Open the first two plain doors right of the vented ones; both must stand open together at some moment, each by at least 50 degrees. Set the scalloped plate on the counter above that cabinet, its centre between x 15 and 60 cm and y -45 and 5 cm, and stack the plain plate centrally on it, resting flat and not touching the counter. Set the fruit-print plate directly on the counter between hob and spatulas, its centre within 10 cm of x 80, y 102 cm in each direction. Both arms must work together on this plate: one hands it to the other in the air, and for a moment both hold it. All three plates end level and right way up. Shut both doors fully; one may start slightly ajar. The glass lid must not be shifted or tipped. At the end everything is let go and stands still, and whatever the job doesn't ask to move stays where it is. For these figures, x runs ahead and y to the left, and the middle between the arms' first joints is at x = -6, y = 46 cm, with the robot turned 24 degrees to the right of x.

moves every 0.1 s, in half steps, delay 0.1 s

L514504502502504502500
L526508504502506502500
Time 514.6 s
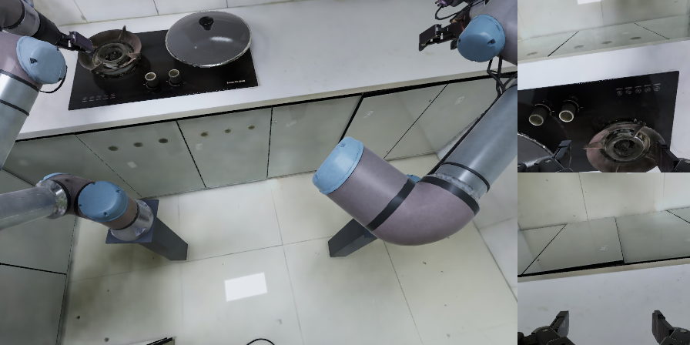C564 R628633418501587549400502499087 L368638415499588547400500498088

L563522510505516507500
L597532516508524512500
L638546521512534516500
L670556524513540520500
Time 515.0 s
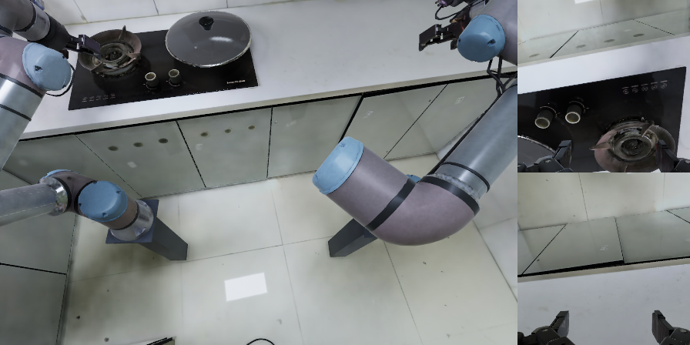C564 R628633418501587549400502499087 L374640416499588548400497503088

L692562526516544523500
L705564526518546523500
L711566525518548525500
L715566524520548526500
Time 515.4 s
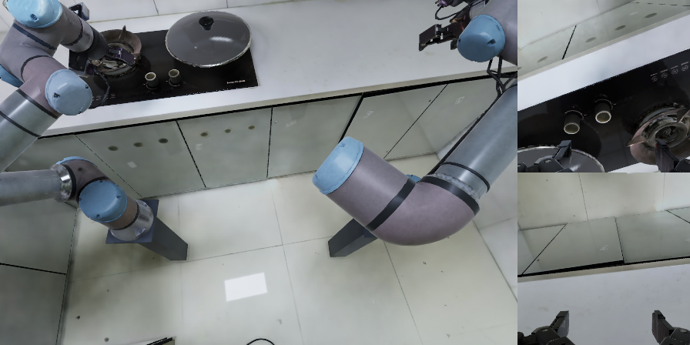C564 R628633418501587549400502499087 L396647419500585553403488520088

L717568522520548528500
L720568520522546528500
L720570520521546530500
L720570520523544530500
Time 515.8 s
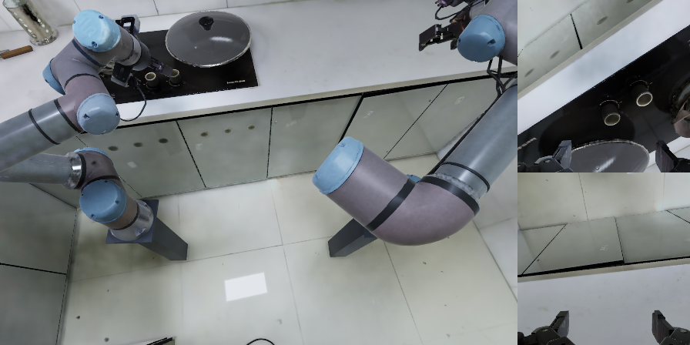C564 R628633418501587549400502499087 L421655423502580560411475537088

L718570518523544530500
L718570518523542530500
L718570518525542533500
L718570518525540533500
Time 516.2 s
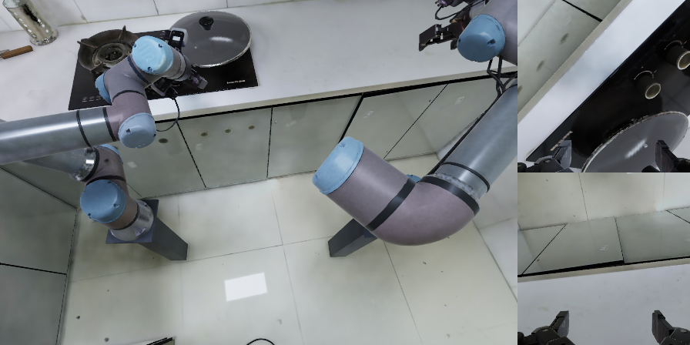C564 R628633418501587549400502499087 L447663425504575567423460550088

L718572520525540533500
L720570520525538533500
L718572520525538533500
L718572520527536535500
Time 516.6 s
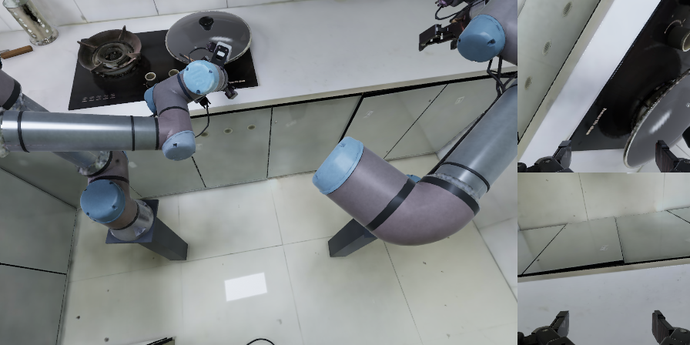C564 R628633418501587549400502499087 L473672428506568573438445556088

L718572520527534535500
L718572520529534535500
L720572518529532535500
L720572518528532537500
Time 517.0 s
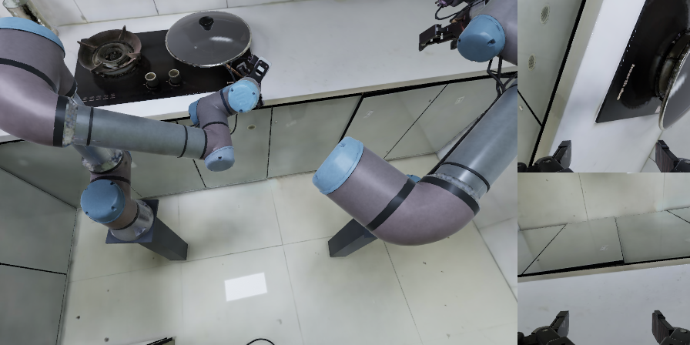C564 R628633418501587549400502499087 L499680430508561579456431557088

L720570516528530537500
L721568514530530537500
L719568512530528539500
L719568510530528539500
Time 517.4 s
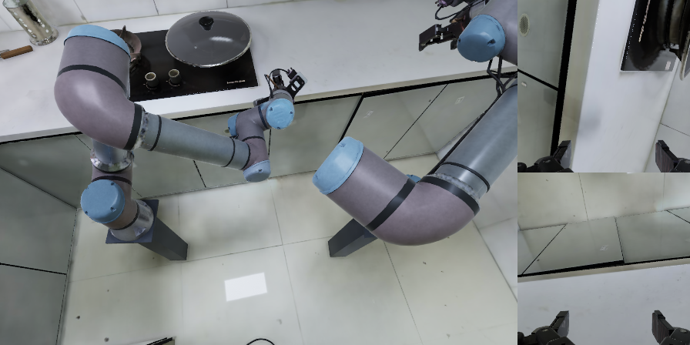C564 R628633418501587549400502499087 L526689433510552585475419553088

L711568511530526537500
L705568514529524535500
L678566517523520530500
L653562521520516526500
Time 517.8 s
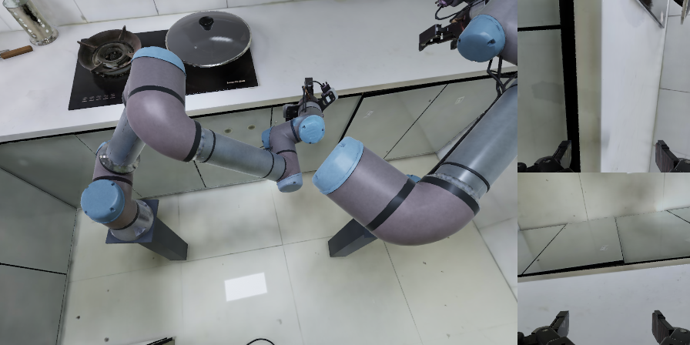C564 R628633418501587549400502499087 L548695434512544589492411545088

L612554521513510518500
L580544519510506512500
L548530514505504507500
L527518509
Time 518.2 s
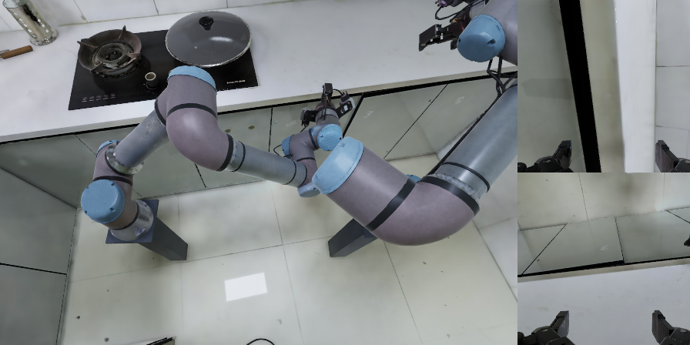C564 R628633418501587549400502499087 L565702436513539591504408538088

L513510506
L508506503
L504504503
hold
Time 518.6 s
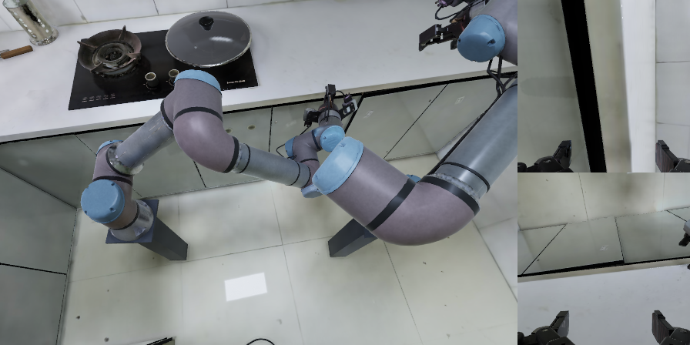C564 R628633418501587549400502499087 L569705437513538592505407537088

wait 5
L498498514
L495496528
L491496555
L487494579
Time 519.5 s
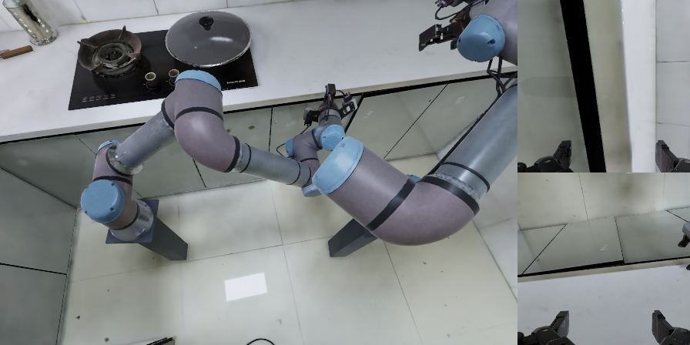C564 R628633418501587549400502499087 L569705439513538592505407537087

L485496581
L485498577
L489496555
L494494537
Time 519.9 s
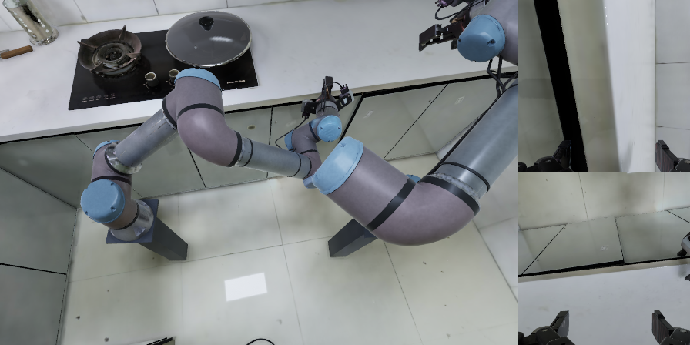C564 R628633418501587549400502499087 L567704447513538592505407537087

L496492522
L498490512
L499490506
L500488502
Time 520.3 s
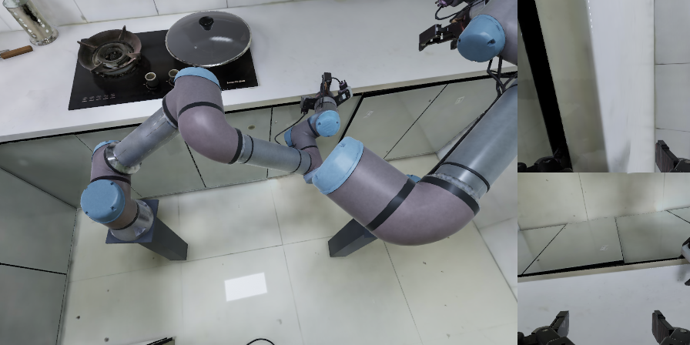C564 R628633418501587549400502499087 L566704451513538592505407537087

L500490500
L500490500
L500490500
L500490500
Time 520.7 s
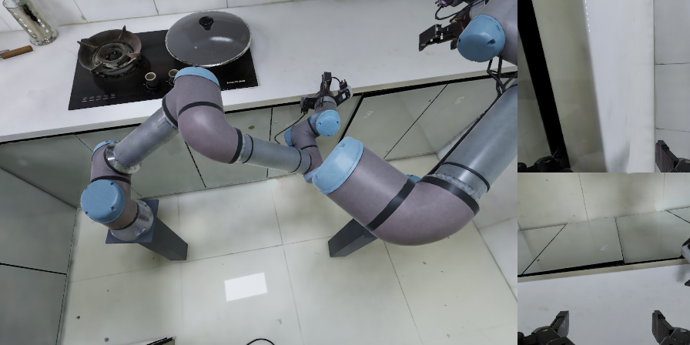C564 R628633418501587549400502499087 L566703452513538592506407537087

L500492500
L500494500
L500496500
L500496500
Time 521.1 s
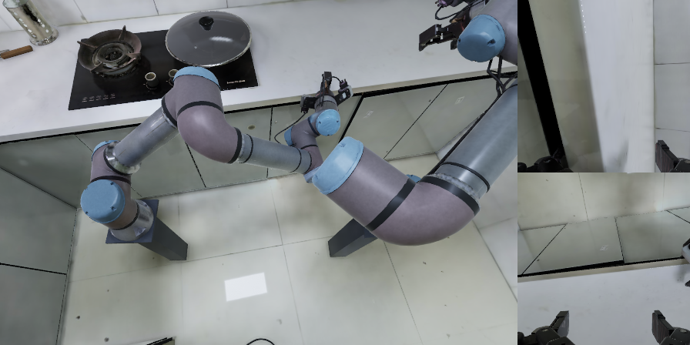C564 R628633418501587549400502499087 L566703452513538592506408538088

L500496500
L500496500
L501496496
L501498492502502498500
L503498480502504498500
L505498468502508498500
L505498470502508500500
L506498464500510500500
L506498463500510500500
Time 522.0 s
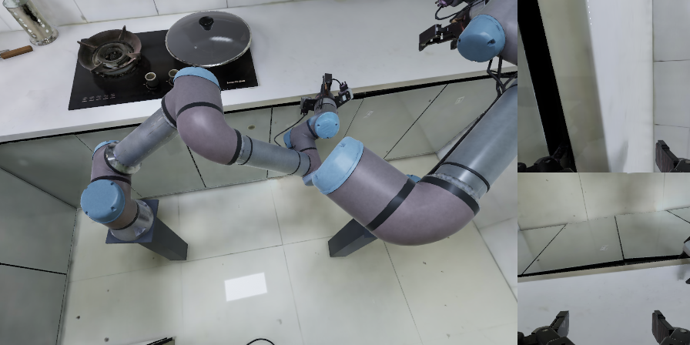C564 R628633418501587549400502499087 L567703449516537591506407537088

L505498460500512500500
L504498466500510500500
L504498466500510500500
L503498468500508500500
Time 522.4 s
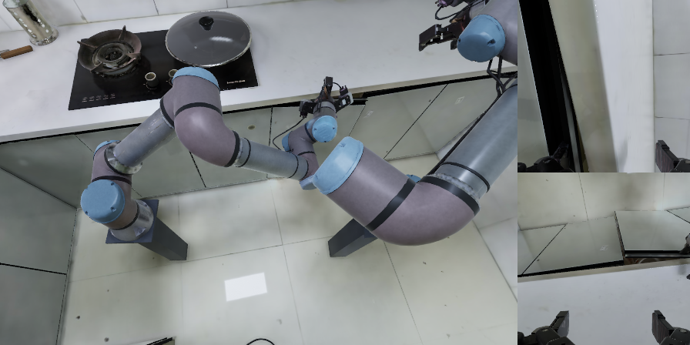C564 R628633418501587549400502499087 L568703445519537591508407537088

L501498470500508500500
L501498470500508498500
L501498472500508498500
L500498474500508498500
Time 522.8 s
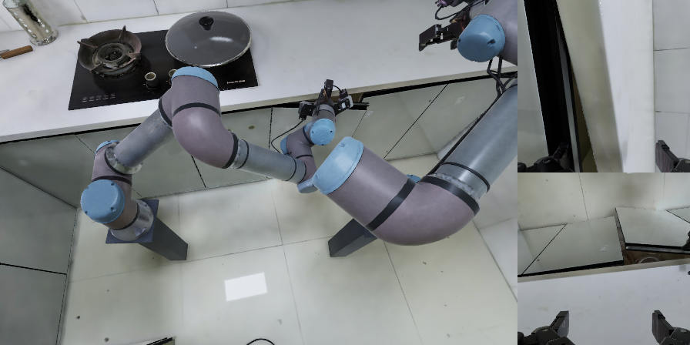C564 R628633418501587549400502499087 L568703441523538590510407536088

L500498476500506500500
L500498478500506500500
L499498480
L501498482500506500500
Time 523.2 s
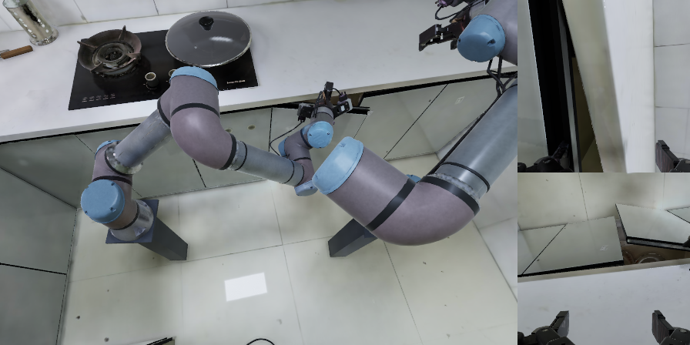C564 R628633418501587549400502499087 L568703438525538589511407536088

L501498484
L500498486
L500498486
L500498488500504498500
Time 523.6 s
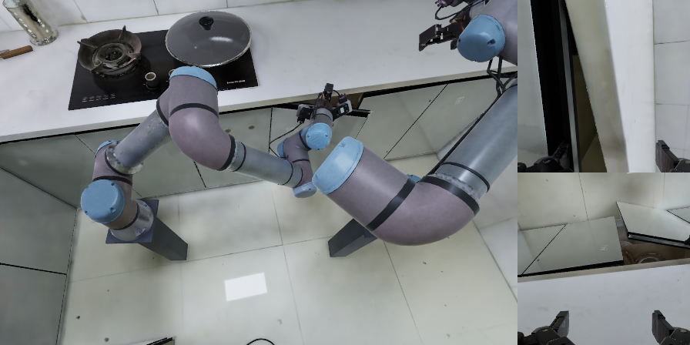C564 R628633418501587549400502499087 L568703436527538589512407536088

L500498488
L500498488
L500498490
L500498490
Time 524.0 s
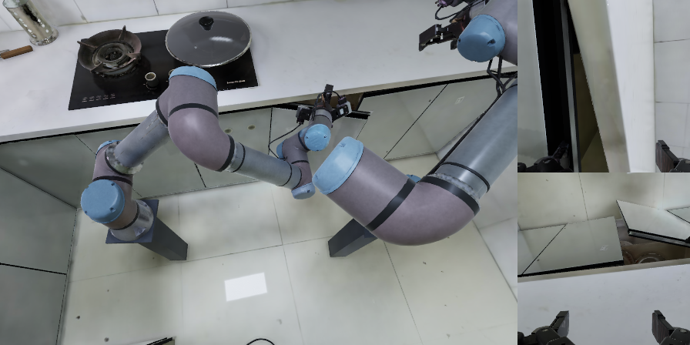C564 R628633418501587549400502499087 L567703435528537588512407536088

L500498490500504500500
L500498490
L502498490
L501498492
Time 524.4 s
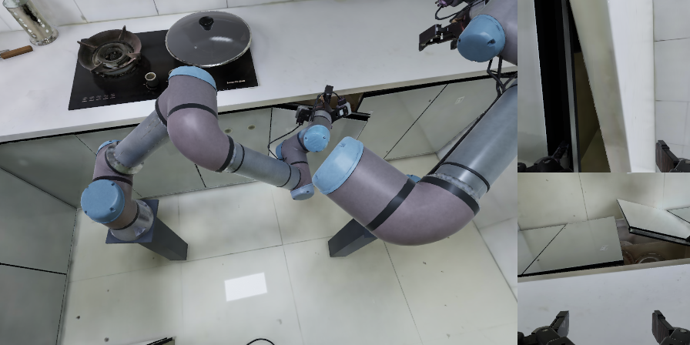C564 R628633418501587549400502499087 L567703434529538588512407536088

L501498492
L499498492
L500498490500502498500
L499498492
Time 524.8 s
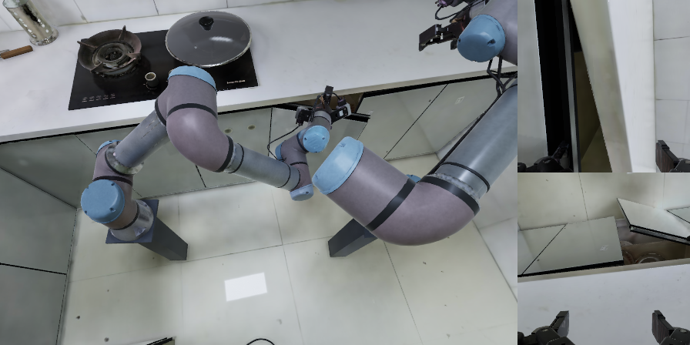C564 R628633418501587549400502499087 L567703433529538588513407535088

L501498494
L501498496
hold
hold
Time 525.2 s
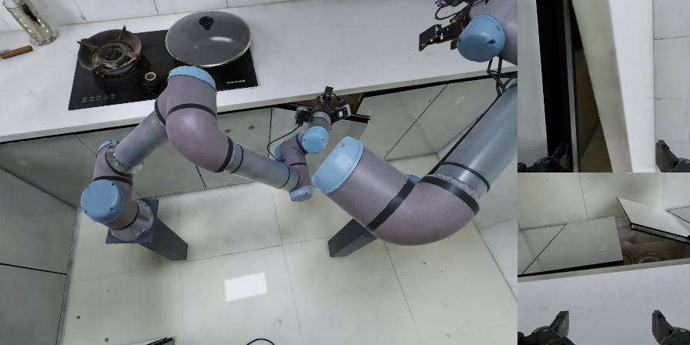C564 R628633418501587549400502499087 L567703432530537588512407535088

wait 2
L500506488
L498514477
L496526473491504503500
L499536471483504507500
L500560474461510518500
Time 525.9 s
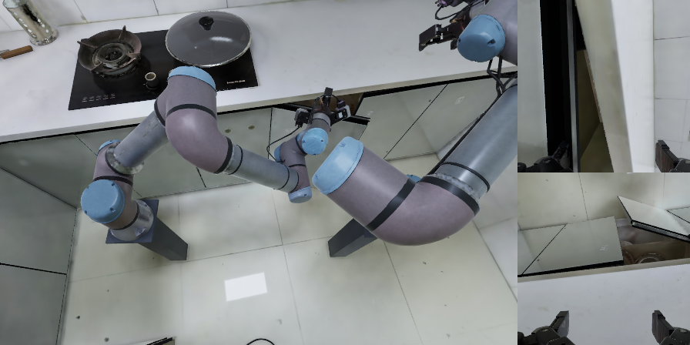C564 R628633418501587549400502499087 L567703431530537588512407535088

L502580478443512527500
L503592482428514533500
L501600484419516535500
L501592484423514534500
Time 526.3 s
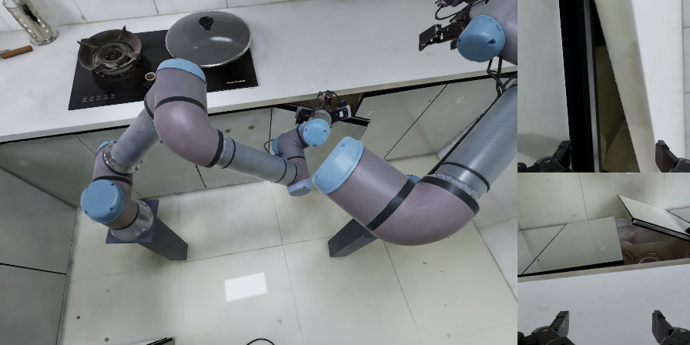C564 R628633418501587549400502499087 L568710428530557577522417552088

L498582486430512531500
R489508504500504500500 L495564479445510523500
R478516509502510502500 L494548475461510518500
R448542522501524504500 L489536466474510512500
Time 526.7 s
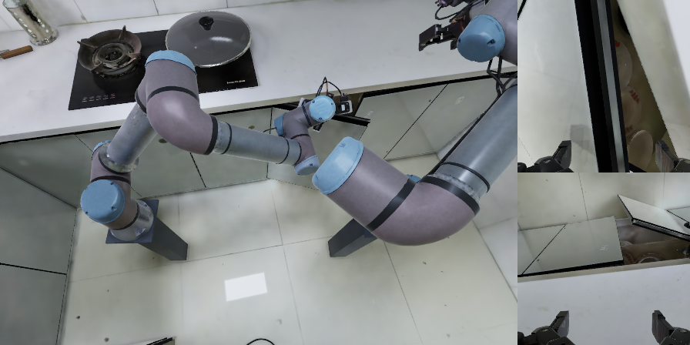C564 R628633419501587549400502499087 L568718427526579556534439571088

R419564533503536507500 L488526460485510508500
R387590544504550511500 L486518453491510505500
R363610554508562513500 L482518448495510503500
R348624558510570514500 L480516440497512504500
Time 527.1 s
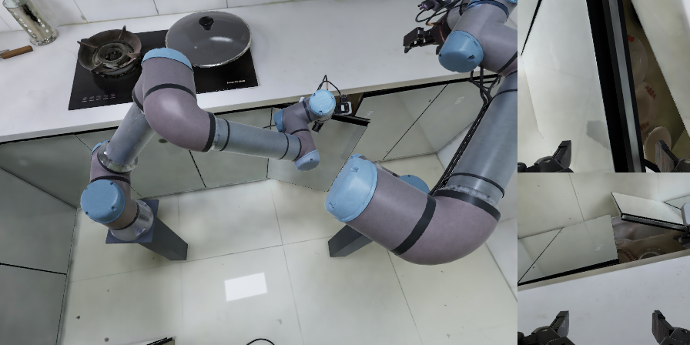C564 R620640422505587549401499512087 L567720423525584548538446575088

R340632559514576514500 L475514433498514502500
R337640554518578515500 L465514419498518502500
R338644548520580515500 L455514405498522502500
R346652537523582518500 L437514392499528504500
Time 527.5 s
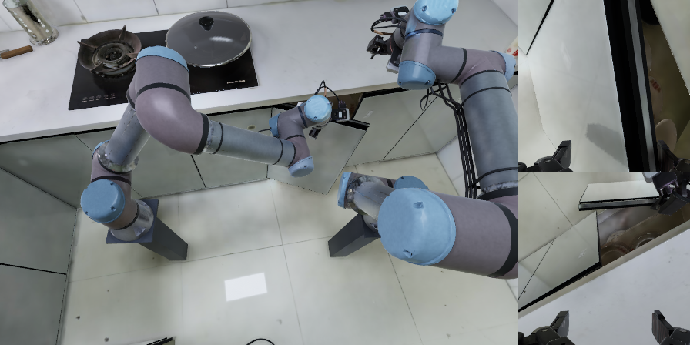C564 R602656429516585550409493541087 L565720415528584546542446573088

R356658527527584519500 L419514379499532504500
R381664509533584520500 L399514374499536504500
R404670494539582519500 L383514373500538502500
R449674475545576522485 L373514386500538502500
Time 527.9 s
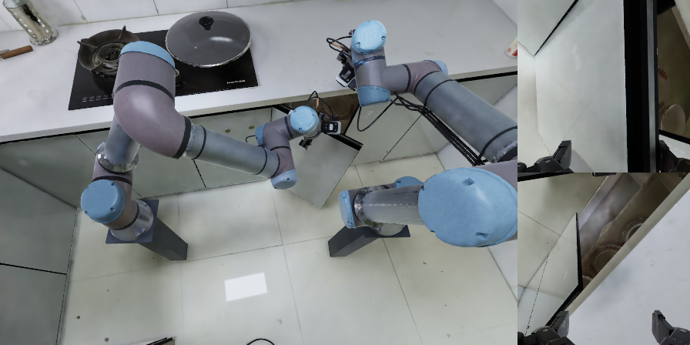C564 R585674434527582551430481568087 L556720402533584543551446567088

R488678460551570523485 L369514399500538502500
R533684461550560527472 L374514418498534502500
R564690466550552531473 L381514434497530504500
R583694489547546536473 L403514449497524504500
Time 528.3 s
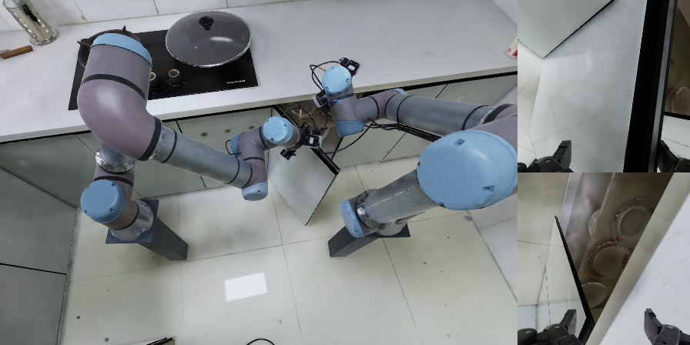C564 R582696431536574557455461580073 L542720390539584537561446558088

R594698509542542539475 L421514463499520504500
R591696535539540543474 L447512475500512502500
R590698557537540547475 L466512484500508502500
R579684572537544547472 L479512490
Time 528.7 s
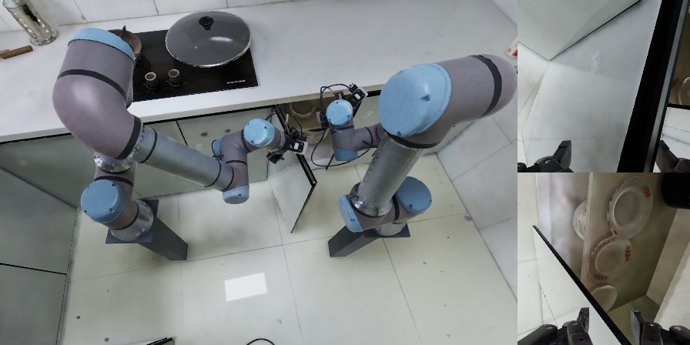C564 R591719432536569563477441577047 L532721385542584534565446553088

R572670579537548547473 L489512494
R551628571542554539471 L493512495
R534590562545560534472 L495512495
R514542547549564522478 L497512495
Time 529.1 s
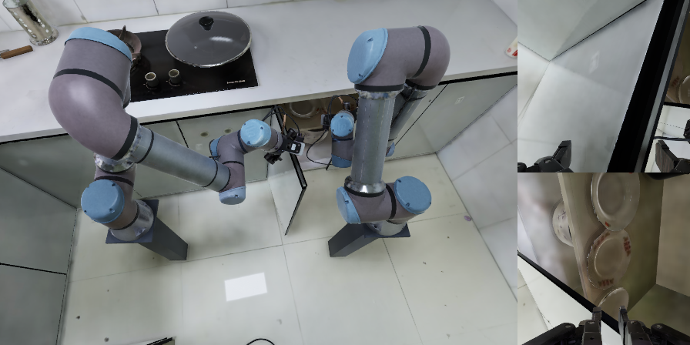C564 R599738440535566566500429571021 L531721385543584533566446552088

R500506535552568515480 L496510497
R491486529547562508492 L498508498
R486478524542554501494 L498506500
R490486525533540499500
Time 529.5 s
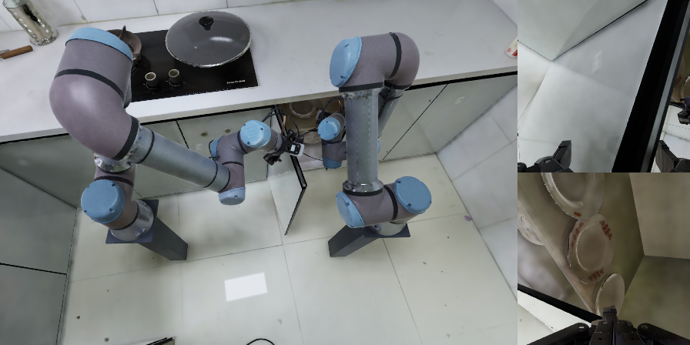C564 R601742446550555567526417549000 L530722384542585533567447552088

R493496527523528498500
R496502522514516498500
R497504516508508499500
R499504508
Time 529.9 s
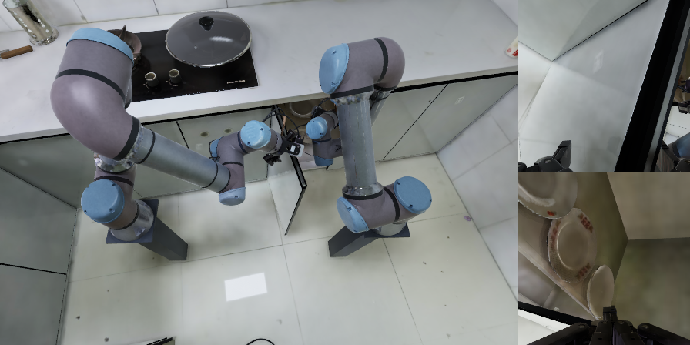C564 R600741449559547565531412536000 L530723384542585533567447552088

R499502504
hold
hold
hold
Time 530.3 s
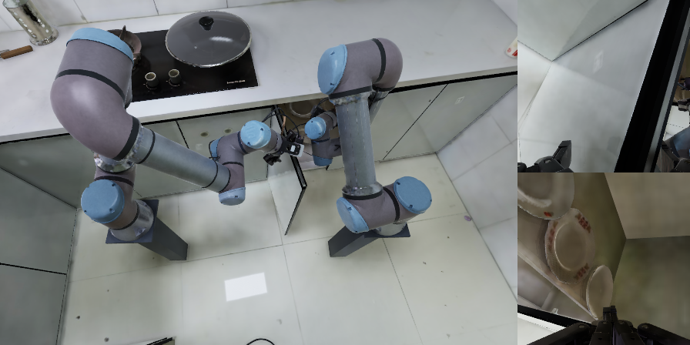C564 R600741450560546565531411534000 L530722384542585533567447552088

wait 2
R511504510 L500482502
R519506521 L498468502
R538510541 L489426506503500494500
R553514558 L478386511506500491500
R565518572 L455348525515500480500
R574520579 L435324538523500473500
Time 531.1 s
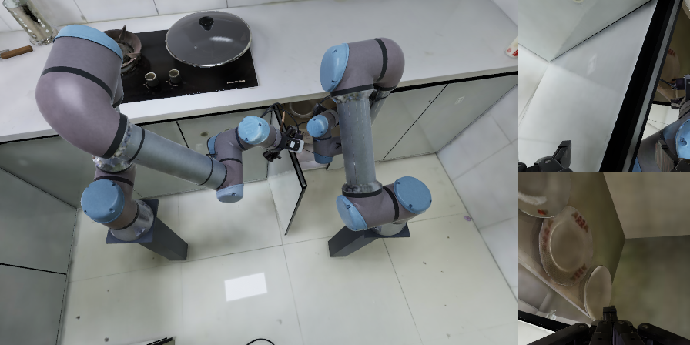C564 R604742454560546565531411534000 L529715385543583534566445552088

R572518567 L412318554531498463500
R569514550 L396316566538498454500
R556508519498502500500 L391332569541496450483
R546504493 L393344569541496448483
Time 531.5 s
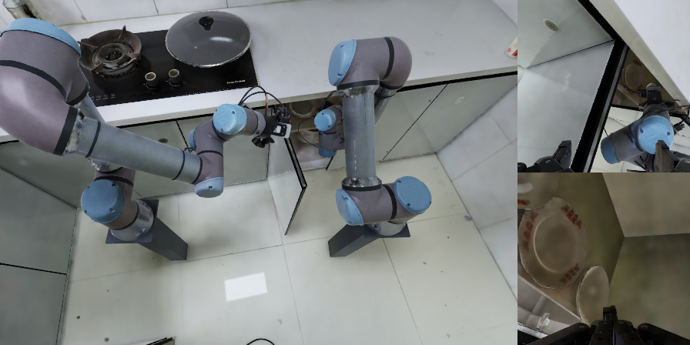C564 R612745462560546565532411534000 L520693391554572543557431545088

R536498467496502501500 L407366560536496455460
R529496448495504503500 L422384552531496461460
R528488432493504505500 L441410539523496471460
R528480419493506507500 L457430529518496479462
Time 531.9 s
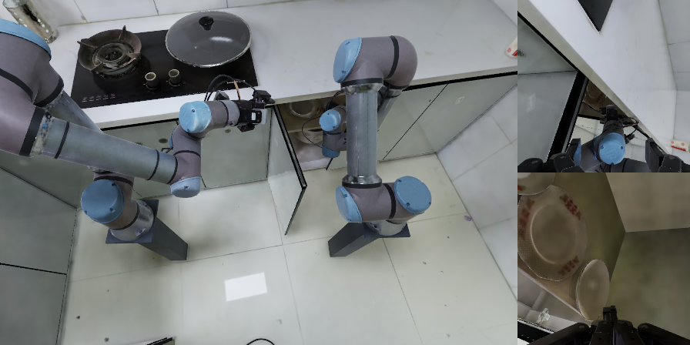C564 R617745460560548564532412535000 L509676398566553554541415533063

R531464412488508514500 L472456520512498486476
R532452408481510519500 L484474512508498491485
R534438404475512526500 L491488507505500495500
R537426401470512532500 L495494503
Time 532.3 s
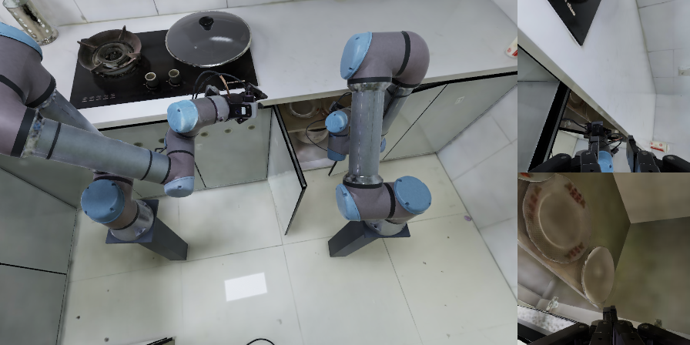C564 R620742451560552561536415537000 L505669401569545557534411529032

R544422394465512537500
R549420387463512540500
R563430379456508547500
R572440370453504553500
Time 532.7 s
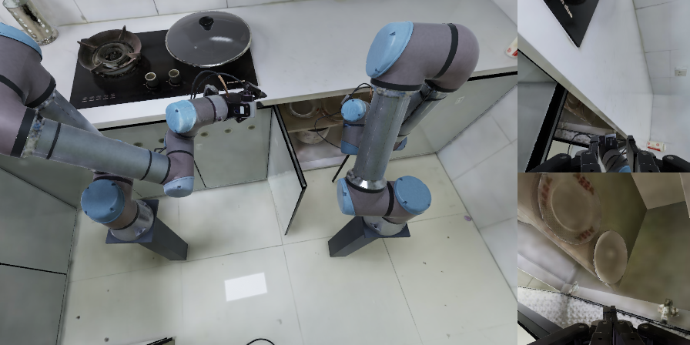C564 R626732438554569549551428547000 L504668401569543558533410528032

R582456370453496553500
R590468371455490551500
R604478373458480546500
R618484378461470540500
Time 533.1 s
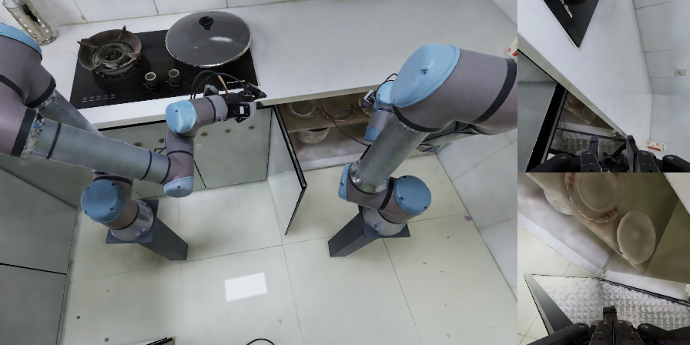C564 R635726426540585535563447558000 L504669401569543558533410528032

R632490386466460533500
R643492396473454526500
R655494410481446519500
R665494422488442512500
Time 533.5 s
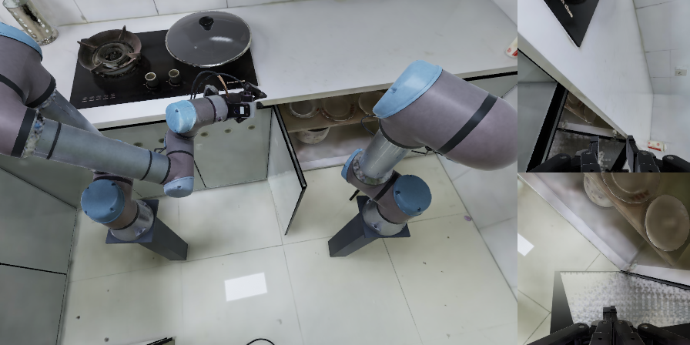C564 R652725410520595523559470575000 L504669401569543558533410528032

R671496435493438507500
R675496446497436504500
R669498457500440502500
R664498466502442500500
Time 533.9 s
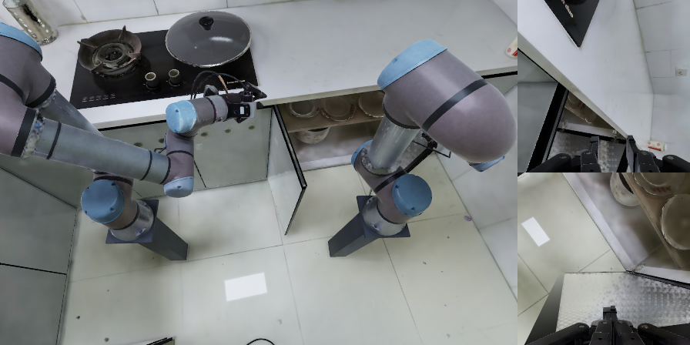C564 R672724402510597522540476588000 L504669401569543558533410528032

R652500477504448501500
R640500485504452499500
R625500492504456499500
R614500499504460499500
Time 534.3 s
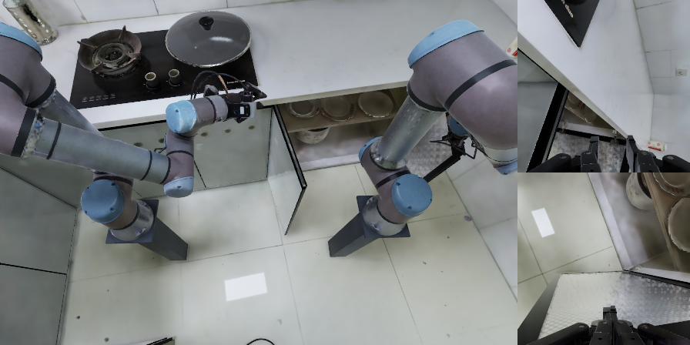C564 R691724399505597525519475595000 L504669401569543558533410528032

R591500503504468501500
R572500504504474501500
R548500504504482501500
R528500503502490500500
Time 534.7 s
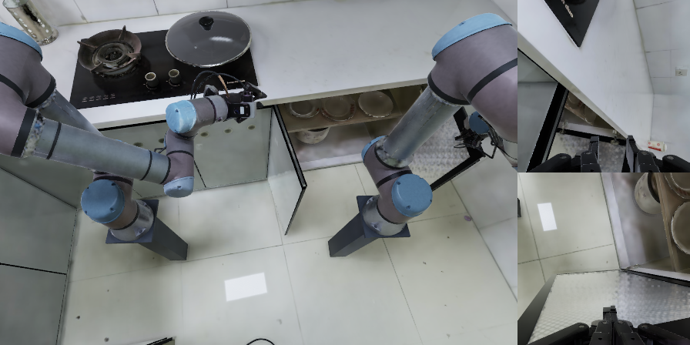C564 R702724399502596526506473596000 L504669401569543558533410528032

R514500500
R506500501
hold
hold
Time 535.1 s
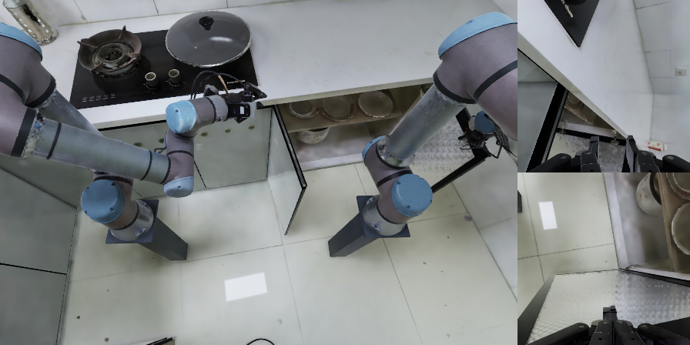C564 R705724400501596527502473596000 L504669401569543558533410528032

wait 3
R486502502
R471504505502500500500
R435516526508498499500
R403528545516496499500
R374548576526490500500
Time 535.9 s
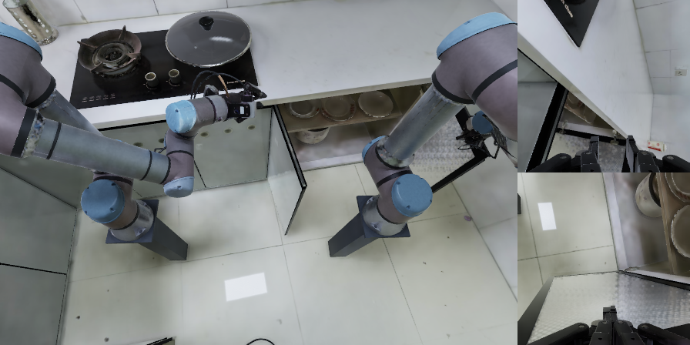C564 R702725401500596528502472596000 L504669401569543558533410528032

R355566602536486500500
R347584618542482501514
R341598630546478504507
R340608632550474504512
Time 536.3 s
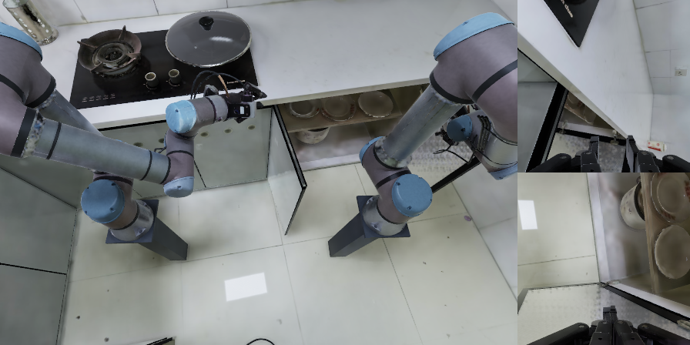C564 R686732412499591541497459591000 L504669401569543558533410528032

R342614632552470507512
R344618632552468507506
R345622630551468509510
R347624631551468510511
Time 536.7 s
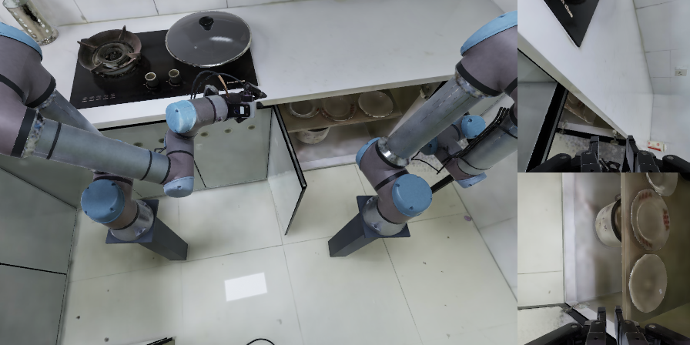C564 R669746428491581559488441580012 L504669401569543558533410528032

R346624633551470512510
R347626631552472515505
R345626630554474517500
R345624618554476517500
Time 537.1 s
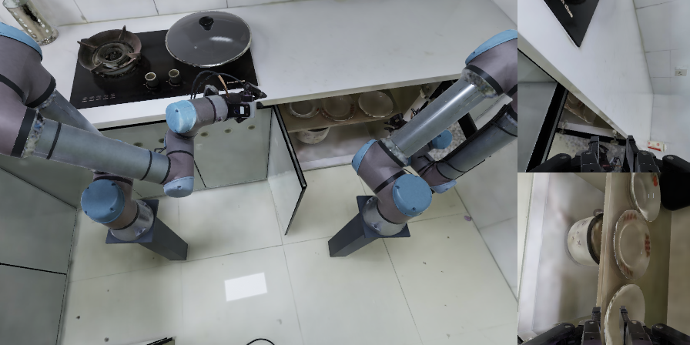C564 R654759443481568571483426566022 L504669401569543558533410528032

R344622608554476519500
R359608592548480518500
R373596578540482517500
R403574561528486513500
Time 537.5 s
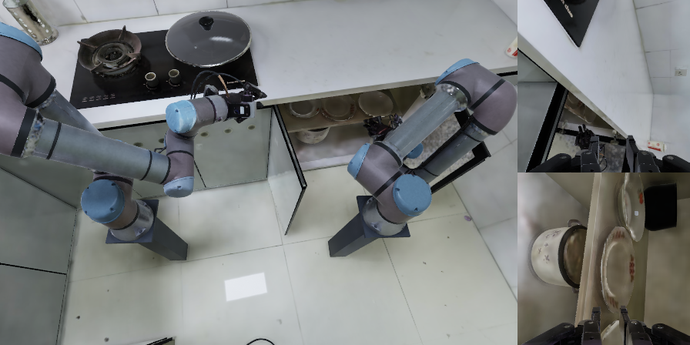C564 R635775459468547583483411543023 L504669401569543558533410528032

R429556547519490509500
R454536531512494504500
R475520518506498503500
R486510510
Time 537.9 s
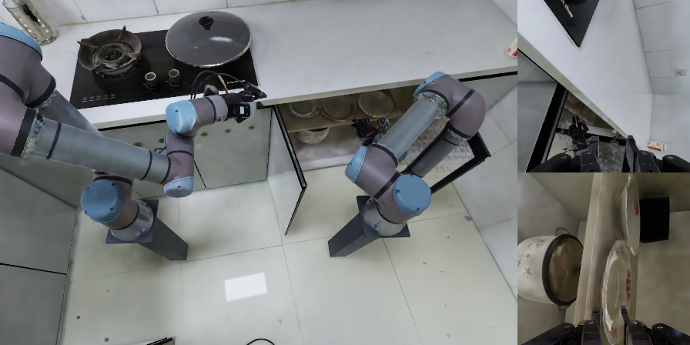C564 R625782465463537585485407534023 L504669401569543558533410528032

R493504505
R496502501
hold
hold
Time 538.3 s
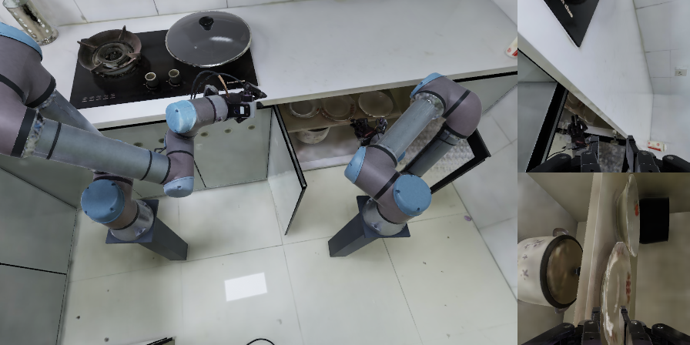C564 R624783466462536585486407533023 L504669401569543558533410528032

hold
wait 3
R496506513
R491514529
R480522558
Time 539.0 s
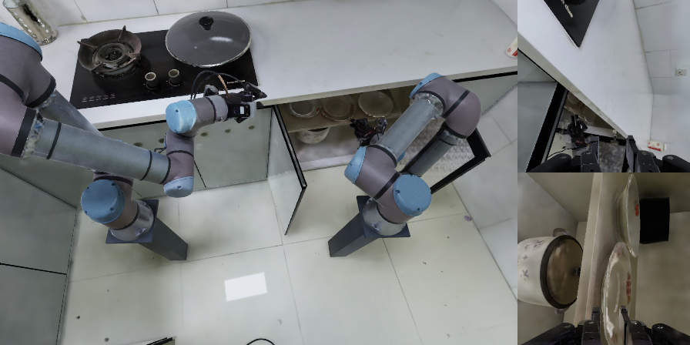C564 R624784467462536585486407533023 L504669401569543558533410528032

R470530580
R468526580
R470522572
R479514551
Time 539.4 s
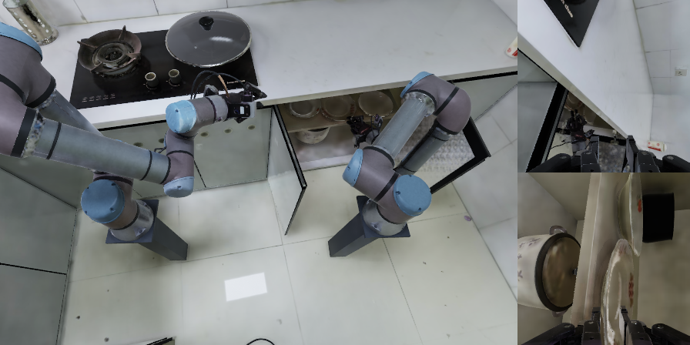C564 R621787474462536585486407533023 L504669401569543558533410528032

R487508532
R493506519502500500477
R496504510500500500477
R497502506500500500477
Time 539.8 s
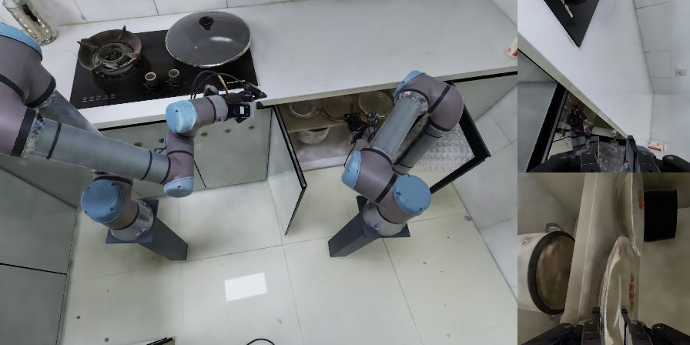C564 R619788479462536585486407533023 L504669401569543558533410528032

hold
R500500502500500500492
R500500500500500500495
R502500498500500500495
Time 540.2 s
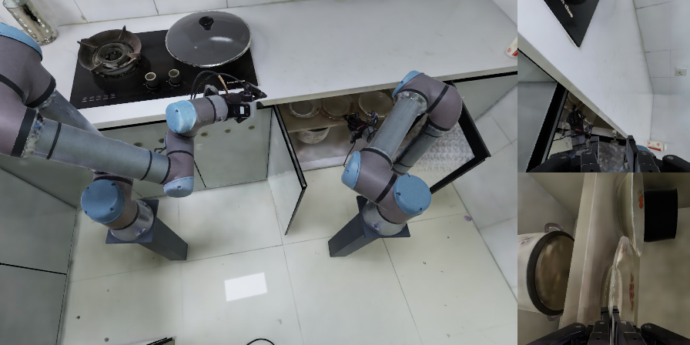C564 R619788480462536585486407533005 L504669401569543558533410528032

R502500498500500500495
hold
R503484494504500501495
R502470488508500503495
R504444478512498504495
R505420468515498507495
R522398453512496504495
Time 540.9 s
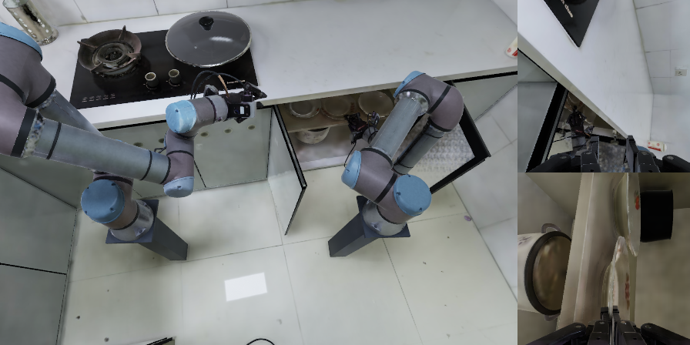C564 R619786478462534586487406531005 L504669401569543558533410528032

R538386439508494503495
R568366422502492498495
R592352410496490497495
R608344396493492495495
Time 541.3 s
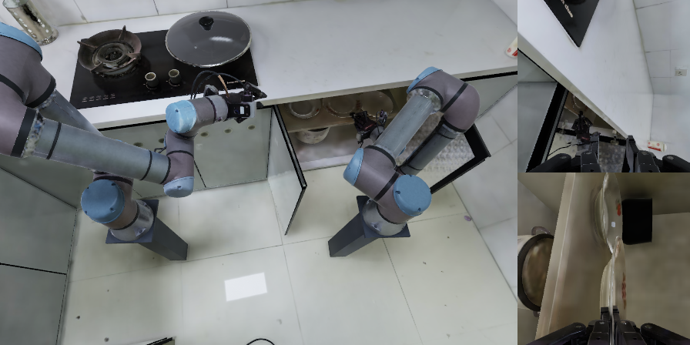C564 R624773472460531586487405528005 L504669401569543558533410528032

R618338386491494494495
R619340372489500494495
R614344361487504494495
R608350348487510494495
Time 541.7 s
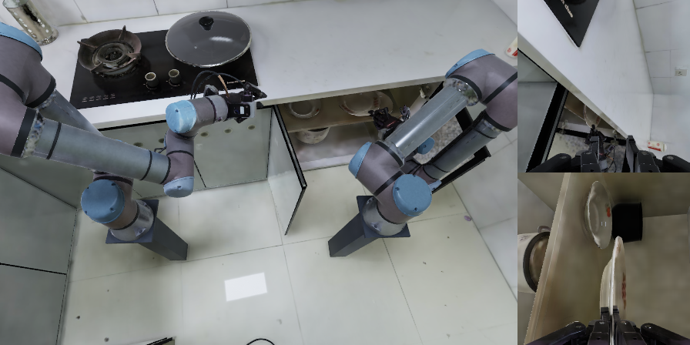C564 R639754459459536584484407532005 L504669401569543558533410528032

R603354341487514494495
R601354332485518493495
R600354326485522493495
R599348322485526493495
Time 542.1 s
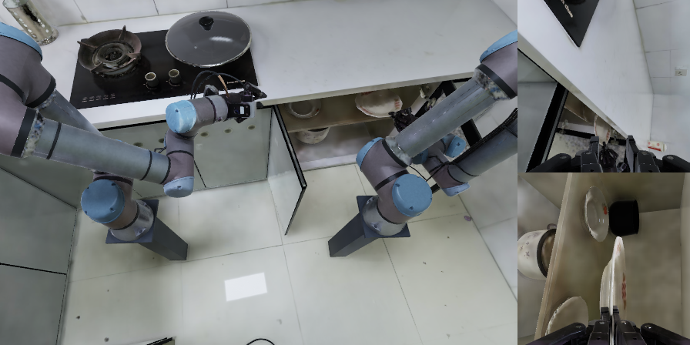C564 R652738442464541583484409538005 L504669401569543558533410528032

R599344318487528496495
R601334320488534496495
R603324322490536496495
R602310339494540499495
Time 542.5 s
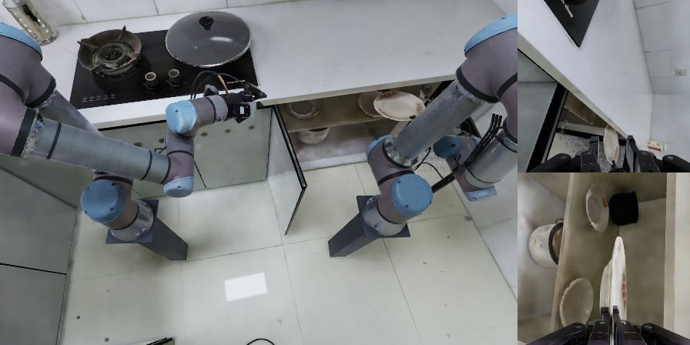C564 R664723424473546584486411544005 L504669401569543558533410528032

R602298353498544498495
R584300394504542501495
R566310434508538499495
R531340495514530500495
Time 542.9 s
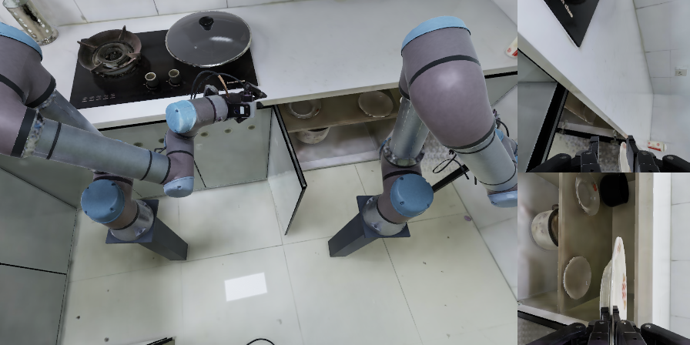C564 R676701408487547587493412547005 L504669401569543558533410528032

R507364544516522501495
R474398595520510501495
R447422633520502501495
R433448647520494501495
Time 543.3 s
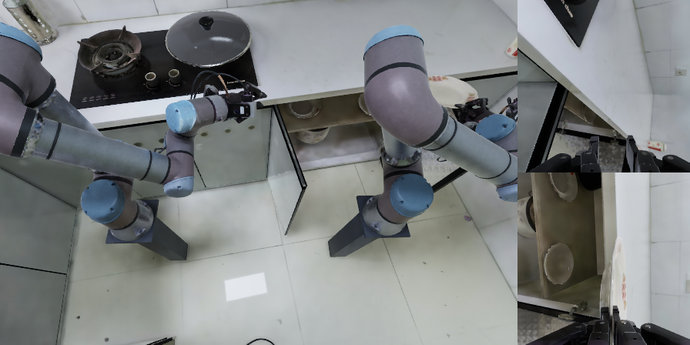C564 R678684411496542591498409542005 L504669401569543558533410528032

R422468649518490501495
R420482643518488501495
R419490635516486501495
R417500634516486501495
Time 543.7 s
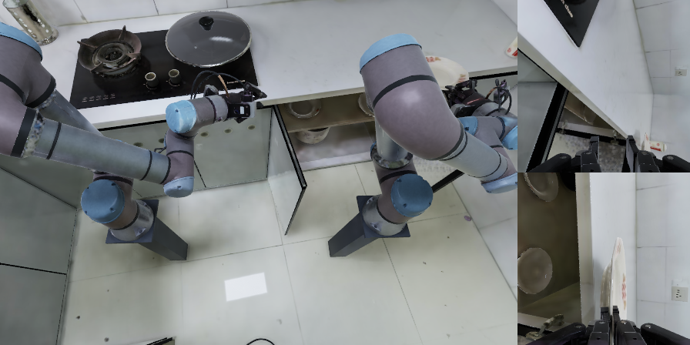C564 R671680427493536593498407536005 L504669401569543558533410528032

R412506637514484500495
R404518652516482503495
R395528669516480503495
R397540669514482502495
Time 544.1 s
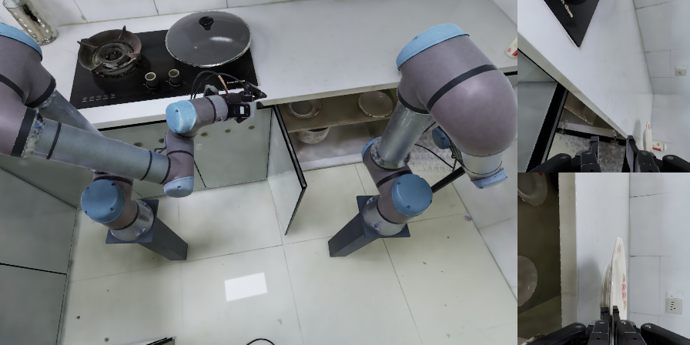C564 R664680440489532594496405531005 L504669401569543558533410528032

R399550668514482502495
R414558640510486502495
R429560610506488501495
R449558577502492500495
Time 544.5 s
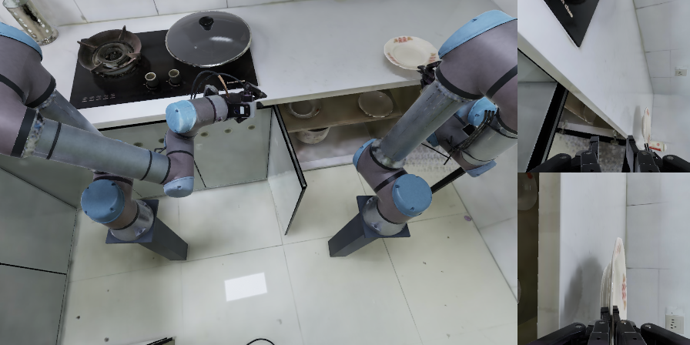C564 R656685457483528594495404528005 L504669401569543558533410528032

R467550549
R481540529498498500495
R489530520
R494522513496500497495
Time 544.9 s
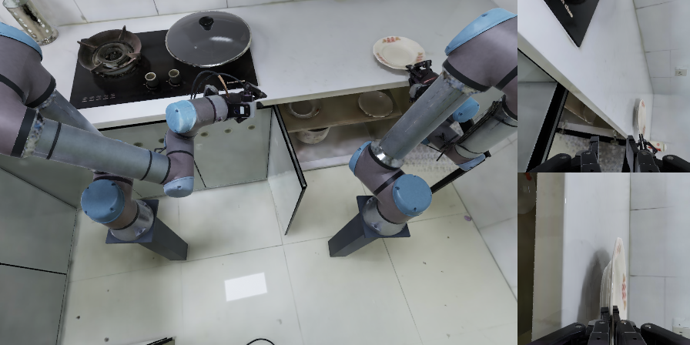C564 R651691464480528594495404527005 L504669401569543558533410528032

R496514510
R497508506498500498517
R497506504498500498517
R500504502500500500517
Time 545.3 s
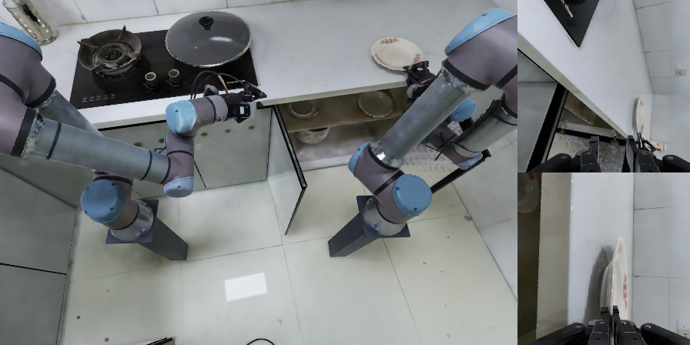C564 R650693465481529594494404528005 L504669401569543558533410528032

R500502502500500500517
R500500502500500500505
hold
hold
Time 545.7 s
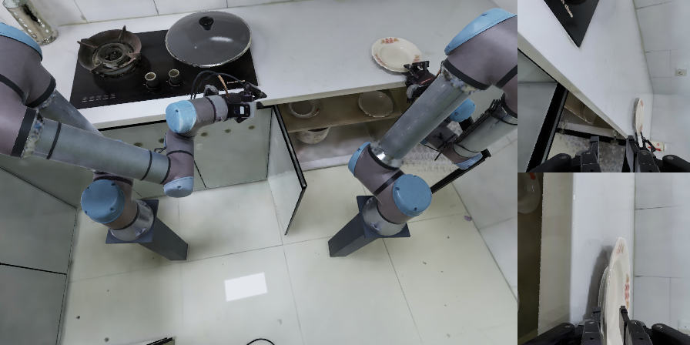C564 R650694465481529594494404529022 L504669401569543558533410528032

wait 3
R502498486
R505496472
R512492441
R518490414
R529506399498502500500
R536522394498504500500
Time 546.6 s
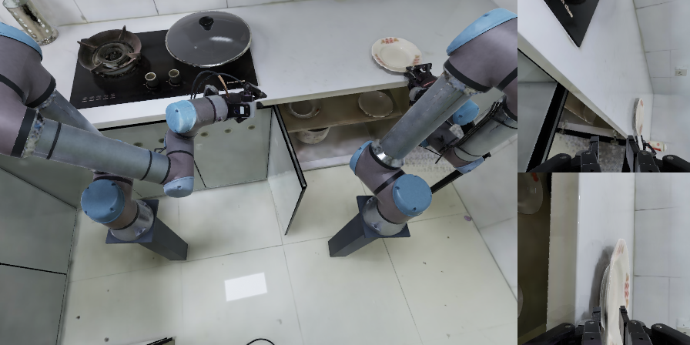C564 R652693460481530594494404529022 L504669401569543558533410528032

R546568408492508499500
R554606422488512498500
R550650454478514498500
R544682479470514497500
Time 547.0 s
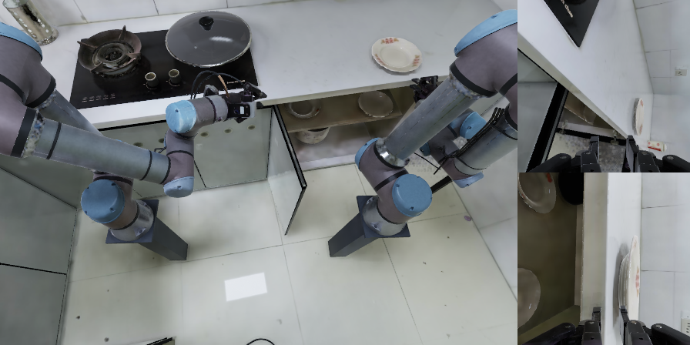C564 R657699449484532593494405532022 L504669401569543558533410528032

R530702513460514495500
R518712539454512494500
R508714560454514494500
R502716573454514496500
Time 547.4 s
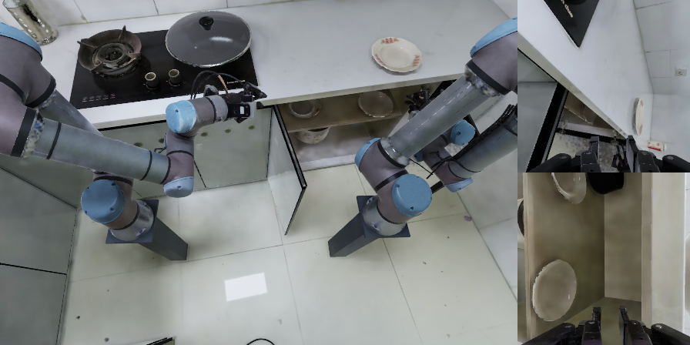C564 R661719448489544589495410544022 L504669401569543558533410528032

R501716577458516497500
R501716579460518497500
R500710575462520498500
R499704569464520498500
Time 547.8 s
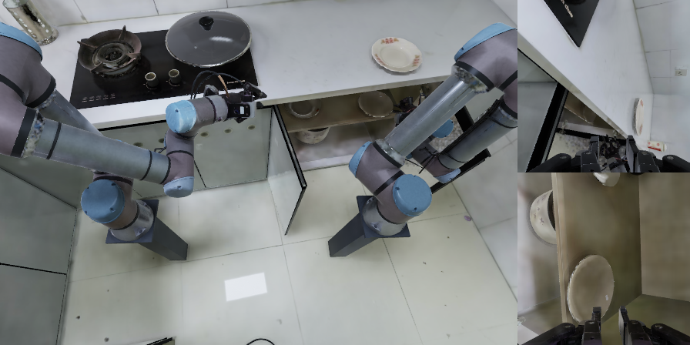C564 R662748458495562579497421562022 L504669401569543558533410528032

R498678562470516499500
R499654557476514500500
R498616548482510499500
R497584540488506500500
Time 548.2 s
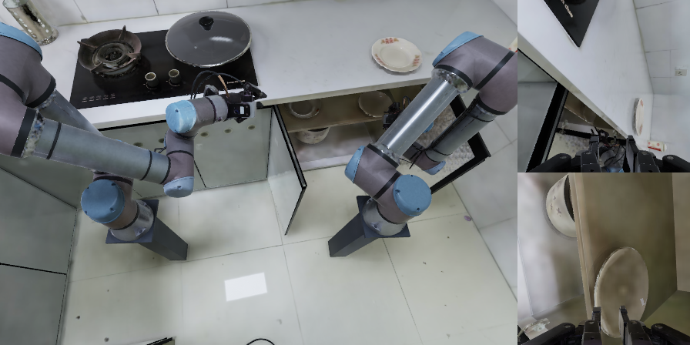C564 R662769466501571570501430571022 L504669401569543558533410528032

R497554528492504501500
R497532516
R499518508
R498510502
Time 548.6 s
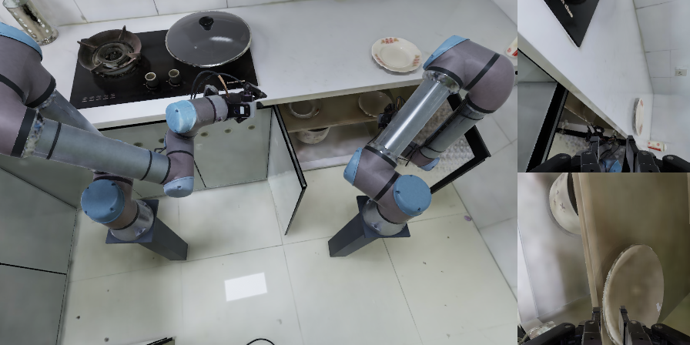C564 R662777470503574567502433574022 L504669401569543558533410528032

R498506500
R498506500
R498504500
hold
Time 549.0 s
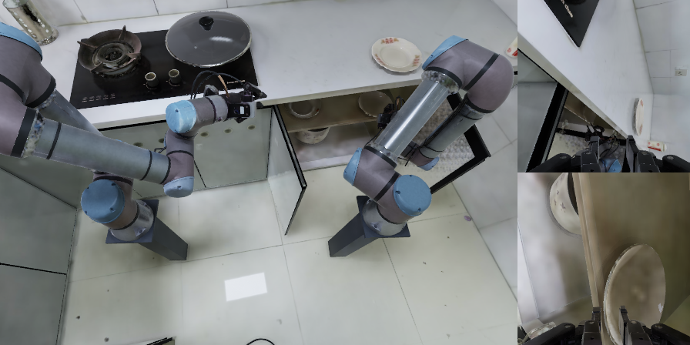C564 R662778470503574567503433574022 L504669401569543558533410528032

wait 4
R502510511
R505520521
R507540542
R509558558
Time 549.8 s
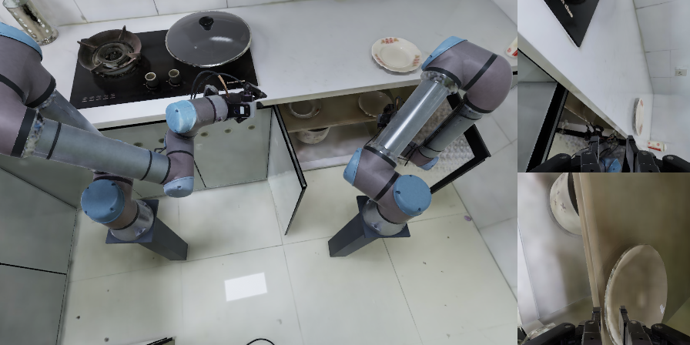C564 R662779471503575567503433574022 L504669401569543558533410528032

R507558558
R504554551
R502538537
R500524522
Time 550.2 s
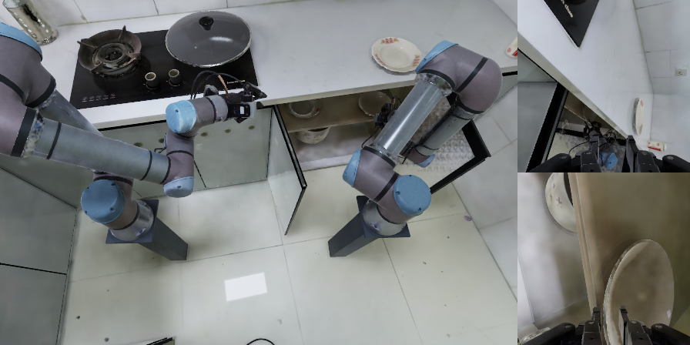C564 R663785478503575567503433574022 L504669401569543558533410528032

R500514512500498500478
R501508506500498500478
R501504504500500500478
hold
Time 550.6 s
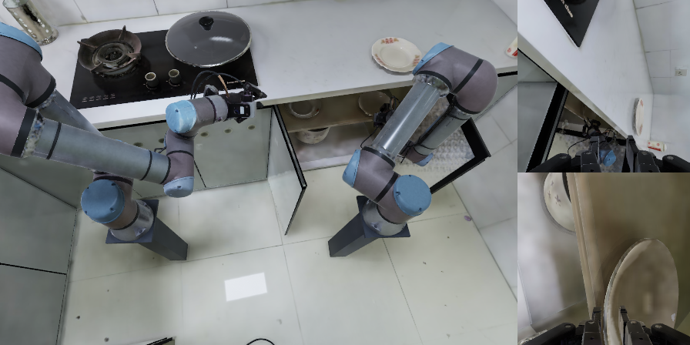C564 R663788480502575567503433575014 L504669401569543558533410528032

R500500502502500500493
R500500500500500500494
R500498498500500500494
hold
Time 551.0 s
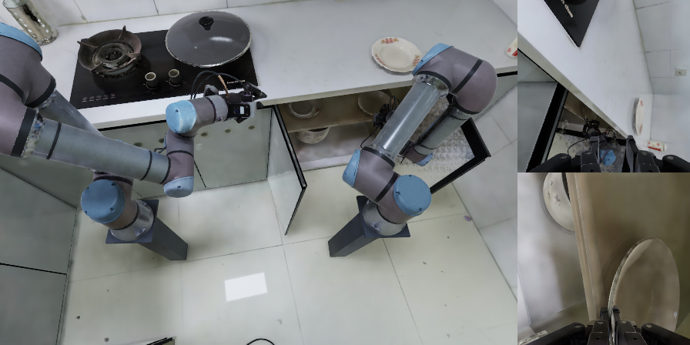C564 R663788480502574567503433574006 L504669401569543558533410528032

hold
R505486497504500501494
R509472495508500499494
R517446493514500498494
R522424489518500499494
R523412471514498498494
R522406455510496500495
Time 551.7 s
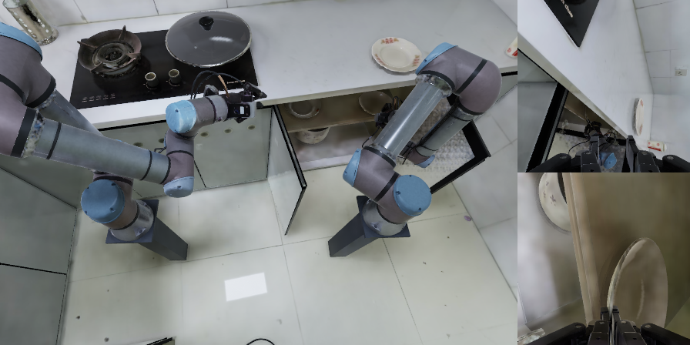C564 R664783479502572570503430571005 L504669401569543558533410528032

R521388422504488499495
R519374396500482498495
R520362369496478499495
R519356349494476499495
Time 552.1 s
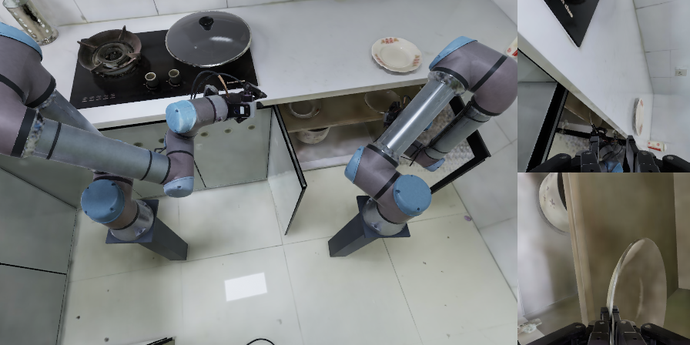C564 R667771471500570572500428570005 L504669401569543558533410528032

R519356335494478499495
R519360325492482499495
R520362319494486499495
R520364317494490499495
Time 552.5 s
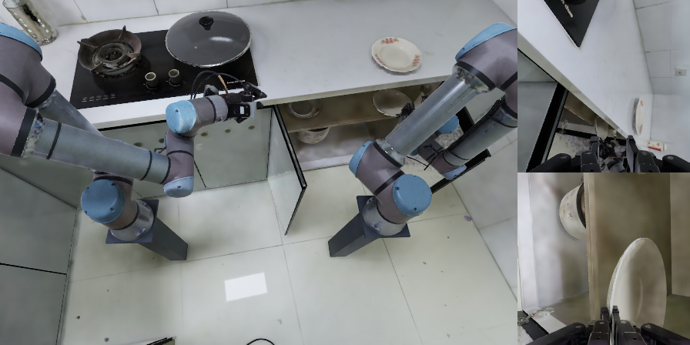C564 R670754452493572569493431572005 L504669401569543558533410528032

R520364319494492499495
R520362321496494499495
R520354329
R519346335500498500495
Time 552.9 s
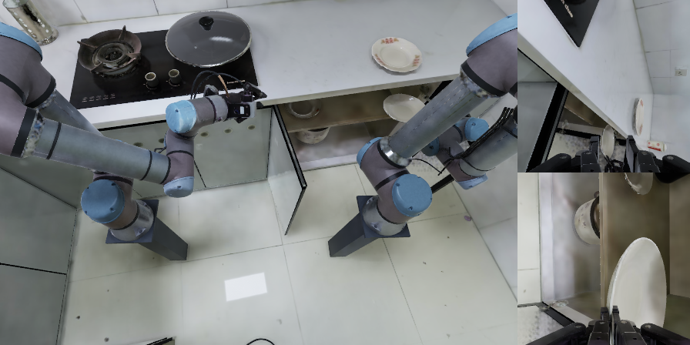C564 R673737430491574567490433573005 L504669401569543558533410528032

R516330355506502501495
R515316371510502502495
R508304406514504502495
R502294438518504501495
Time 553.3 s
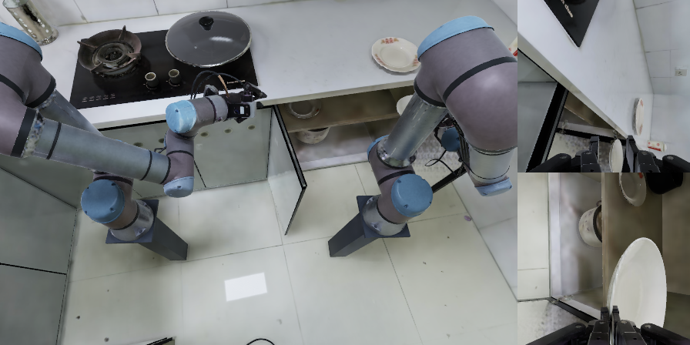C564 R676718412491573567491432573005 L504669401569543558533410528032

R488300488518504501495
R475310528518504501495
R456336580516502501495
R440360620514500500495
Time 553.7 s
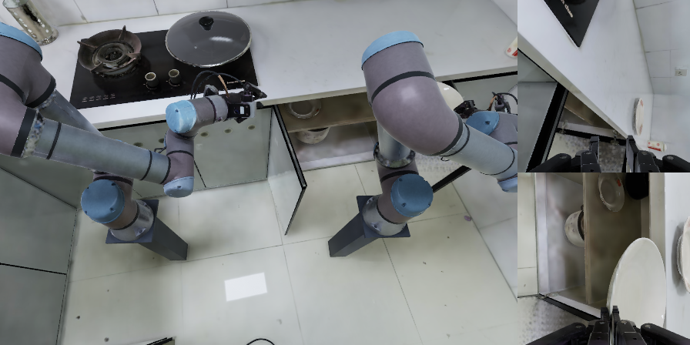C564 R676697407491569572492427568005 L504669401569543558533410528032

R424390654510496500495
R416416679508494499495
R407442693504494501495
R403462703502492500495
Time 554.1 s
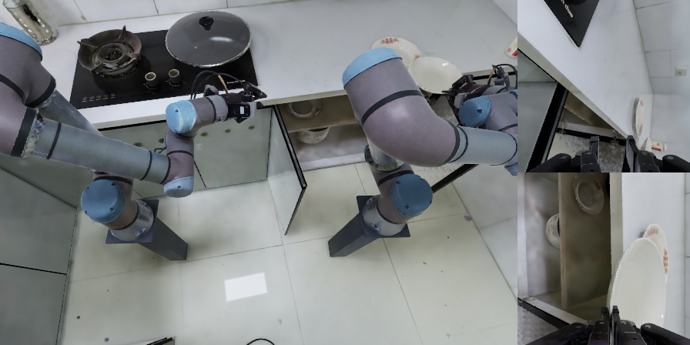C564 R668681424490565575492424565005 L504669401569543558533410528032

R404484701500494500495
R408500698500494500495
R421518673
R432530651500496498495
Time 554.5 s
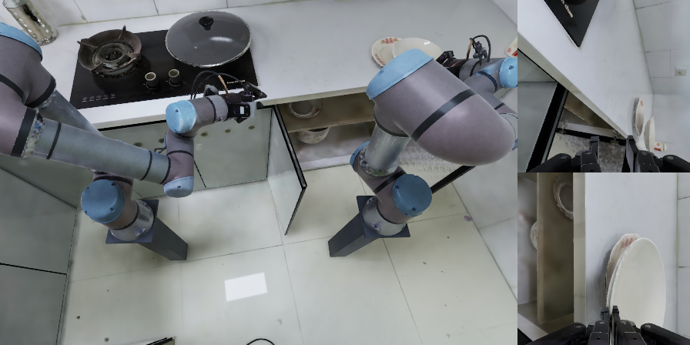C564 R658679445488565575490424565005 L504669401569543558533410528032

R451532613
R466530584
R479520551
R489512531
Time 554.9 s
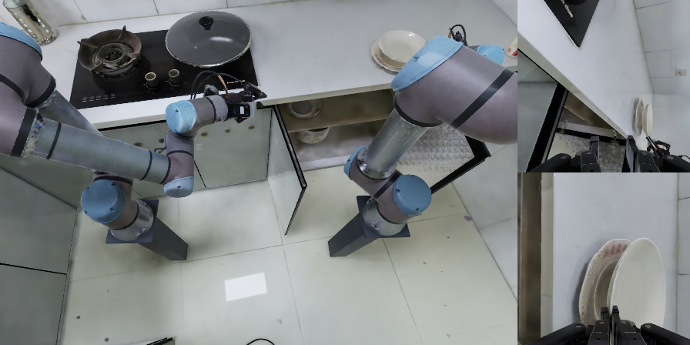C564 R650683463487566574489425565005 L504669401569543558533410528032

R495504517
R498500510
R501498506
R501498504
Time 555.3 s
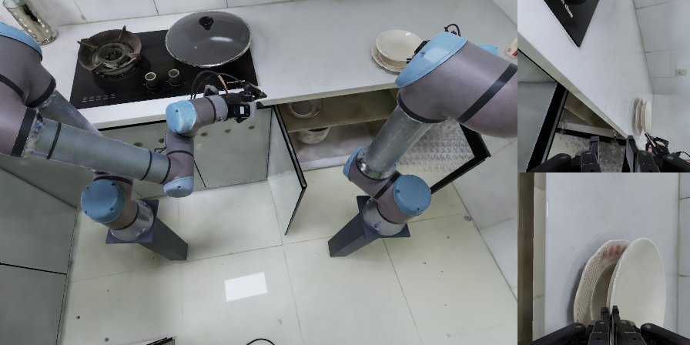C564 R649684465487566574489425565005 L504669401569543558533410528032

R502496502
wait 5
R498512500498498502495
R498524498496498501495
R498534500
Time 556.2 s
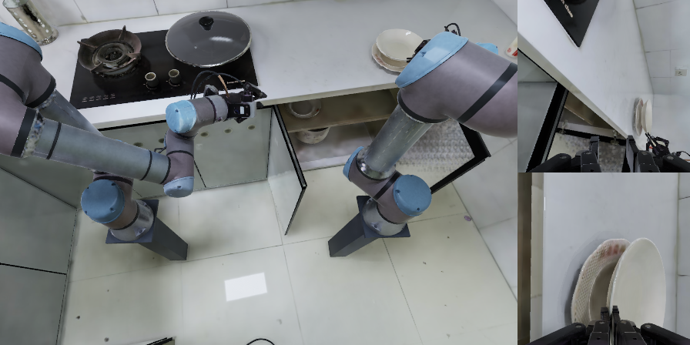C564 R649684466487566574489424565005 L504669401569543558533410528032

R500540500494500501495
R500538500494500499495
R498534500
R498528498
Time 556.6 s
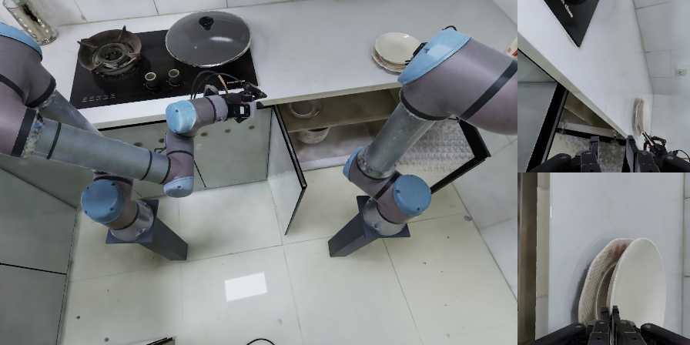C564 R650687466487567573489426566005 L504669401569543558533410528032

R498522498
R498516498498500500514
R498512500498500500510
R498508500498500500510
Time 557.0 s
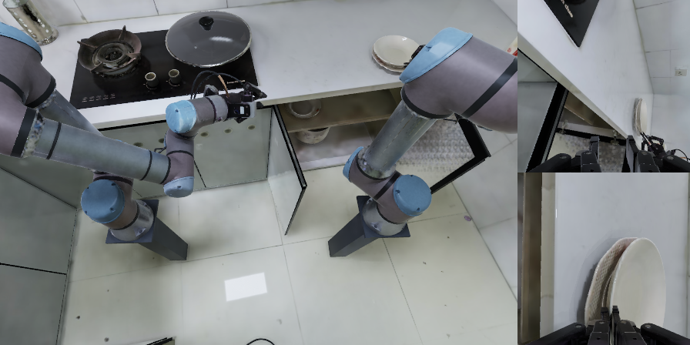C564 R650690466487568573488426567005 L504669401569543558533410528032

R498508500498500500510
R498506500
R498504500
hold
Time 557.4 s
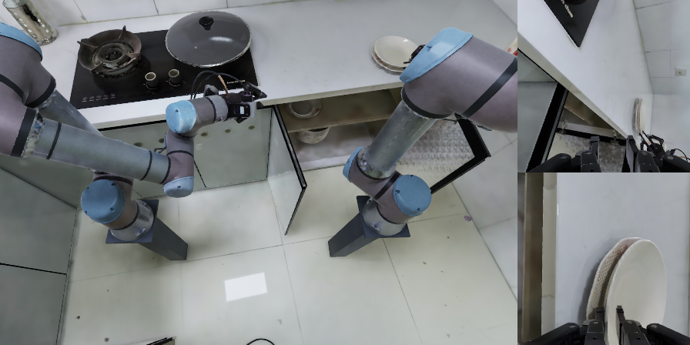C564 R649690466488568572488427567015 L504669401569543558533410528032

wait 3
R502490488
R506480479
R508464451
R512452427
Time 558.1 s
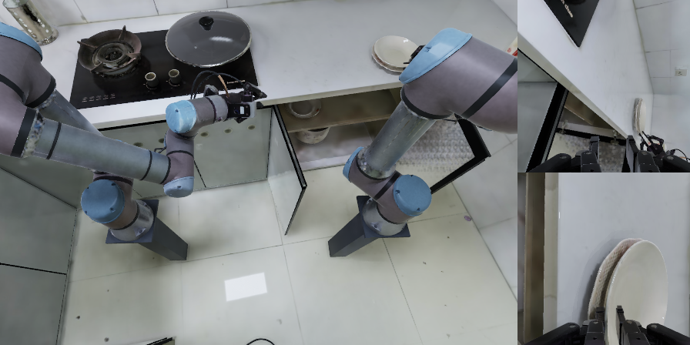C564 R649690464488569572488427567015 L504669401569543558533410528032

R509472406
R507496396
R495554396498498500500
R483604398
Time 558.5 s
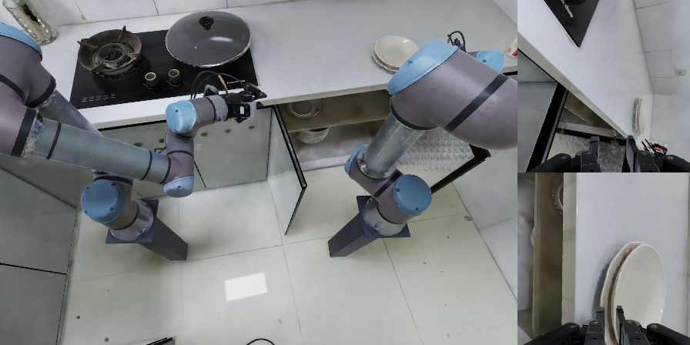C564 R651687454488569572488427568015 L504669401569543558533410528032

R463652417496494499500
R450684435496494499500
R429700462494492499500
R414708484494490499500
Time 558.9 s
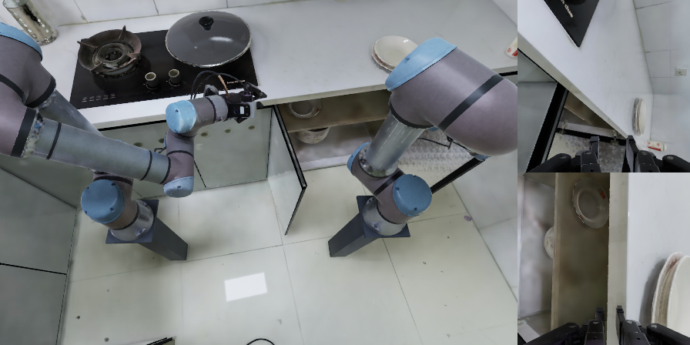C564 R647703444486570570487428568015 L504669401569543558533410528032

R394706505494490499505
R379700520496492499505
R363688534498494500508
R349678544500496500508
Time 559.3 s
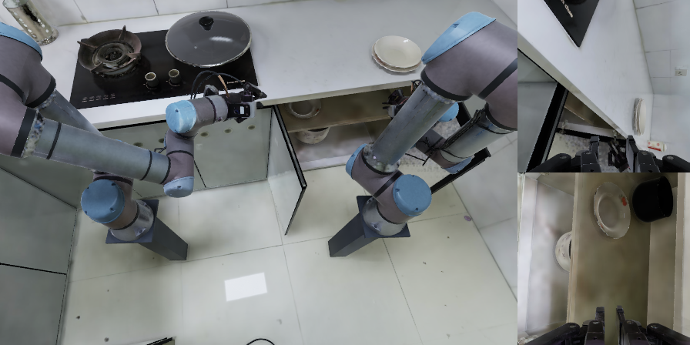C564 R636728444484571568484430570017 L504669401569543558533410528032

R334664549504498501506
R325654554508502501505
R315642554512504502505
R306634555518506503505
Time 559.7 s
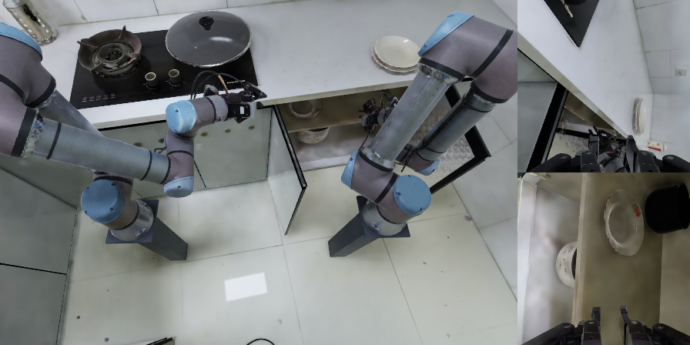C564 R617748451483571568483430569024 L504669401569543558533410528032

R301628552524510504500
R297622549529510507500
R300616544533512508500
R305612541537512508500
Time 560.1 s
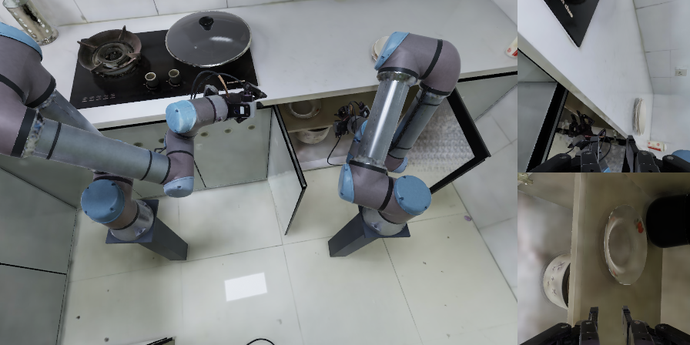C564 R594764458485565575486424563028 L504669401569543558533410528032

R329600539537512508500
R354590539535510508500
R394570537527508507500
R425554534519504505500
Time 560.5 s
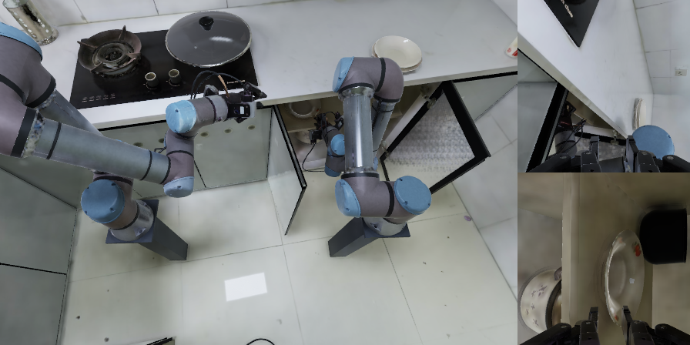C564 R573776463487553584491415552028 L504669401569543558533410528032

R455534525512502502500
R475520516506502501500
R488510510
R495504505
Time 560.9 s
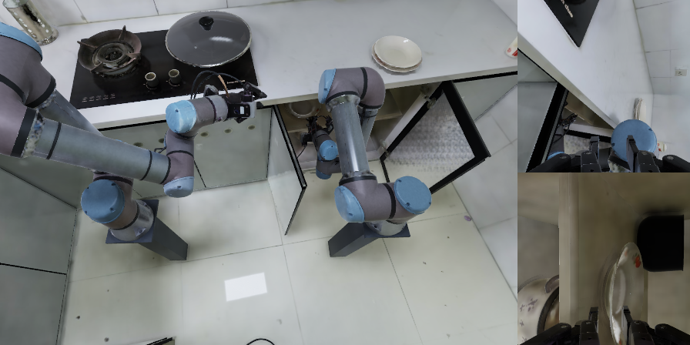C564 R566781466487547587493412547028 L504669401569543558533410528032

R497504504
hold
hold
hold
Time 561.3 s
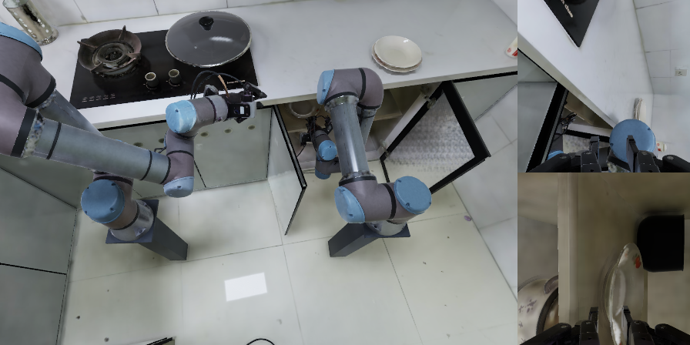C564 R566782466488547587494412547028 L504669401569543558533410528032

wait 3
R500502514
R497506530
R494516558
R491524582
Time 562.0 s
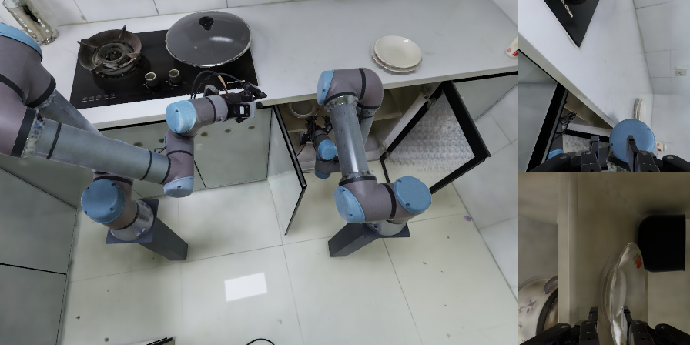C564 R566783468488547587494412547028 L504669401569543558533410528032

R491524582
R490522575
R493518552
R495512532
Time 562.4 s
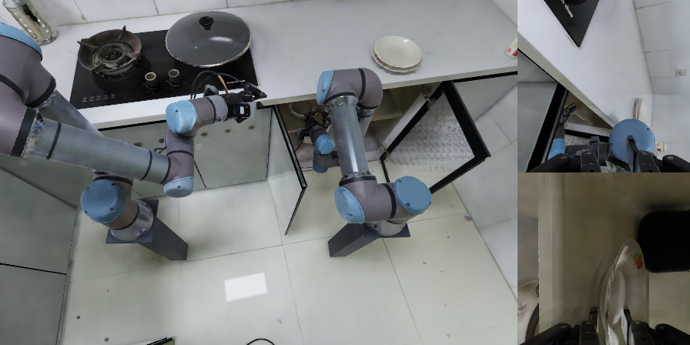C564 R565785477488547587494412547028 L504669401569543558533410528032

R497506518500500500472
R498504510500500500472
R499502504500500500472
hold
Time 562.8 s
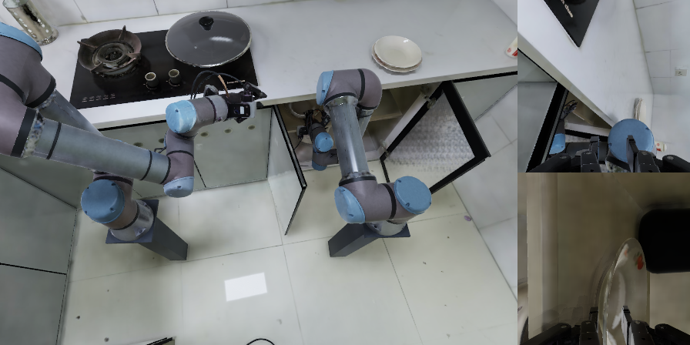C564 R564786480488547587494412547027 L504669401569543558533410528032

R500500500500500500486
R500498500500500500495
R500498500500500500495
R501484496502500500495
R502472490
R504446478
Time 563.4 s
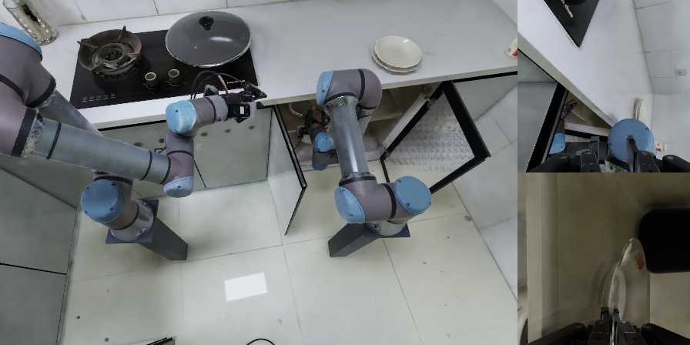C564 R564786480488547587494412547005 L504669401569543558533410528032

R507420471506498501495
R514406450500488500495
R521400433496476499495
R531394410487454496495
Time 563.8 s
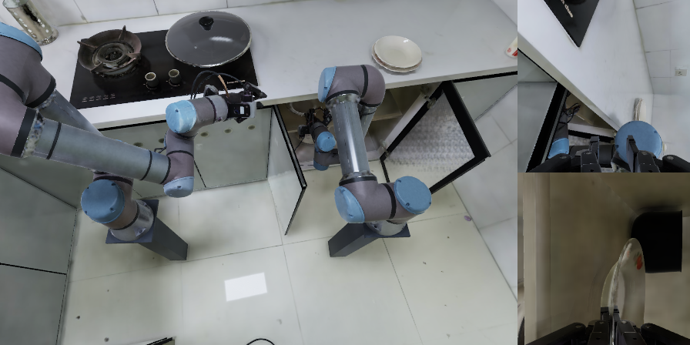C564 R565779476487547587493412547005 L504669401569543558533410528032

R540390393479436492495
R543384377475422490495
R542380367472414487495
R536372356476412488495
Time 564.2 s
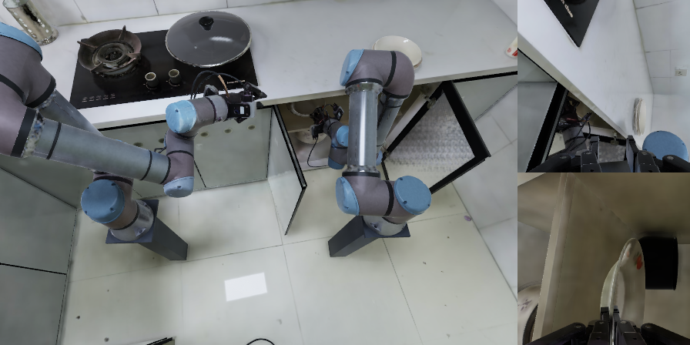C564 R570767465469555577478417551005 L504669401569543558533410528032

R531366347478412488495
R526366346484418489495
R521368347488424490495
R517372351491430490495
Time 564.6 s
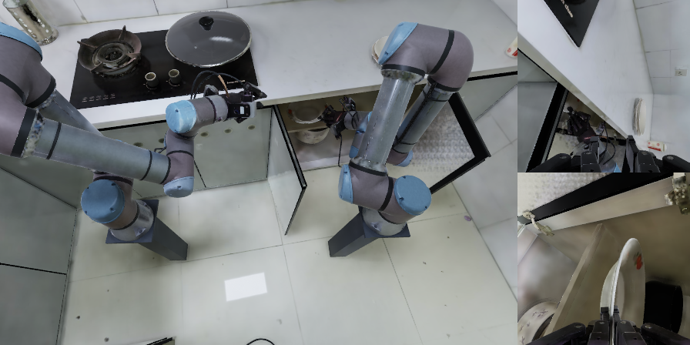C564 R574755450451565558458424549005 L504669401569543558533410528032

R514376354493436491495
R500500500500500500495
R500500500500500500495
R501492496
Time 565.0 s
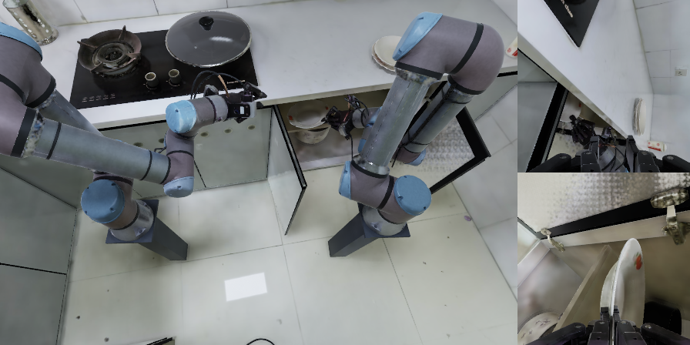C564 R575748441444568548449426545005 L504669401569543558533410528032

R501488496
R501490496
R500492498
R500494500
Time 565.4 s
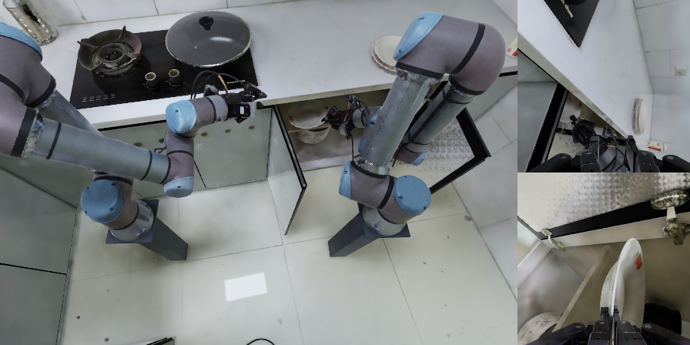C564 R575747441444568547449427544005 L504669401569543558533410528032

R500496500
hold
hold
hold
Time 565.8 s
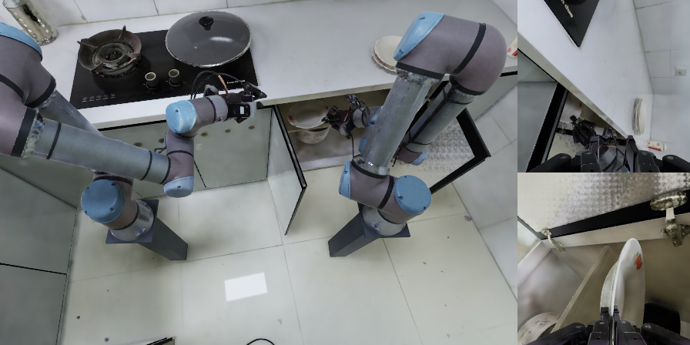C564 R576747441443568547448426544005 L504669401569543558533410528032

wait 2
R504502487500498500495
R507502471500496500495
R512492441499482496495
R518482416497470493495
R518460402493456491495
R518442393492446488495
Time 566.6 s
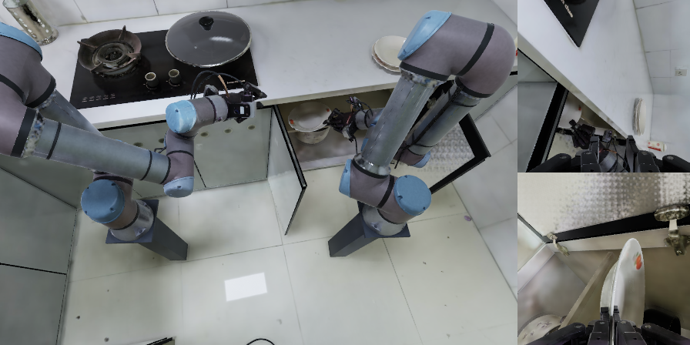C564 R577746437442568545446427542005 L504669401569543558533410528032

R513410383492442485495
R507384373491440482495
R504352365493448483495
R500328356493456483495
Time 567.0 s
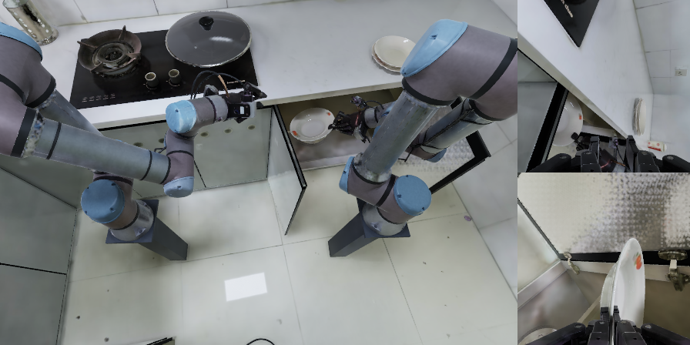C564 R579737423438573528433432530005 L504669401569543558533410528032

R506306355496466489495
R512292354497474495495
R515292371501482506495
R518294390505488519495
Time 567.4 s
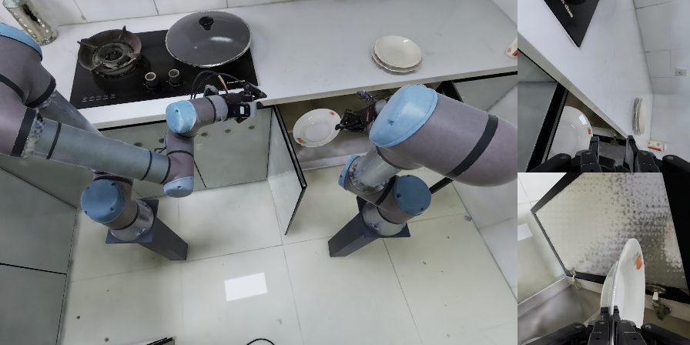C564 R580718409438577518426436521005 L504669401569543558533410528032

R496306428507494530495
R474320463510498538495
R429338513513504547495
R392356551514508551495
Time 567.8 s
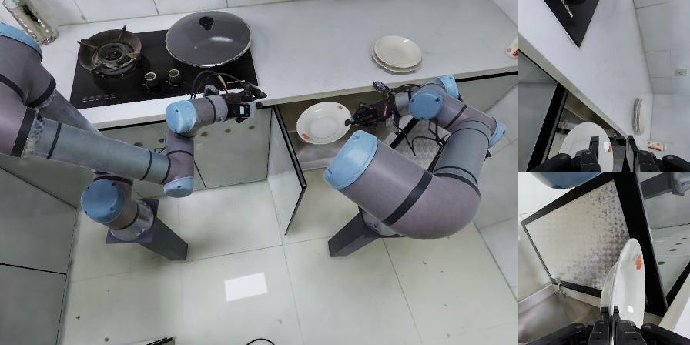C564 R581696400431570517432429516005 L504669401569543558533410528032

R364380577514512549495
R345398590513512547495
R348420582510510536495
R356438571507508530495
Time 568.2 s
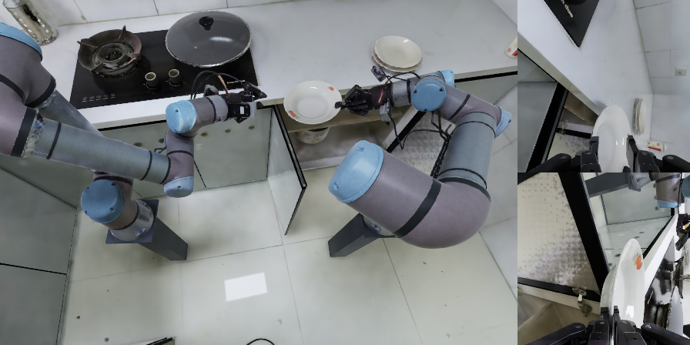C564 R566681408419554524448416514005 L504669401569543558533410528032

R382458549505504521495
R407470533502502514495
R440482518501502508495
R464490508
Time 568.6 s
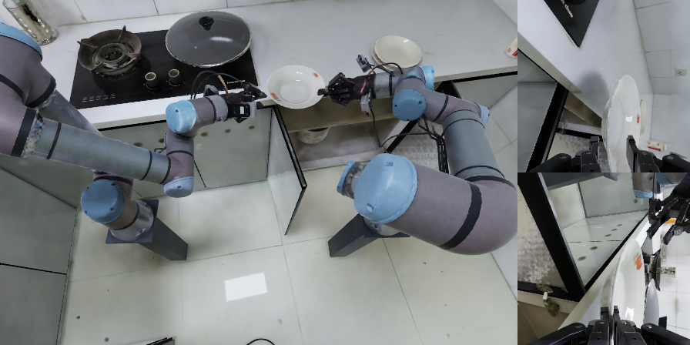C564 R552675415415545528457411513005 L504669401569543558533410528032

R481496503
R490498500
R494500501
hold
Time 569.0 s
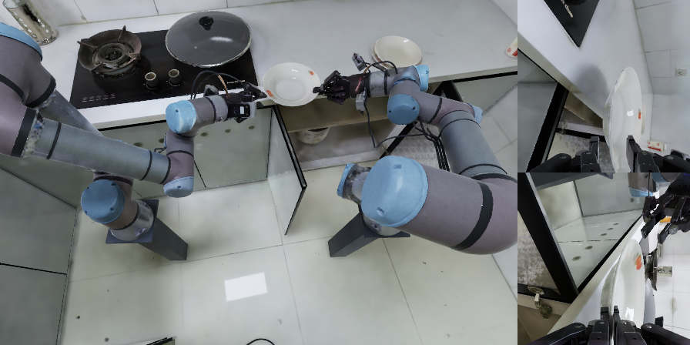C564 R549674416415544529458410513005 L504669401569543558533410528032

hold
hold
hold
hold
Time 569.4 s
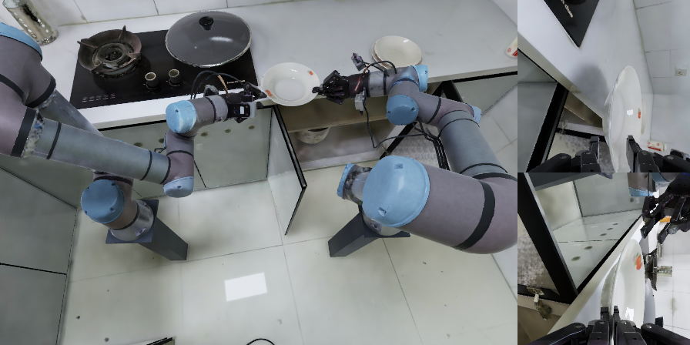C564 R548674416415544528458410513005 L504669401569543558533410528032

hold
L509506510498500502500
L517512521
L536522542497500504500
L553532559
L555530558
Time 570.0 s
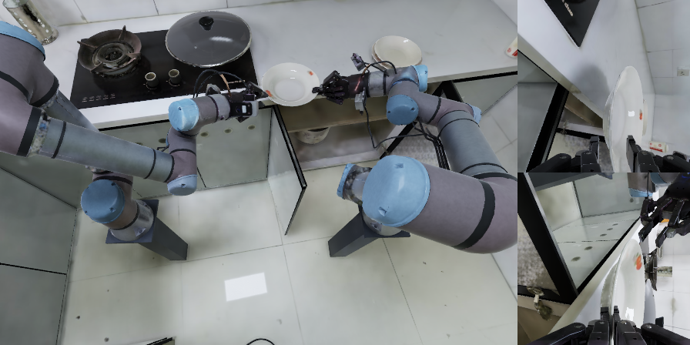C564 R548674416415544528458410514005 L506670404569544557534410528032

L550528551
L537520536
L523514522
L514508512498500500468
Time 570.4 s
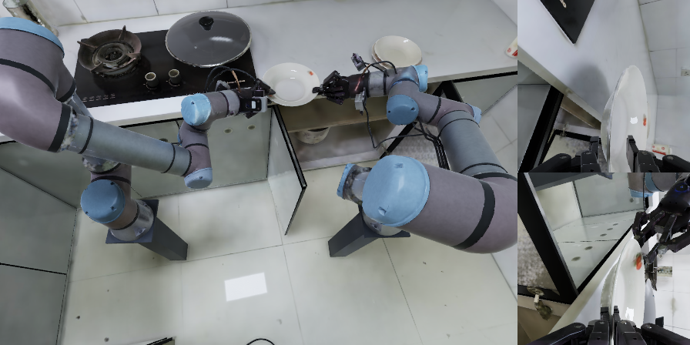C564 R548674416415544528458410514005 L512673409569545557535411529032

L507504507498500500468
L504502503498500500468
hold
L502500500500500500483
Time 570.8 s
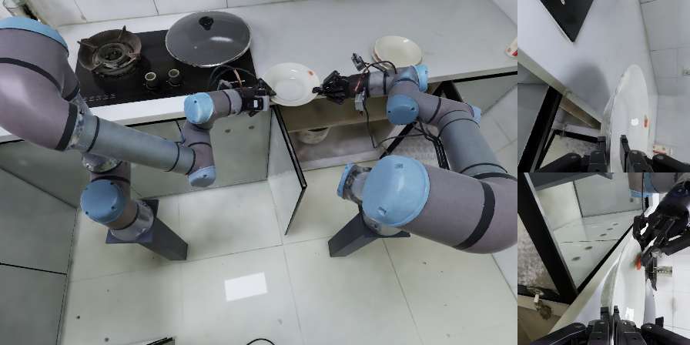C564 R548674416415544528458410514005 L513674411569545557535411529011

L502498500500500500494
L502498500500500500494
R500500498500500502525 L500498500500500500495
R500500498500500502525
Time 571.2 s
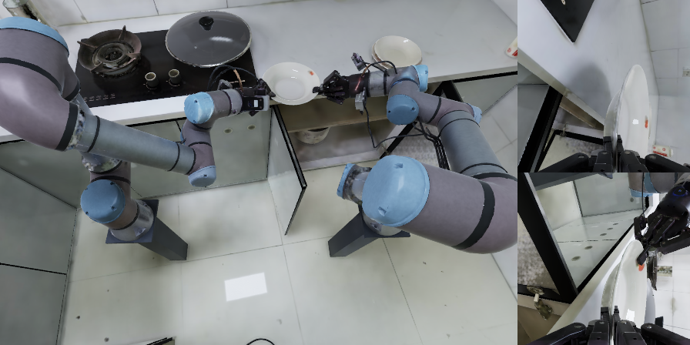C564 R548674416415544529458410513005 L513674411568546557535411530006

R513494494500500502525
R526490490500500500525
R545482483500500500512 L486492498
R560476478 L474486496
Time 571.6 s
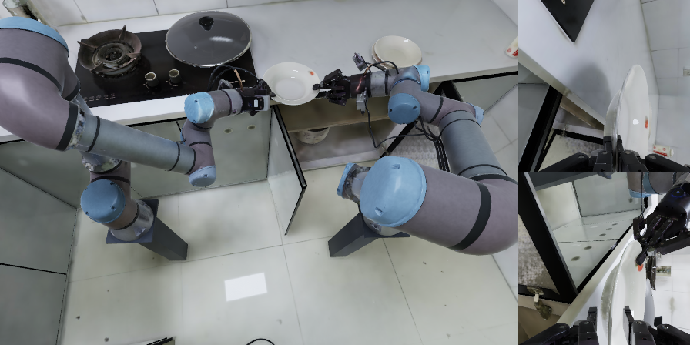C564 R550674416415544529458410513030 L514674411568546557535411530005

R556482467495508491500 L436468497502496498495
R548488457492516485500 L399454499505492497495
R525502445487530471500 L355438504505488495495
R507512436482544463500 L322428511507484495495
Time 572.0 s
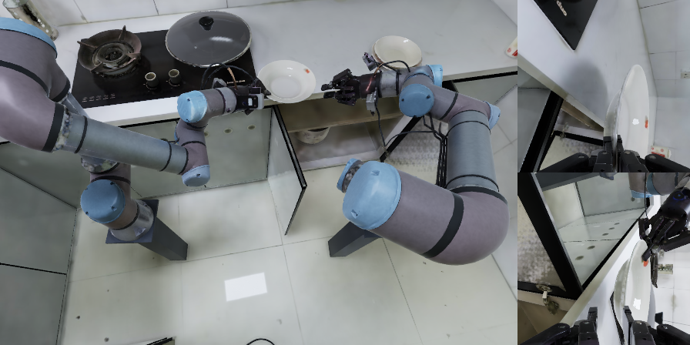C564 R556671413417547530456411516030 L507671411568545558534411529005

R489526431477554458500 L299426515507480493495
R479532430475562455500 L284426519507478493495
R474536427472570459500 L277432522507476493495
R470540426474576463500 L273436523507474493495
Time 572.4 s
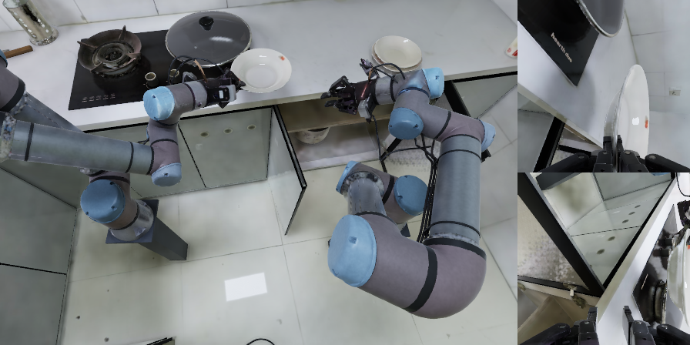C564 R556674404433563539446422533030 L485662412565541564529409529005

R462546421475582469493 L269444524507470495495
R455552417478590476493 L267450526505468495495
R437560418481596483487 L265458526505464497495
R420570418486602488487 L262466527505462497495
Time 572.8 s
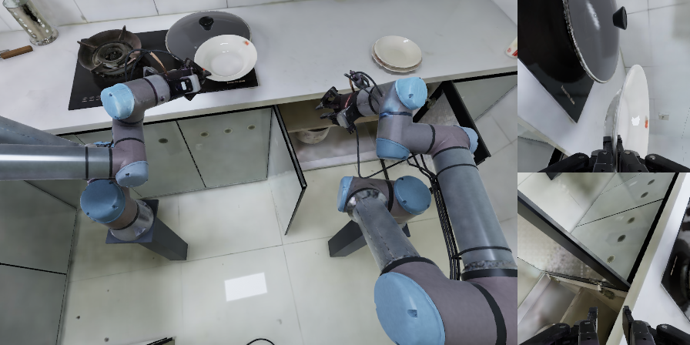C564 R552679396454576546447435555027 L458654415558538572523407530005

R389580427491608492486 L263474525504460499495
R357590434495614495487 L263480525504458499495
R335598444502618498486 L261488525502454500495
R313604453508624501487 L261492523502452500495
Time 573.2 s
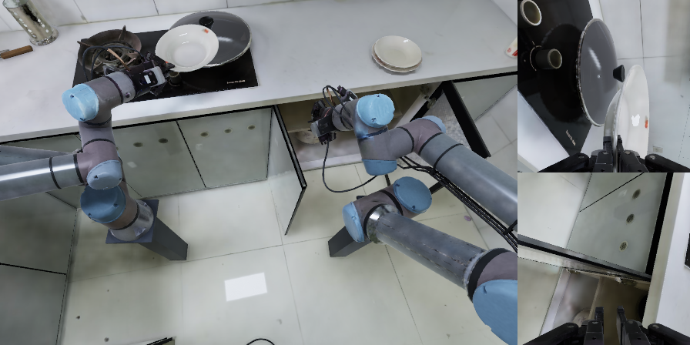C564 R545687390475582551465443574013 L430650419546536581517407532005

R314614459516630501490 L261500523502450500495
R318622464522636500490 L262504519500450500495
R337640467527636498500 L262510517500448500495
R357656468531636495500 L262514515500446500495
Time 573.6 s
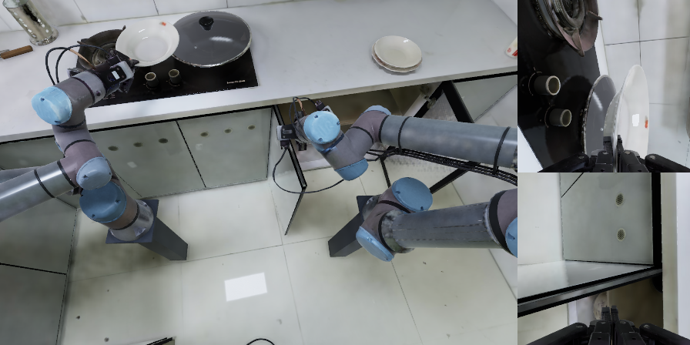C564 R531695387497583555495445583002 L401649422528536589511407534005

R385668473532620493500 L263520513500446500495
R411678477530604493500 L263524511500444500495
R442664484526580492500 L263530509500444500495
R473644491521556493500 L263536509500442502495
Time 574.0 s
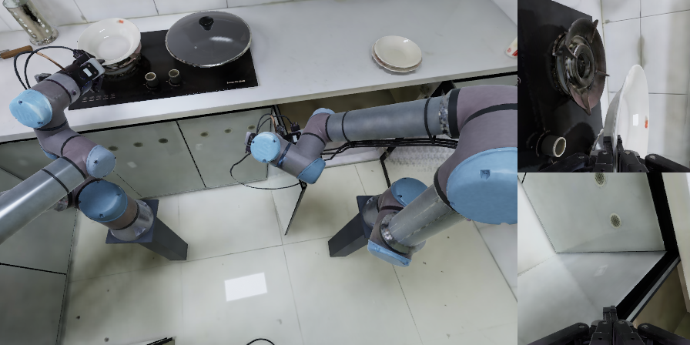C564 R520707385520580556524440576000 L376651424510536593503407536005

R518602503515532496500 L264540507500442502495
R555564513509516497500 L264544507498442502495
R566536517504508499500 L266554506496444499495
R570520518 L268562504496446499495
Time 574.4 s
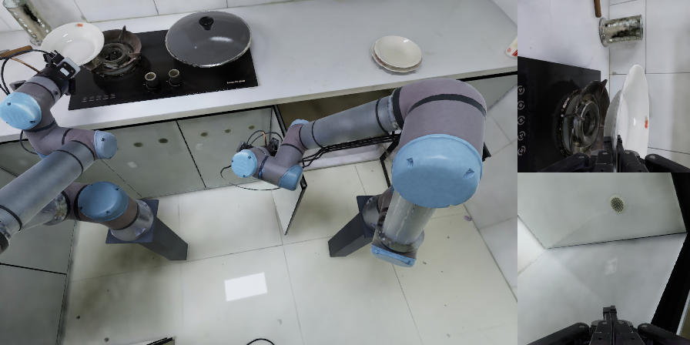C564 R517723384534575557539434564000 L348655426487536592495407536005

R562510514500500498500 L272578503492450497495
R557504513500496498500 L276590503490452496495
R557502513502494498500 L296608507488458496495
R560500516502492498500 L314622510487464494495
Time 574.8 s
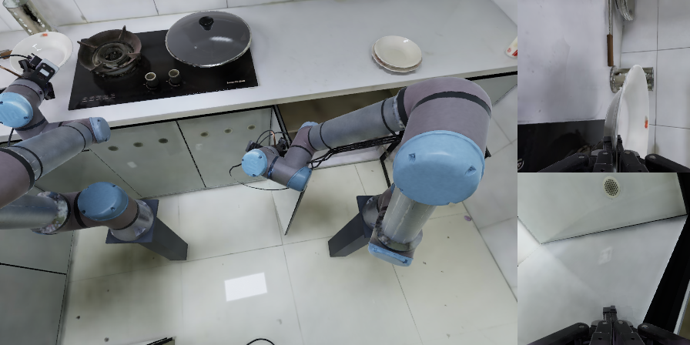C564 R526726386535574557539433563000 L318665427466539585485408537005

R571500524505488497500 L354626512489474494495
R580500532505486497500 L390626514490482496495
R592500544505484497500 L429608513494490497495
R602500556507480495500 L456590511496494499495
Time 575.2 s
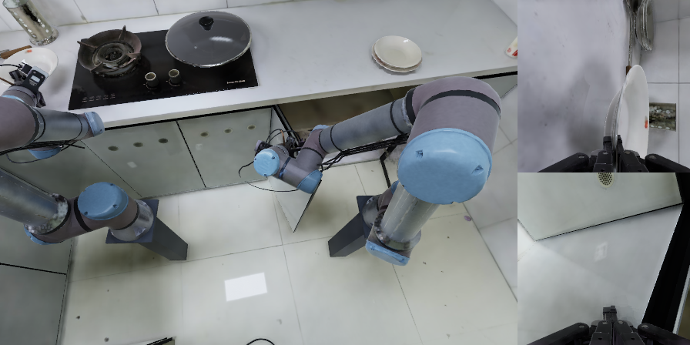C564 R532726389534573559537432564000 L300677428457544579479410539005

R608498569507478495500 L476570508
R612498580509476495500 L487556508
R608496593511474494500 L493544505
R605498601511474494500 L495536503
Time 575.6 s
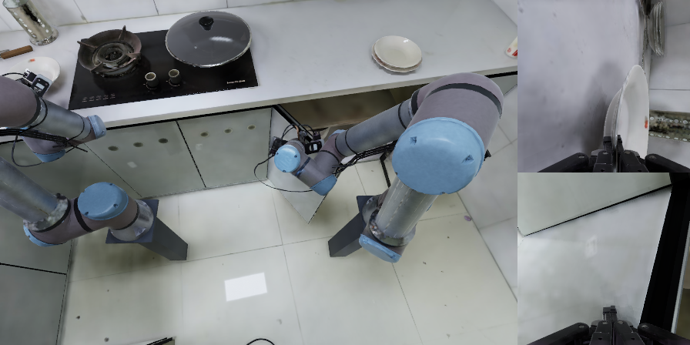C564 R546726397529571564530430565000 L295689429455546577477411540005

R593498609513476494500 L498526502
R586498616513476494500 L498520500
R573498620515480494500 L500512500500500500517
R563498622515480494500 L500508500500500500517
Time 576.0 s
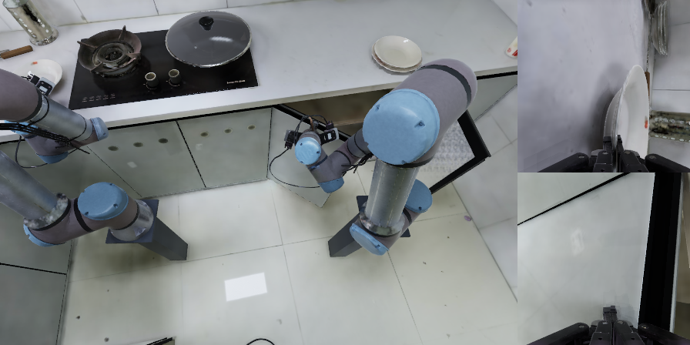C564 R557725410523567570522426564000 L294692430455546577477411540005

R548498624515484494500 L500506498500500500517
R539500622515486494500 L500504498500500500517
R526500622513490494500 L500504498500500500505
R517500618513492494500
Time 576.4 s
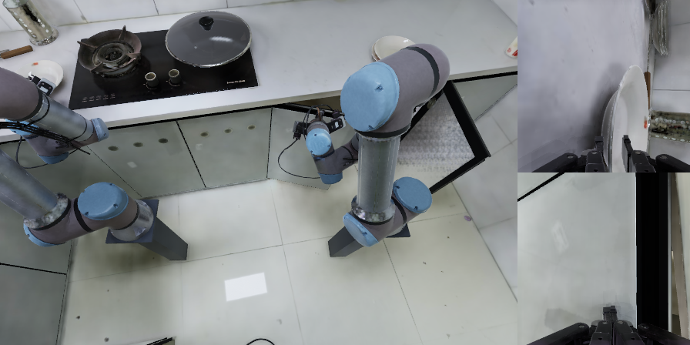C564 R563725425519562576516422560000 L294693430455545577478411539022

R510500599511494496500
R505500580509494497500
R501502553507496497500
R501502533
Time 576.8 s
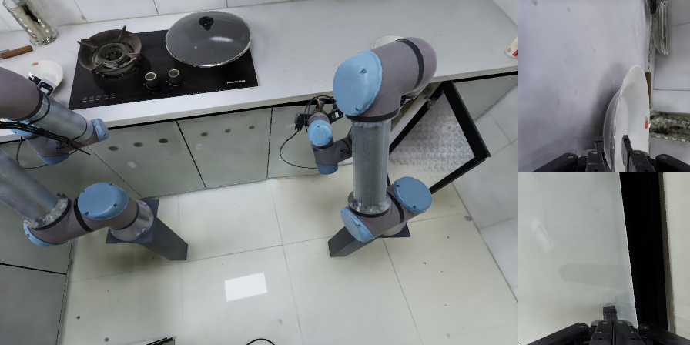C564 R564725438518558579513419557000 L294693430455545577477411539022

R501502516
R501502508
hold
hold
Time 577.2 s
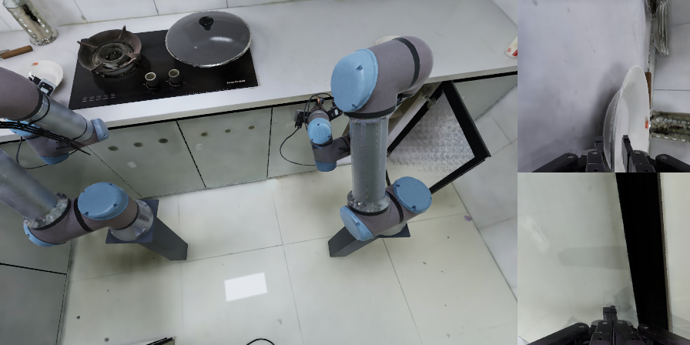C564 R564725441517557581512418556000 L294693430455545577477411539022

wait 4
R506498487496500501500 L508492487
R512496474493500503500 L514488474
R540494464481496505500 L531470446
R566492458470494507500 L546452420
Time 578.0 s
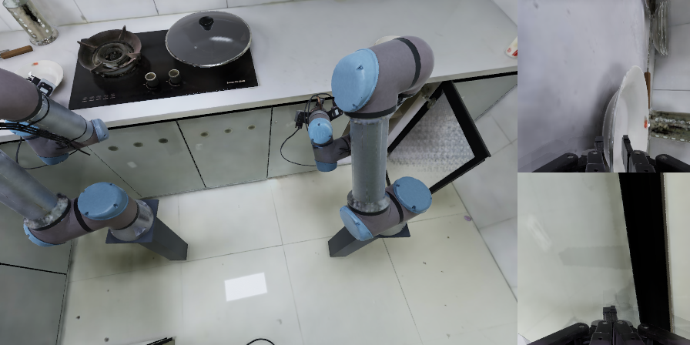C564 R565725440517558580512419557000 L295692429455545577478411539022

R612490462456488509500 L559420398500500500526
R648490464444484509500 L568392384500500500526
R679486471442476509500 L565384387500500500540
R699482474444470507500 L560386396500500500540
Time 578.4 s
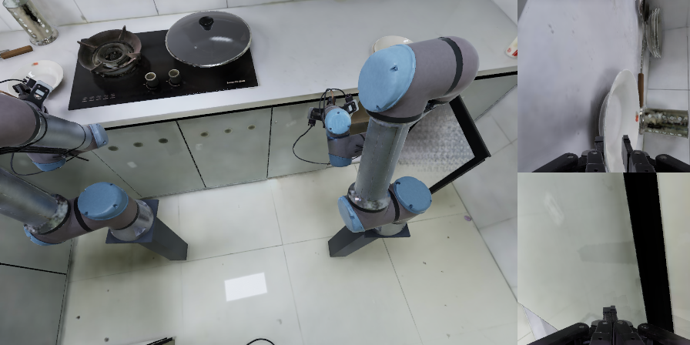C564 R577724436513571569511429570000 L301683418455545577478411539029

R711474476454464507500 L546408418500500500540
R717468477465460504500 L535430437500500500539
R719460478475456504500 L523456459498500500527
R721454478485454504500 L514476474498500498525
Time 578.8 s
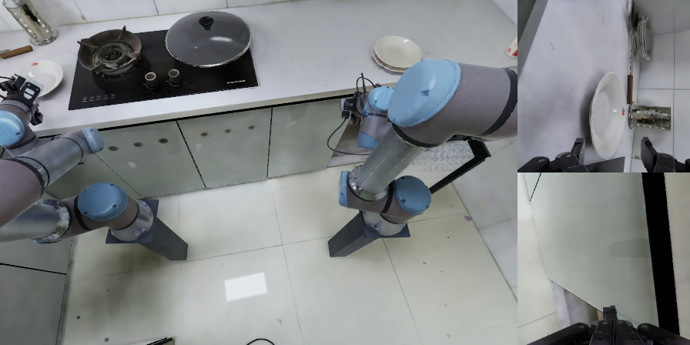C564 R602722434503584553501447585000 L307671408455545577478411539068

R721446478493452503500 L506490487498500498512
R721442478500450502500 L503496492
R721438474506450501500
R721436474508450501500
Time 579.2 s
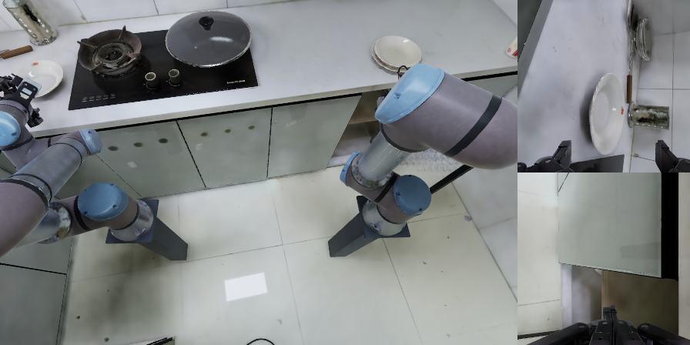C564 R625717432493587548487451586000 L308669405456546577477411540087

R722436470510452502500
R722436468510454504500
R723436464512454504500
R723438462511454506500
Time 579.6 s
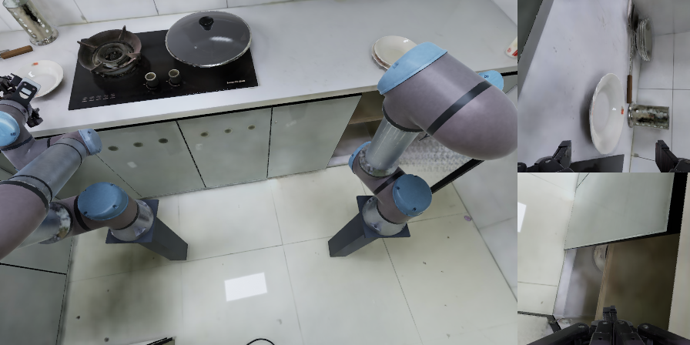C564 R655709428481586548468449580000 L309669405456546577477411540087

R722440458511454506500
R722444456511454506500
R721452450511452506500
R720458443511450508500
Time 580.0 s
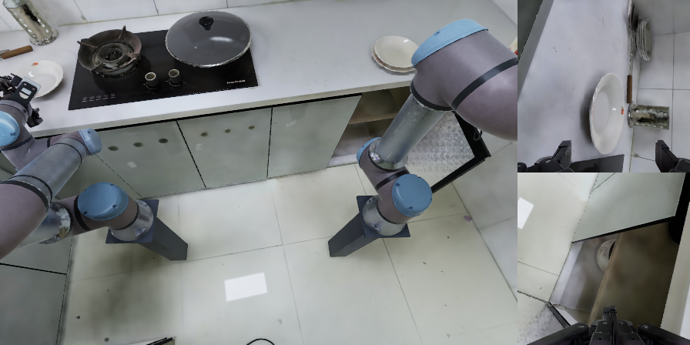C564 R678703425471584546456445571000 L308669405456546577477411540087

R714478434512446510500
R707494427512442512500
R680530418514440514500
R656558414513440516500
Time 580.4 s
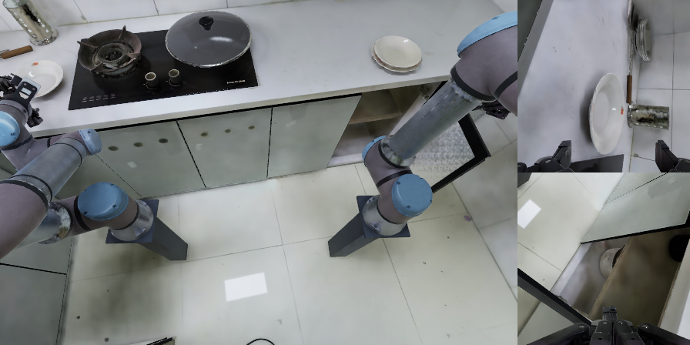C564 R707699417457580542443440556000 L308669405456546577477411540087

R617598418513444516500
R585626425512450516500
R554634442508462513500
R532634457507472509500
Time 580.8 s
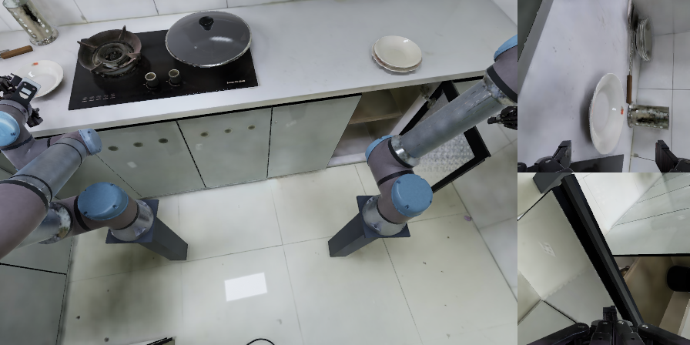C564 R723709407443575534436433538000 L308669405456546577477411540087

R499608471503482507500
R473584481502490502500
R445556487
R427534490
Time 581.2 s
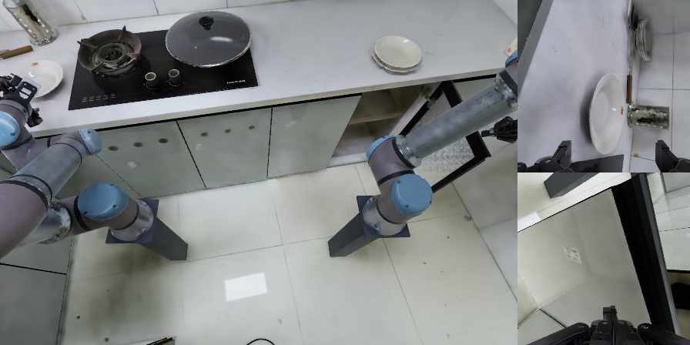C564 R724722403438572530435431531000 L308669405456546577477411540087

R424518491500500500500
R430506494500504500500
R432502493502508500500
R432500495502512500500
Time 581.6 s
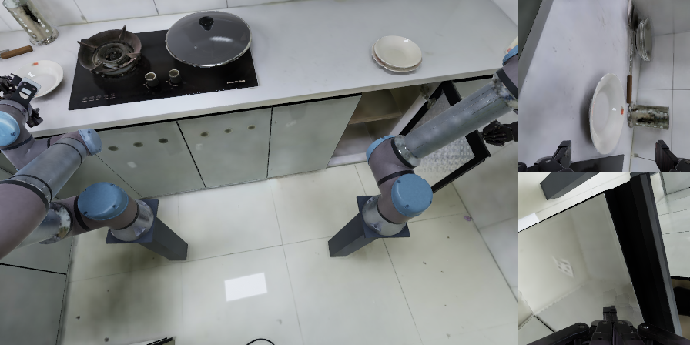C564 R716726402437572530435431531000 L308669405456546577477411540087

R420498495502518502500
R403498496502524502500
R378498502502532502500
R357498509502538502500
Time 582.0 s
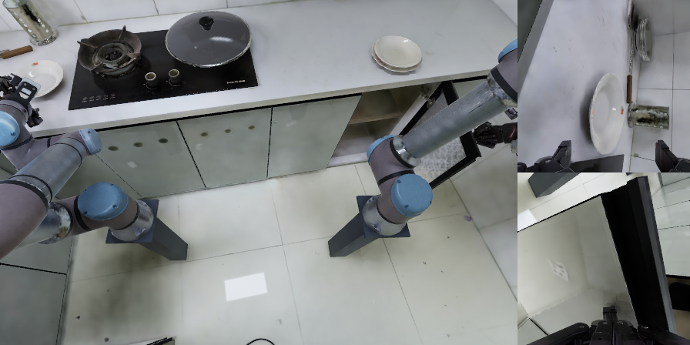C564 R707726402439571535438430535000 L308669405456546577477411540087

R338498524502544502500
R326498536503548505500
R321498553503552505500
R319498565505554505500
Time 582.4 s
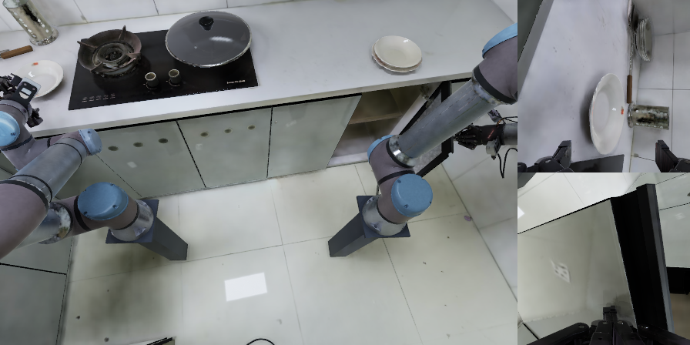C564 R688725404445570545445429544000 L308669405456546577477411540087

R324500582507554507500
R328498595509554508500
R338498611511554508500
R346498622513552508500
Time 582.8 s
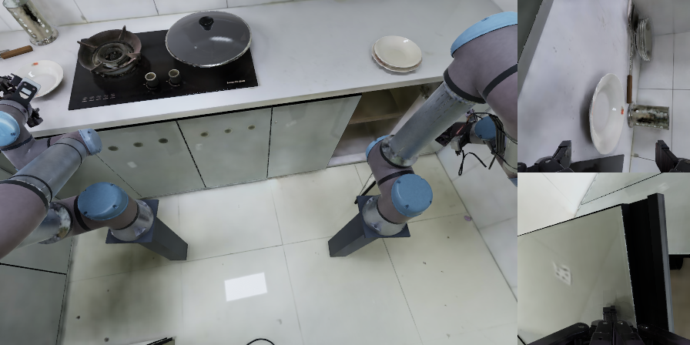C564 R668726413455568558458427554000 L308669405456546577477411540087

R361496631513548508500
R372494635515544509500
R386492639515538509500
R396492641515534507500
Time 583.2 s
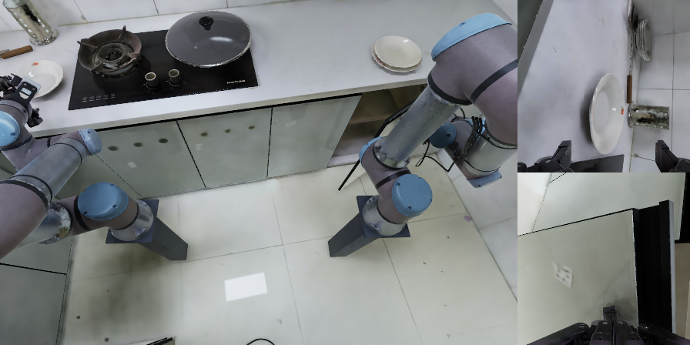C564 R652726429467564569472423558000 L308669405456546577477411540087

R410490637513530506500
R420492637513528506500
R434492615512522504500
R450494593510518504500
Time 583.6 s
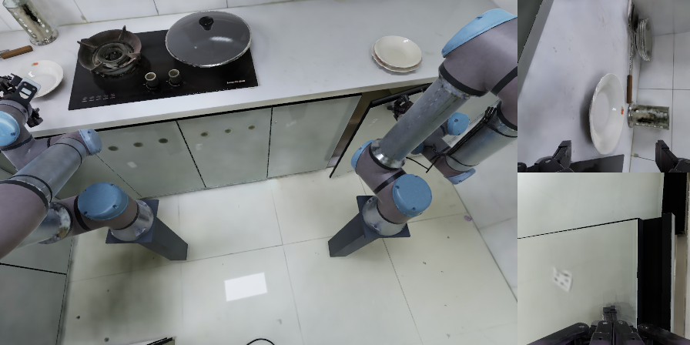C564 R642726444475560576481420557000 L308669405456546577477411540087

R467496562508512503500
R480498535504506501500
R491498519
R496500510
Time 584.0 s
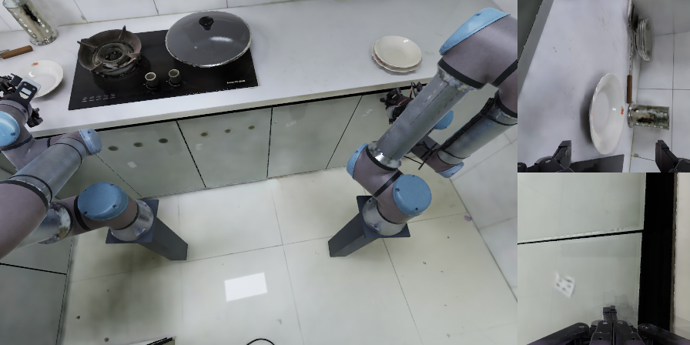C564 R637725453479558579485418556000 L308669405456546577477411540087

R499500504
hold
hold
hold
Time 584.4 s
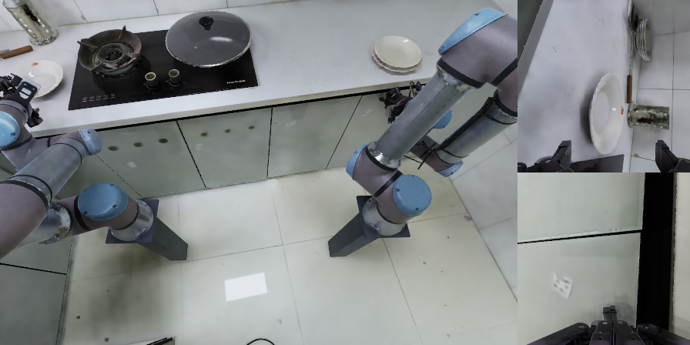C564 R637725454479557579485418555000 L308669405456546577477411540087

hold
R502496488
R504494476
R512480449498500500514
R518468428496500499511
R534444420490500498540
R544426420484500497540
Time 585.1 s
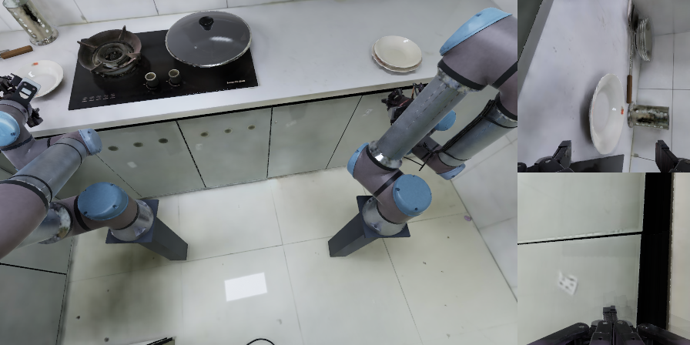C564 R638723449479558579484419556006 L308669405456546577477411540087

R549416427480500497540
R549414435479500494540
R541426448483500495540
R531440461487500496540
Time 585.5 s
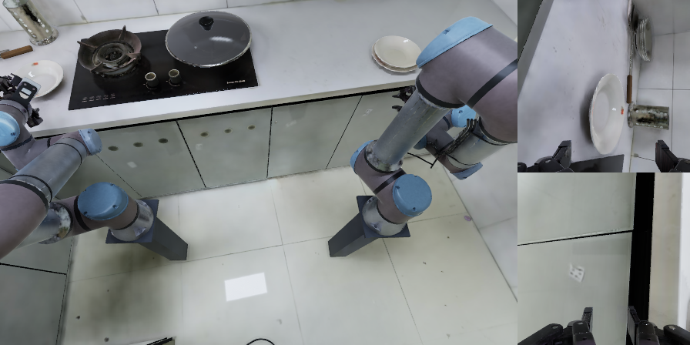C564 R644714440480564574483423562046 L308669405456546577477411540087

R518460475490500498536
R511476484494500499535
R506486491496500499522
R503494494498500500508
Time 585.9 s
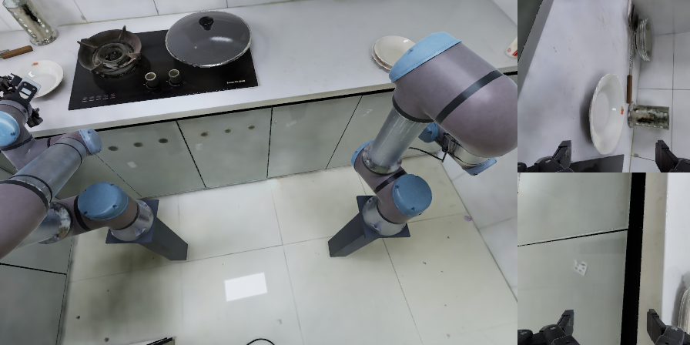C564 R647708437481568571483426565083 L308669405456546577477411540087

R502496498
hold
hold
hold
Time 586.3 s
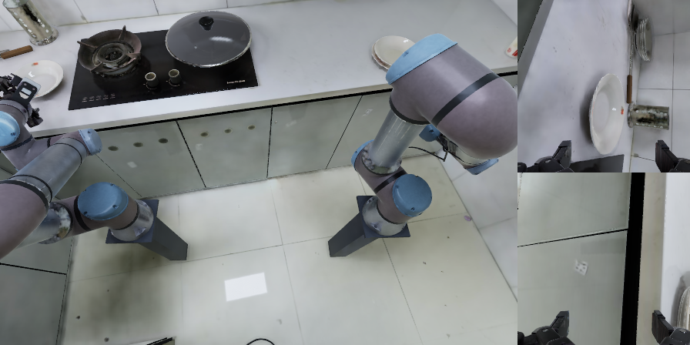C564 R647708436481568571483427566087 L308669405456546577477411540087

hold
hold
hold
hold
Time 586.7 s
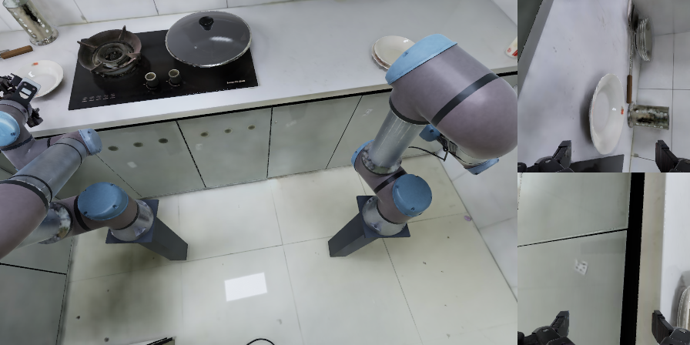C564 R647708436481568571482427566087 L308669405456546577477411540087

hold
hold
hold
hold
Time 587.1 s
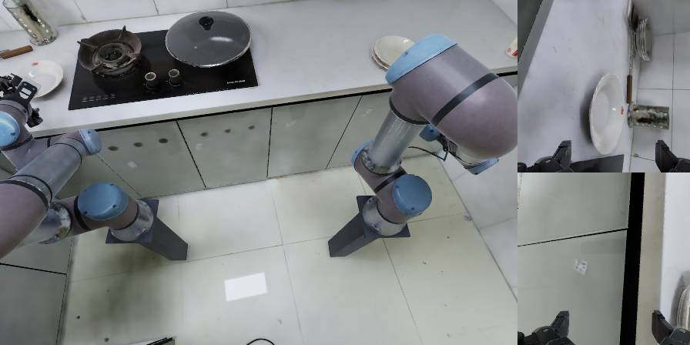C564 R647708436481568571482427566087 L308669405456546577477411540087

hold
hold
hold
hold
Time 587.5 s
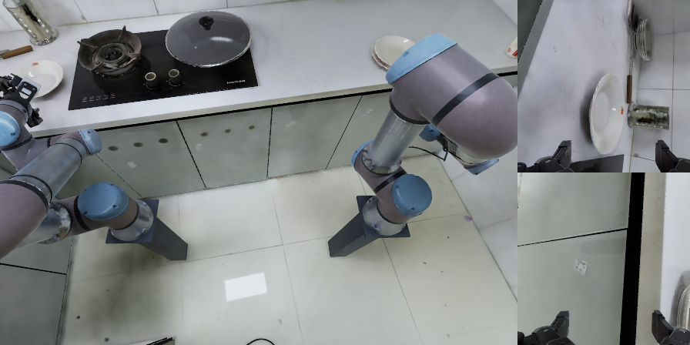C564 R648708436481568571482427566087 L308669405456546577477411540087

done
